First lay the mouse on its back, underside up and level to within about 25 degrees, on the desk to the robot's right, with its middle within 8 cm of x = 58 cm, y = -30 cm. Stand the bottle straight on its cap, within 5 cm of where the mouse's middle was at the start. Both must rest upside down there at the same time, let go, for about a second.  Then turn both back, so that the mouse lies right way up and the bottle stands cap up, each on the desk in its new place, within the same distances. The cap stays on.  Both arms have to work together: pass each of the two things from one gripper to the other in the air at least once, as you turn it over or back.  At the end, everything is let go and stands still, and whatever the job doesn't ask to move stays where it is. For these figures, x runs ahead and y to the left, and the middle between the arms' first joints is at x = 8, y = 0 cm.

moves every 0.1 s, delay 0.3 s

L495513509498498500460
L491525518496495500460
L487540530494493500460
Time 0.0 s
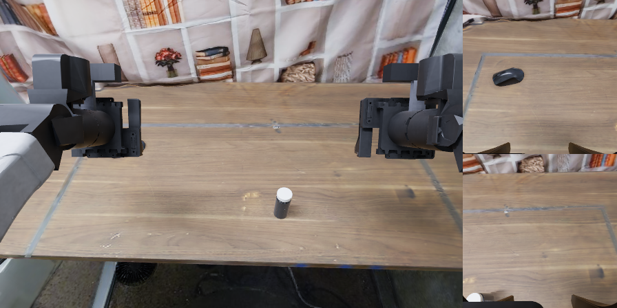C547 R567599352503565576600500496073 L441600353501566575600499499073

L483552536492492500463
L480559538493491501484
L478563537493491501500
L477569533492491501500
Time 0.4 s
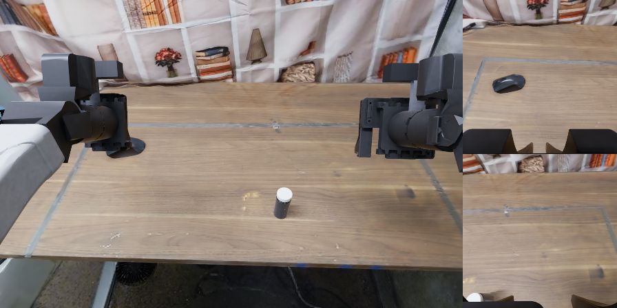C547 R567599352503565576600500496073 L439603362499564577600499502008

L476574529491490501500
L475578524491490501500
L475580520491490501500
L475578519492491501500
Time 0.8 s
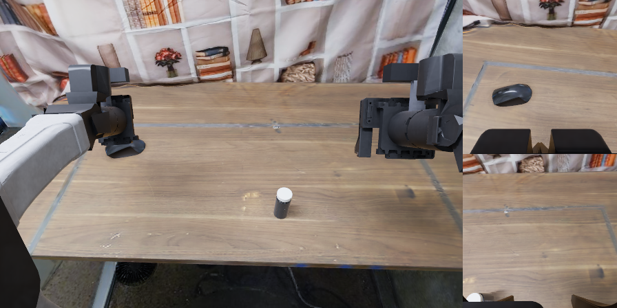C547 R567599352503565576600500496073 L434617379493562578600499510000

L476575520493491501500
L481565515493494500500
L486553513494497500500
L490535512497499501500
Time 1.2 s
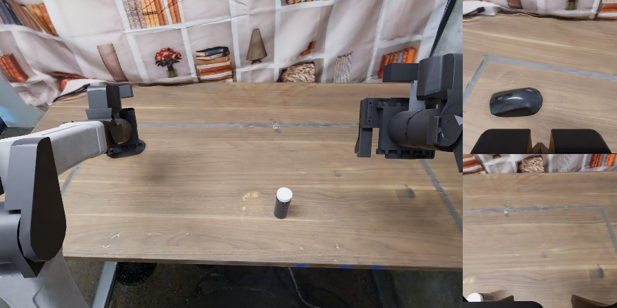C547 R567599352503565576600500496073 L427636391487563576598499518000

L493525513
L495519506
L496517501497500501500
L498510498498500501500
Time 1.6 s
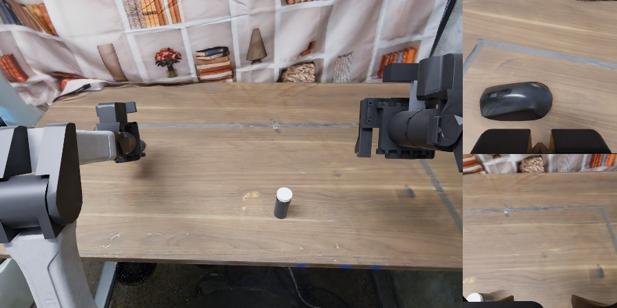C547 R567599352503565576600500496073 L424650396484566574598500521000

L500503499
L499504498
L499504498
L499505498
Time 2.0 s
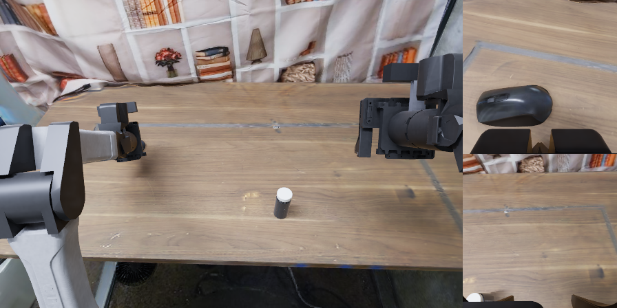C547 R567599352503565576600500496073 L424651397484565574598500521000

L499505498
L499505498
L499505497
L498506497
L498505498
L498505498
L499505498
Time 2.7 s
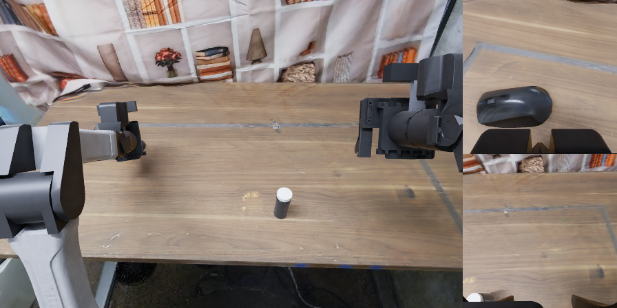C547 R567599352503565576600500496073 L424651398484565574598500521000

L499506498
L499505498
L498506497
L495514502497501501500
L492523507496501501500
L491526513495498501500
L489528513494496501500
L492523514495494501500
L496518517497492501500
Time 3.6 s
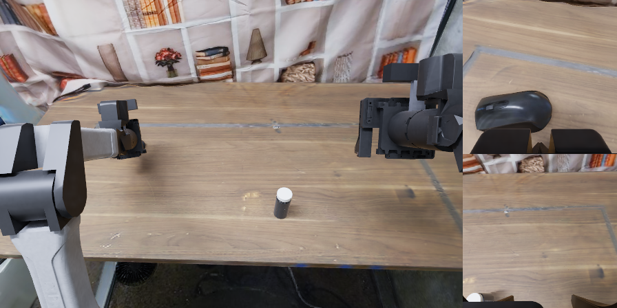C547 R567599352503565576600500496073 L423651400484565575598500521000

L496515518497489501500
L495516518497487501500
L495516518497486501500
L494517517497486500500
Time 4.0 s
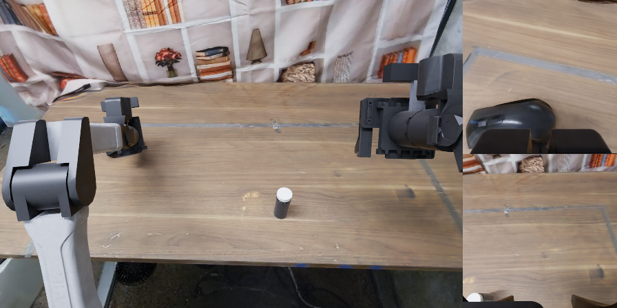C547 R567599352503565576600500496073 L421655407480566572597501526000

L492518515497485500500
L491518514497485501500
L494519507497489501500
L498520500497493501500
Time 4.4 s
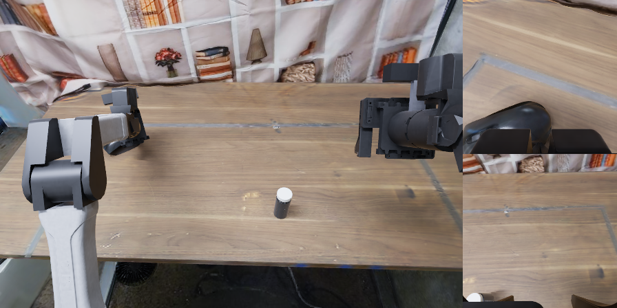C547 R567599352503565576600500496073 L419654415471566569593501538000

L500520495496496501500
L501521495496498501500
L502504498499499501500
L502486500502499501500
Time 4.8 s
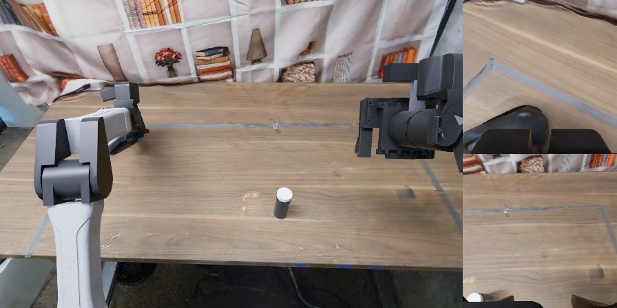C547 R567599352503565576600500496073 L416654419464565567588501547000

L502480501503499501500
L502473502505499501500
L504465499503499501540
L506458495502499501540
L501453489498506501540
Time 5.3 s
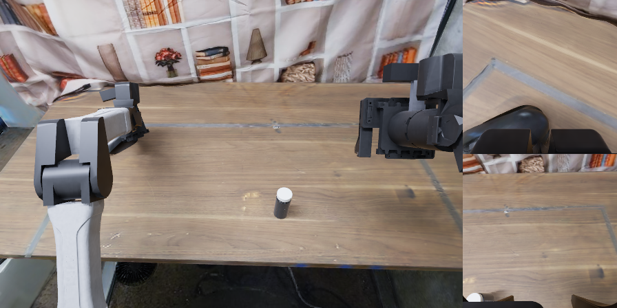C547 R567599352503565576600500496073 L416653419463565567588501548000

L496450485495514500540
L489473486491526499526
L482497489489535497513
L477511489491541497500
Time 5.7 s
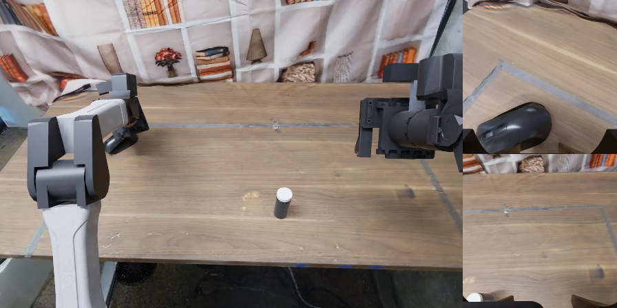C547 R567599352503565576600500496073 L417646415464568564588503547054

L480516489493545496500
L486517491498548495500
L490519493502550494500
L491518492507549494500
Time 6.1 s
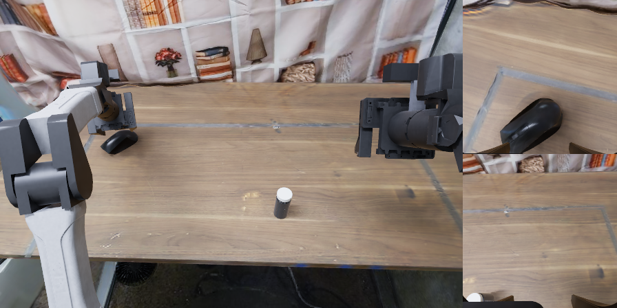C547 R567599352503565576600500496073 L409640410484575564598504520075

L490516492511547493500
L494511493513539494500
L498507496514532494500
L505506499510523496500
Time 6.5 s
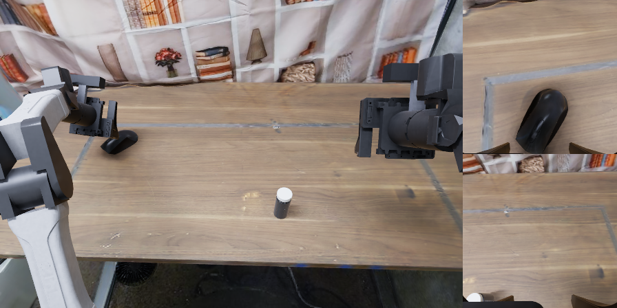C547 R567599352503565576600500496073 L401642407516574565598499478075

L509509501506515497500
L509506502503509498500
L508503501501505498500
L506504501501504498500
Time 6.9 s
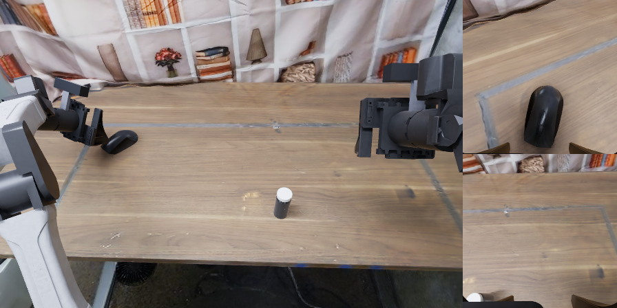C547 R567599352503565576600500496073 L397641405536565567588499453075

L505506500500503498500
L504508499499503499500
L504508499
L503508500
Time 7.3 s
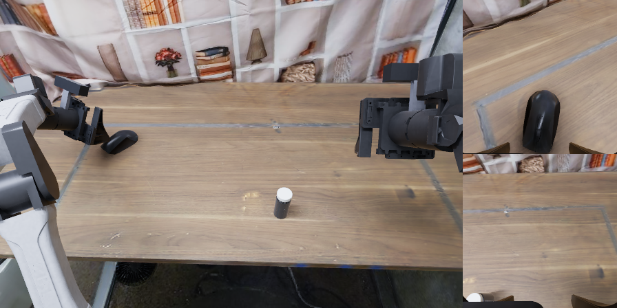C547 R567599352503565576600500496073 L398639406539563567586500450075

L502509499
L502509499
L503510499
L503510499
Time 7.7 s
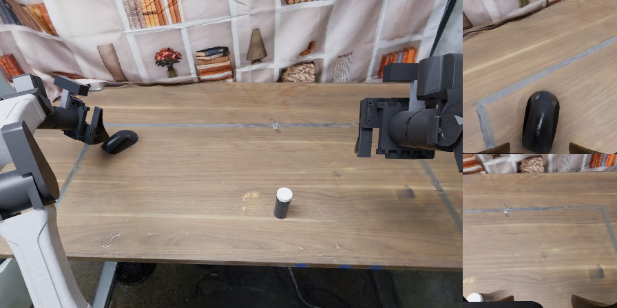C547 R567599352503565576600500496073 L398639406539563567586500449075

L503510499
L503510499
L503510499
L503510499
L502509499
L502508499
L502505499
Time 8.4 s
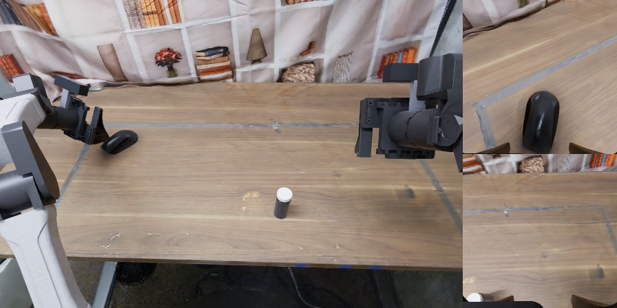C547 R567599352503565576600500496073 L399639406540563567586500449075

L501505500
L501505500
L508511507501504497500
L516517514502508496500
L523529523504512494500
L530537529505515493500
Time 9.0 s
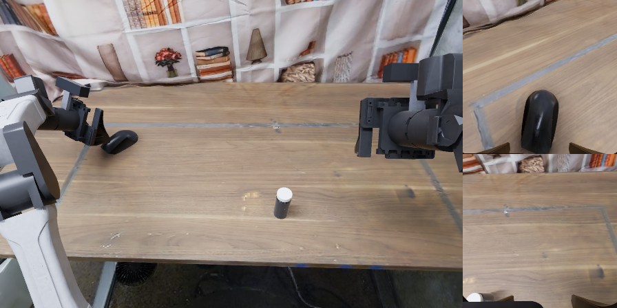C547 R567599352503565576600500496073 L399640406541563566585500448075

L531534527504512493500
L528527522503509494500
L520515516502504497500
L512507514
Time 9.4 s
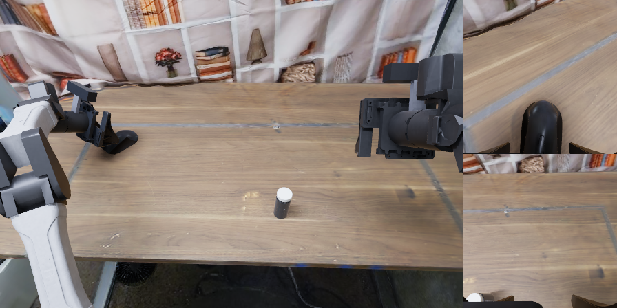C547 R567599352503565576600500496073 L403648414550558564580498440075

L510506512
L510509511
L510510507
L508510504
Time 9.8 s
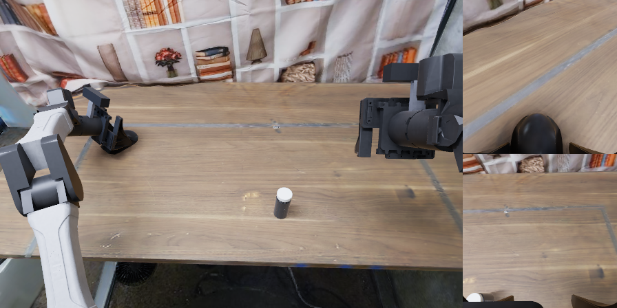C547 R567599352503565576600500496073 L409654419555555563576498435075

L505507502
L503505501
L500501501499499500500
L497497501501499501500
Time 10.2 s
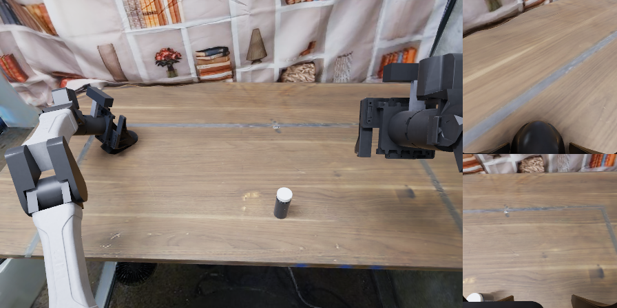C547 R567599352503565576600500496073 L410655421556554563576498435075

L498498501
hold
L499501498
L499501498
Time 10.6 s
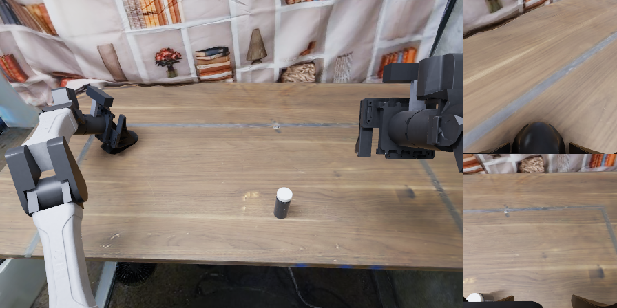C547 R567599352503565576600500496073 L410655421555554563576499435075

L499502497
L499501497
L499502497
L500502497
L500502497
L499502497
L499502497
L499501497
L500501497
L500501498499500500460
L501501498499500499460
L500501498499500500460
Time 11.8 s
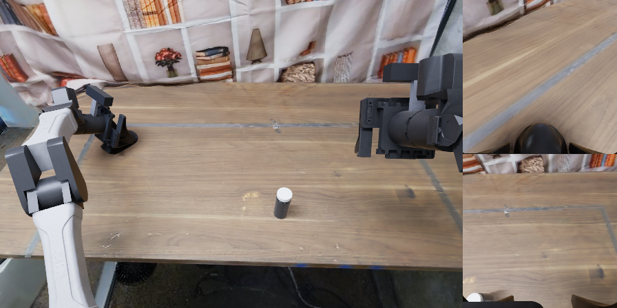C547 R567599352503565576600500496073 L410655422555554564576500435075

L500501498499500500460
L499483495500499500460
L499466491501499500460
R489509504499500508500 L510448486498497498490
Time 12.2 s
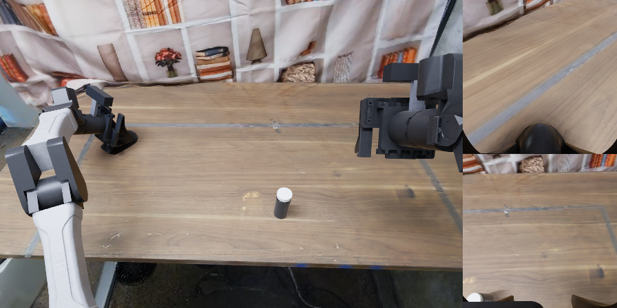C547 R567599352503565576600500496073 L410655422555554564576500435057

R478518508499501515500 L520430485497496497490
R465521514500502527500 L536423490496489493490
R456526514498503535500 L554427495494484489490
R448525511496502542500 L571443493488480483490
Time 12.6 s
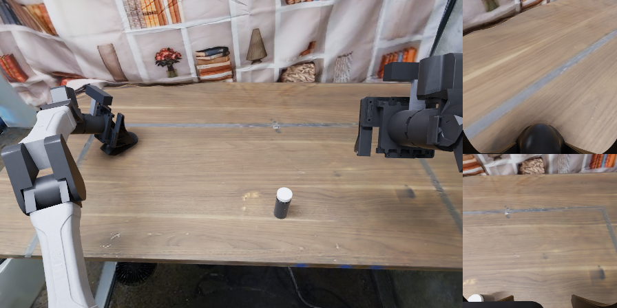C547 R566598353502563577600502496073 L412651418556555561576495435057

R444522509494502545500 L578461489483477477490
R443517504492500547500 L575472484480475474490
R444515500490499548500 L569474480479473472490
R446513495486497548500 L564469478480472471490
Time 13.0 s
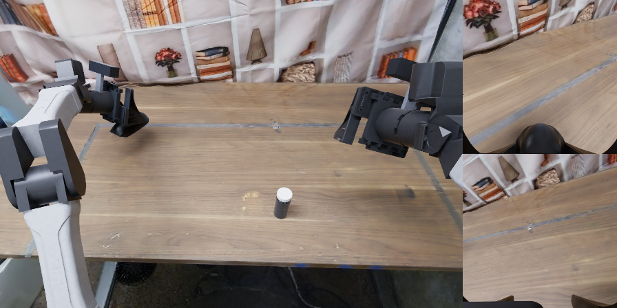C547 R556599360486555583594533494073 L428632418554552566582485444057

R447511491483495548500 L564462476483472470490
R450507486481493547500 L564458473484472468490
R454503482480491546500 L564457470484473466490
R458501478478489545500 L561460468483474464490
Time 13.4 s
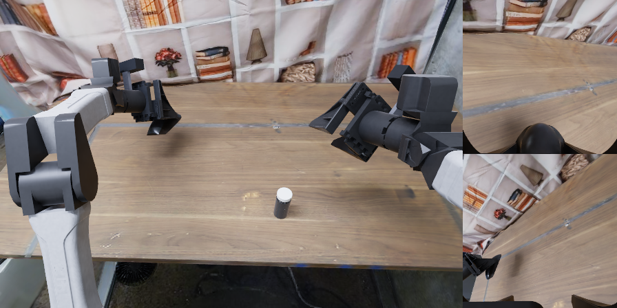C547 R541598364464542583571570495073 L452628413554550568583456467057

R461502474475487544500 L558462467483475462490
R461506474471485541500 L553463464483476460490
R461509475469483538500 L549463462483477458490
R465509487476487526500 L542462459483479457490
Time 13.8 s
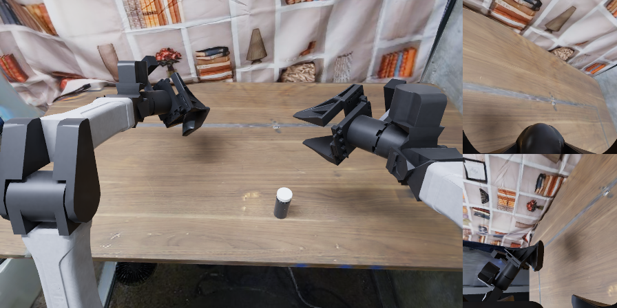C547 R530593362442527577535594494073 L475618405553543573569429491057

R470510498482492516500 L537462459483481457490
R481511502487496508500 L526466463485484462490
R490510502491498504500 L517470468486486466490
R497506503494500502500 L505478481490489477490
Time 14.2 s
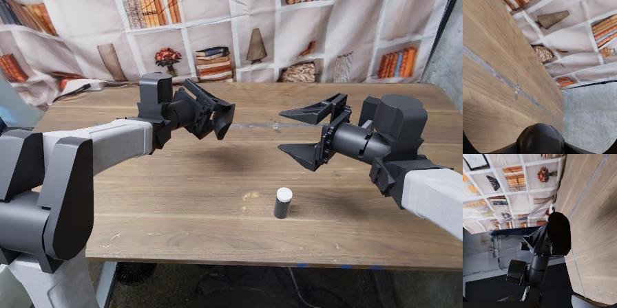C547 R519591358425516564505598481073 L493609393555532577537408512057

R497505502496500501500 L498485490494491485490
R497505502496499501500 L495488496498493492490
R497505502496499501500 L496490495499495495490
R497505502496499501500 L497489494500497496490
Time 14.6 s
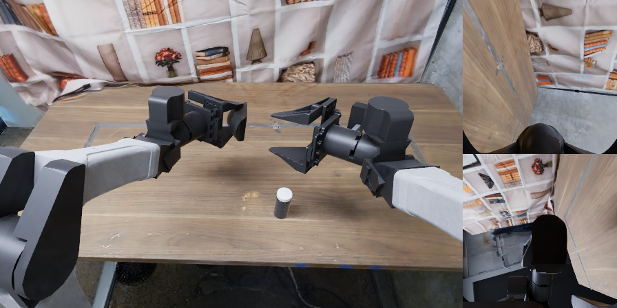C547 R516592358423517562501597475073 L500603385556526579509404526057

R497505502497499501500 L497490493501497497490
R497505502497499501500 L498490493501497497490
R497506502496499501500 L498490493501498498490
R497506502496499501500 L498490493501498498490
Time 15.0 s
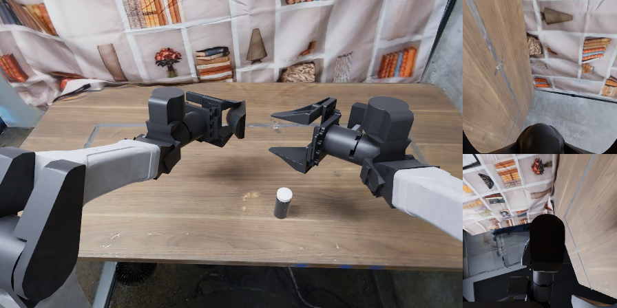C547 R516592358423517562501597475073 L499603385554526580504404528057

R497506502497499501500 L498490492501498498490
R497506502497499501500 L498490492501498498490
R497506502497499501500 L498490492501498498490
R497506502497499501500 L498490493501498498490
R487508506496500501500 L499492495501499499490
R477511511496500502500 L500496499501500500490
R462516520495500502500
R456519528494502503500 L500498500
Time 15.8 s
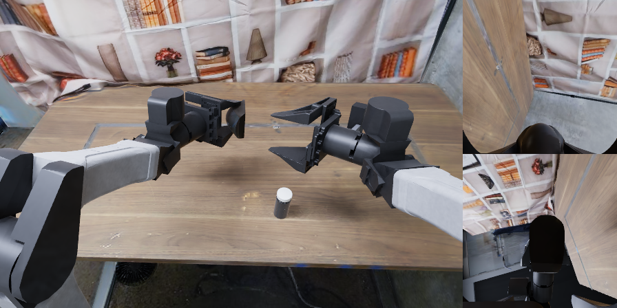C547 R515592358423517561501597475073 L499602385554526580504404528057

R466520533494503502500 L500498500
R480518535494504502500 L500498500
R493514532496504501500 L500498500
R498510527497503501500 L500498500
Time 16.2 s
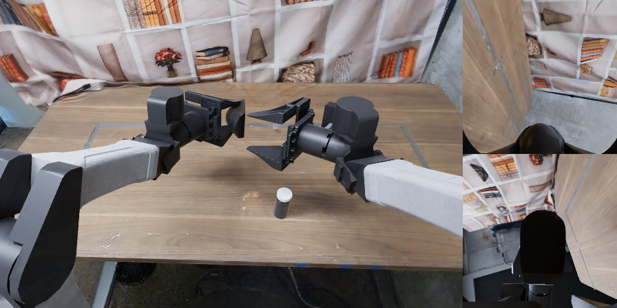C547 R503596362420516558500596474073 L499602385554526580504404528057

R500508517 L500498500
R500507510 L500498500
R500507506 L500497500
R500507506 L500498500
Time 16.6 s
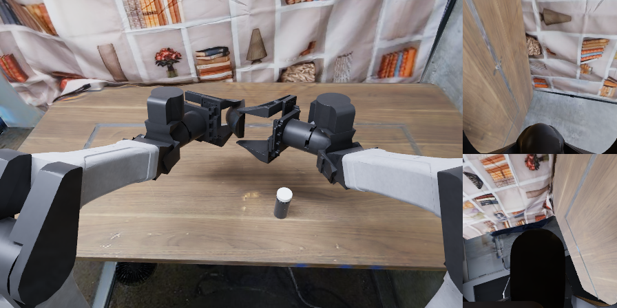C547 R499599371422517560499596471073 L499602385554526580504404528057

R500503505499501500500 L500498500
R500500505501502500500 L500498500
R500500504 L500498500
R500501504 L500498500
R501502504 L500498500
R501502504 L500498500
R501502503 L500498500
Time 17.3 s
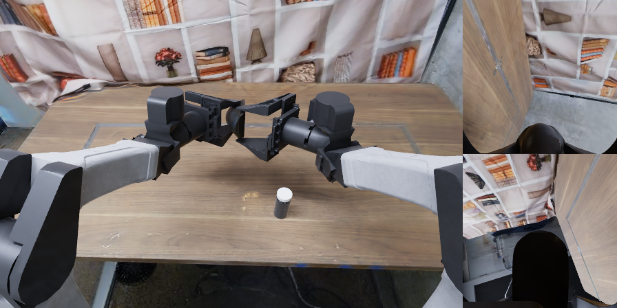C547 R499599371422516560498596472073 L499602385554526580504404528057

R500502503 L500498500
R500502503 L500498500
R500502503 L500498500
R500502503 L500498500
R500502503 L500498500
R500502503 L500498500
R500502503 L500498500
R500502502
R500502502 L500498500
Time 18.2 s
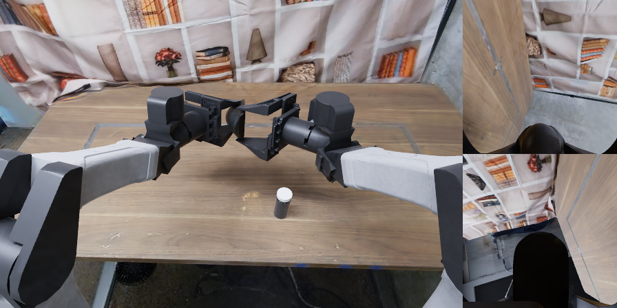C547 R499599372422516561498596473073 L499602385554526580504404528057

R500502502 L500498500
R500501501500500500460 L500499500
R500500500500500500460 L500500500
R500501500500500500460
R500502499499500500460
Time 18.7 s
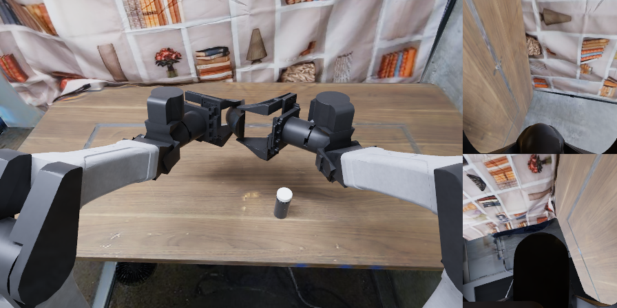C547 R499598372423516561498596473066 L499602385554526580504404528057

R500502499499500500460 L500499500500500500518
R500502499499500500460 L500499500500500500518
L500499500500500500517
R500502500
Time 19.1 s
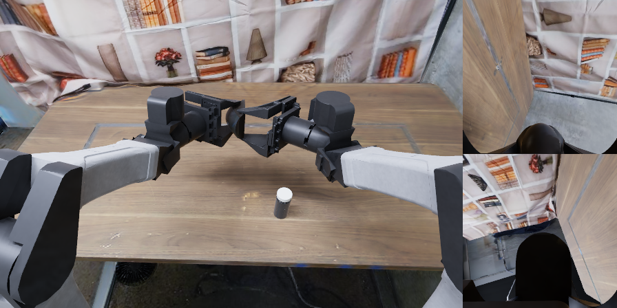C547 R499598372423515561498596473055 L499602385554526580504404528057

L492496491
L485492482500499499500
L474492470
R500502499 L466499462
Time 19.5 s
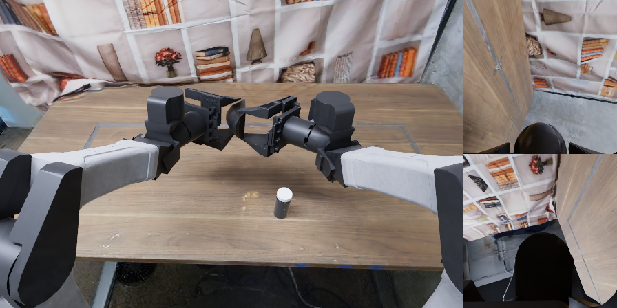C547 R500598372423515562498596473055 L499602385554526580504404528074

R510514510501503493490 L454507463497498500500
R521525521503507487490 L448515466496498500500
R534533531508510477490 L444526471495497501500
R545535538513513469490 L444530473495498501500
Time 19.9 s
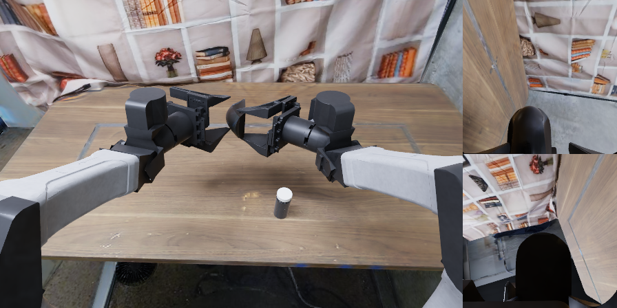C547 R500599372423516562498596473055 L491594376552522583502403524074

R554534538516512463490 L449531472495498500500
R558534536517510459490 L454530471495499500500
R563535531515506456490 L466528473496501500500
R567537526512504454490 L475525476496502500500
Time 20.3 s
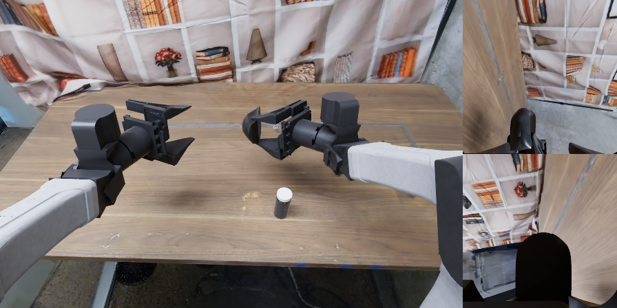C547 R510610379435531569517595473055 L471595368545521587499403524074

R570535519509502452490 L489522482496503499500
R573533515506500452490 L497519488496503499500
R575530509503497452490 L501518492496503499500
R577527505500495452490 L500518494496502499500
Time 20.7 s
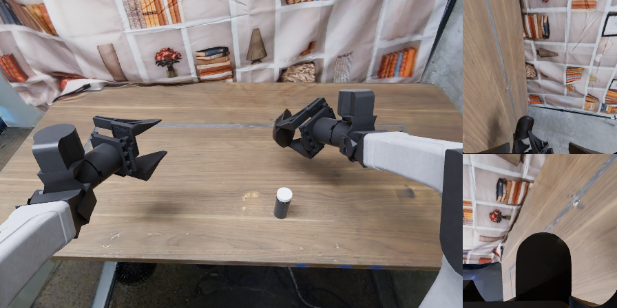C547 R530621387457548577552582478055 L458599362541521589498403524074

R578525498496492453490 L499518494496502500500
R579522494493490454490 L499517494496502500500
R573529488490488458490 L499517495496501500500
R568537483488488461490 L498517495496501499500
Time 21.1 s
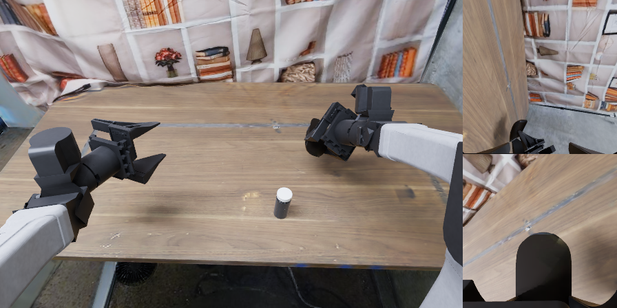C547 R553631387482564575583550477055 L458599360542521588498403524074

R546543487491490472490 L498517495496501499500
R527546490493492482490 L499517495496501499500
R512542490495495490490 L498517495496501499500
R505537488494496495490 L498517495496501499500
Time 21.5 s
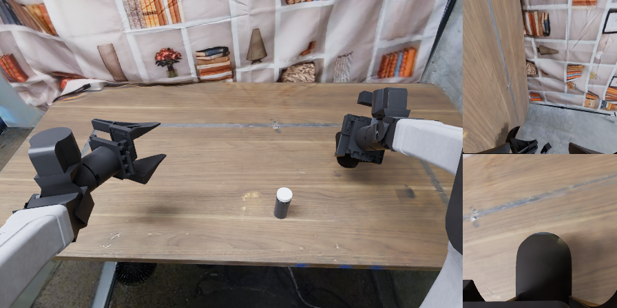C547 R574639383502574567598513483055 L459599360543521588499403524074

R503530489495498497490 L498517495496501499500
R502525492497498498490 L498517495496501499500
R502521492497499498490 L498517496496501499500
R501518490496499499490 L499514497496501500500
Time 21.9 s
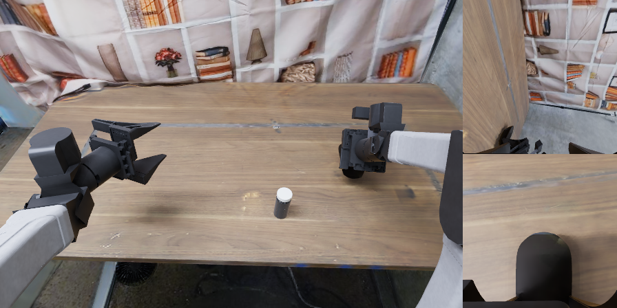C547 R578649382507575566599502487055 L459599360543521588499403524074

R499510494497499499490 L500509499
R498503497499499499490 L499508499
R499503497 L499508499
R500504497 L499508499
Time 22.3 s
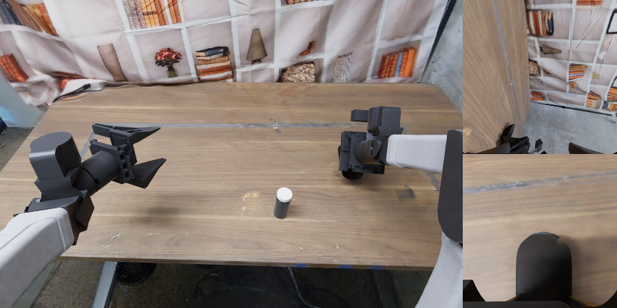C547 R578650383507574567599501488055 L458601359543522587498403525074

R500504497 L499508500
R500504497 L499508500
R500504497 L500507500
R500504497 L500507500
R500504497 L500507500
R501504497 L500507500
R500504497 L500507500
R499504497 L500506500
R499504497 L500506500
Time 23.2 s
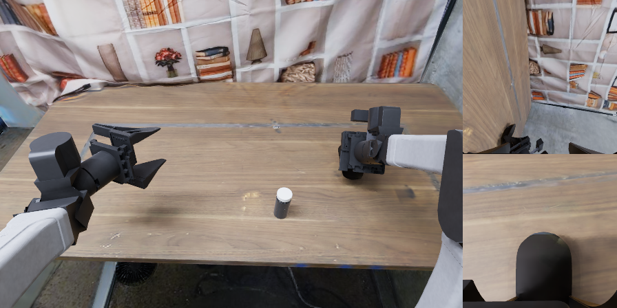C547 R579650383508574567599501488055 L458602359544522587499403525074

R499504497 L500505500
R499504497 L500504500
R499503497 L500503500
R499503497 L500503500
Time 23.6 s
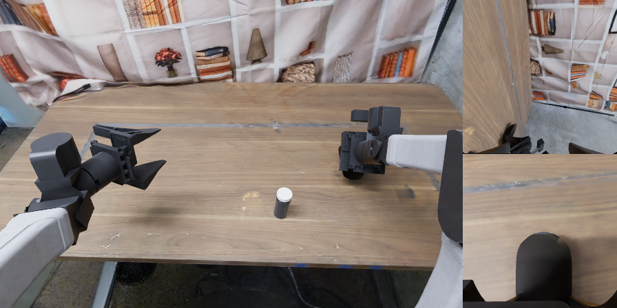C547 R579650383508574567599500488055 L458602359544523587499404526074

R499503497 L500503500
R499503497 L499503500
R499503497 L500502500
R499503497
R499503497
R499503497
R499503497
R499503498
R499503498
R499502498
R499502498
R499502498
R500501499500500500520
R500500500500500500520
R500500500500500500519
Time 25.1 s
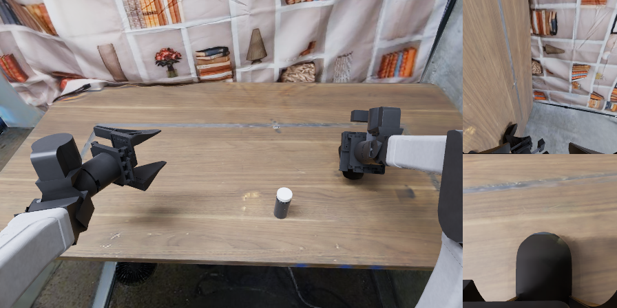C547 R579650383508574567599500488055 L458603359544524587499404527074

R500494506
R499477503504500500500
R498463497505500500500
R492446486507499500500
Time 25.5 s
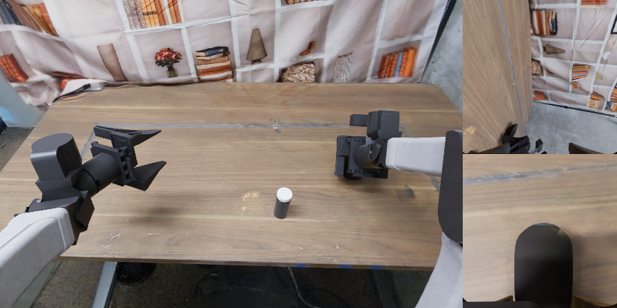C547 R579653381508576565599500488075 L458603359544524587499404527074

R487429483511497500500
R472428478513493500500
R461438474514490500500
R450454469514486500500
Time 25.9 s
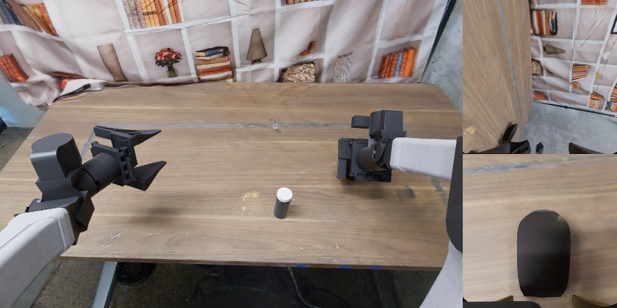C547 R577648374507578562599500489074 L458603359544524587499404527074

R446465466513484501500
R446474464513483501500
R448477464515483502500
R451482460515482503500
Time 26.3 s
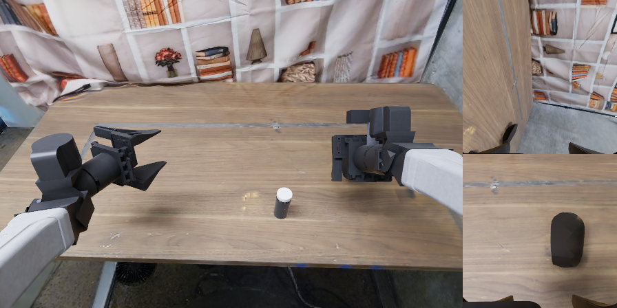C547 R564633361500572570600500501074 L458603359544524587499404527074

R454486457515482504500
R457493461514482505500
R459499466514482505500
R470503490510489504500
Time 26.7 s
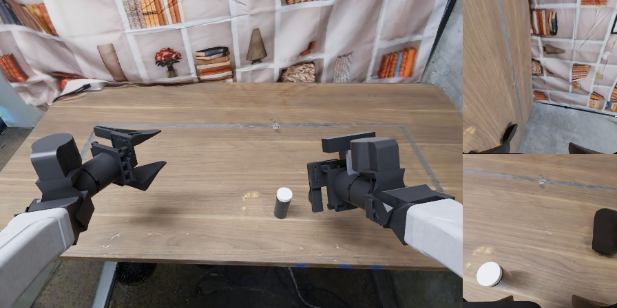C547 R546631345483564575597499522074 L458603359544524587499404527074

R479504510506495503500
R489497517504499502500
R494495510
R495489507503500502500
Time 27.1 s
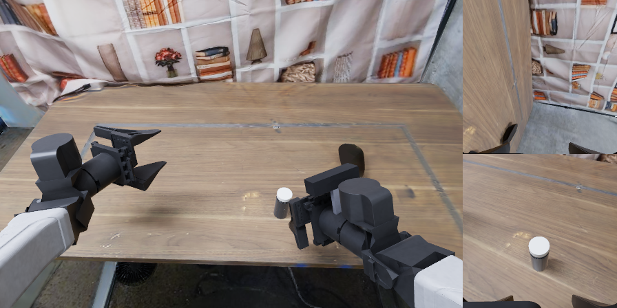C547 R534635335467555577592499540074 L458603359544524587499404527074

R496487507504500503500
R495487507504500503500
R496487507504500503500
R496487507504500502500
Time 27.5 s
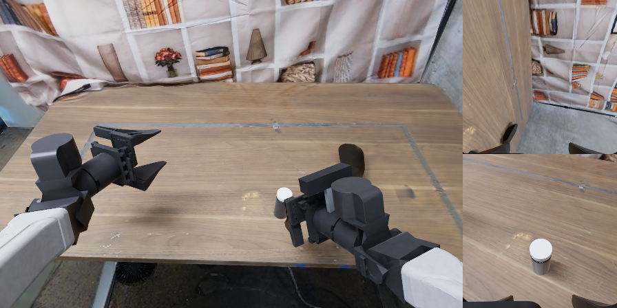C547 R533637336467556576592499540074 L458603359544524587499404527074

R496487507504500502500
R496487508504500502500
R496487507504500503500
R496487507504500503500
R496487507504500502500
R496487507504500502500
R492488516505500503500
R487489525505500504500
R481495536505500504500
R477496546506500505500
R477490546507500505500
R479487540506500505500
R482484532506500505500
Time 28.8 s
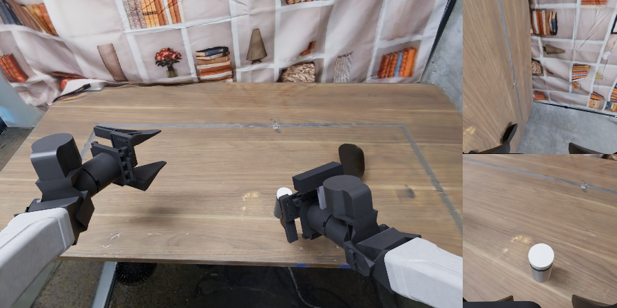C547 R531641341467555577592499540074 L458603359544524587499404527074

R484483529506500505500
R485483527506500505500
R485484527506500505500
R486481524506500505500
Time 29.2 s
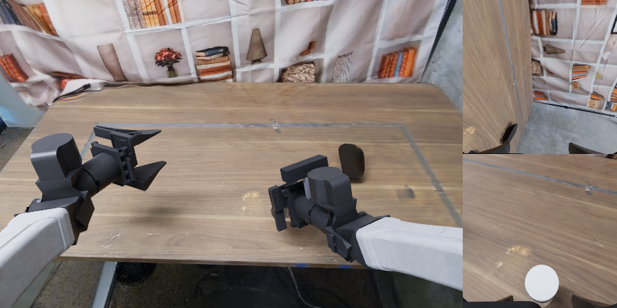C547 R527645349467555577592499540074 L458603359544524587499404527074

R488479520506500505500
R488477519507500505500
R489477519507500505500
R492484514505500503500
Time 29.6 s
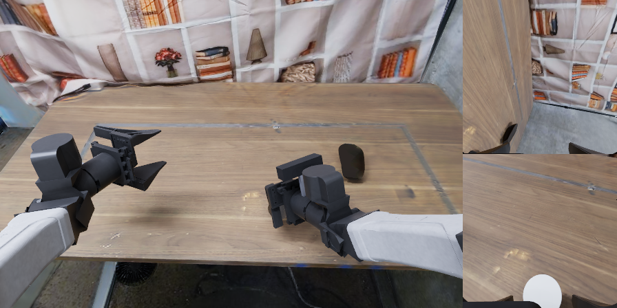C547 R526647352467555576592499540074 L458603359544524587499404527074

R495491508503500501500
R495490509503500502500
R495490509503500502500
R495490509503500502500
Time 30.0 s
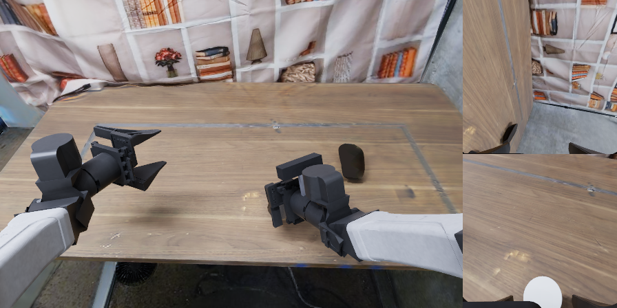C547 R526647352467555577591499540074 L458603359544524587499404527074

R495490509503500502500
R495490509503500502500
R495490509503500502500
R495490509503500502500
R495490509503500502500
R495490509503500502500
R496489509503500502500
R496489509503500502500
R497491507
R497493505
R498494504
R498494504
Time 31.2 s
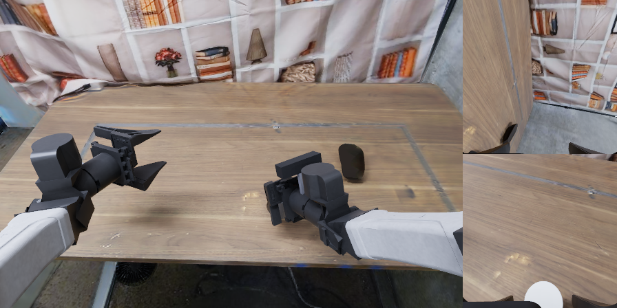C547 R525646353466554577591499540074 L458603359544524587499404527074

R498494504
R498494504
R498494504
R498494504
R498495503
R499497502
R499498501
hold
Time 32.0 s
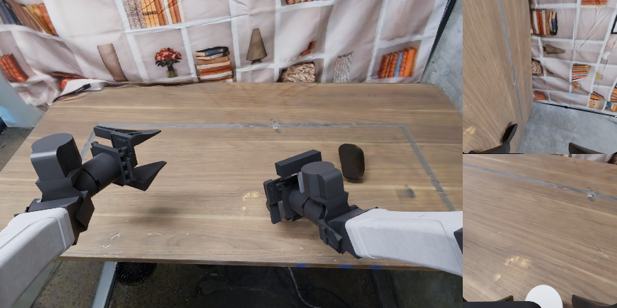C547 R525645354466553578591499540074 L458603359544524587499404527074

R499498501
hold
R500499500500500500460
R500500500500500500460
R500500500500500500460
R500500500500500500463
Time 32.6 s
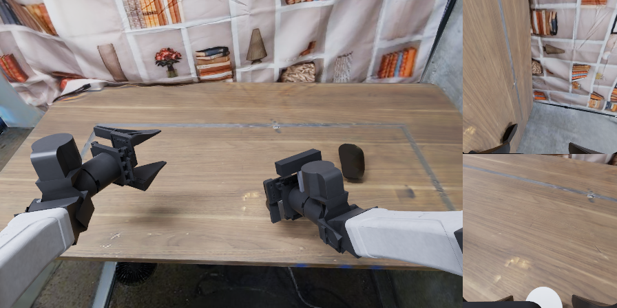C547 R525645354466552578591499540067 L458603359544524587499404527074

R500500500500500500468
R500500500500500500469
R498482504502500501469
R497463508504500502490
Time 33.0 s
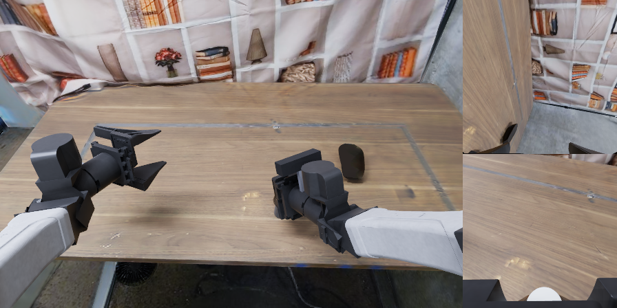C547 R525645354466552578591499540032 L458603359544524587499404527074

R492443510503502509490
R488427512502505516490
R480436518499510528490
R474452523495514536490
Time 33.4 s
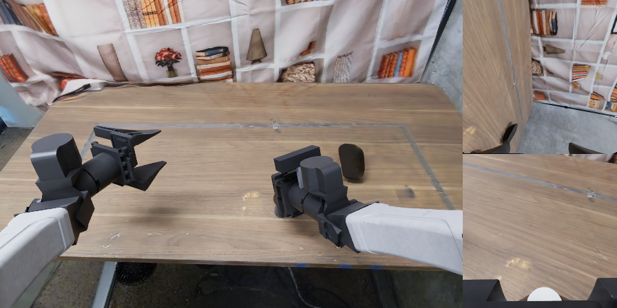C547 R525642355466554577591500540032 L458603359544524587499404527074

R472473522488515541490
R471485522484515543490
R471490521482514544490 L509503503499500500500
R472488521482513544490 L517506506498499499500
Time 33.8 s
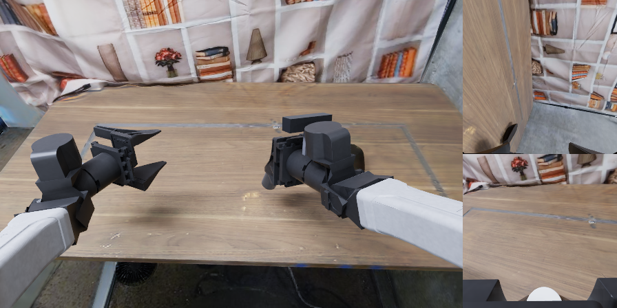C547 R517622362460543581592523533032 L458603359544524587499404527074

R473486521481512544490 L531505507
R474487521480511544490 L541502508500498500500
R476487521479510544490 L542501512501497500500
R478487521478510544490 L539503518500495499500
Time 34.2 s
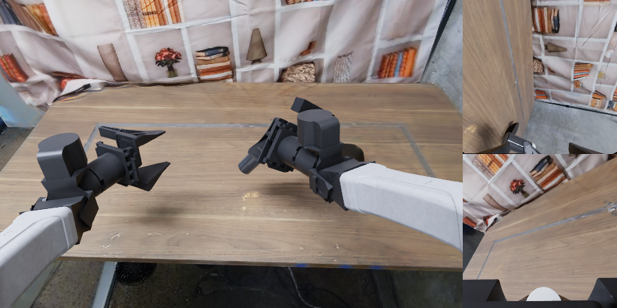C547 R508618370455537581577562515032 L462604359545525586499404528074

R482485522478509544490 L525505523499493499500
R485484523478508544490 L514500526501493499500
R490486520480507538490 L503490523503493499500
R493490517482505532490 L501485516504495499500
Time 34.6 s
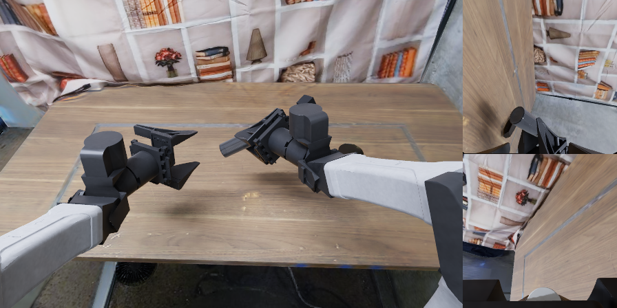C547 R500614378449530580545589495032 L478607361548526584501404529074

R497494510487503522490 L502484509504497499500
R500496506492502513490 L503485507504498499500
R501502502495501506490 L503485507504499499500
R501506500496501502490 L503485506504499499500
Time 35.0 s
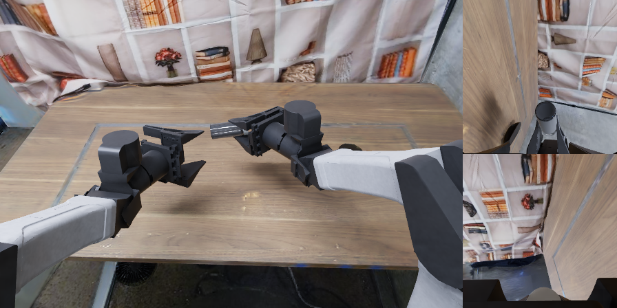C547 R495611384445524580511597478032 L479610365544528585500405531074

R501507500497501501490 L504485506504499499500
R502507500 L504485506504499499500
R503507501497501501490 L503485506504499499500
R503507501 L503485506504499499500
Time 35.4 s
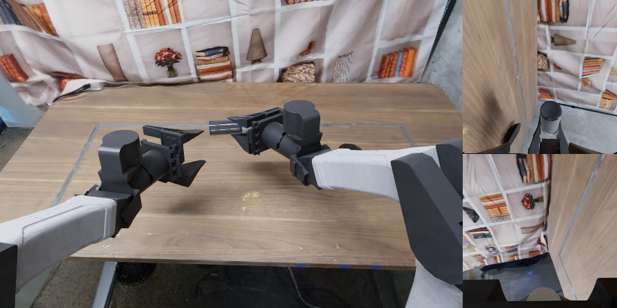C547 R495610384444524579504596474032 L479610366544528586500405531074

R503507501 L503485506504499499500
R502507500 L504485506504499499500
R502507500 L504485506504499499500
R502507500 L503487505503500499500
R502507500 L502490504
R501507500 L502491504
R501506500 L502492504
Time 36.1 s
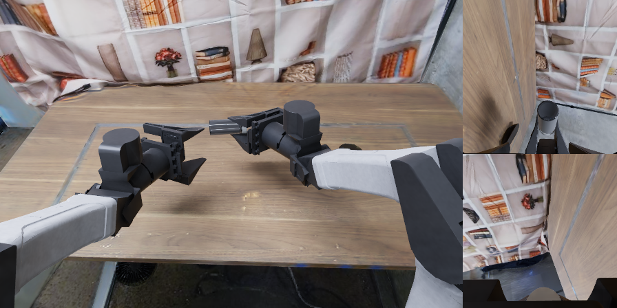C547 R495610384444524579503596473032 L479608366544527586500404530074

R501505500 L502492504
R502504499 L502491503
R501504499 L502491503
R501504499 L502491503
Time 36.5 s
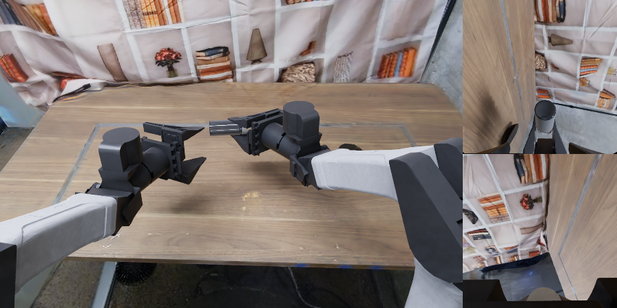C547 R495611384444525579503596472032 L479608366544526586500404529074

R502504499 L502491503
R501504499 L502491503
R501504499 L502491503
R502504499 L502493503
R501504499 L502496501
R501504499 L501498501
R501504499
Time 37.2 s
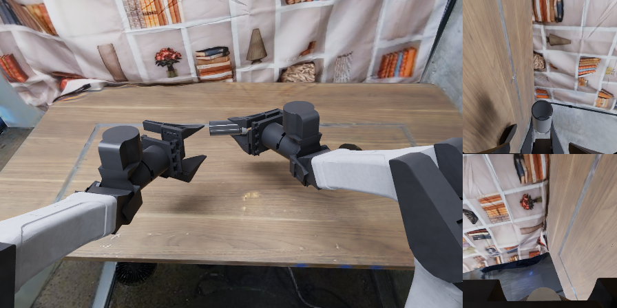C547 R495611384444525579503596472032 L479607367544525586500404528074

R502504499
R501502500 L504502509501499499500
R500500500500500500490 L507504517
L512509529500497499500
L514512537500496499500
L512510533500496499500
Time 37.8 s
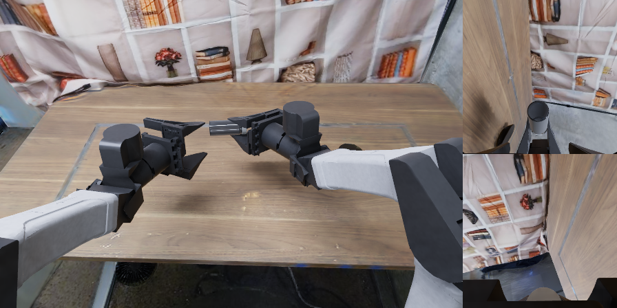C547 R495611384444525579503596472032 L480606369544523587499404527074

L508509526500497500500
L506505519
L506503517
L504503510
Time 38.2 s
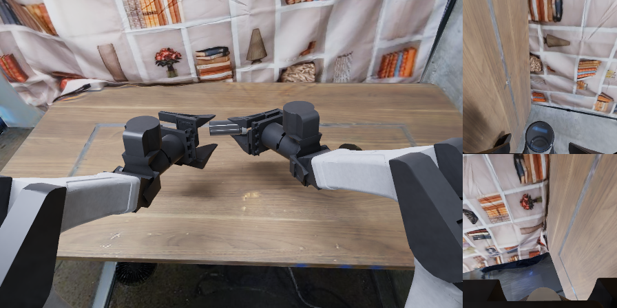C547 R495611384444525579503596472032 L485610379543523587498404527074

L501503505
L500502502
hold
L500501501
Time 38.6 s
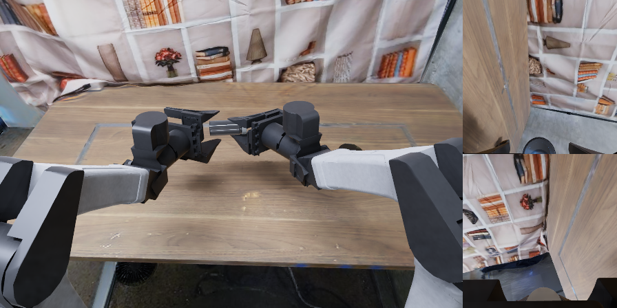C547 R495611384444525579503596472032 L487611384542523588497404526074

L499501501
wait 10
L500501500499500500460
L500502499499500500460
L500502499499500500460
L500502499499500500463
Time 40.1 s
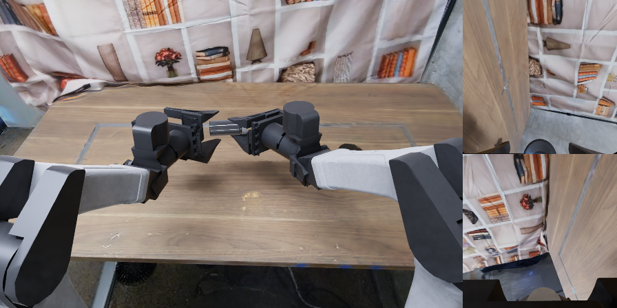C547 R495611384444525579503596472032 L487611384541523588497403526066

L500502499499500500468
L500501499499500500469
R500500500500500500540 L500501499499500500469
R500500500500500500540
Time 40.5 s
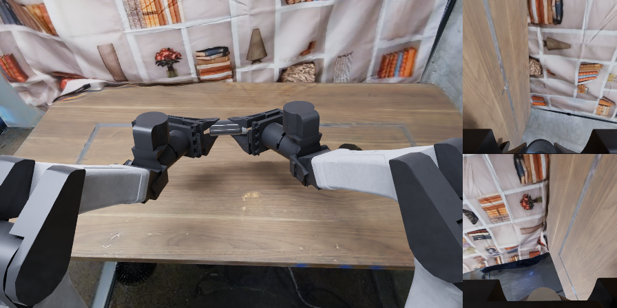C547 R495611384444525579503596472032 L487611384541523588498403526032

R500500500500500500540
R500500500500500500518
R507495490
R514491479501500499500
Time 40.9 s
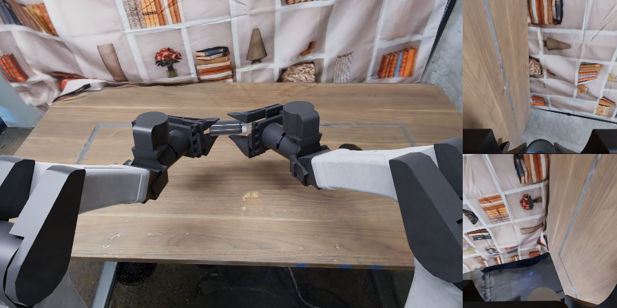C547 R495611384444525579503596472065 L487611384541523588497404526032

R528490466502500495500
R539484459505501492500
R552490473509503481500 L489502510502498508490
R559503489510505470500 L478505520504496515490
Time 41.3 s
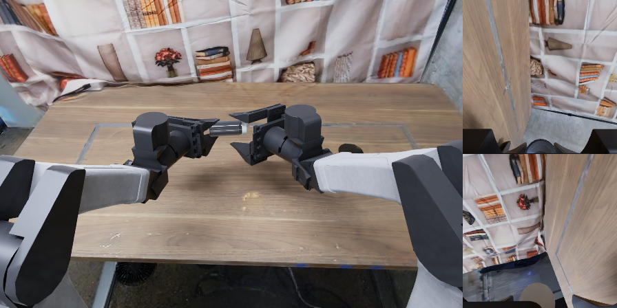C547 R497613381444527578504595470074 L487612384541524588498404527032

R561513503510505462500 L466507531507496526490
R560515508510503457500 L453512540508495534490
R561512508510501455500 L445516541508496540490
R563503508511498454500 L441518540507497544490
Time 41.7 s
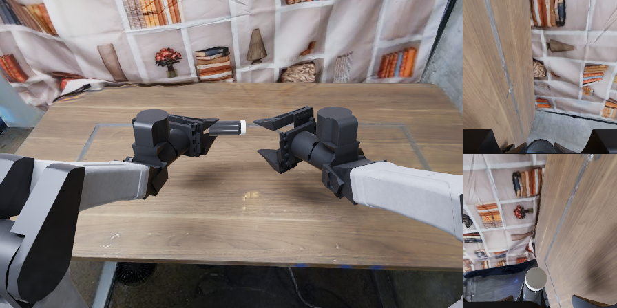C547 R513612374453534581520594472074 L485613387539527588504404527032

R567497505509496454500 L437518536505499546490
R569496501507494454500 L433518534504500548490
R569495496504492454500 L428516530502502548490
R569496492500490455500 L425516526499503548490
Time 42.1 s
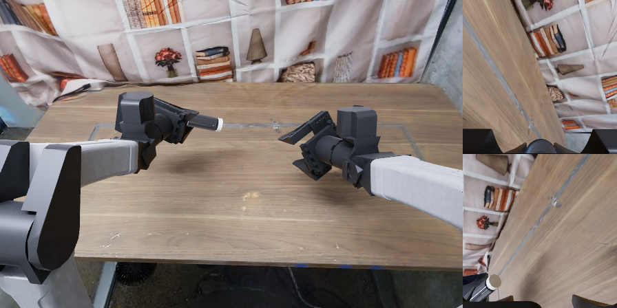C547 R532623374471552580556577470074 L469617399524535591537410525032

R569495487497487456500 L422515521497504548490
R570493484496486457500 L421514518496505547490
R566494486494484460500 L420513513493506546490
R563495488493483463500 L418513510491506545490
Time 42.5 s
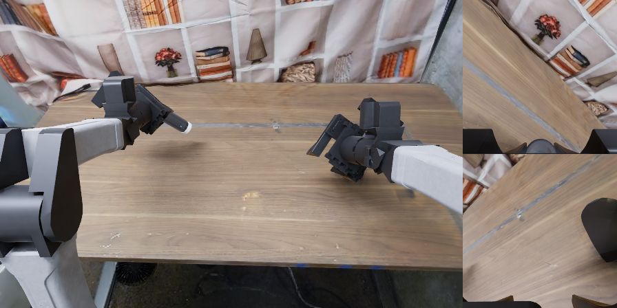C547 R553629370488566574585545472074 L448622409507543590572435525032

R544498502497487474500 L424521506490507542490
R527505513500491483500 L429529504490507538490
R513508512500495490500 L452542498490506527490
R507503507500497493500 L472551494491505517490
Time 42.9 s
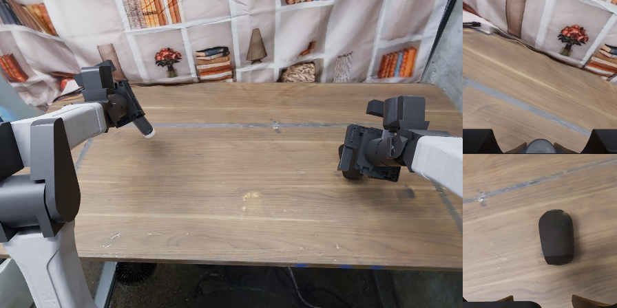C547 R571631365503575566598512482074 L424626413492550586593472525032

R506495504501498495500 L487542494495504510490
R505492504502499496500 L494537491495502505490
R505492504502500496500 L495534490495501503490
R504492504502500497500 L495532491496501502490
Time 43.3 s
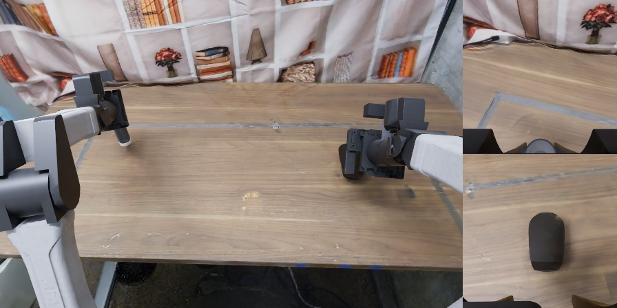C547 R575635367505576565599503488074 L411635414483552584598498521032

R505492504502500497500 L495528491496501502490
R504492504502500497500 L496525491495500501490
R504492504502500497500 L499515496497501501490
R504492504502500497500 L503506501500501500490
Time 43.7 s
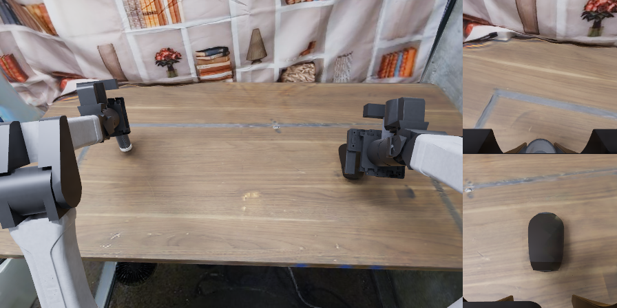C547 R575635367506576565599503488074 L411640414483551584598500520032

R504492504502500497500 L503506500
R504492504502500497500 L500507500
R504492504502500497500 L500507499
R504493504502500497500 L500507499
R503495503 L500507499
R502496501 L500507499
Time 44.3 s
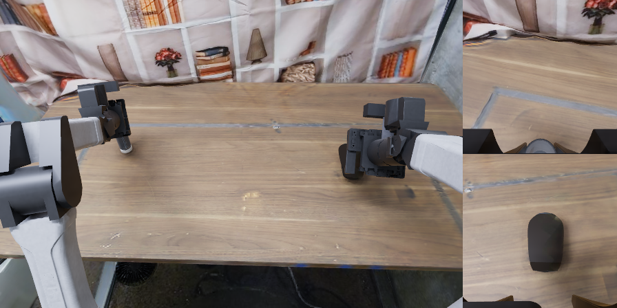C547 R576635367506576565599502488074 L411641414483551584598500520032

R501497501 L500507499
R500497501 L500507499
R500497501 L500508498
R500497501 L501509498
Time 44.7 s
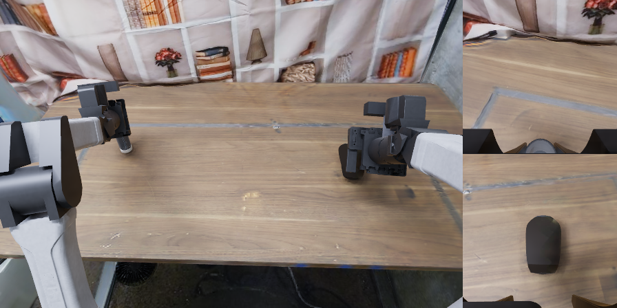C547 R577634368508575565599500488074 L411640414483551584598500520032

R501497501 L501509497
R501497501 L501508497
R500497501 L501508497
R500497501 L501508497
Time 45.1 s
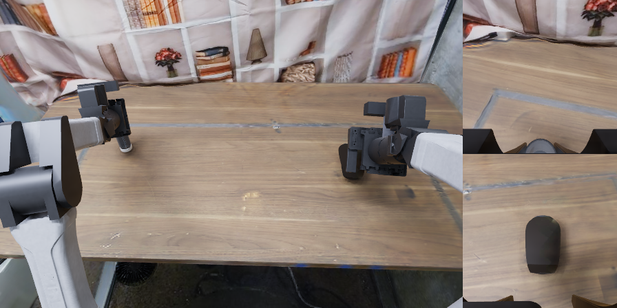C547 R577634368508575565599500488074 L411640414483551585598500520032

R500497501 L501508497
R500498501 L500504499499500500540
R500500500500500500500 L500500500500500500540
L500500500500500500540
L500500500500500500518
L502492492
L504485484
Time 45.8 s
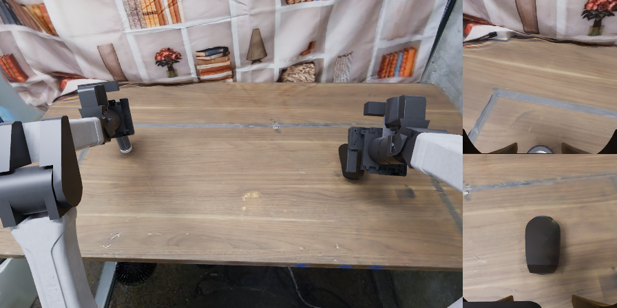C547 R577634368508575565599500488074 L411640414483551585598500520065

L506473471
L507455464
R500512502499501501500 L507446468505500501500
R500524504499501502500 L506449473506500501500
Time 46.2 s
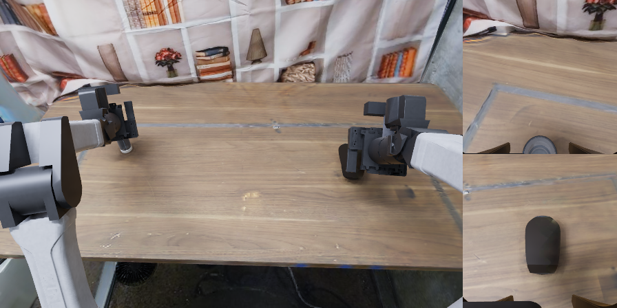C547 R577634368508575565599500488074 L411643411483553583598500520074

R501541510498502502500 L504468481504500501500
R501557510496502503500 L503486487
R500552512494502503500 L502495492
R500538513494502503500 L502494493
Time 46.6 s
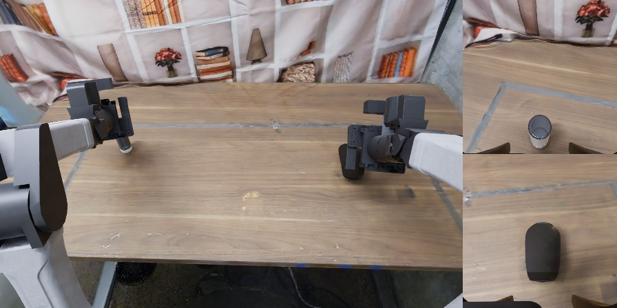C547 R577634372508572569599500488074 L413630402483551585598500520074

R500520514497501503500 L502491495
R501504518 L502491495
R501501517 L501491495
R501505514 L502491495
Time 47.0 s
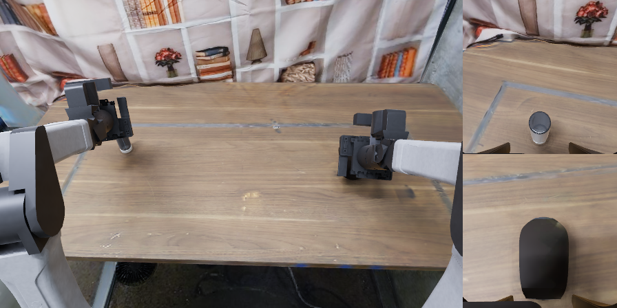C547 R578648377508575565599500488074 L413630401483551584598500520074

R500508508498501502500 L501491495
R500508502498501502500 L501491495
R499507499498501502500 L502491495
R499507498498501502500 L501491495
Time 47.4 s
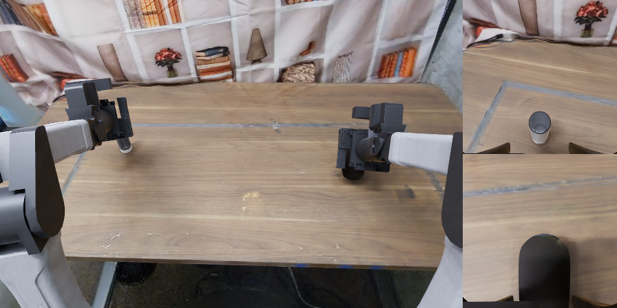C547 R578647383508574567599500488074 L413630401483551584598500520074

R500507498 L502491495
R500507499498500500500 L502491495
R500508499 L501491495
R500508498 L501491495
R500508498 L501491495
R500507498 L501491495
R500507498 L502491495
R500507498 L501491495
R499507498 L501490498
R499507498 L501492498
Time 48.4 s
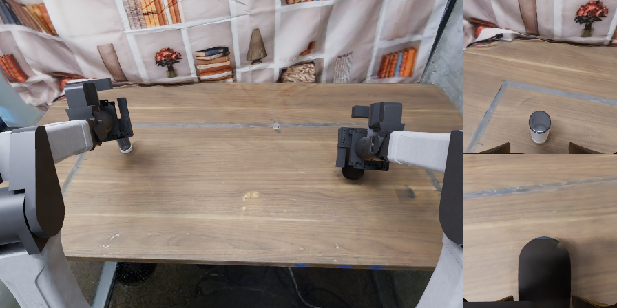C547 R579648384508574567599500488074 L413630400483551584598500520074

R500507498 L501493498
R500506498 L501493498
R500506498 L501493498
R500506498 L501493498
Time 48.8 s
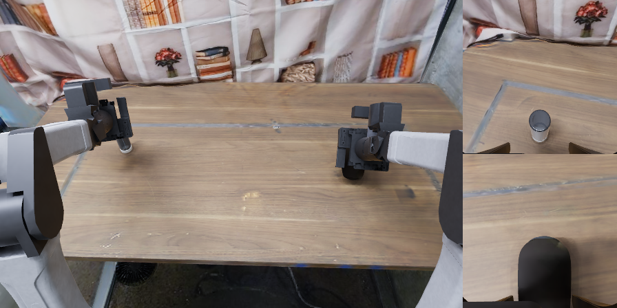C547 R579648384508574567599500488074 L413630400483551584598500520074

R500506498 L500494499
R500505499 L501496500
R500503499
hold
hold
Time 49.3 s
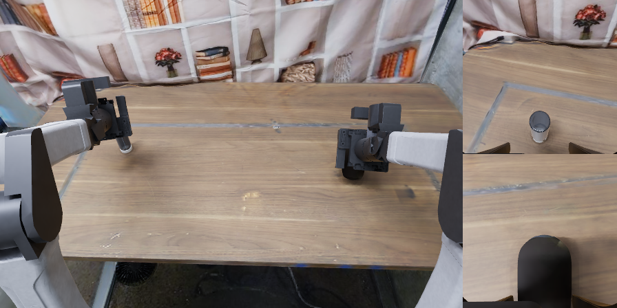C547 R579649383508574566599500488074 L414628399483550585598500520074

hold
R500500500500500500460 L518497502502502494500
R500500500500500500460 L536494503504503488500
R500500500500500500460 L558491501506504479500
R500500500500500500460 L571487500508504473500
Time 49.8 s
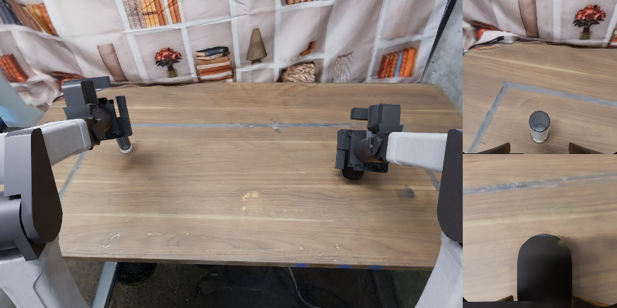C547 R579649383508575566599500488066 L414628399483550585598500520074

R500482501502500500460 L578484496508504467500
R500463502503500500460 L579483493506504465500
R487444505506501506490 L579483488503504463500
R475426510512503513490 L578483485502504462500
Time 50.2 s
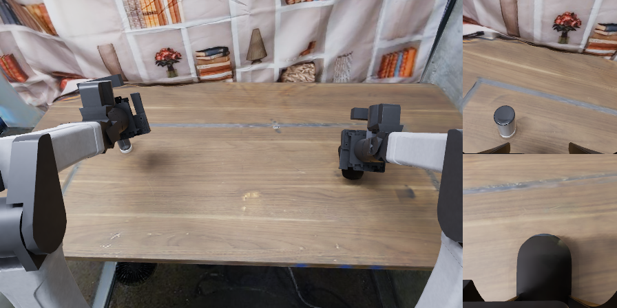C547 R579649383508575566599500488056 L431626399494547588597482516074

R460427514518507524490 L577482480500505461500
R446437513521510534490 L576481476498506461500
R436453507518509542490 L573480471495506461500
R432468496513508547490 L572478468493507461500
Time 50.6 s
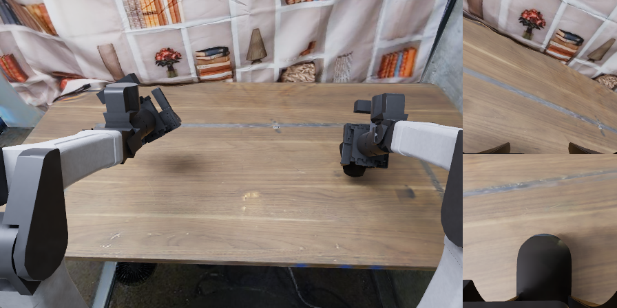C547 R577641382506576564599506485056 L456620395512542590586450511074

R433475487507506550490 L568477464491507461500
R434472483504504551490 L566477461489508461500
R437465479502502551490 L562477456486508461500
R440459477501501551490 L559477454484509461500
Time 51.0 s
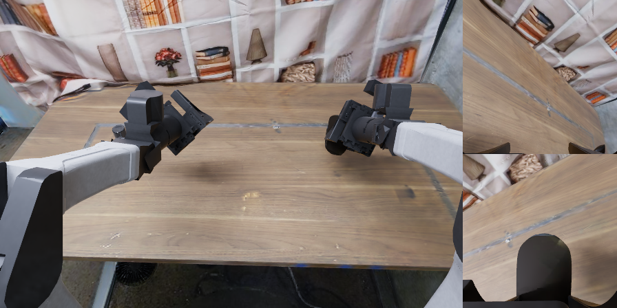C547 R562628388489559580588543481056 L480614386532536588563423508074

R443457471498498551490 L555478456482509462500
R445457466495495551490 L553480459481509464500
R448458459492492550490 L543490480485507474500
R451457453490490549490 L533499500489504484500
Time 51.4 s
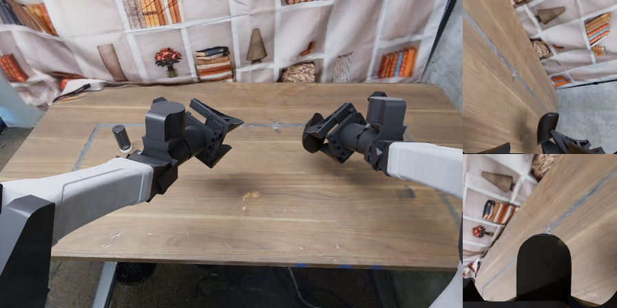C547 R546622385468544584558579481055 L500607372551529581532406514074

R460462454489489542490 L517505510493502492500
R467466457488489536490 L510507511495501496500
R479475469491491524490 L507499508499501497500
R486482478494494515490 L506495507
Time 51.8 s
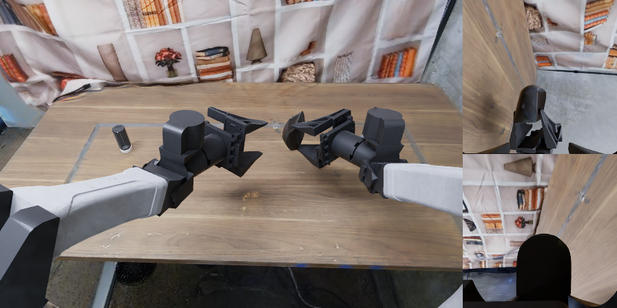C547 R532613377448526581518596480055 L513603365562525574509403524074

R493488487497497508490 L506496507
R497491492499499504490 L506496507
R497492492501499503490 L506497507
R497492492501498502490 L506496507
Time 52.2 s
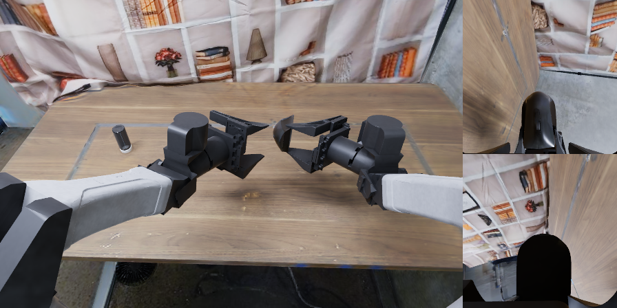C547 R527608372438520576497596472055 L513605365562526574508404527074

R497492492 L506497507
R497493492 L506497507
R497493492 L506497507
R497493492 L506497507
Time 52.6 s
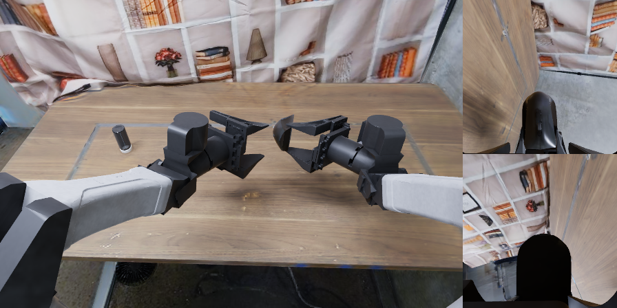C547 R527608372438520576496596472055 L513605365562526574508404527074

R497493492 L506497507
R496493492 L505498505
R497493493 L504499502
R498494493 L502500500
R498495494
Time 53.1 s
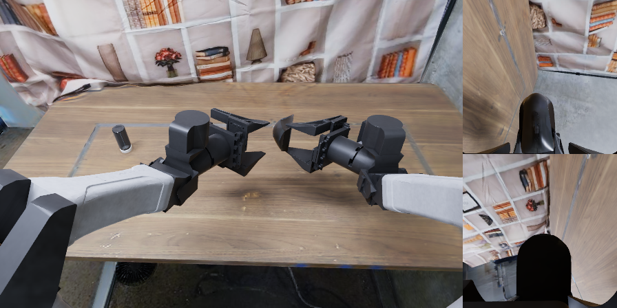C547 R527608371438520576496596472055 L514604367563525574507404526074

R498495494
R498496494
R498496494
R498496494
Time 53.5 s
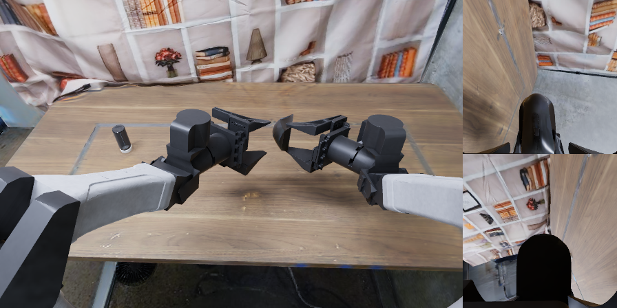C547 R526607371437519575496596472055 L514604367563525573507404526074

R498496494
R498496494
R498496495
R498498497
R499499498
R499501499
hold
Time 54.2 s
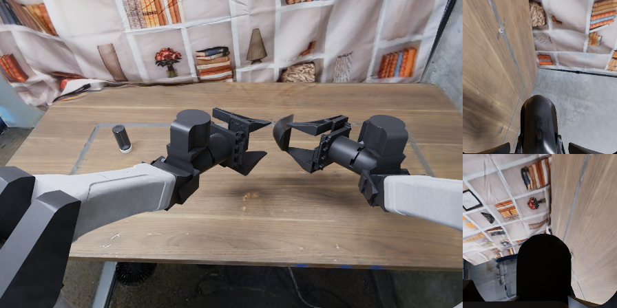C547 R526606370437519575495596472055 L515604367564525573507404526074

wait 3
L506502508498500501500
R500500500 L512505516497500501500
L521510524495500501500
L527516528493500501500
L525516524494499501500
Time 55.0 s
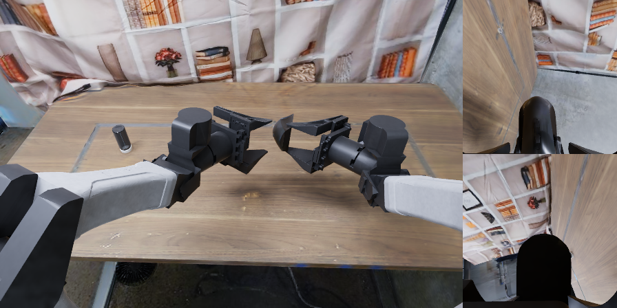C547 R526606370437519575495596472055 L516604369564525573507404526074

L519513519496498501500
L513509514
L509507514
L504507510499497501500
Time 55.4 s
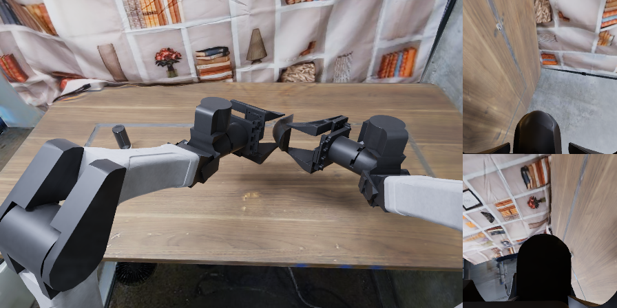C547 R526606370437519575495596472055 L524608377565529570508405531074

L501507505499498502500
L499507502499498502500
L499505502
L500504501
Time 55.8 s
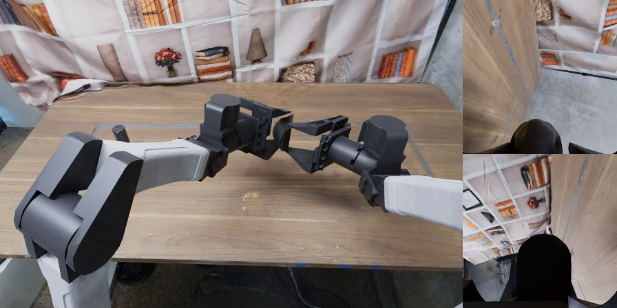C547 R526606370437519575495596472055 L528609381566528570507405532074

L500503501499498501500
L500503500
L500503501
L499504501
L499504501
L499504501
L499504501
L499504501
L499504501
L500503500
L500502500
hold
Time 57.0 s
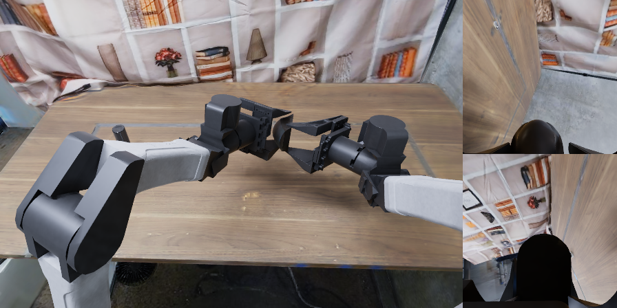C547 R526606370437519575495596472055 L528609381565529570508405532074

hold
hold
L500500500500500500460
L500500500500500500460
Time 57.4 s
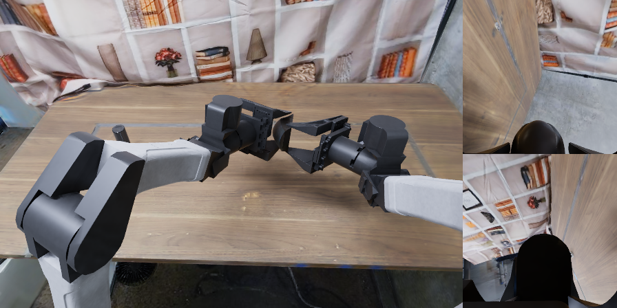C547 R526606370437519575495596472055 L528609381564529571508406532074

L500499500501500500460
L500498500501500500460
R500501500500500500520 L500498500501500500460
R500500500500500500520 L500498501501500499460
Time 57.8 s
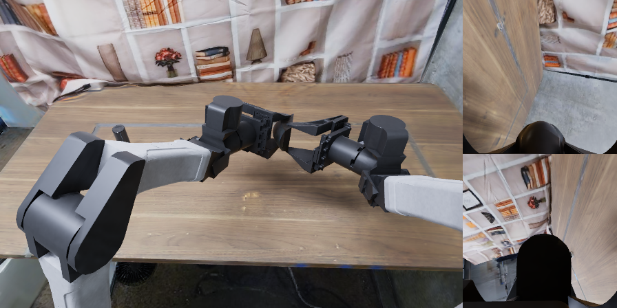C547 R526606370437519575495596472055 L528610381564530571508406533058

R500501500500500500519 L500498501
L500498500
R510499493500501499500 L500497500
R521498486501501498500 L500497500
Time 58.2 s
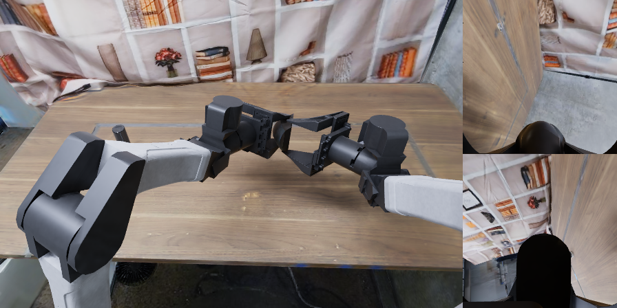C547 R526606370437519575495596472074 L528610381564530571508406533058

R538496473501503497500 L500497500
R550498465500505496500 L500497500
R561499471500510493500 L508502503505503506490
R566497482502514490500 L516507506510506513490
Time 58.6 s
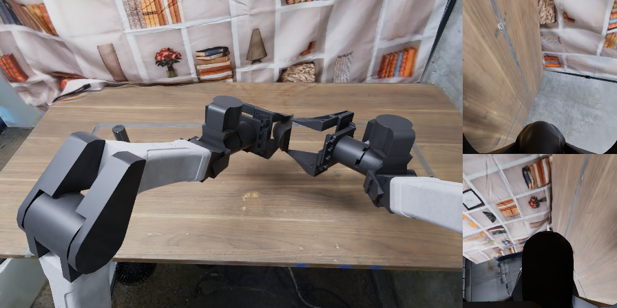C547 R530604367437518576495596472075 L528610381564530571508406533058

R571502489500518487500 L529513510516510521490
R573508491498520485500 L536516511521513527490
R572505488498520484500 L540518511525516531490
R572498486499520482500 L539520511528517534490
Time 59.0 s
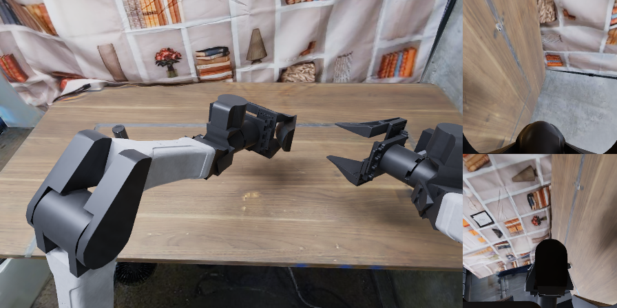C547 R552601359450523584495595471075 L531612382564532570515406529058

R560494487500517483500 L537521510530518534490
R549494489501513484500 L534522509530519534490
R529497494501508489500 L532524507530520534490
R517500498500504492500 L530524507531520534490
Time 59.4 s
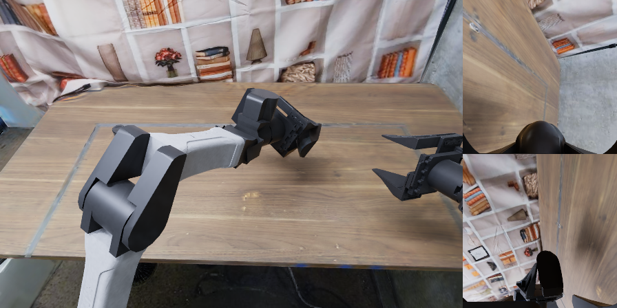C547 R574604353473534590497593464075 L545620385565538566546411505058

R508500501500502494500 L529523506531521534490
R508499502500502495500 L527523504531521534490
R507499502500502496500 L526523503531522533490
R505499502500502497500 L524523502531523532490
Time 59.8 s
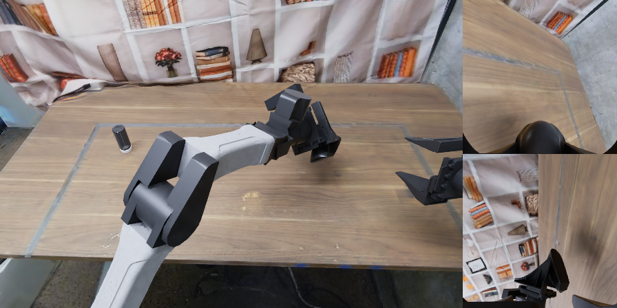C547 R582603351482536592502593464075 L558628386566543562570434472058

R505499502500502498500 L522531501530523531490
R506499502500502498500 L520539501529522531490
R506499501500502498500 L511548501521516524490
R506499502500502498500 L502554502513511517490
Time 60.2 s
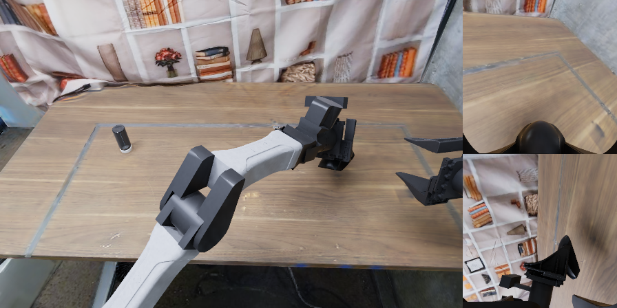C547 R582603351482536592503593464075 L568637385566547559575469441058

R506499502500502498500 L496541504508505510490
R505499502500502498500 L493529505504502507490
R505499502500502498500 L492523505502501505490
R506499502500502497500 L493523504502501503490
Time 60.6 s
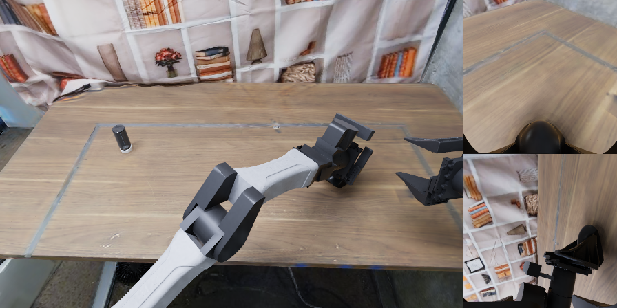C547 R582603351482536592503593464075 L574652383566550556567496425058

R506499502500502497500 L493522503501500503490
R506499502500502498500 L490522501499500505490
R506499502500502498500 L492514501499500504490
R506499502500502498500 L495506502499499502490
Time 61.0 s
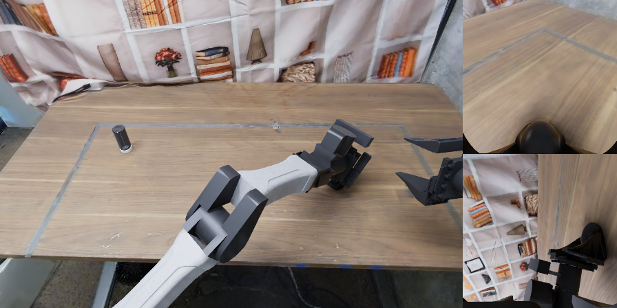C547 R582603351482536592503593464075 L575654384566548558566500425058

R505499502500502498500 L495506502
R505499502500502498500 L495506502
R505499502 L495506502
R505499502 L495506502
R505499501 L495506502
R504499501 L495506502
R503500501 L495506502
R503500501 L495506502
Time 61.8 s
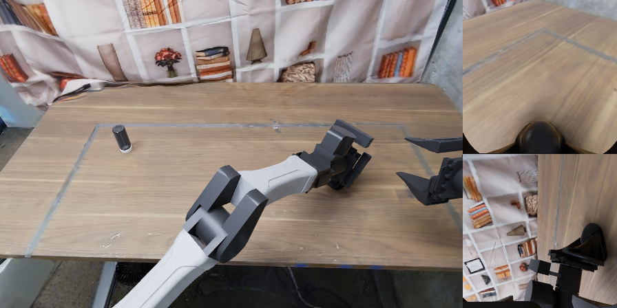C547 R582603351483536592503593464075 L575654384566548558566500425058

R503500500 L495506502
R503500500 L495506502
R503500500 L495506502
R502500500 L496506502
R502500500 L496506501
R502500500 L497506500
R502500500 L498506500
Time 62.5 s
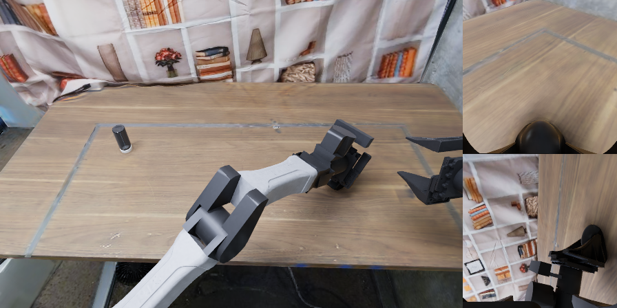C547 R583603351484536592503593464075 L575654384566548558566500425058

R502500500 L498506500
R502500500 L498506500
L498506500
L498506500
L498506500
L498506500
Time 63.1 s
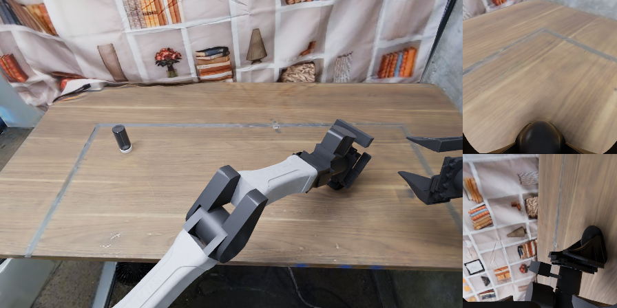C547 R583603351484536592504593464075 L575654384566548558566500425058

L498506500
L498505500
L499503500500500500517
L500500500500500500517
L500500500500500500516
L501498500
L504479502502501497500
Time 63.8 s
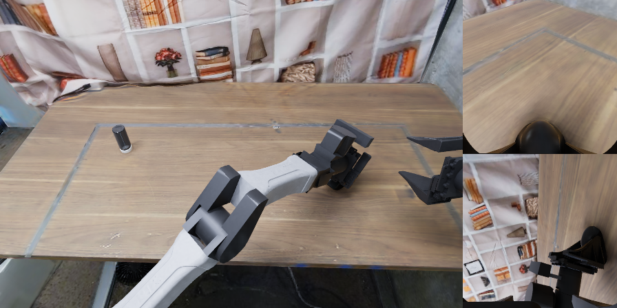C547 R583603351485536592504593464075 L574655384566549558566500425066

L505463503504501495500
L505455504505501494500
L506449504506501493500
L500447499506501493500
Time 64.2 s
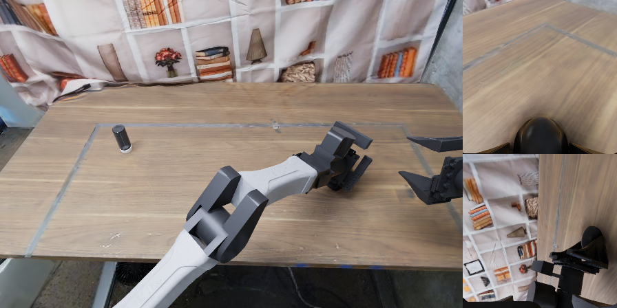C547 R583603351485536592504593464075 L574656384564550558566501425074

L494445493505501493500
L476437488505499494500
L463430486505498493500
L449423489505495494500
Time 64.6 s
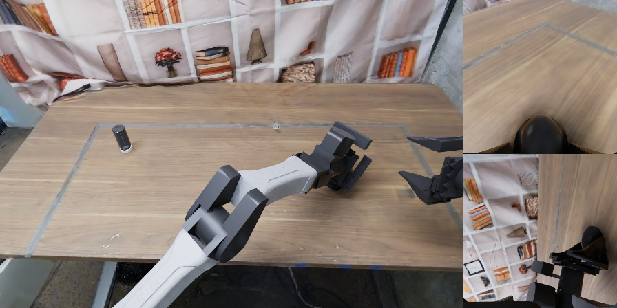C547 R583603351485536592504593464075 L573656383564550558567501425074

L440420495505493494500
L434422501504490494500
L432427503504489495500
L430434499503488496500
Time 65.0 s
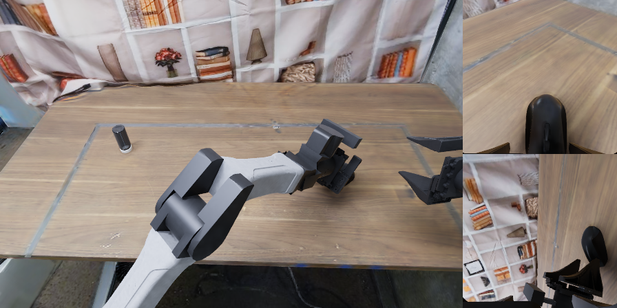C547 R583603351485536592504593464074 L560647377562552559568501427074

L429441495502487496500
L428448493502487496500
L427452493502486496500
L424460496502485496500
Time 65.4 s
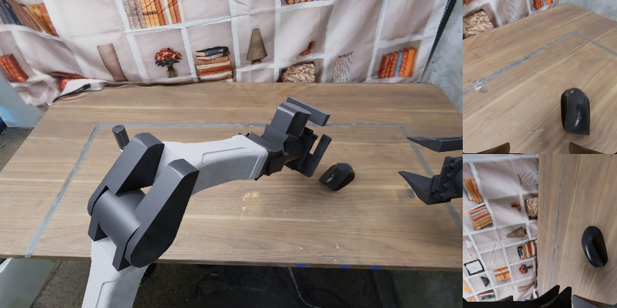C547 R583603351485536592504593464074 L537631377554552566577502436074

L424466499503484496500
L423474503503484497500
L423481505502484497500
L426485508503485497500
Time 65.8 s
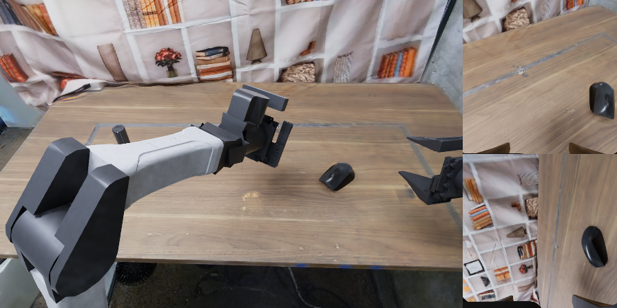C547 R583603351485536592504593464074 L512622376542554573586502450074

L428486509504486497500
L430494512503487498500
L432501514502488498500
L432501515503488498500
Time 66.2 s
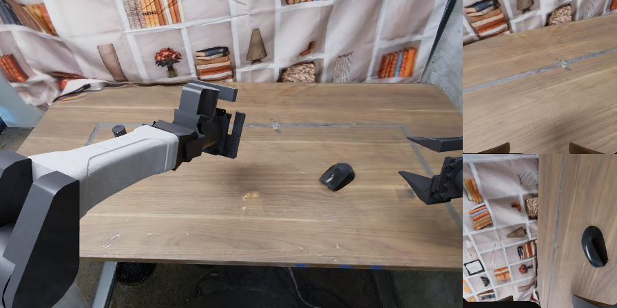C547 R583603351485536592504593464074 L485622380525555579595502468074

L433503514503489498500
L435504512502489498500
L436507509502489499500
L436505506503489499500
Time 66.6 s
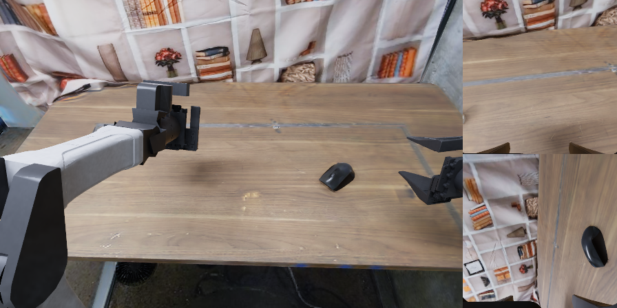C547 R583603351485536592504593464074 L459624386508555583599502489074

L435503504503489499500
L437505504503490498500
L440505507503491498500
L463505516504496499500
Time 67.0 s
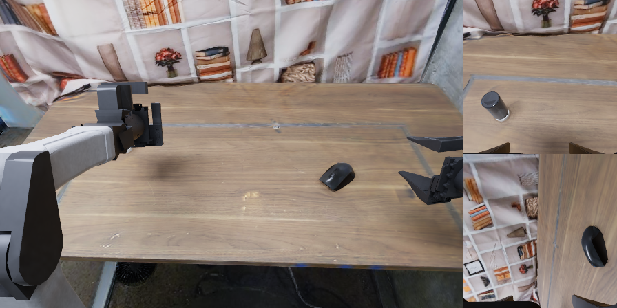C547 R583603351485536592504593464074 L434627390492554584600503508074

L483501526505501499500
L498490524507504500500
L504482517507505500500
L505477512507504500500
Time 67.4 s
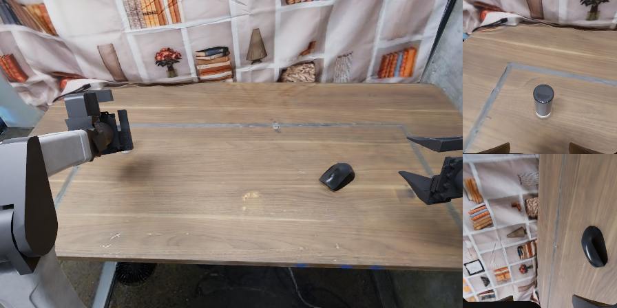C547 R583603351485536592504593464074 L414635391480557580597502523074

L505477511507504500500
L505479510507504500500
L505481509506504499500
L505481508506504499500
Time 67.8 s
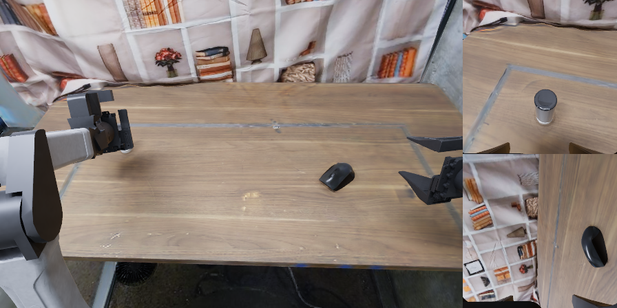C547 R583603351485536592504593464074 L413636394480556580597502523074

L505481509506504499500
L505481509506504500500
L506481509506504500500
L505481508506504499500
L505481508506504499500
L505481508506504499500
L506481509506504499500
L506481509506504499500
L505482508506504500500
L504484506505503500500
L503484506505503500500
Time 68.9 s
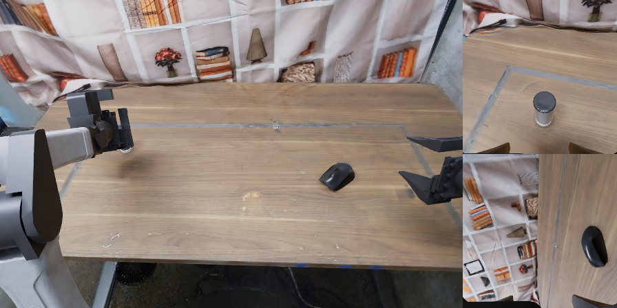C547 R583603351485536592504593464074 L413635395481556581597502522074

L503485505505503500500
L503485505505503500500
L504485505505503500500
L504485505505503500500
L504485505504503500500
L503486505504503500500
L503485505504503500500
L503485505504503500500
L503485505504503500500
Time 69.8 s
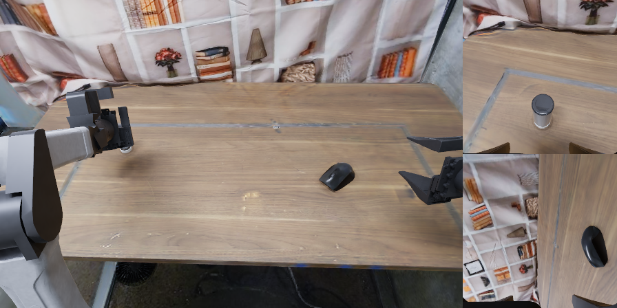C547 R583603351485536592504593464074 L414635395481555581598501521074

L504485505504503500500
L504486505504503500500
L503487504504502500500
L502487503504502501500
L502488503504501501500
L502488503504501501500
L501488502503501500500
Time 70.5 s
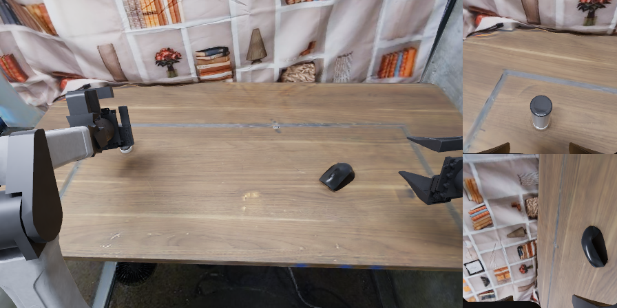C547 R583603351485536592504593464074 L414634396482555582598501520074

L501489502503501500500
L501488502503501500500
L502488502503501500500
L502488502503501500500
L501488502503501500500
L501488502503501500500
L500492511504501500500
L500496519504502500500
L498501531504502500500
L497508538504502500500
L498508534503502500500
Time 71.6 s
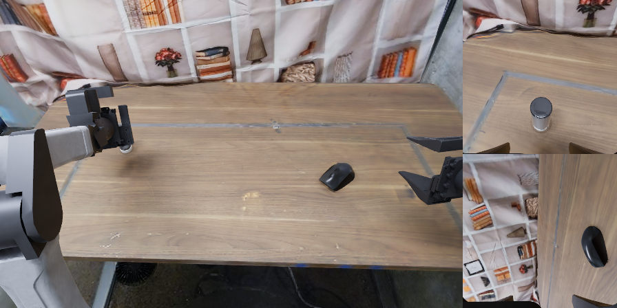C547 R583603351485536592504593464074 L414634397482553583598501520074

L498506526503502500500
L500501519503502500500
L500499516503502500500
L500499515503502500500
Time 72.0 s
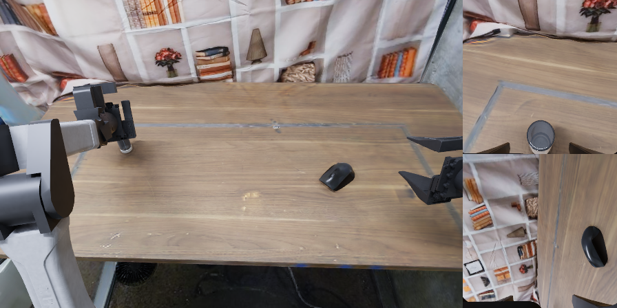C547 R583603351485536592504593464074 L412638407482552583598501520074

L500501515
L501500511
L502498507
L502494505
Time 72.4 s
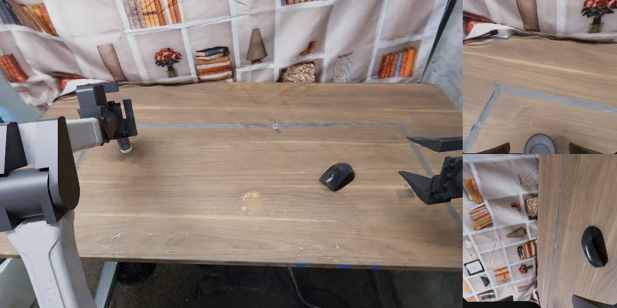C547 R583603351485536592504593464074 L411640412483552584598501520074

L502493505
L500498503501501500500
L499504501499500500500
L499504501
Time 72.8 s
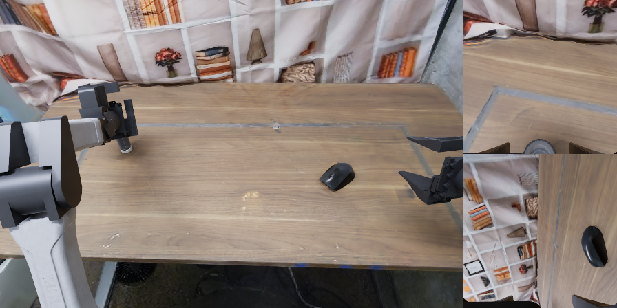C547 R583603351485536592504593464074 L411641413483552584598500520074

L500503500
hold
hold
hold
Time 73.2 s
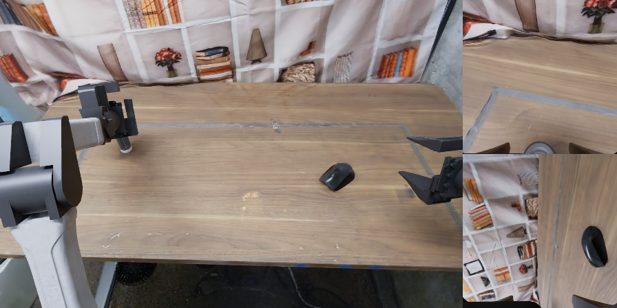C547 R583603351485536592504593464074 L411641414483552584598500519074

L500500500500500500460
L500500500500500500460
L500500500500500500460
L500500500500500500463
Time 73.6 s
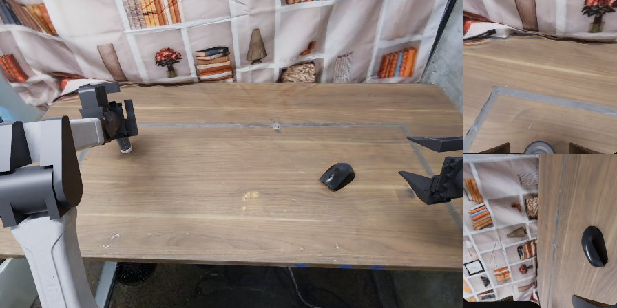C547 R583603351485536592504593464074 L411642414483552584598500519067

R489502510499497502500 L500500500500500500468
R477505519499493504500 L500500500500500500469
R462503529500489504500 L500481501502500500469
R452499533501488505500 L500462502503500501490
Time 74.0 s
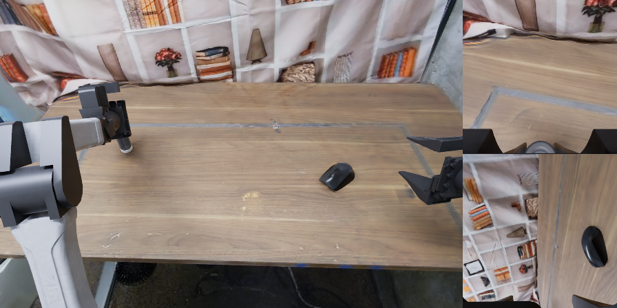C547 R583603351484536592504593464074 L411642414483552584598500520032

R444496534501487505500 L512444503505500496490
R441497533501488505500 L523426504509499492490
R438499528500488505500 L547426501515496480490
R437500525500489506500 L569432498519494469490
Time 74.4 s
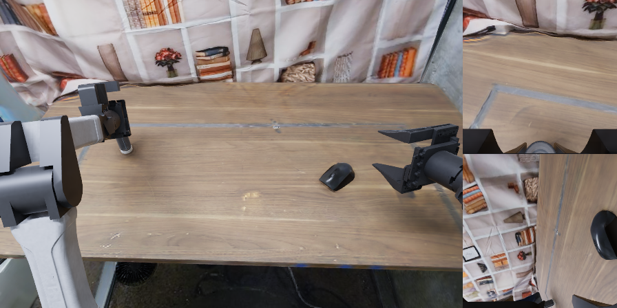C547 R570605360471536589507593465074 L411641413484555582598500519032

R435499520500490506500 L581450491518493460490
R434500517499490506500 L582474482512493454490
R434499511500490506500 L576489476507493452490
R435498509500490506500 L571490472505493450490
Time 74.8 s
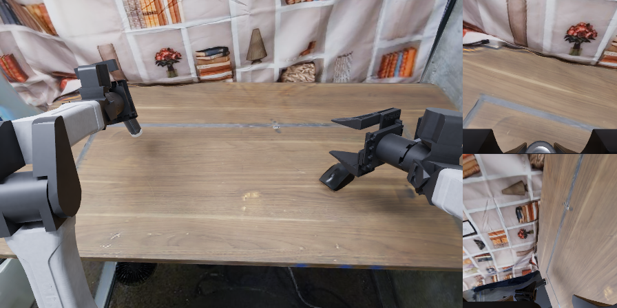C547 R549605369454533583509594468074 L424624414489547588596481522032

R436497503500491506500 L566482471505494450490
R435497500500491506500 L563475470505494450490
R437499501500492506500 L558471467503495450490
R439502504499493505500 L556473464501496450490
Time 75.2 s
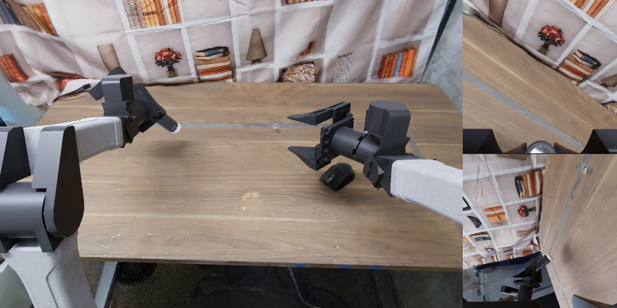C547 R526606372441530575510595470074 L447623409503540591577441524032

R455506511498496504500 L552473461499498450490
R468507516498500503500 L548474459497499451490
R484503514 L538476461497500457490
R493500508 L530477466497500463490
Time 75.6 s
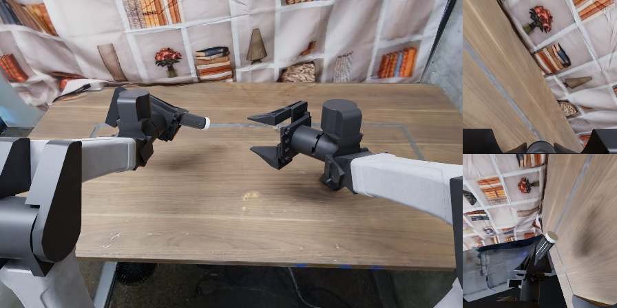C547 R504607372431526568509596472074 L465618401515532594541412523032

R496497503 L518482476497500474490
R496496502 L509486484498500484490
R497494502 L502489491500500491490
R498492501502500501500 L499491493501499495490
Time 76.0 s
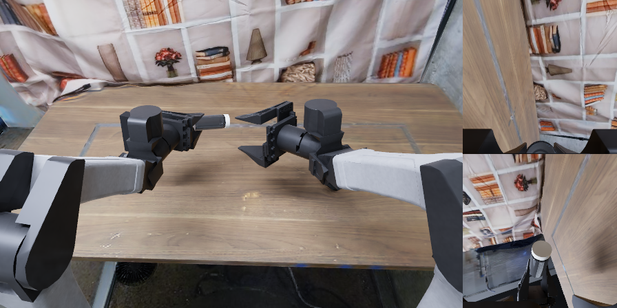C547 R500609376432527568508595471074 L477614392525526593505404526032

R498493501 L499492493501500497490
R498495500 L499493493501500497490
R498495500 L500493493
R498495500 L500493493
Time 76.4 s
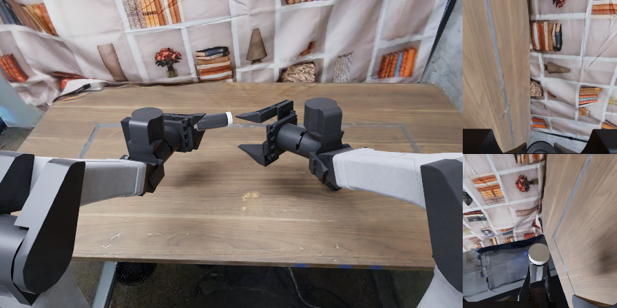C547 R500608376432526568508595471074 L478613391527526593497404528032

R498495500 L500493493
R498495500 L500493493
R498495500 L500493493
R499496500 L499493493
R499496500 L499493493
R499497500 L500493493
R499497500 L500493493
R499497500 L499493493
R499498500 L500493493
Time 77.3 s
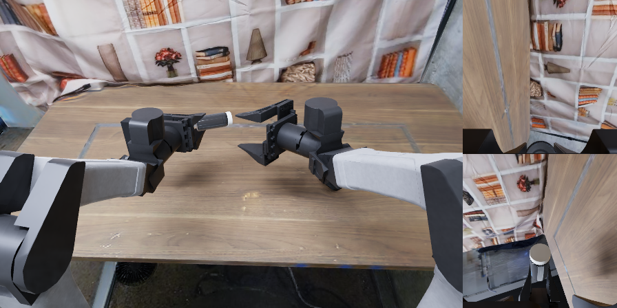C547 R500608376432526569508596472074 L478613391527526593496404528032

R499498499 L500493493
L499493493
L499493493
L500493493
L500493493
L499493493
L499493493
R493501508 L500495496501500499490
R487502517 L500498500500500500490
R477509530499499501500 L500497500
R472522537496499501500 L500497500
R475527532495500500500 L500496500
R479526525495501500500 L500496500
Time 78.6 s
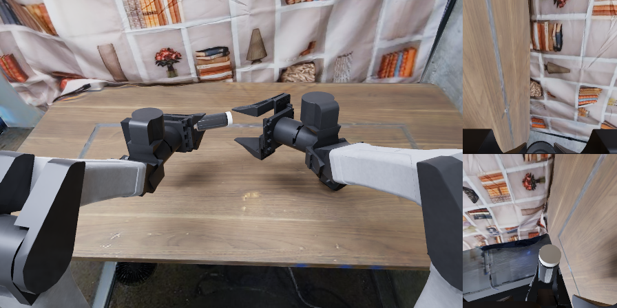C547 R497604380431523569507597475074 L478613391527526593496404528032

R484518518496501499500 L500496500
R487515516497501499500 L500496500
R493515510497501499500 L500496500
R497517506496501499500 L500496500
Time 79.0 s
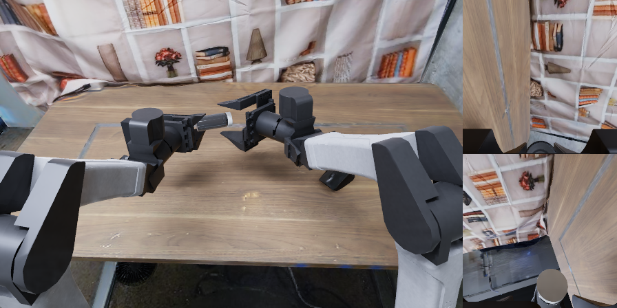C547 R488609389430523568506596473074 L478613391527526593496404528032

R500518503496501499500 L500496500
R500516502496500499500 L500496500
R500515502497500499500 L500495500
R500514503 L500496500
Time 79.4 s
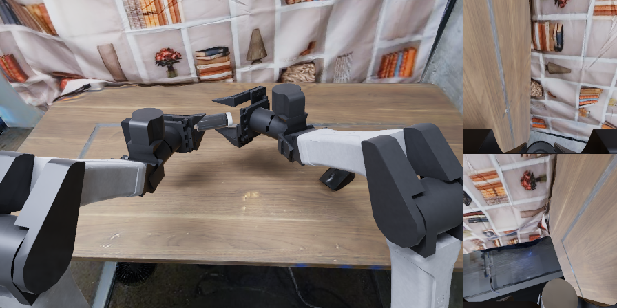C547 R486609392430522568505596474074 L478613391527527593496404529032

R500514503 L500495500
R500514503 L500495500
R500515503497500498500 L500495500
R500515503497500498500 L500495500
R501514501 L500495500
R501511501 L500495500
R501511501 L500495500
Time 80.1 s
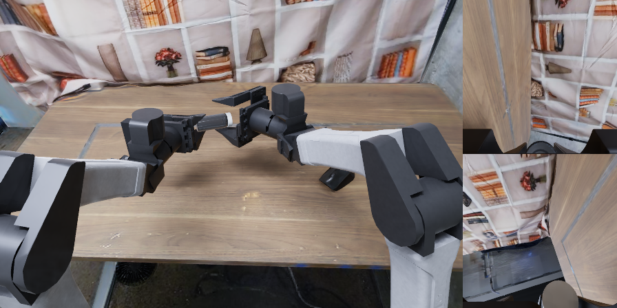C547 R486609392430523568505596473074 L478613391527527593496404529032

R501511501 L500495500
R501511501 L500495500
R501511501 L500495500
R501511501 L500495500
R501510501 L500496500
R501507501 L500497501
R501503501 L500499501
hold
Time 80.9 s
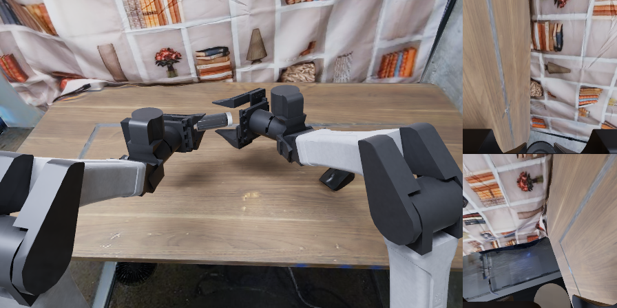C547 R486611393431524568506596472074 L478613391527526593496404528032

hold
hold
R500499500501500500460 L500499500
R499498500501500501460 L500497501501500500490
R500498500501500501460 L500497501
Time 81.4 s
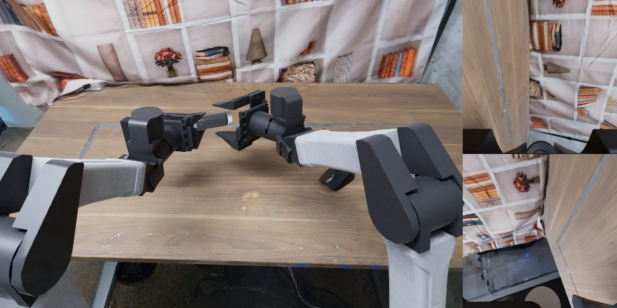C547 R486612393431525567506595471074 L478612391527526593496404528032

R500498501501500500463 L500497501
R500499500500500500468 L500497501
R500499500501500500469 L500497501
R500500500500500500469 L500497500501500500540
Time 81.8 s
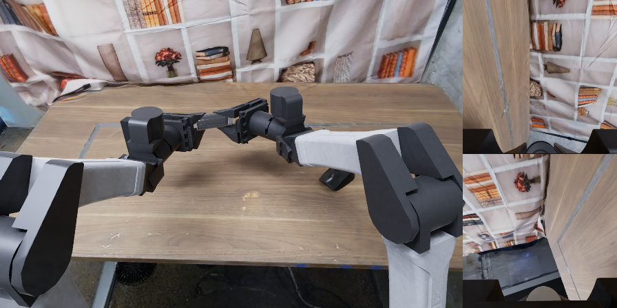C547 R486612393431525568506596471032 L478612391527526593496404528032

L500497500501500500540
L500497500501500500540
L500498501501500500518
L493498488
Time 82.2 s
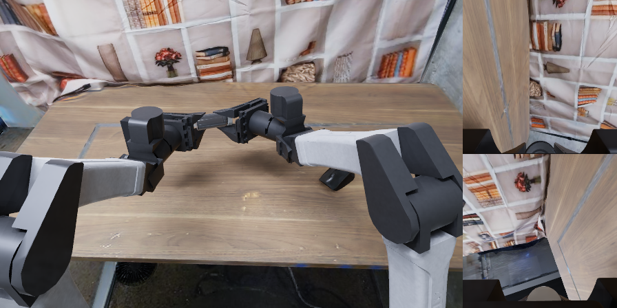C547 R486612393431525568506596471032 L478612391527526593496404528045

L486497476499499501500
L482501457499501507500
L477511447498502514500
R495504501505498494490 L478526455499505527500
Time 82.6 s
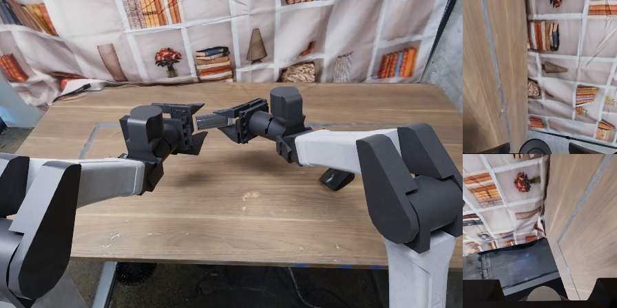C547 R486612393431525568506596471032 L477609390527524593496404526074

R490510502509496487490 L480536467500508537500
R483515503516492479490 L481537481501510544500
R476517502521489473490 L480536487502511547500
R474518501525486469490 L478533490503513548500
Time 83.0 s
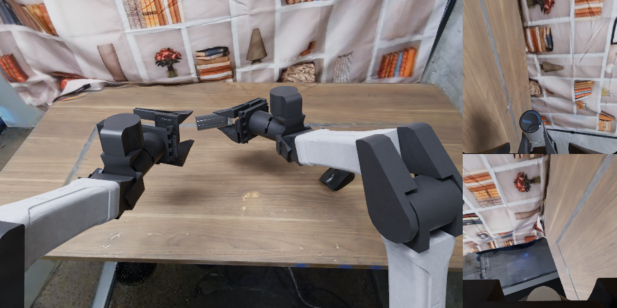C547 R485613393431526567509596472032 L471605376524525594509403523074

R474517501528484467490 L476530491504514549500
R477517503529483467490 L475527491503516549500
R480518504530482467490 L475524492503517548500
R482518504530482467490 L474520493503519548500
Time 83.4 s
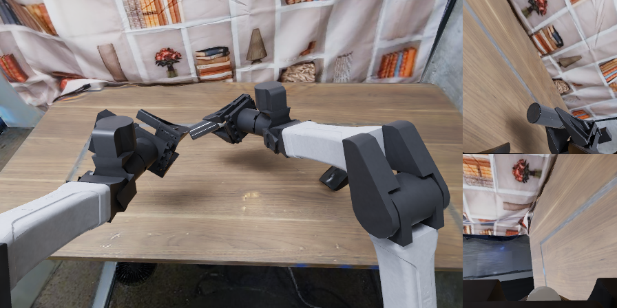C547 R479618394431533564536593491032 L466614372521534592551416519074

R483518503530481466490 L473518493503520547500
R484516502530480467490 L473516493502521546500
R484514503530479467490 L472514493502521545500
R486513503530478468490 L475510495502519539500
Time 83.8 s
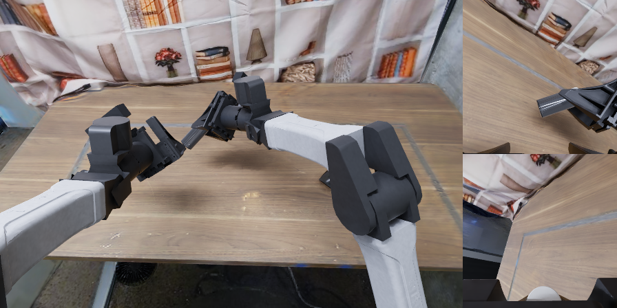C547 R472624395431540561563574523032 L459621369519543588585448508074

R487514504530478468490 L477506497502517533500
R487520503529477469490 L484504499502511522500
R487527503528477469490 L490502501502507513500
R492539501520482477490 L494503500500504507500
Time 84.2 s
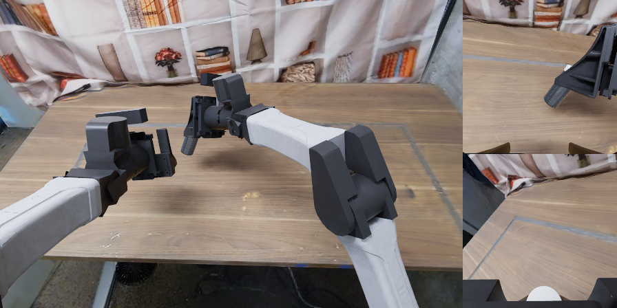C547 R466628395432547557574541554032 L452625366517550585598485490074

R497549498513488484490 L495504500500502505500
R502543498507493491490 L496504500499502503500
R506539494501497493490 L496504500
R505535493499498495490 L497504500
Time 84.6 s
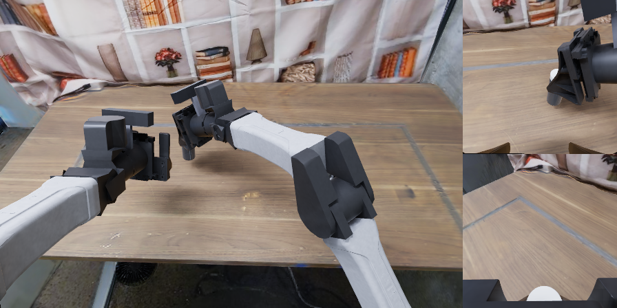C547 R462635396433551554566507575032 L450625366516551585598498482074

R503530493498499497490 L497504500
R503525493498499497490 L497504500
R503522493497499497490 L497504500
R501513495498500499490 L497504500
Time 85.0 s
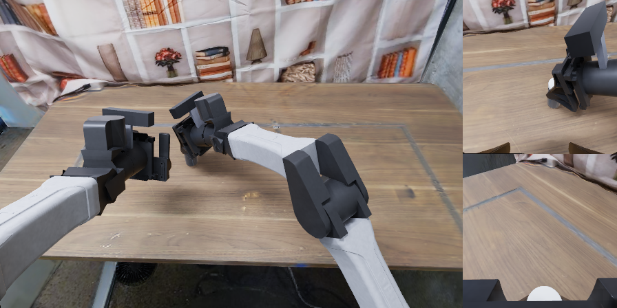C547 R462643396433551554563499578032 L450624366516551585598499482074

R499506496498501500490 L497505500
R499506496 L497505500
R499506496 L498505500
R499506496 L499505499
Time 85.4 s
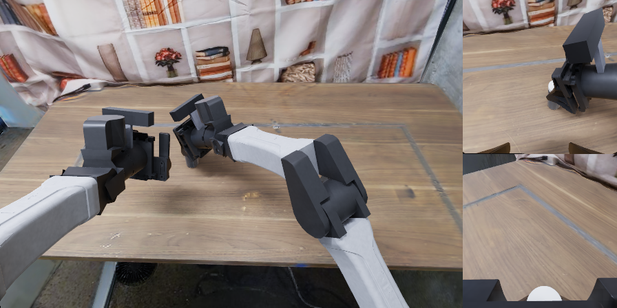C547 R462644396433551554563499578032 L450624366516551585598500482074

R499506496 L499505499
R499506496 L499505499
R499506496 L499505499
R499506496 L499505500
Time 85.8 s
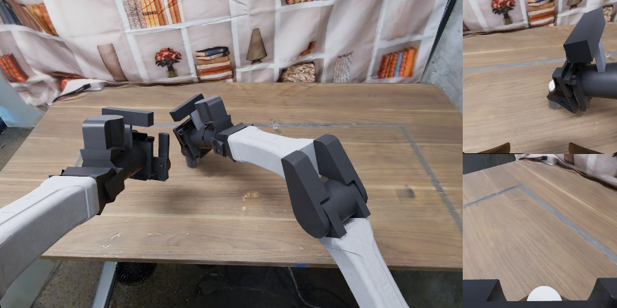C547 R462644396434551554563499578032 L449624366516551585598500481074

R499506496 L499505500
R499506496 L499504500
R500506496 L499504500
R500506497 L500504500
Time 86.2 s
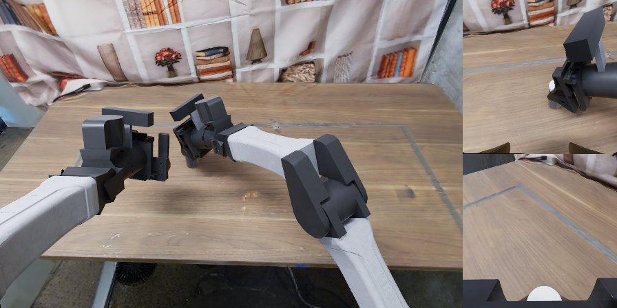C547 R462644396434551555563499577032 L449624366516551585598500481074

R501506497 L500504500
R501506497 L500504500
R501506497 L500504500
R501506497 L500504500
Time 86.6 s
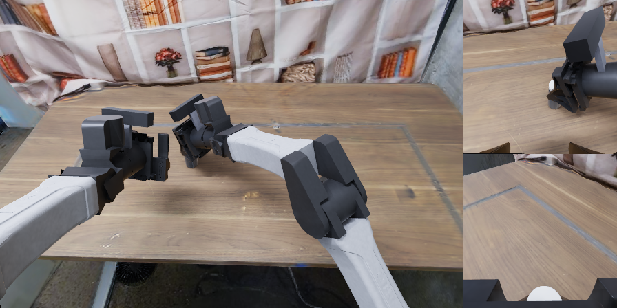C547 R462644396434551555564500577032 L449624366516551584598500481074

R501506497 L500504500
R501506497 L500504500
R501506497 L500504500
R501505497 L500504500
R502505497 L500503500
R502505497
R501505497
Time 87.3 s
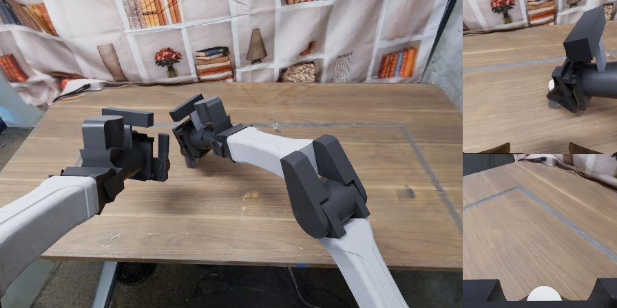C547 R462644396434551555564500577032 L449625366516551584598500481074

R502505497
R501503499499500500540
R500500500500500500540
R500500500500500500540
R499495502501500500518
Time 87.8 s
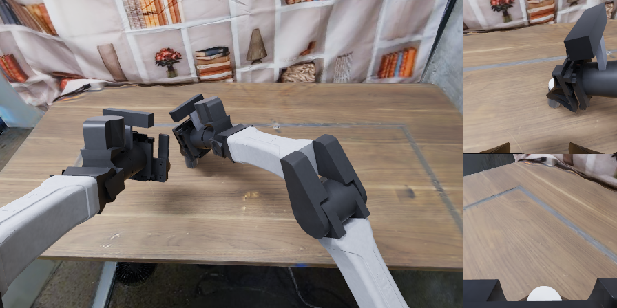C547 R462645396434551555564499577033 L449625366516552584598500481074

R509480500502499501500
R519467496503499502500
R529453488504499502500
R532427486508498505500
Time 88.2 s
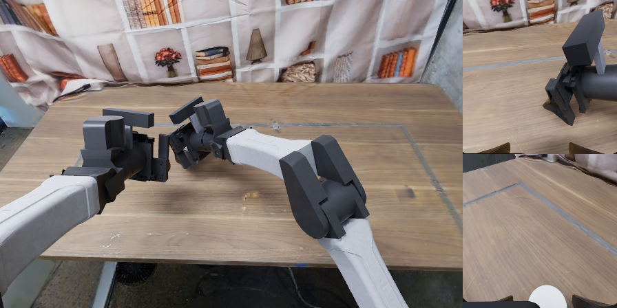C547 R462647395434552554563500577075 L449625366516552584598500481074

R537408490511499507500
R540406490512499507500
R544417488511499506500 L508505508
R546431485508499504500 L516509516
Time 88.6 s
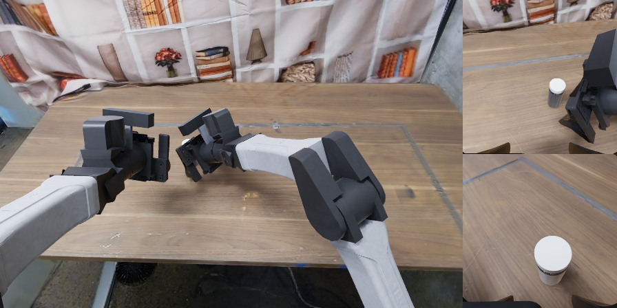C547 R471649385437560549563504577074 L449625366516552584598500481074

R547442482507498503500 L528516528499498500500
R546446480507498502500 L539516536
R537450483508497503500 L531514535501496500500
R528452487509497503500 L518513530501495500500
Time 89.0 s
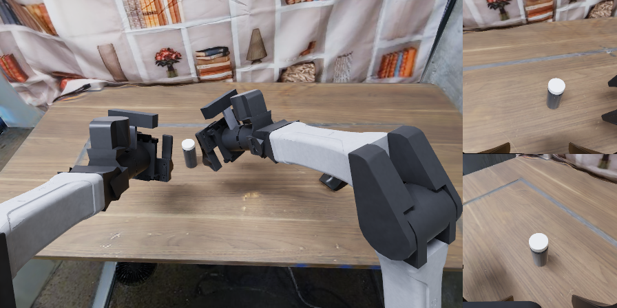C547 R485631379436556552565504576074 L452629369518553583598500479074

R516461494509497503500 L505506519501494500500
R509468498508497502500 L502499511502495500500
R504473503507498502500 L502492506503497499500
R502474505507498502500 L502489505503498499500
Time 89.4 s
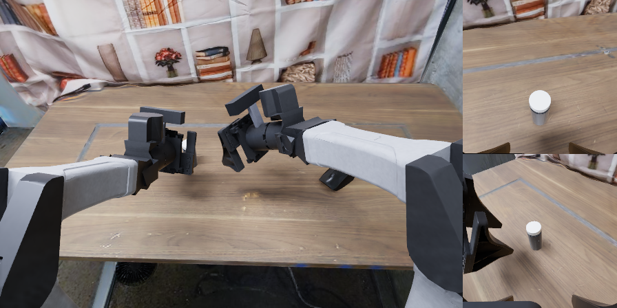C547 R497624373435555553565504576074 L461636379518554582598500479074

R502473505507499502500 L502490504503498499500
R503473505507499502500 L502490504503498499500
R503473505507499502500 L502491503
R503473505507499502500 L502491503
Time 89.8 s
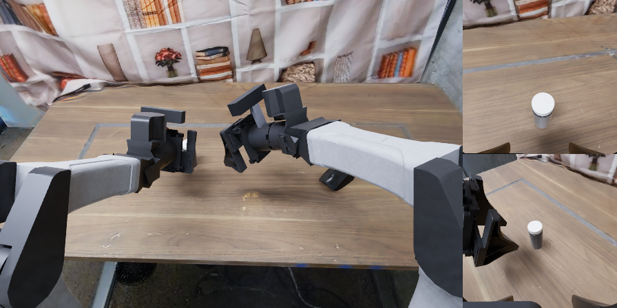C547 R497624372435555552564503577074 L461636380517554583598500480074

R503473505507499502500 L502491503
R503473505507499502500 L502491503
R502474505507499502500 L502491503
R501476505506499502500 L502491503
R500482504504499502500 L502492502
R499487504503499502500 L502493502
R499488504503500502500 L502494501
R499488504503500501500 L502494501
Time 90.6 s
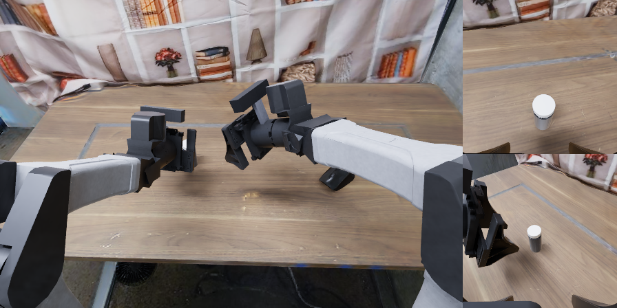C547 R498620372434553554564501577074 L461636381516553583598500482074

R499488504503500501500 L502494501
R499488504503500501500 L502494501
R499488504503500501500 L502494501
R499488504503500501500 L501494501
R499488504503500501500 L500495501
R499488504503500501500 L500496500
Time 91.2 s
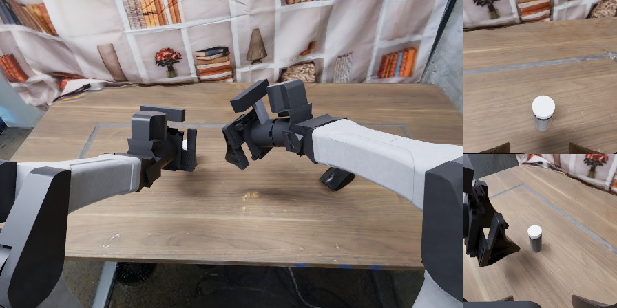C547 R498620372434553553563501577074 L461635381515553584598500482074

R499488504503500501500 L500498500
R499490504 L500498500
R500493502 L500498500
R500498501
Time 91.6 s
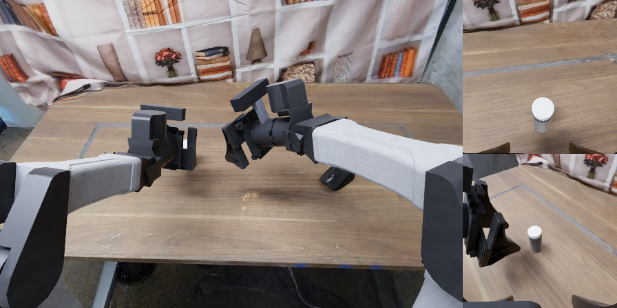C547 R498620373434552554563501577074 L461634381515552584598500482074

hold
hold
hold
hold
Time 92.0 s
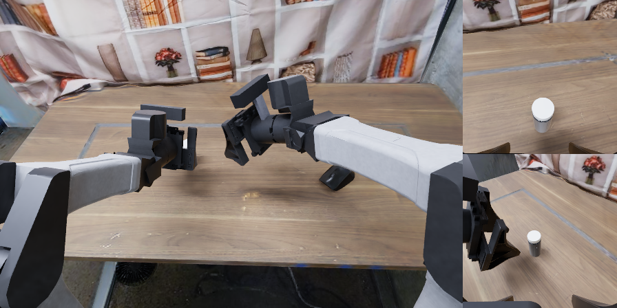C547 R498617373433551554563500578074 L461634381515552584598500482074

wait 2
L503504507500501501500
R500500500 L506508515500502501500
L510518525499503501500
L511534530496504502500
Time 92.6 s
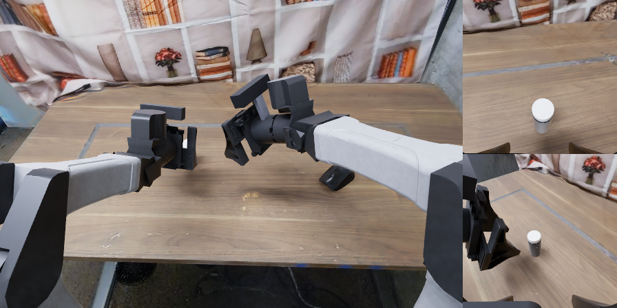C547 R498617373433551554563500578074 L461634381515551584598500482074

L509541523494503503500
L507538517494503503500
L506528512496503502500
L505522512497503502500
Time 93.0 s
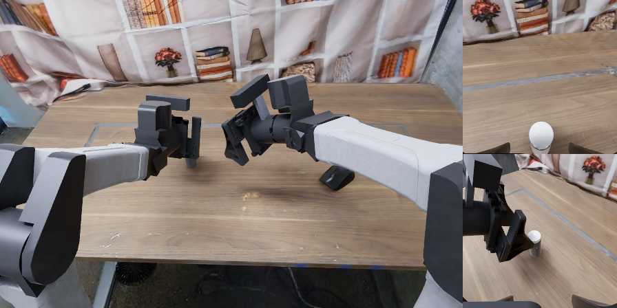C547 R498617373433551554563500578074 L464634391516548586598500481074

L504523509497503502500
L504526508496502502500
L503527503495502502500
L502525500495502502500
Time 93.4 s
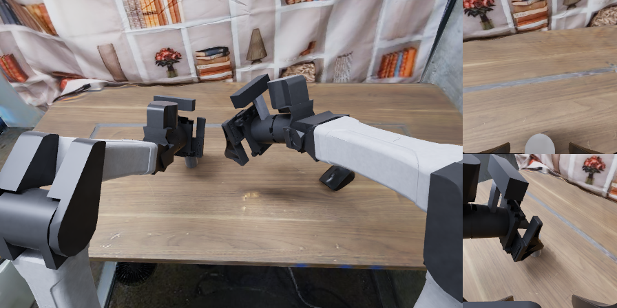C547 R498617373433551554563500578074 L465638396517549586598501481074

L502522498496502502500
L501520498496502502500
L501520498496501501500
L500520498496500500500
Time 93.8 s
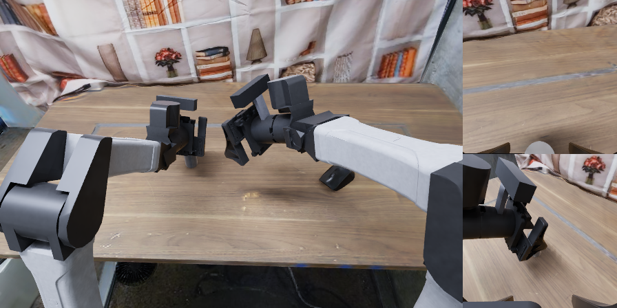C547 R498617373433551554563500578074 L465639398517549586598501480074

L500520498496500500500
L500521498495500501500
L499521497495500501500
L499521497495500501500
L499522497495500501500
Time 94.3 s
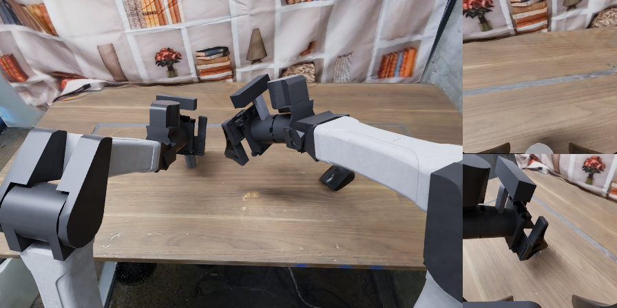C547 R498617373433551555563500578074 L466639398517548586598501481074

L499522497495500501500
L500522497495500501500
L499522497495500501500
L499522497495500501500
L499522497495500501500
L499522497495500501500
L499522497495500501500
L499519497496500501500
L500512497
L500505498
L500504498
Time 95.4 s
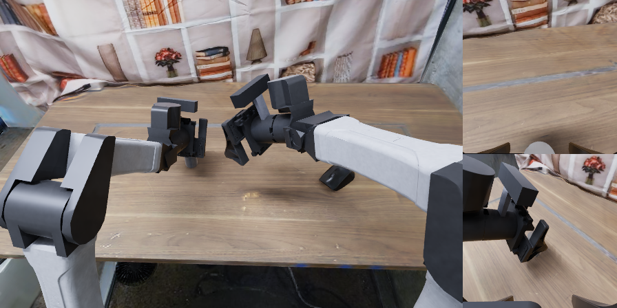C547 R498617373433551555563500578074 L466642398517550585598501481074

L500504498
L500504498
L500504498
L500504498
L500504498
L500504498
L500504498
L499504498
L499503498
L500502499499500500460
L500500500500500500460
L500500500500500500460
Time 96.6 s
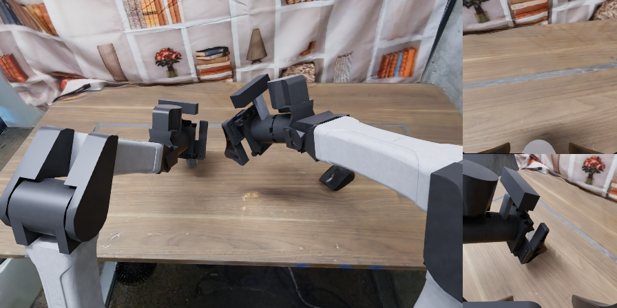C547 R498617373433551555563500577074 L466643398516551585598501481074

L500500500500500500463
L500500500500500500469
L500500500500500500469
L500482500501500500469
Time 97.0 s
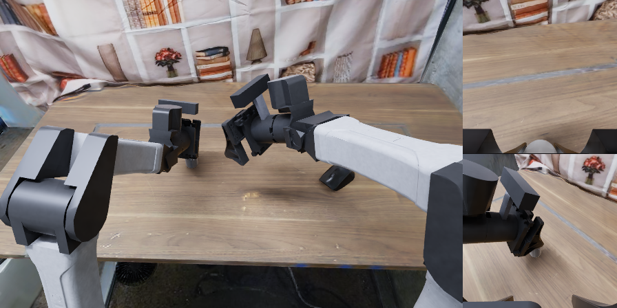C547 R498617373433551555563500577074 L466643398516551585598501481032

L500464501503500499490
L485447506503497499490
L471432514505494499490
L451440528507489498490
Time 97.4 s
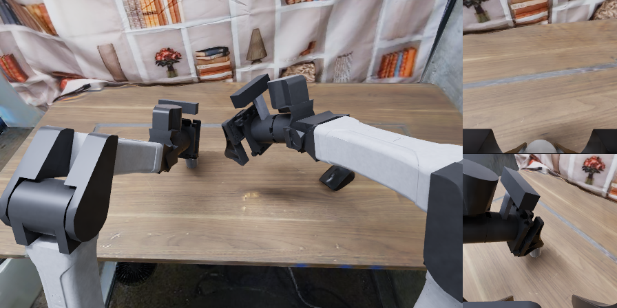C547 R498617373433551555563500577074 L466643398516552584598501481032

L432459535506486499490
L423479530503484499490
L423495525501485499490
L425505519499486499490
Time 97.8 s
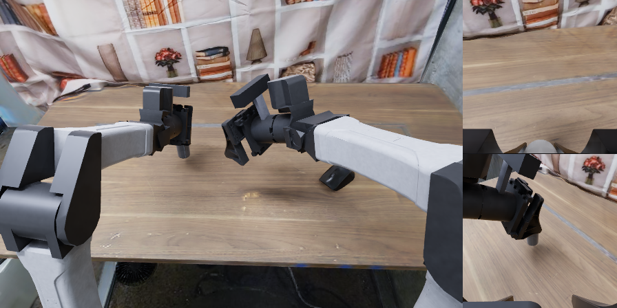C547 R498617373433551555563500577074 L457633402511553584599501487032

L425505516499487499490
L427506514500487499490
L429508513502488499490
L451524505500492499490
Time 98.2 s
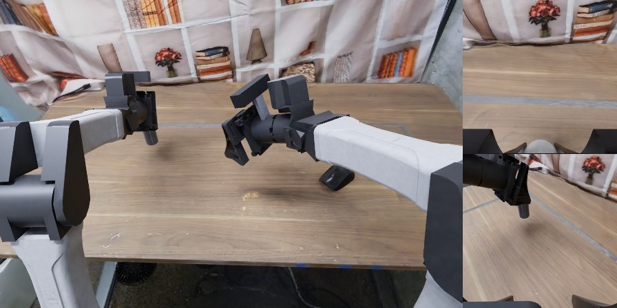C547 R498617373433551555563500577074 L432631410495552585600501505032

L471538499499496499490
L489535496
L498532492496500498490
L499527492496501498490
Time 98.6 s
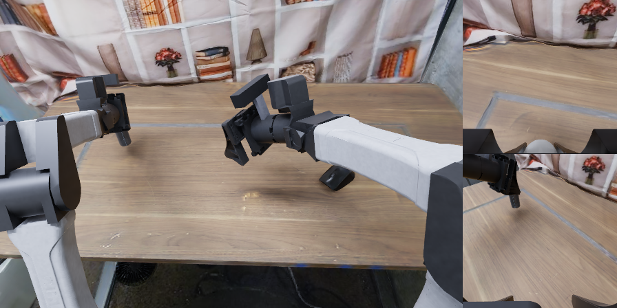C547 R498617373433551555563500577074 L411636414483551584598501519032

L499522493
L499518493
L500518491496501498490
L502512495498501499490
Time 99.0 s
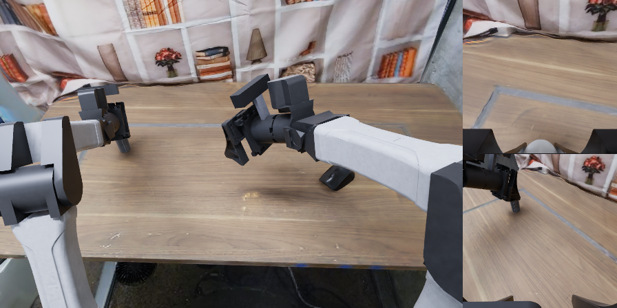C547 R498617373433551555563500577074 L409643414482551584598501520032

L505506500499501500490
L504506499
L504506499
L504506498
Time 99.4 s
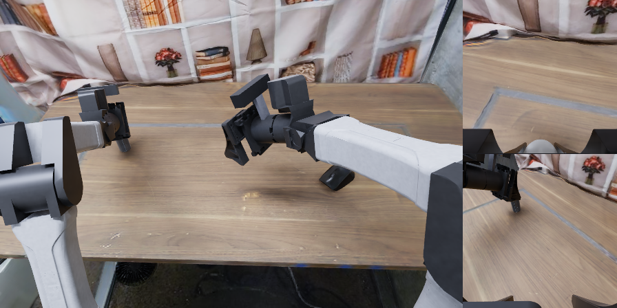C547 R498617373433551555563500577074 L409643415482550585598501520032

L502506498
L502506498
L502506498
L502506498
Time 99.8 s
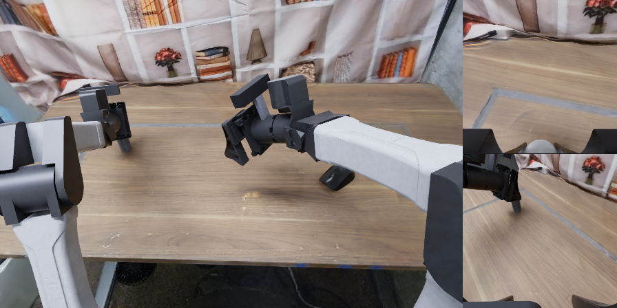C547 R498617373433551555563500577074 L410643415483550585598501520032

L502506498
L502506498
L502506498
L502506498
L502506498
L502506498
L501503499499500500540
L500500500500500500540
L500500500500500500540
L498497500501500500518
L500486491
L502477482
L504464469
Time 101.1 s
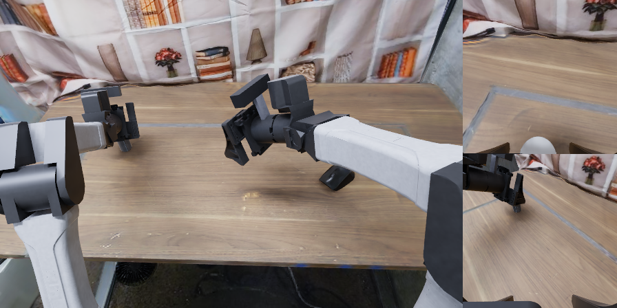C547 R498617373433551555563500577074 L411645415483551585598501519075

L505443465505500501500
L506424464508500502500
L506420462509500502500
L506427463507500502500
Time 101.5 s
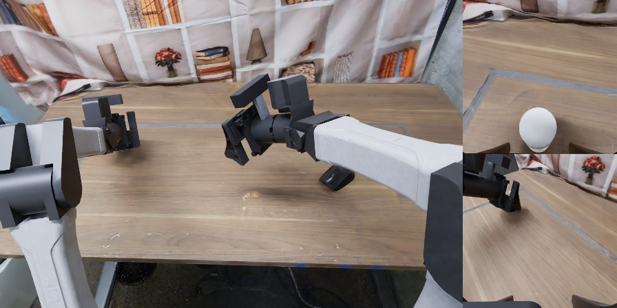C547 R498617373433551555563500577074 L412648406484557581598501519074

L506435465506500501500
L505448472505500501500
L504457477505500501500
L502470486505500501500
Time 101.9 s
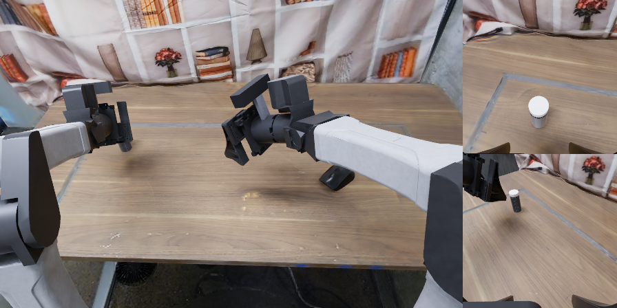C547 R498617373433551555563500577074 L415629394483554583598501519074

L501479491504500501500
L499485497503499501500
L497485501504499501500
L498484502504500501500
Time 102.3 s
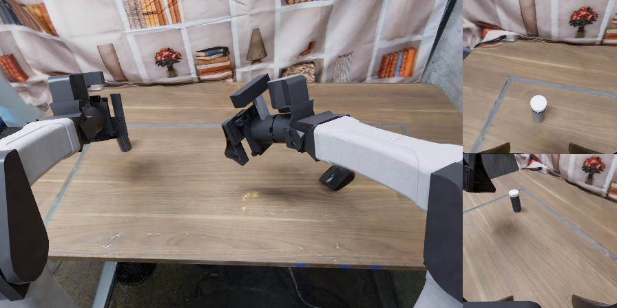C547 R498617373433551555563500577074 L416620389483553583598501519074

L497485501504499501500
L497484501504499501500
L497485501504499501500
L497484501504499501500
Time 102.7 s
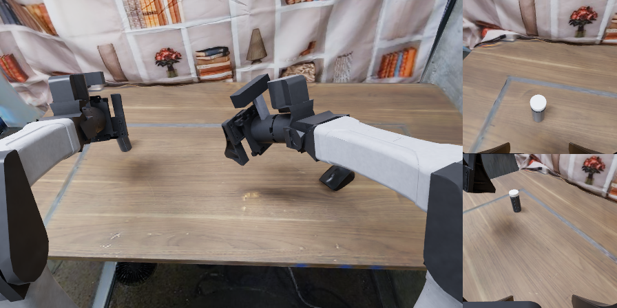C547 R498617373433551555563500577074 L416620389483553583598501519074

L497484501504499501500
L497485501504499501500
L497485501504499501500
L497484501504499501500
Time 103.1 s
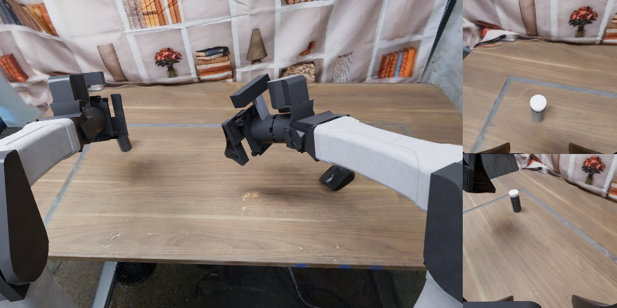C547 R498617373433551555563500577074 L416620389483553583598501519074

L497484501504499501500
L497484501504499501500
L497484501504499501500
L497484501504499501500
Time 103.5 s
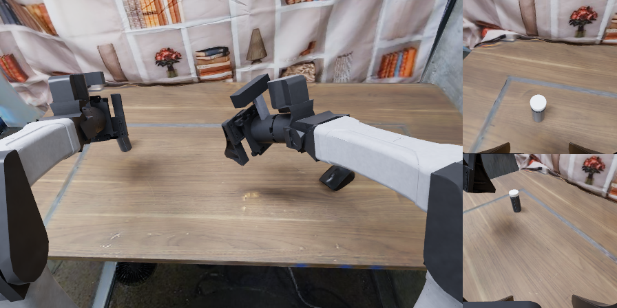C547 R498617373433551555563500577074 L416620389483553583598501519074

L497485501504499501500
L497485501504499501500
L497485501504500501500
L497485501504500501500
L498485501504500501500
L497485501504499501500
L498485501504500501500
L497485501504500501500
L498485501504500501500
L498485501504500501500
done
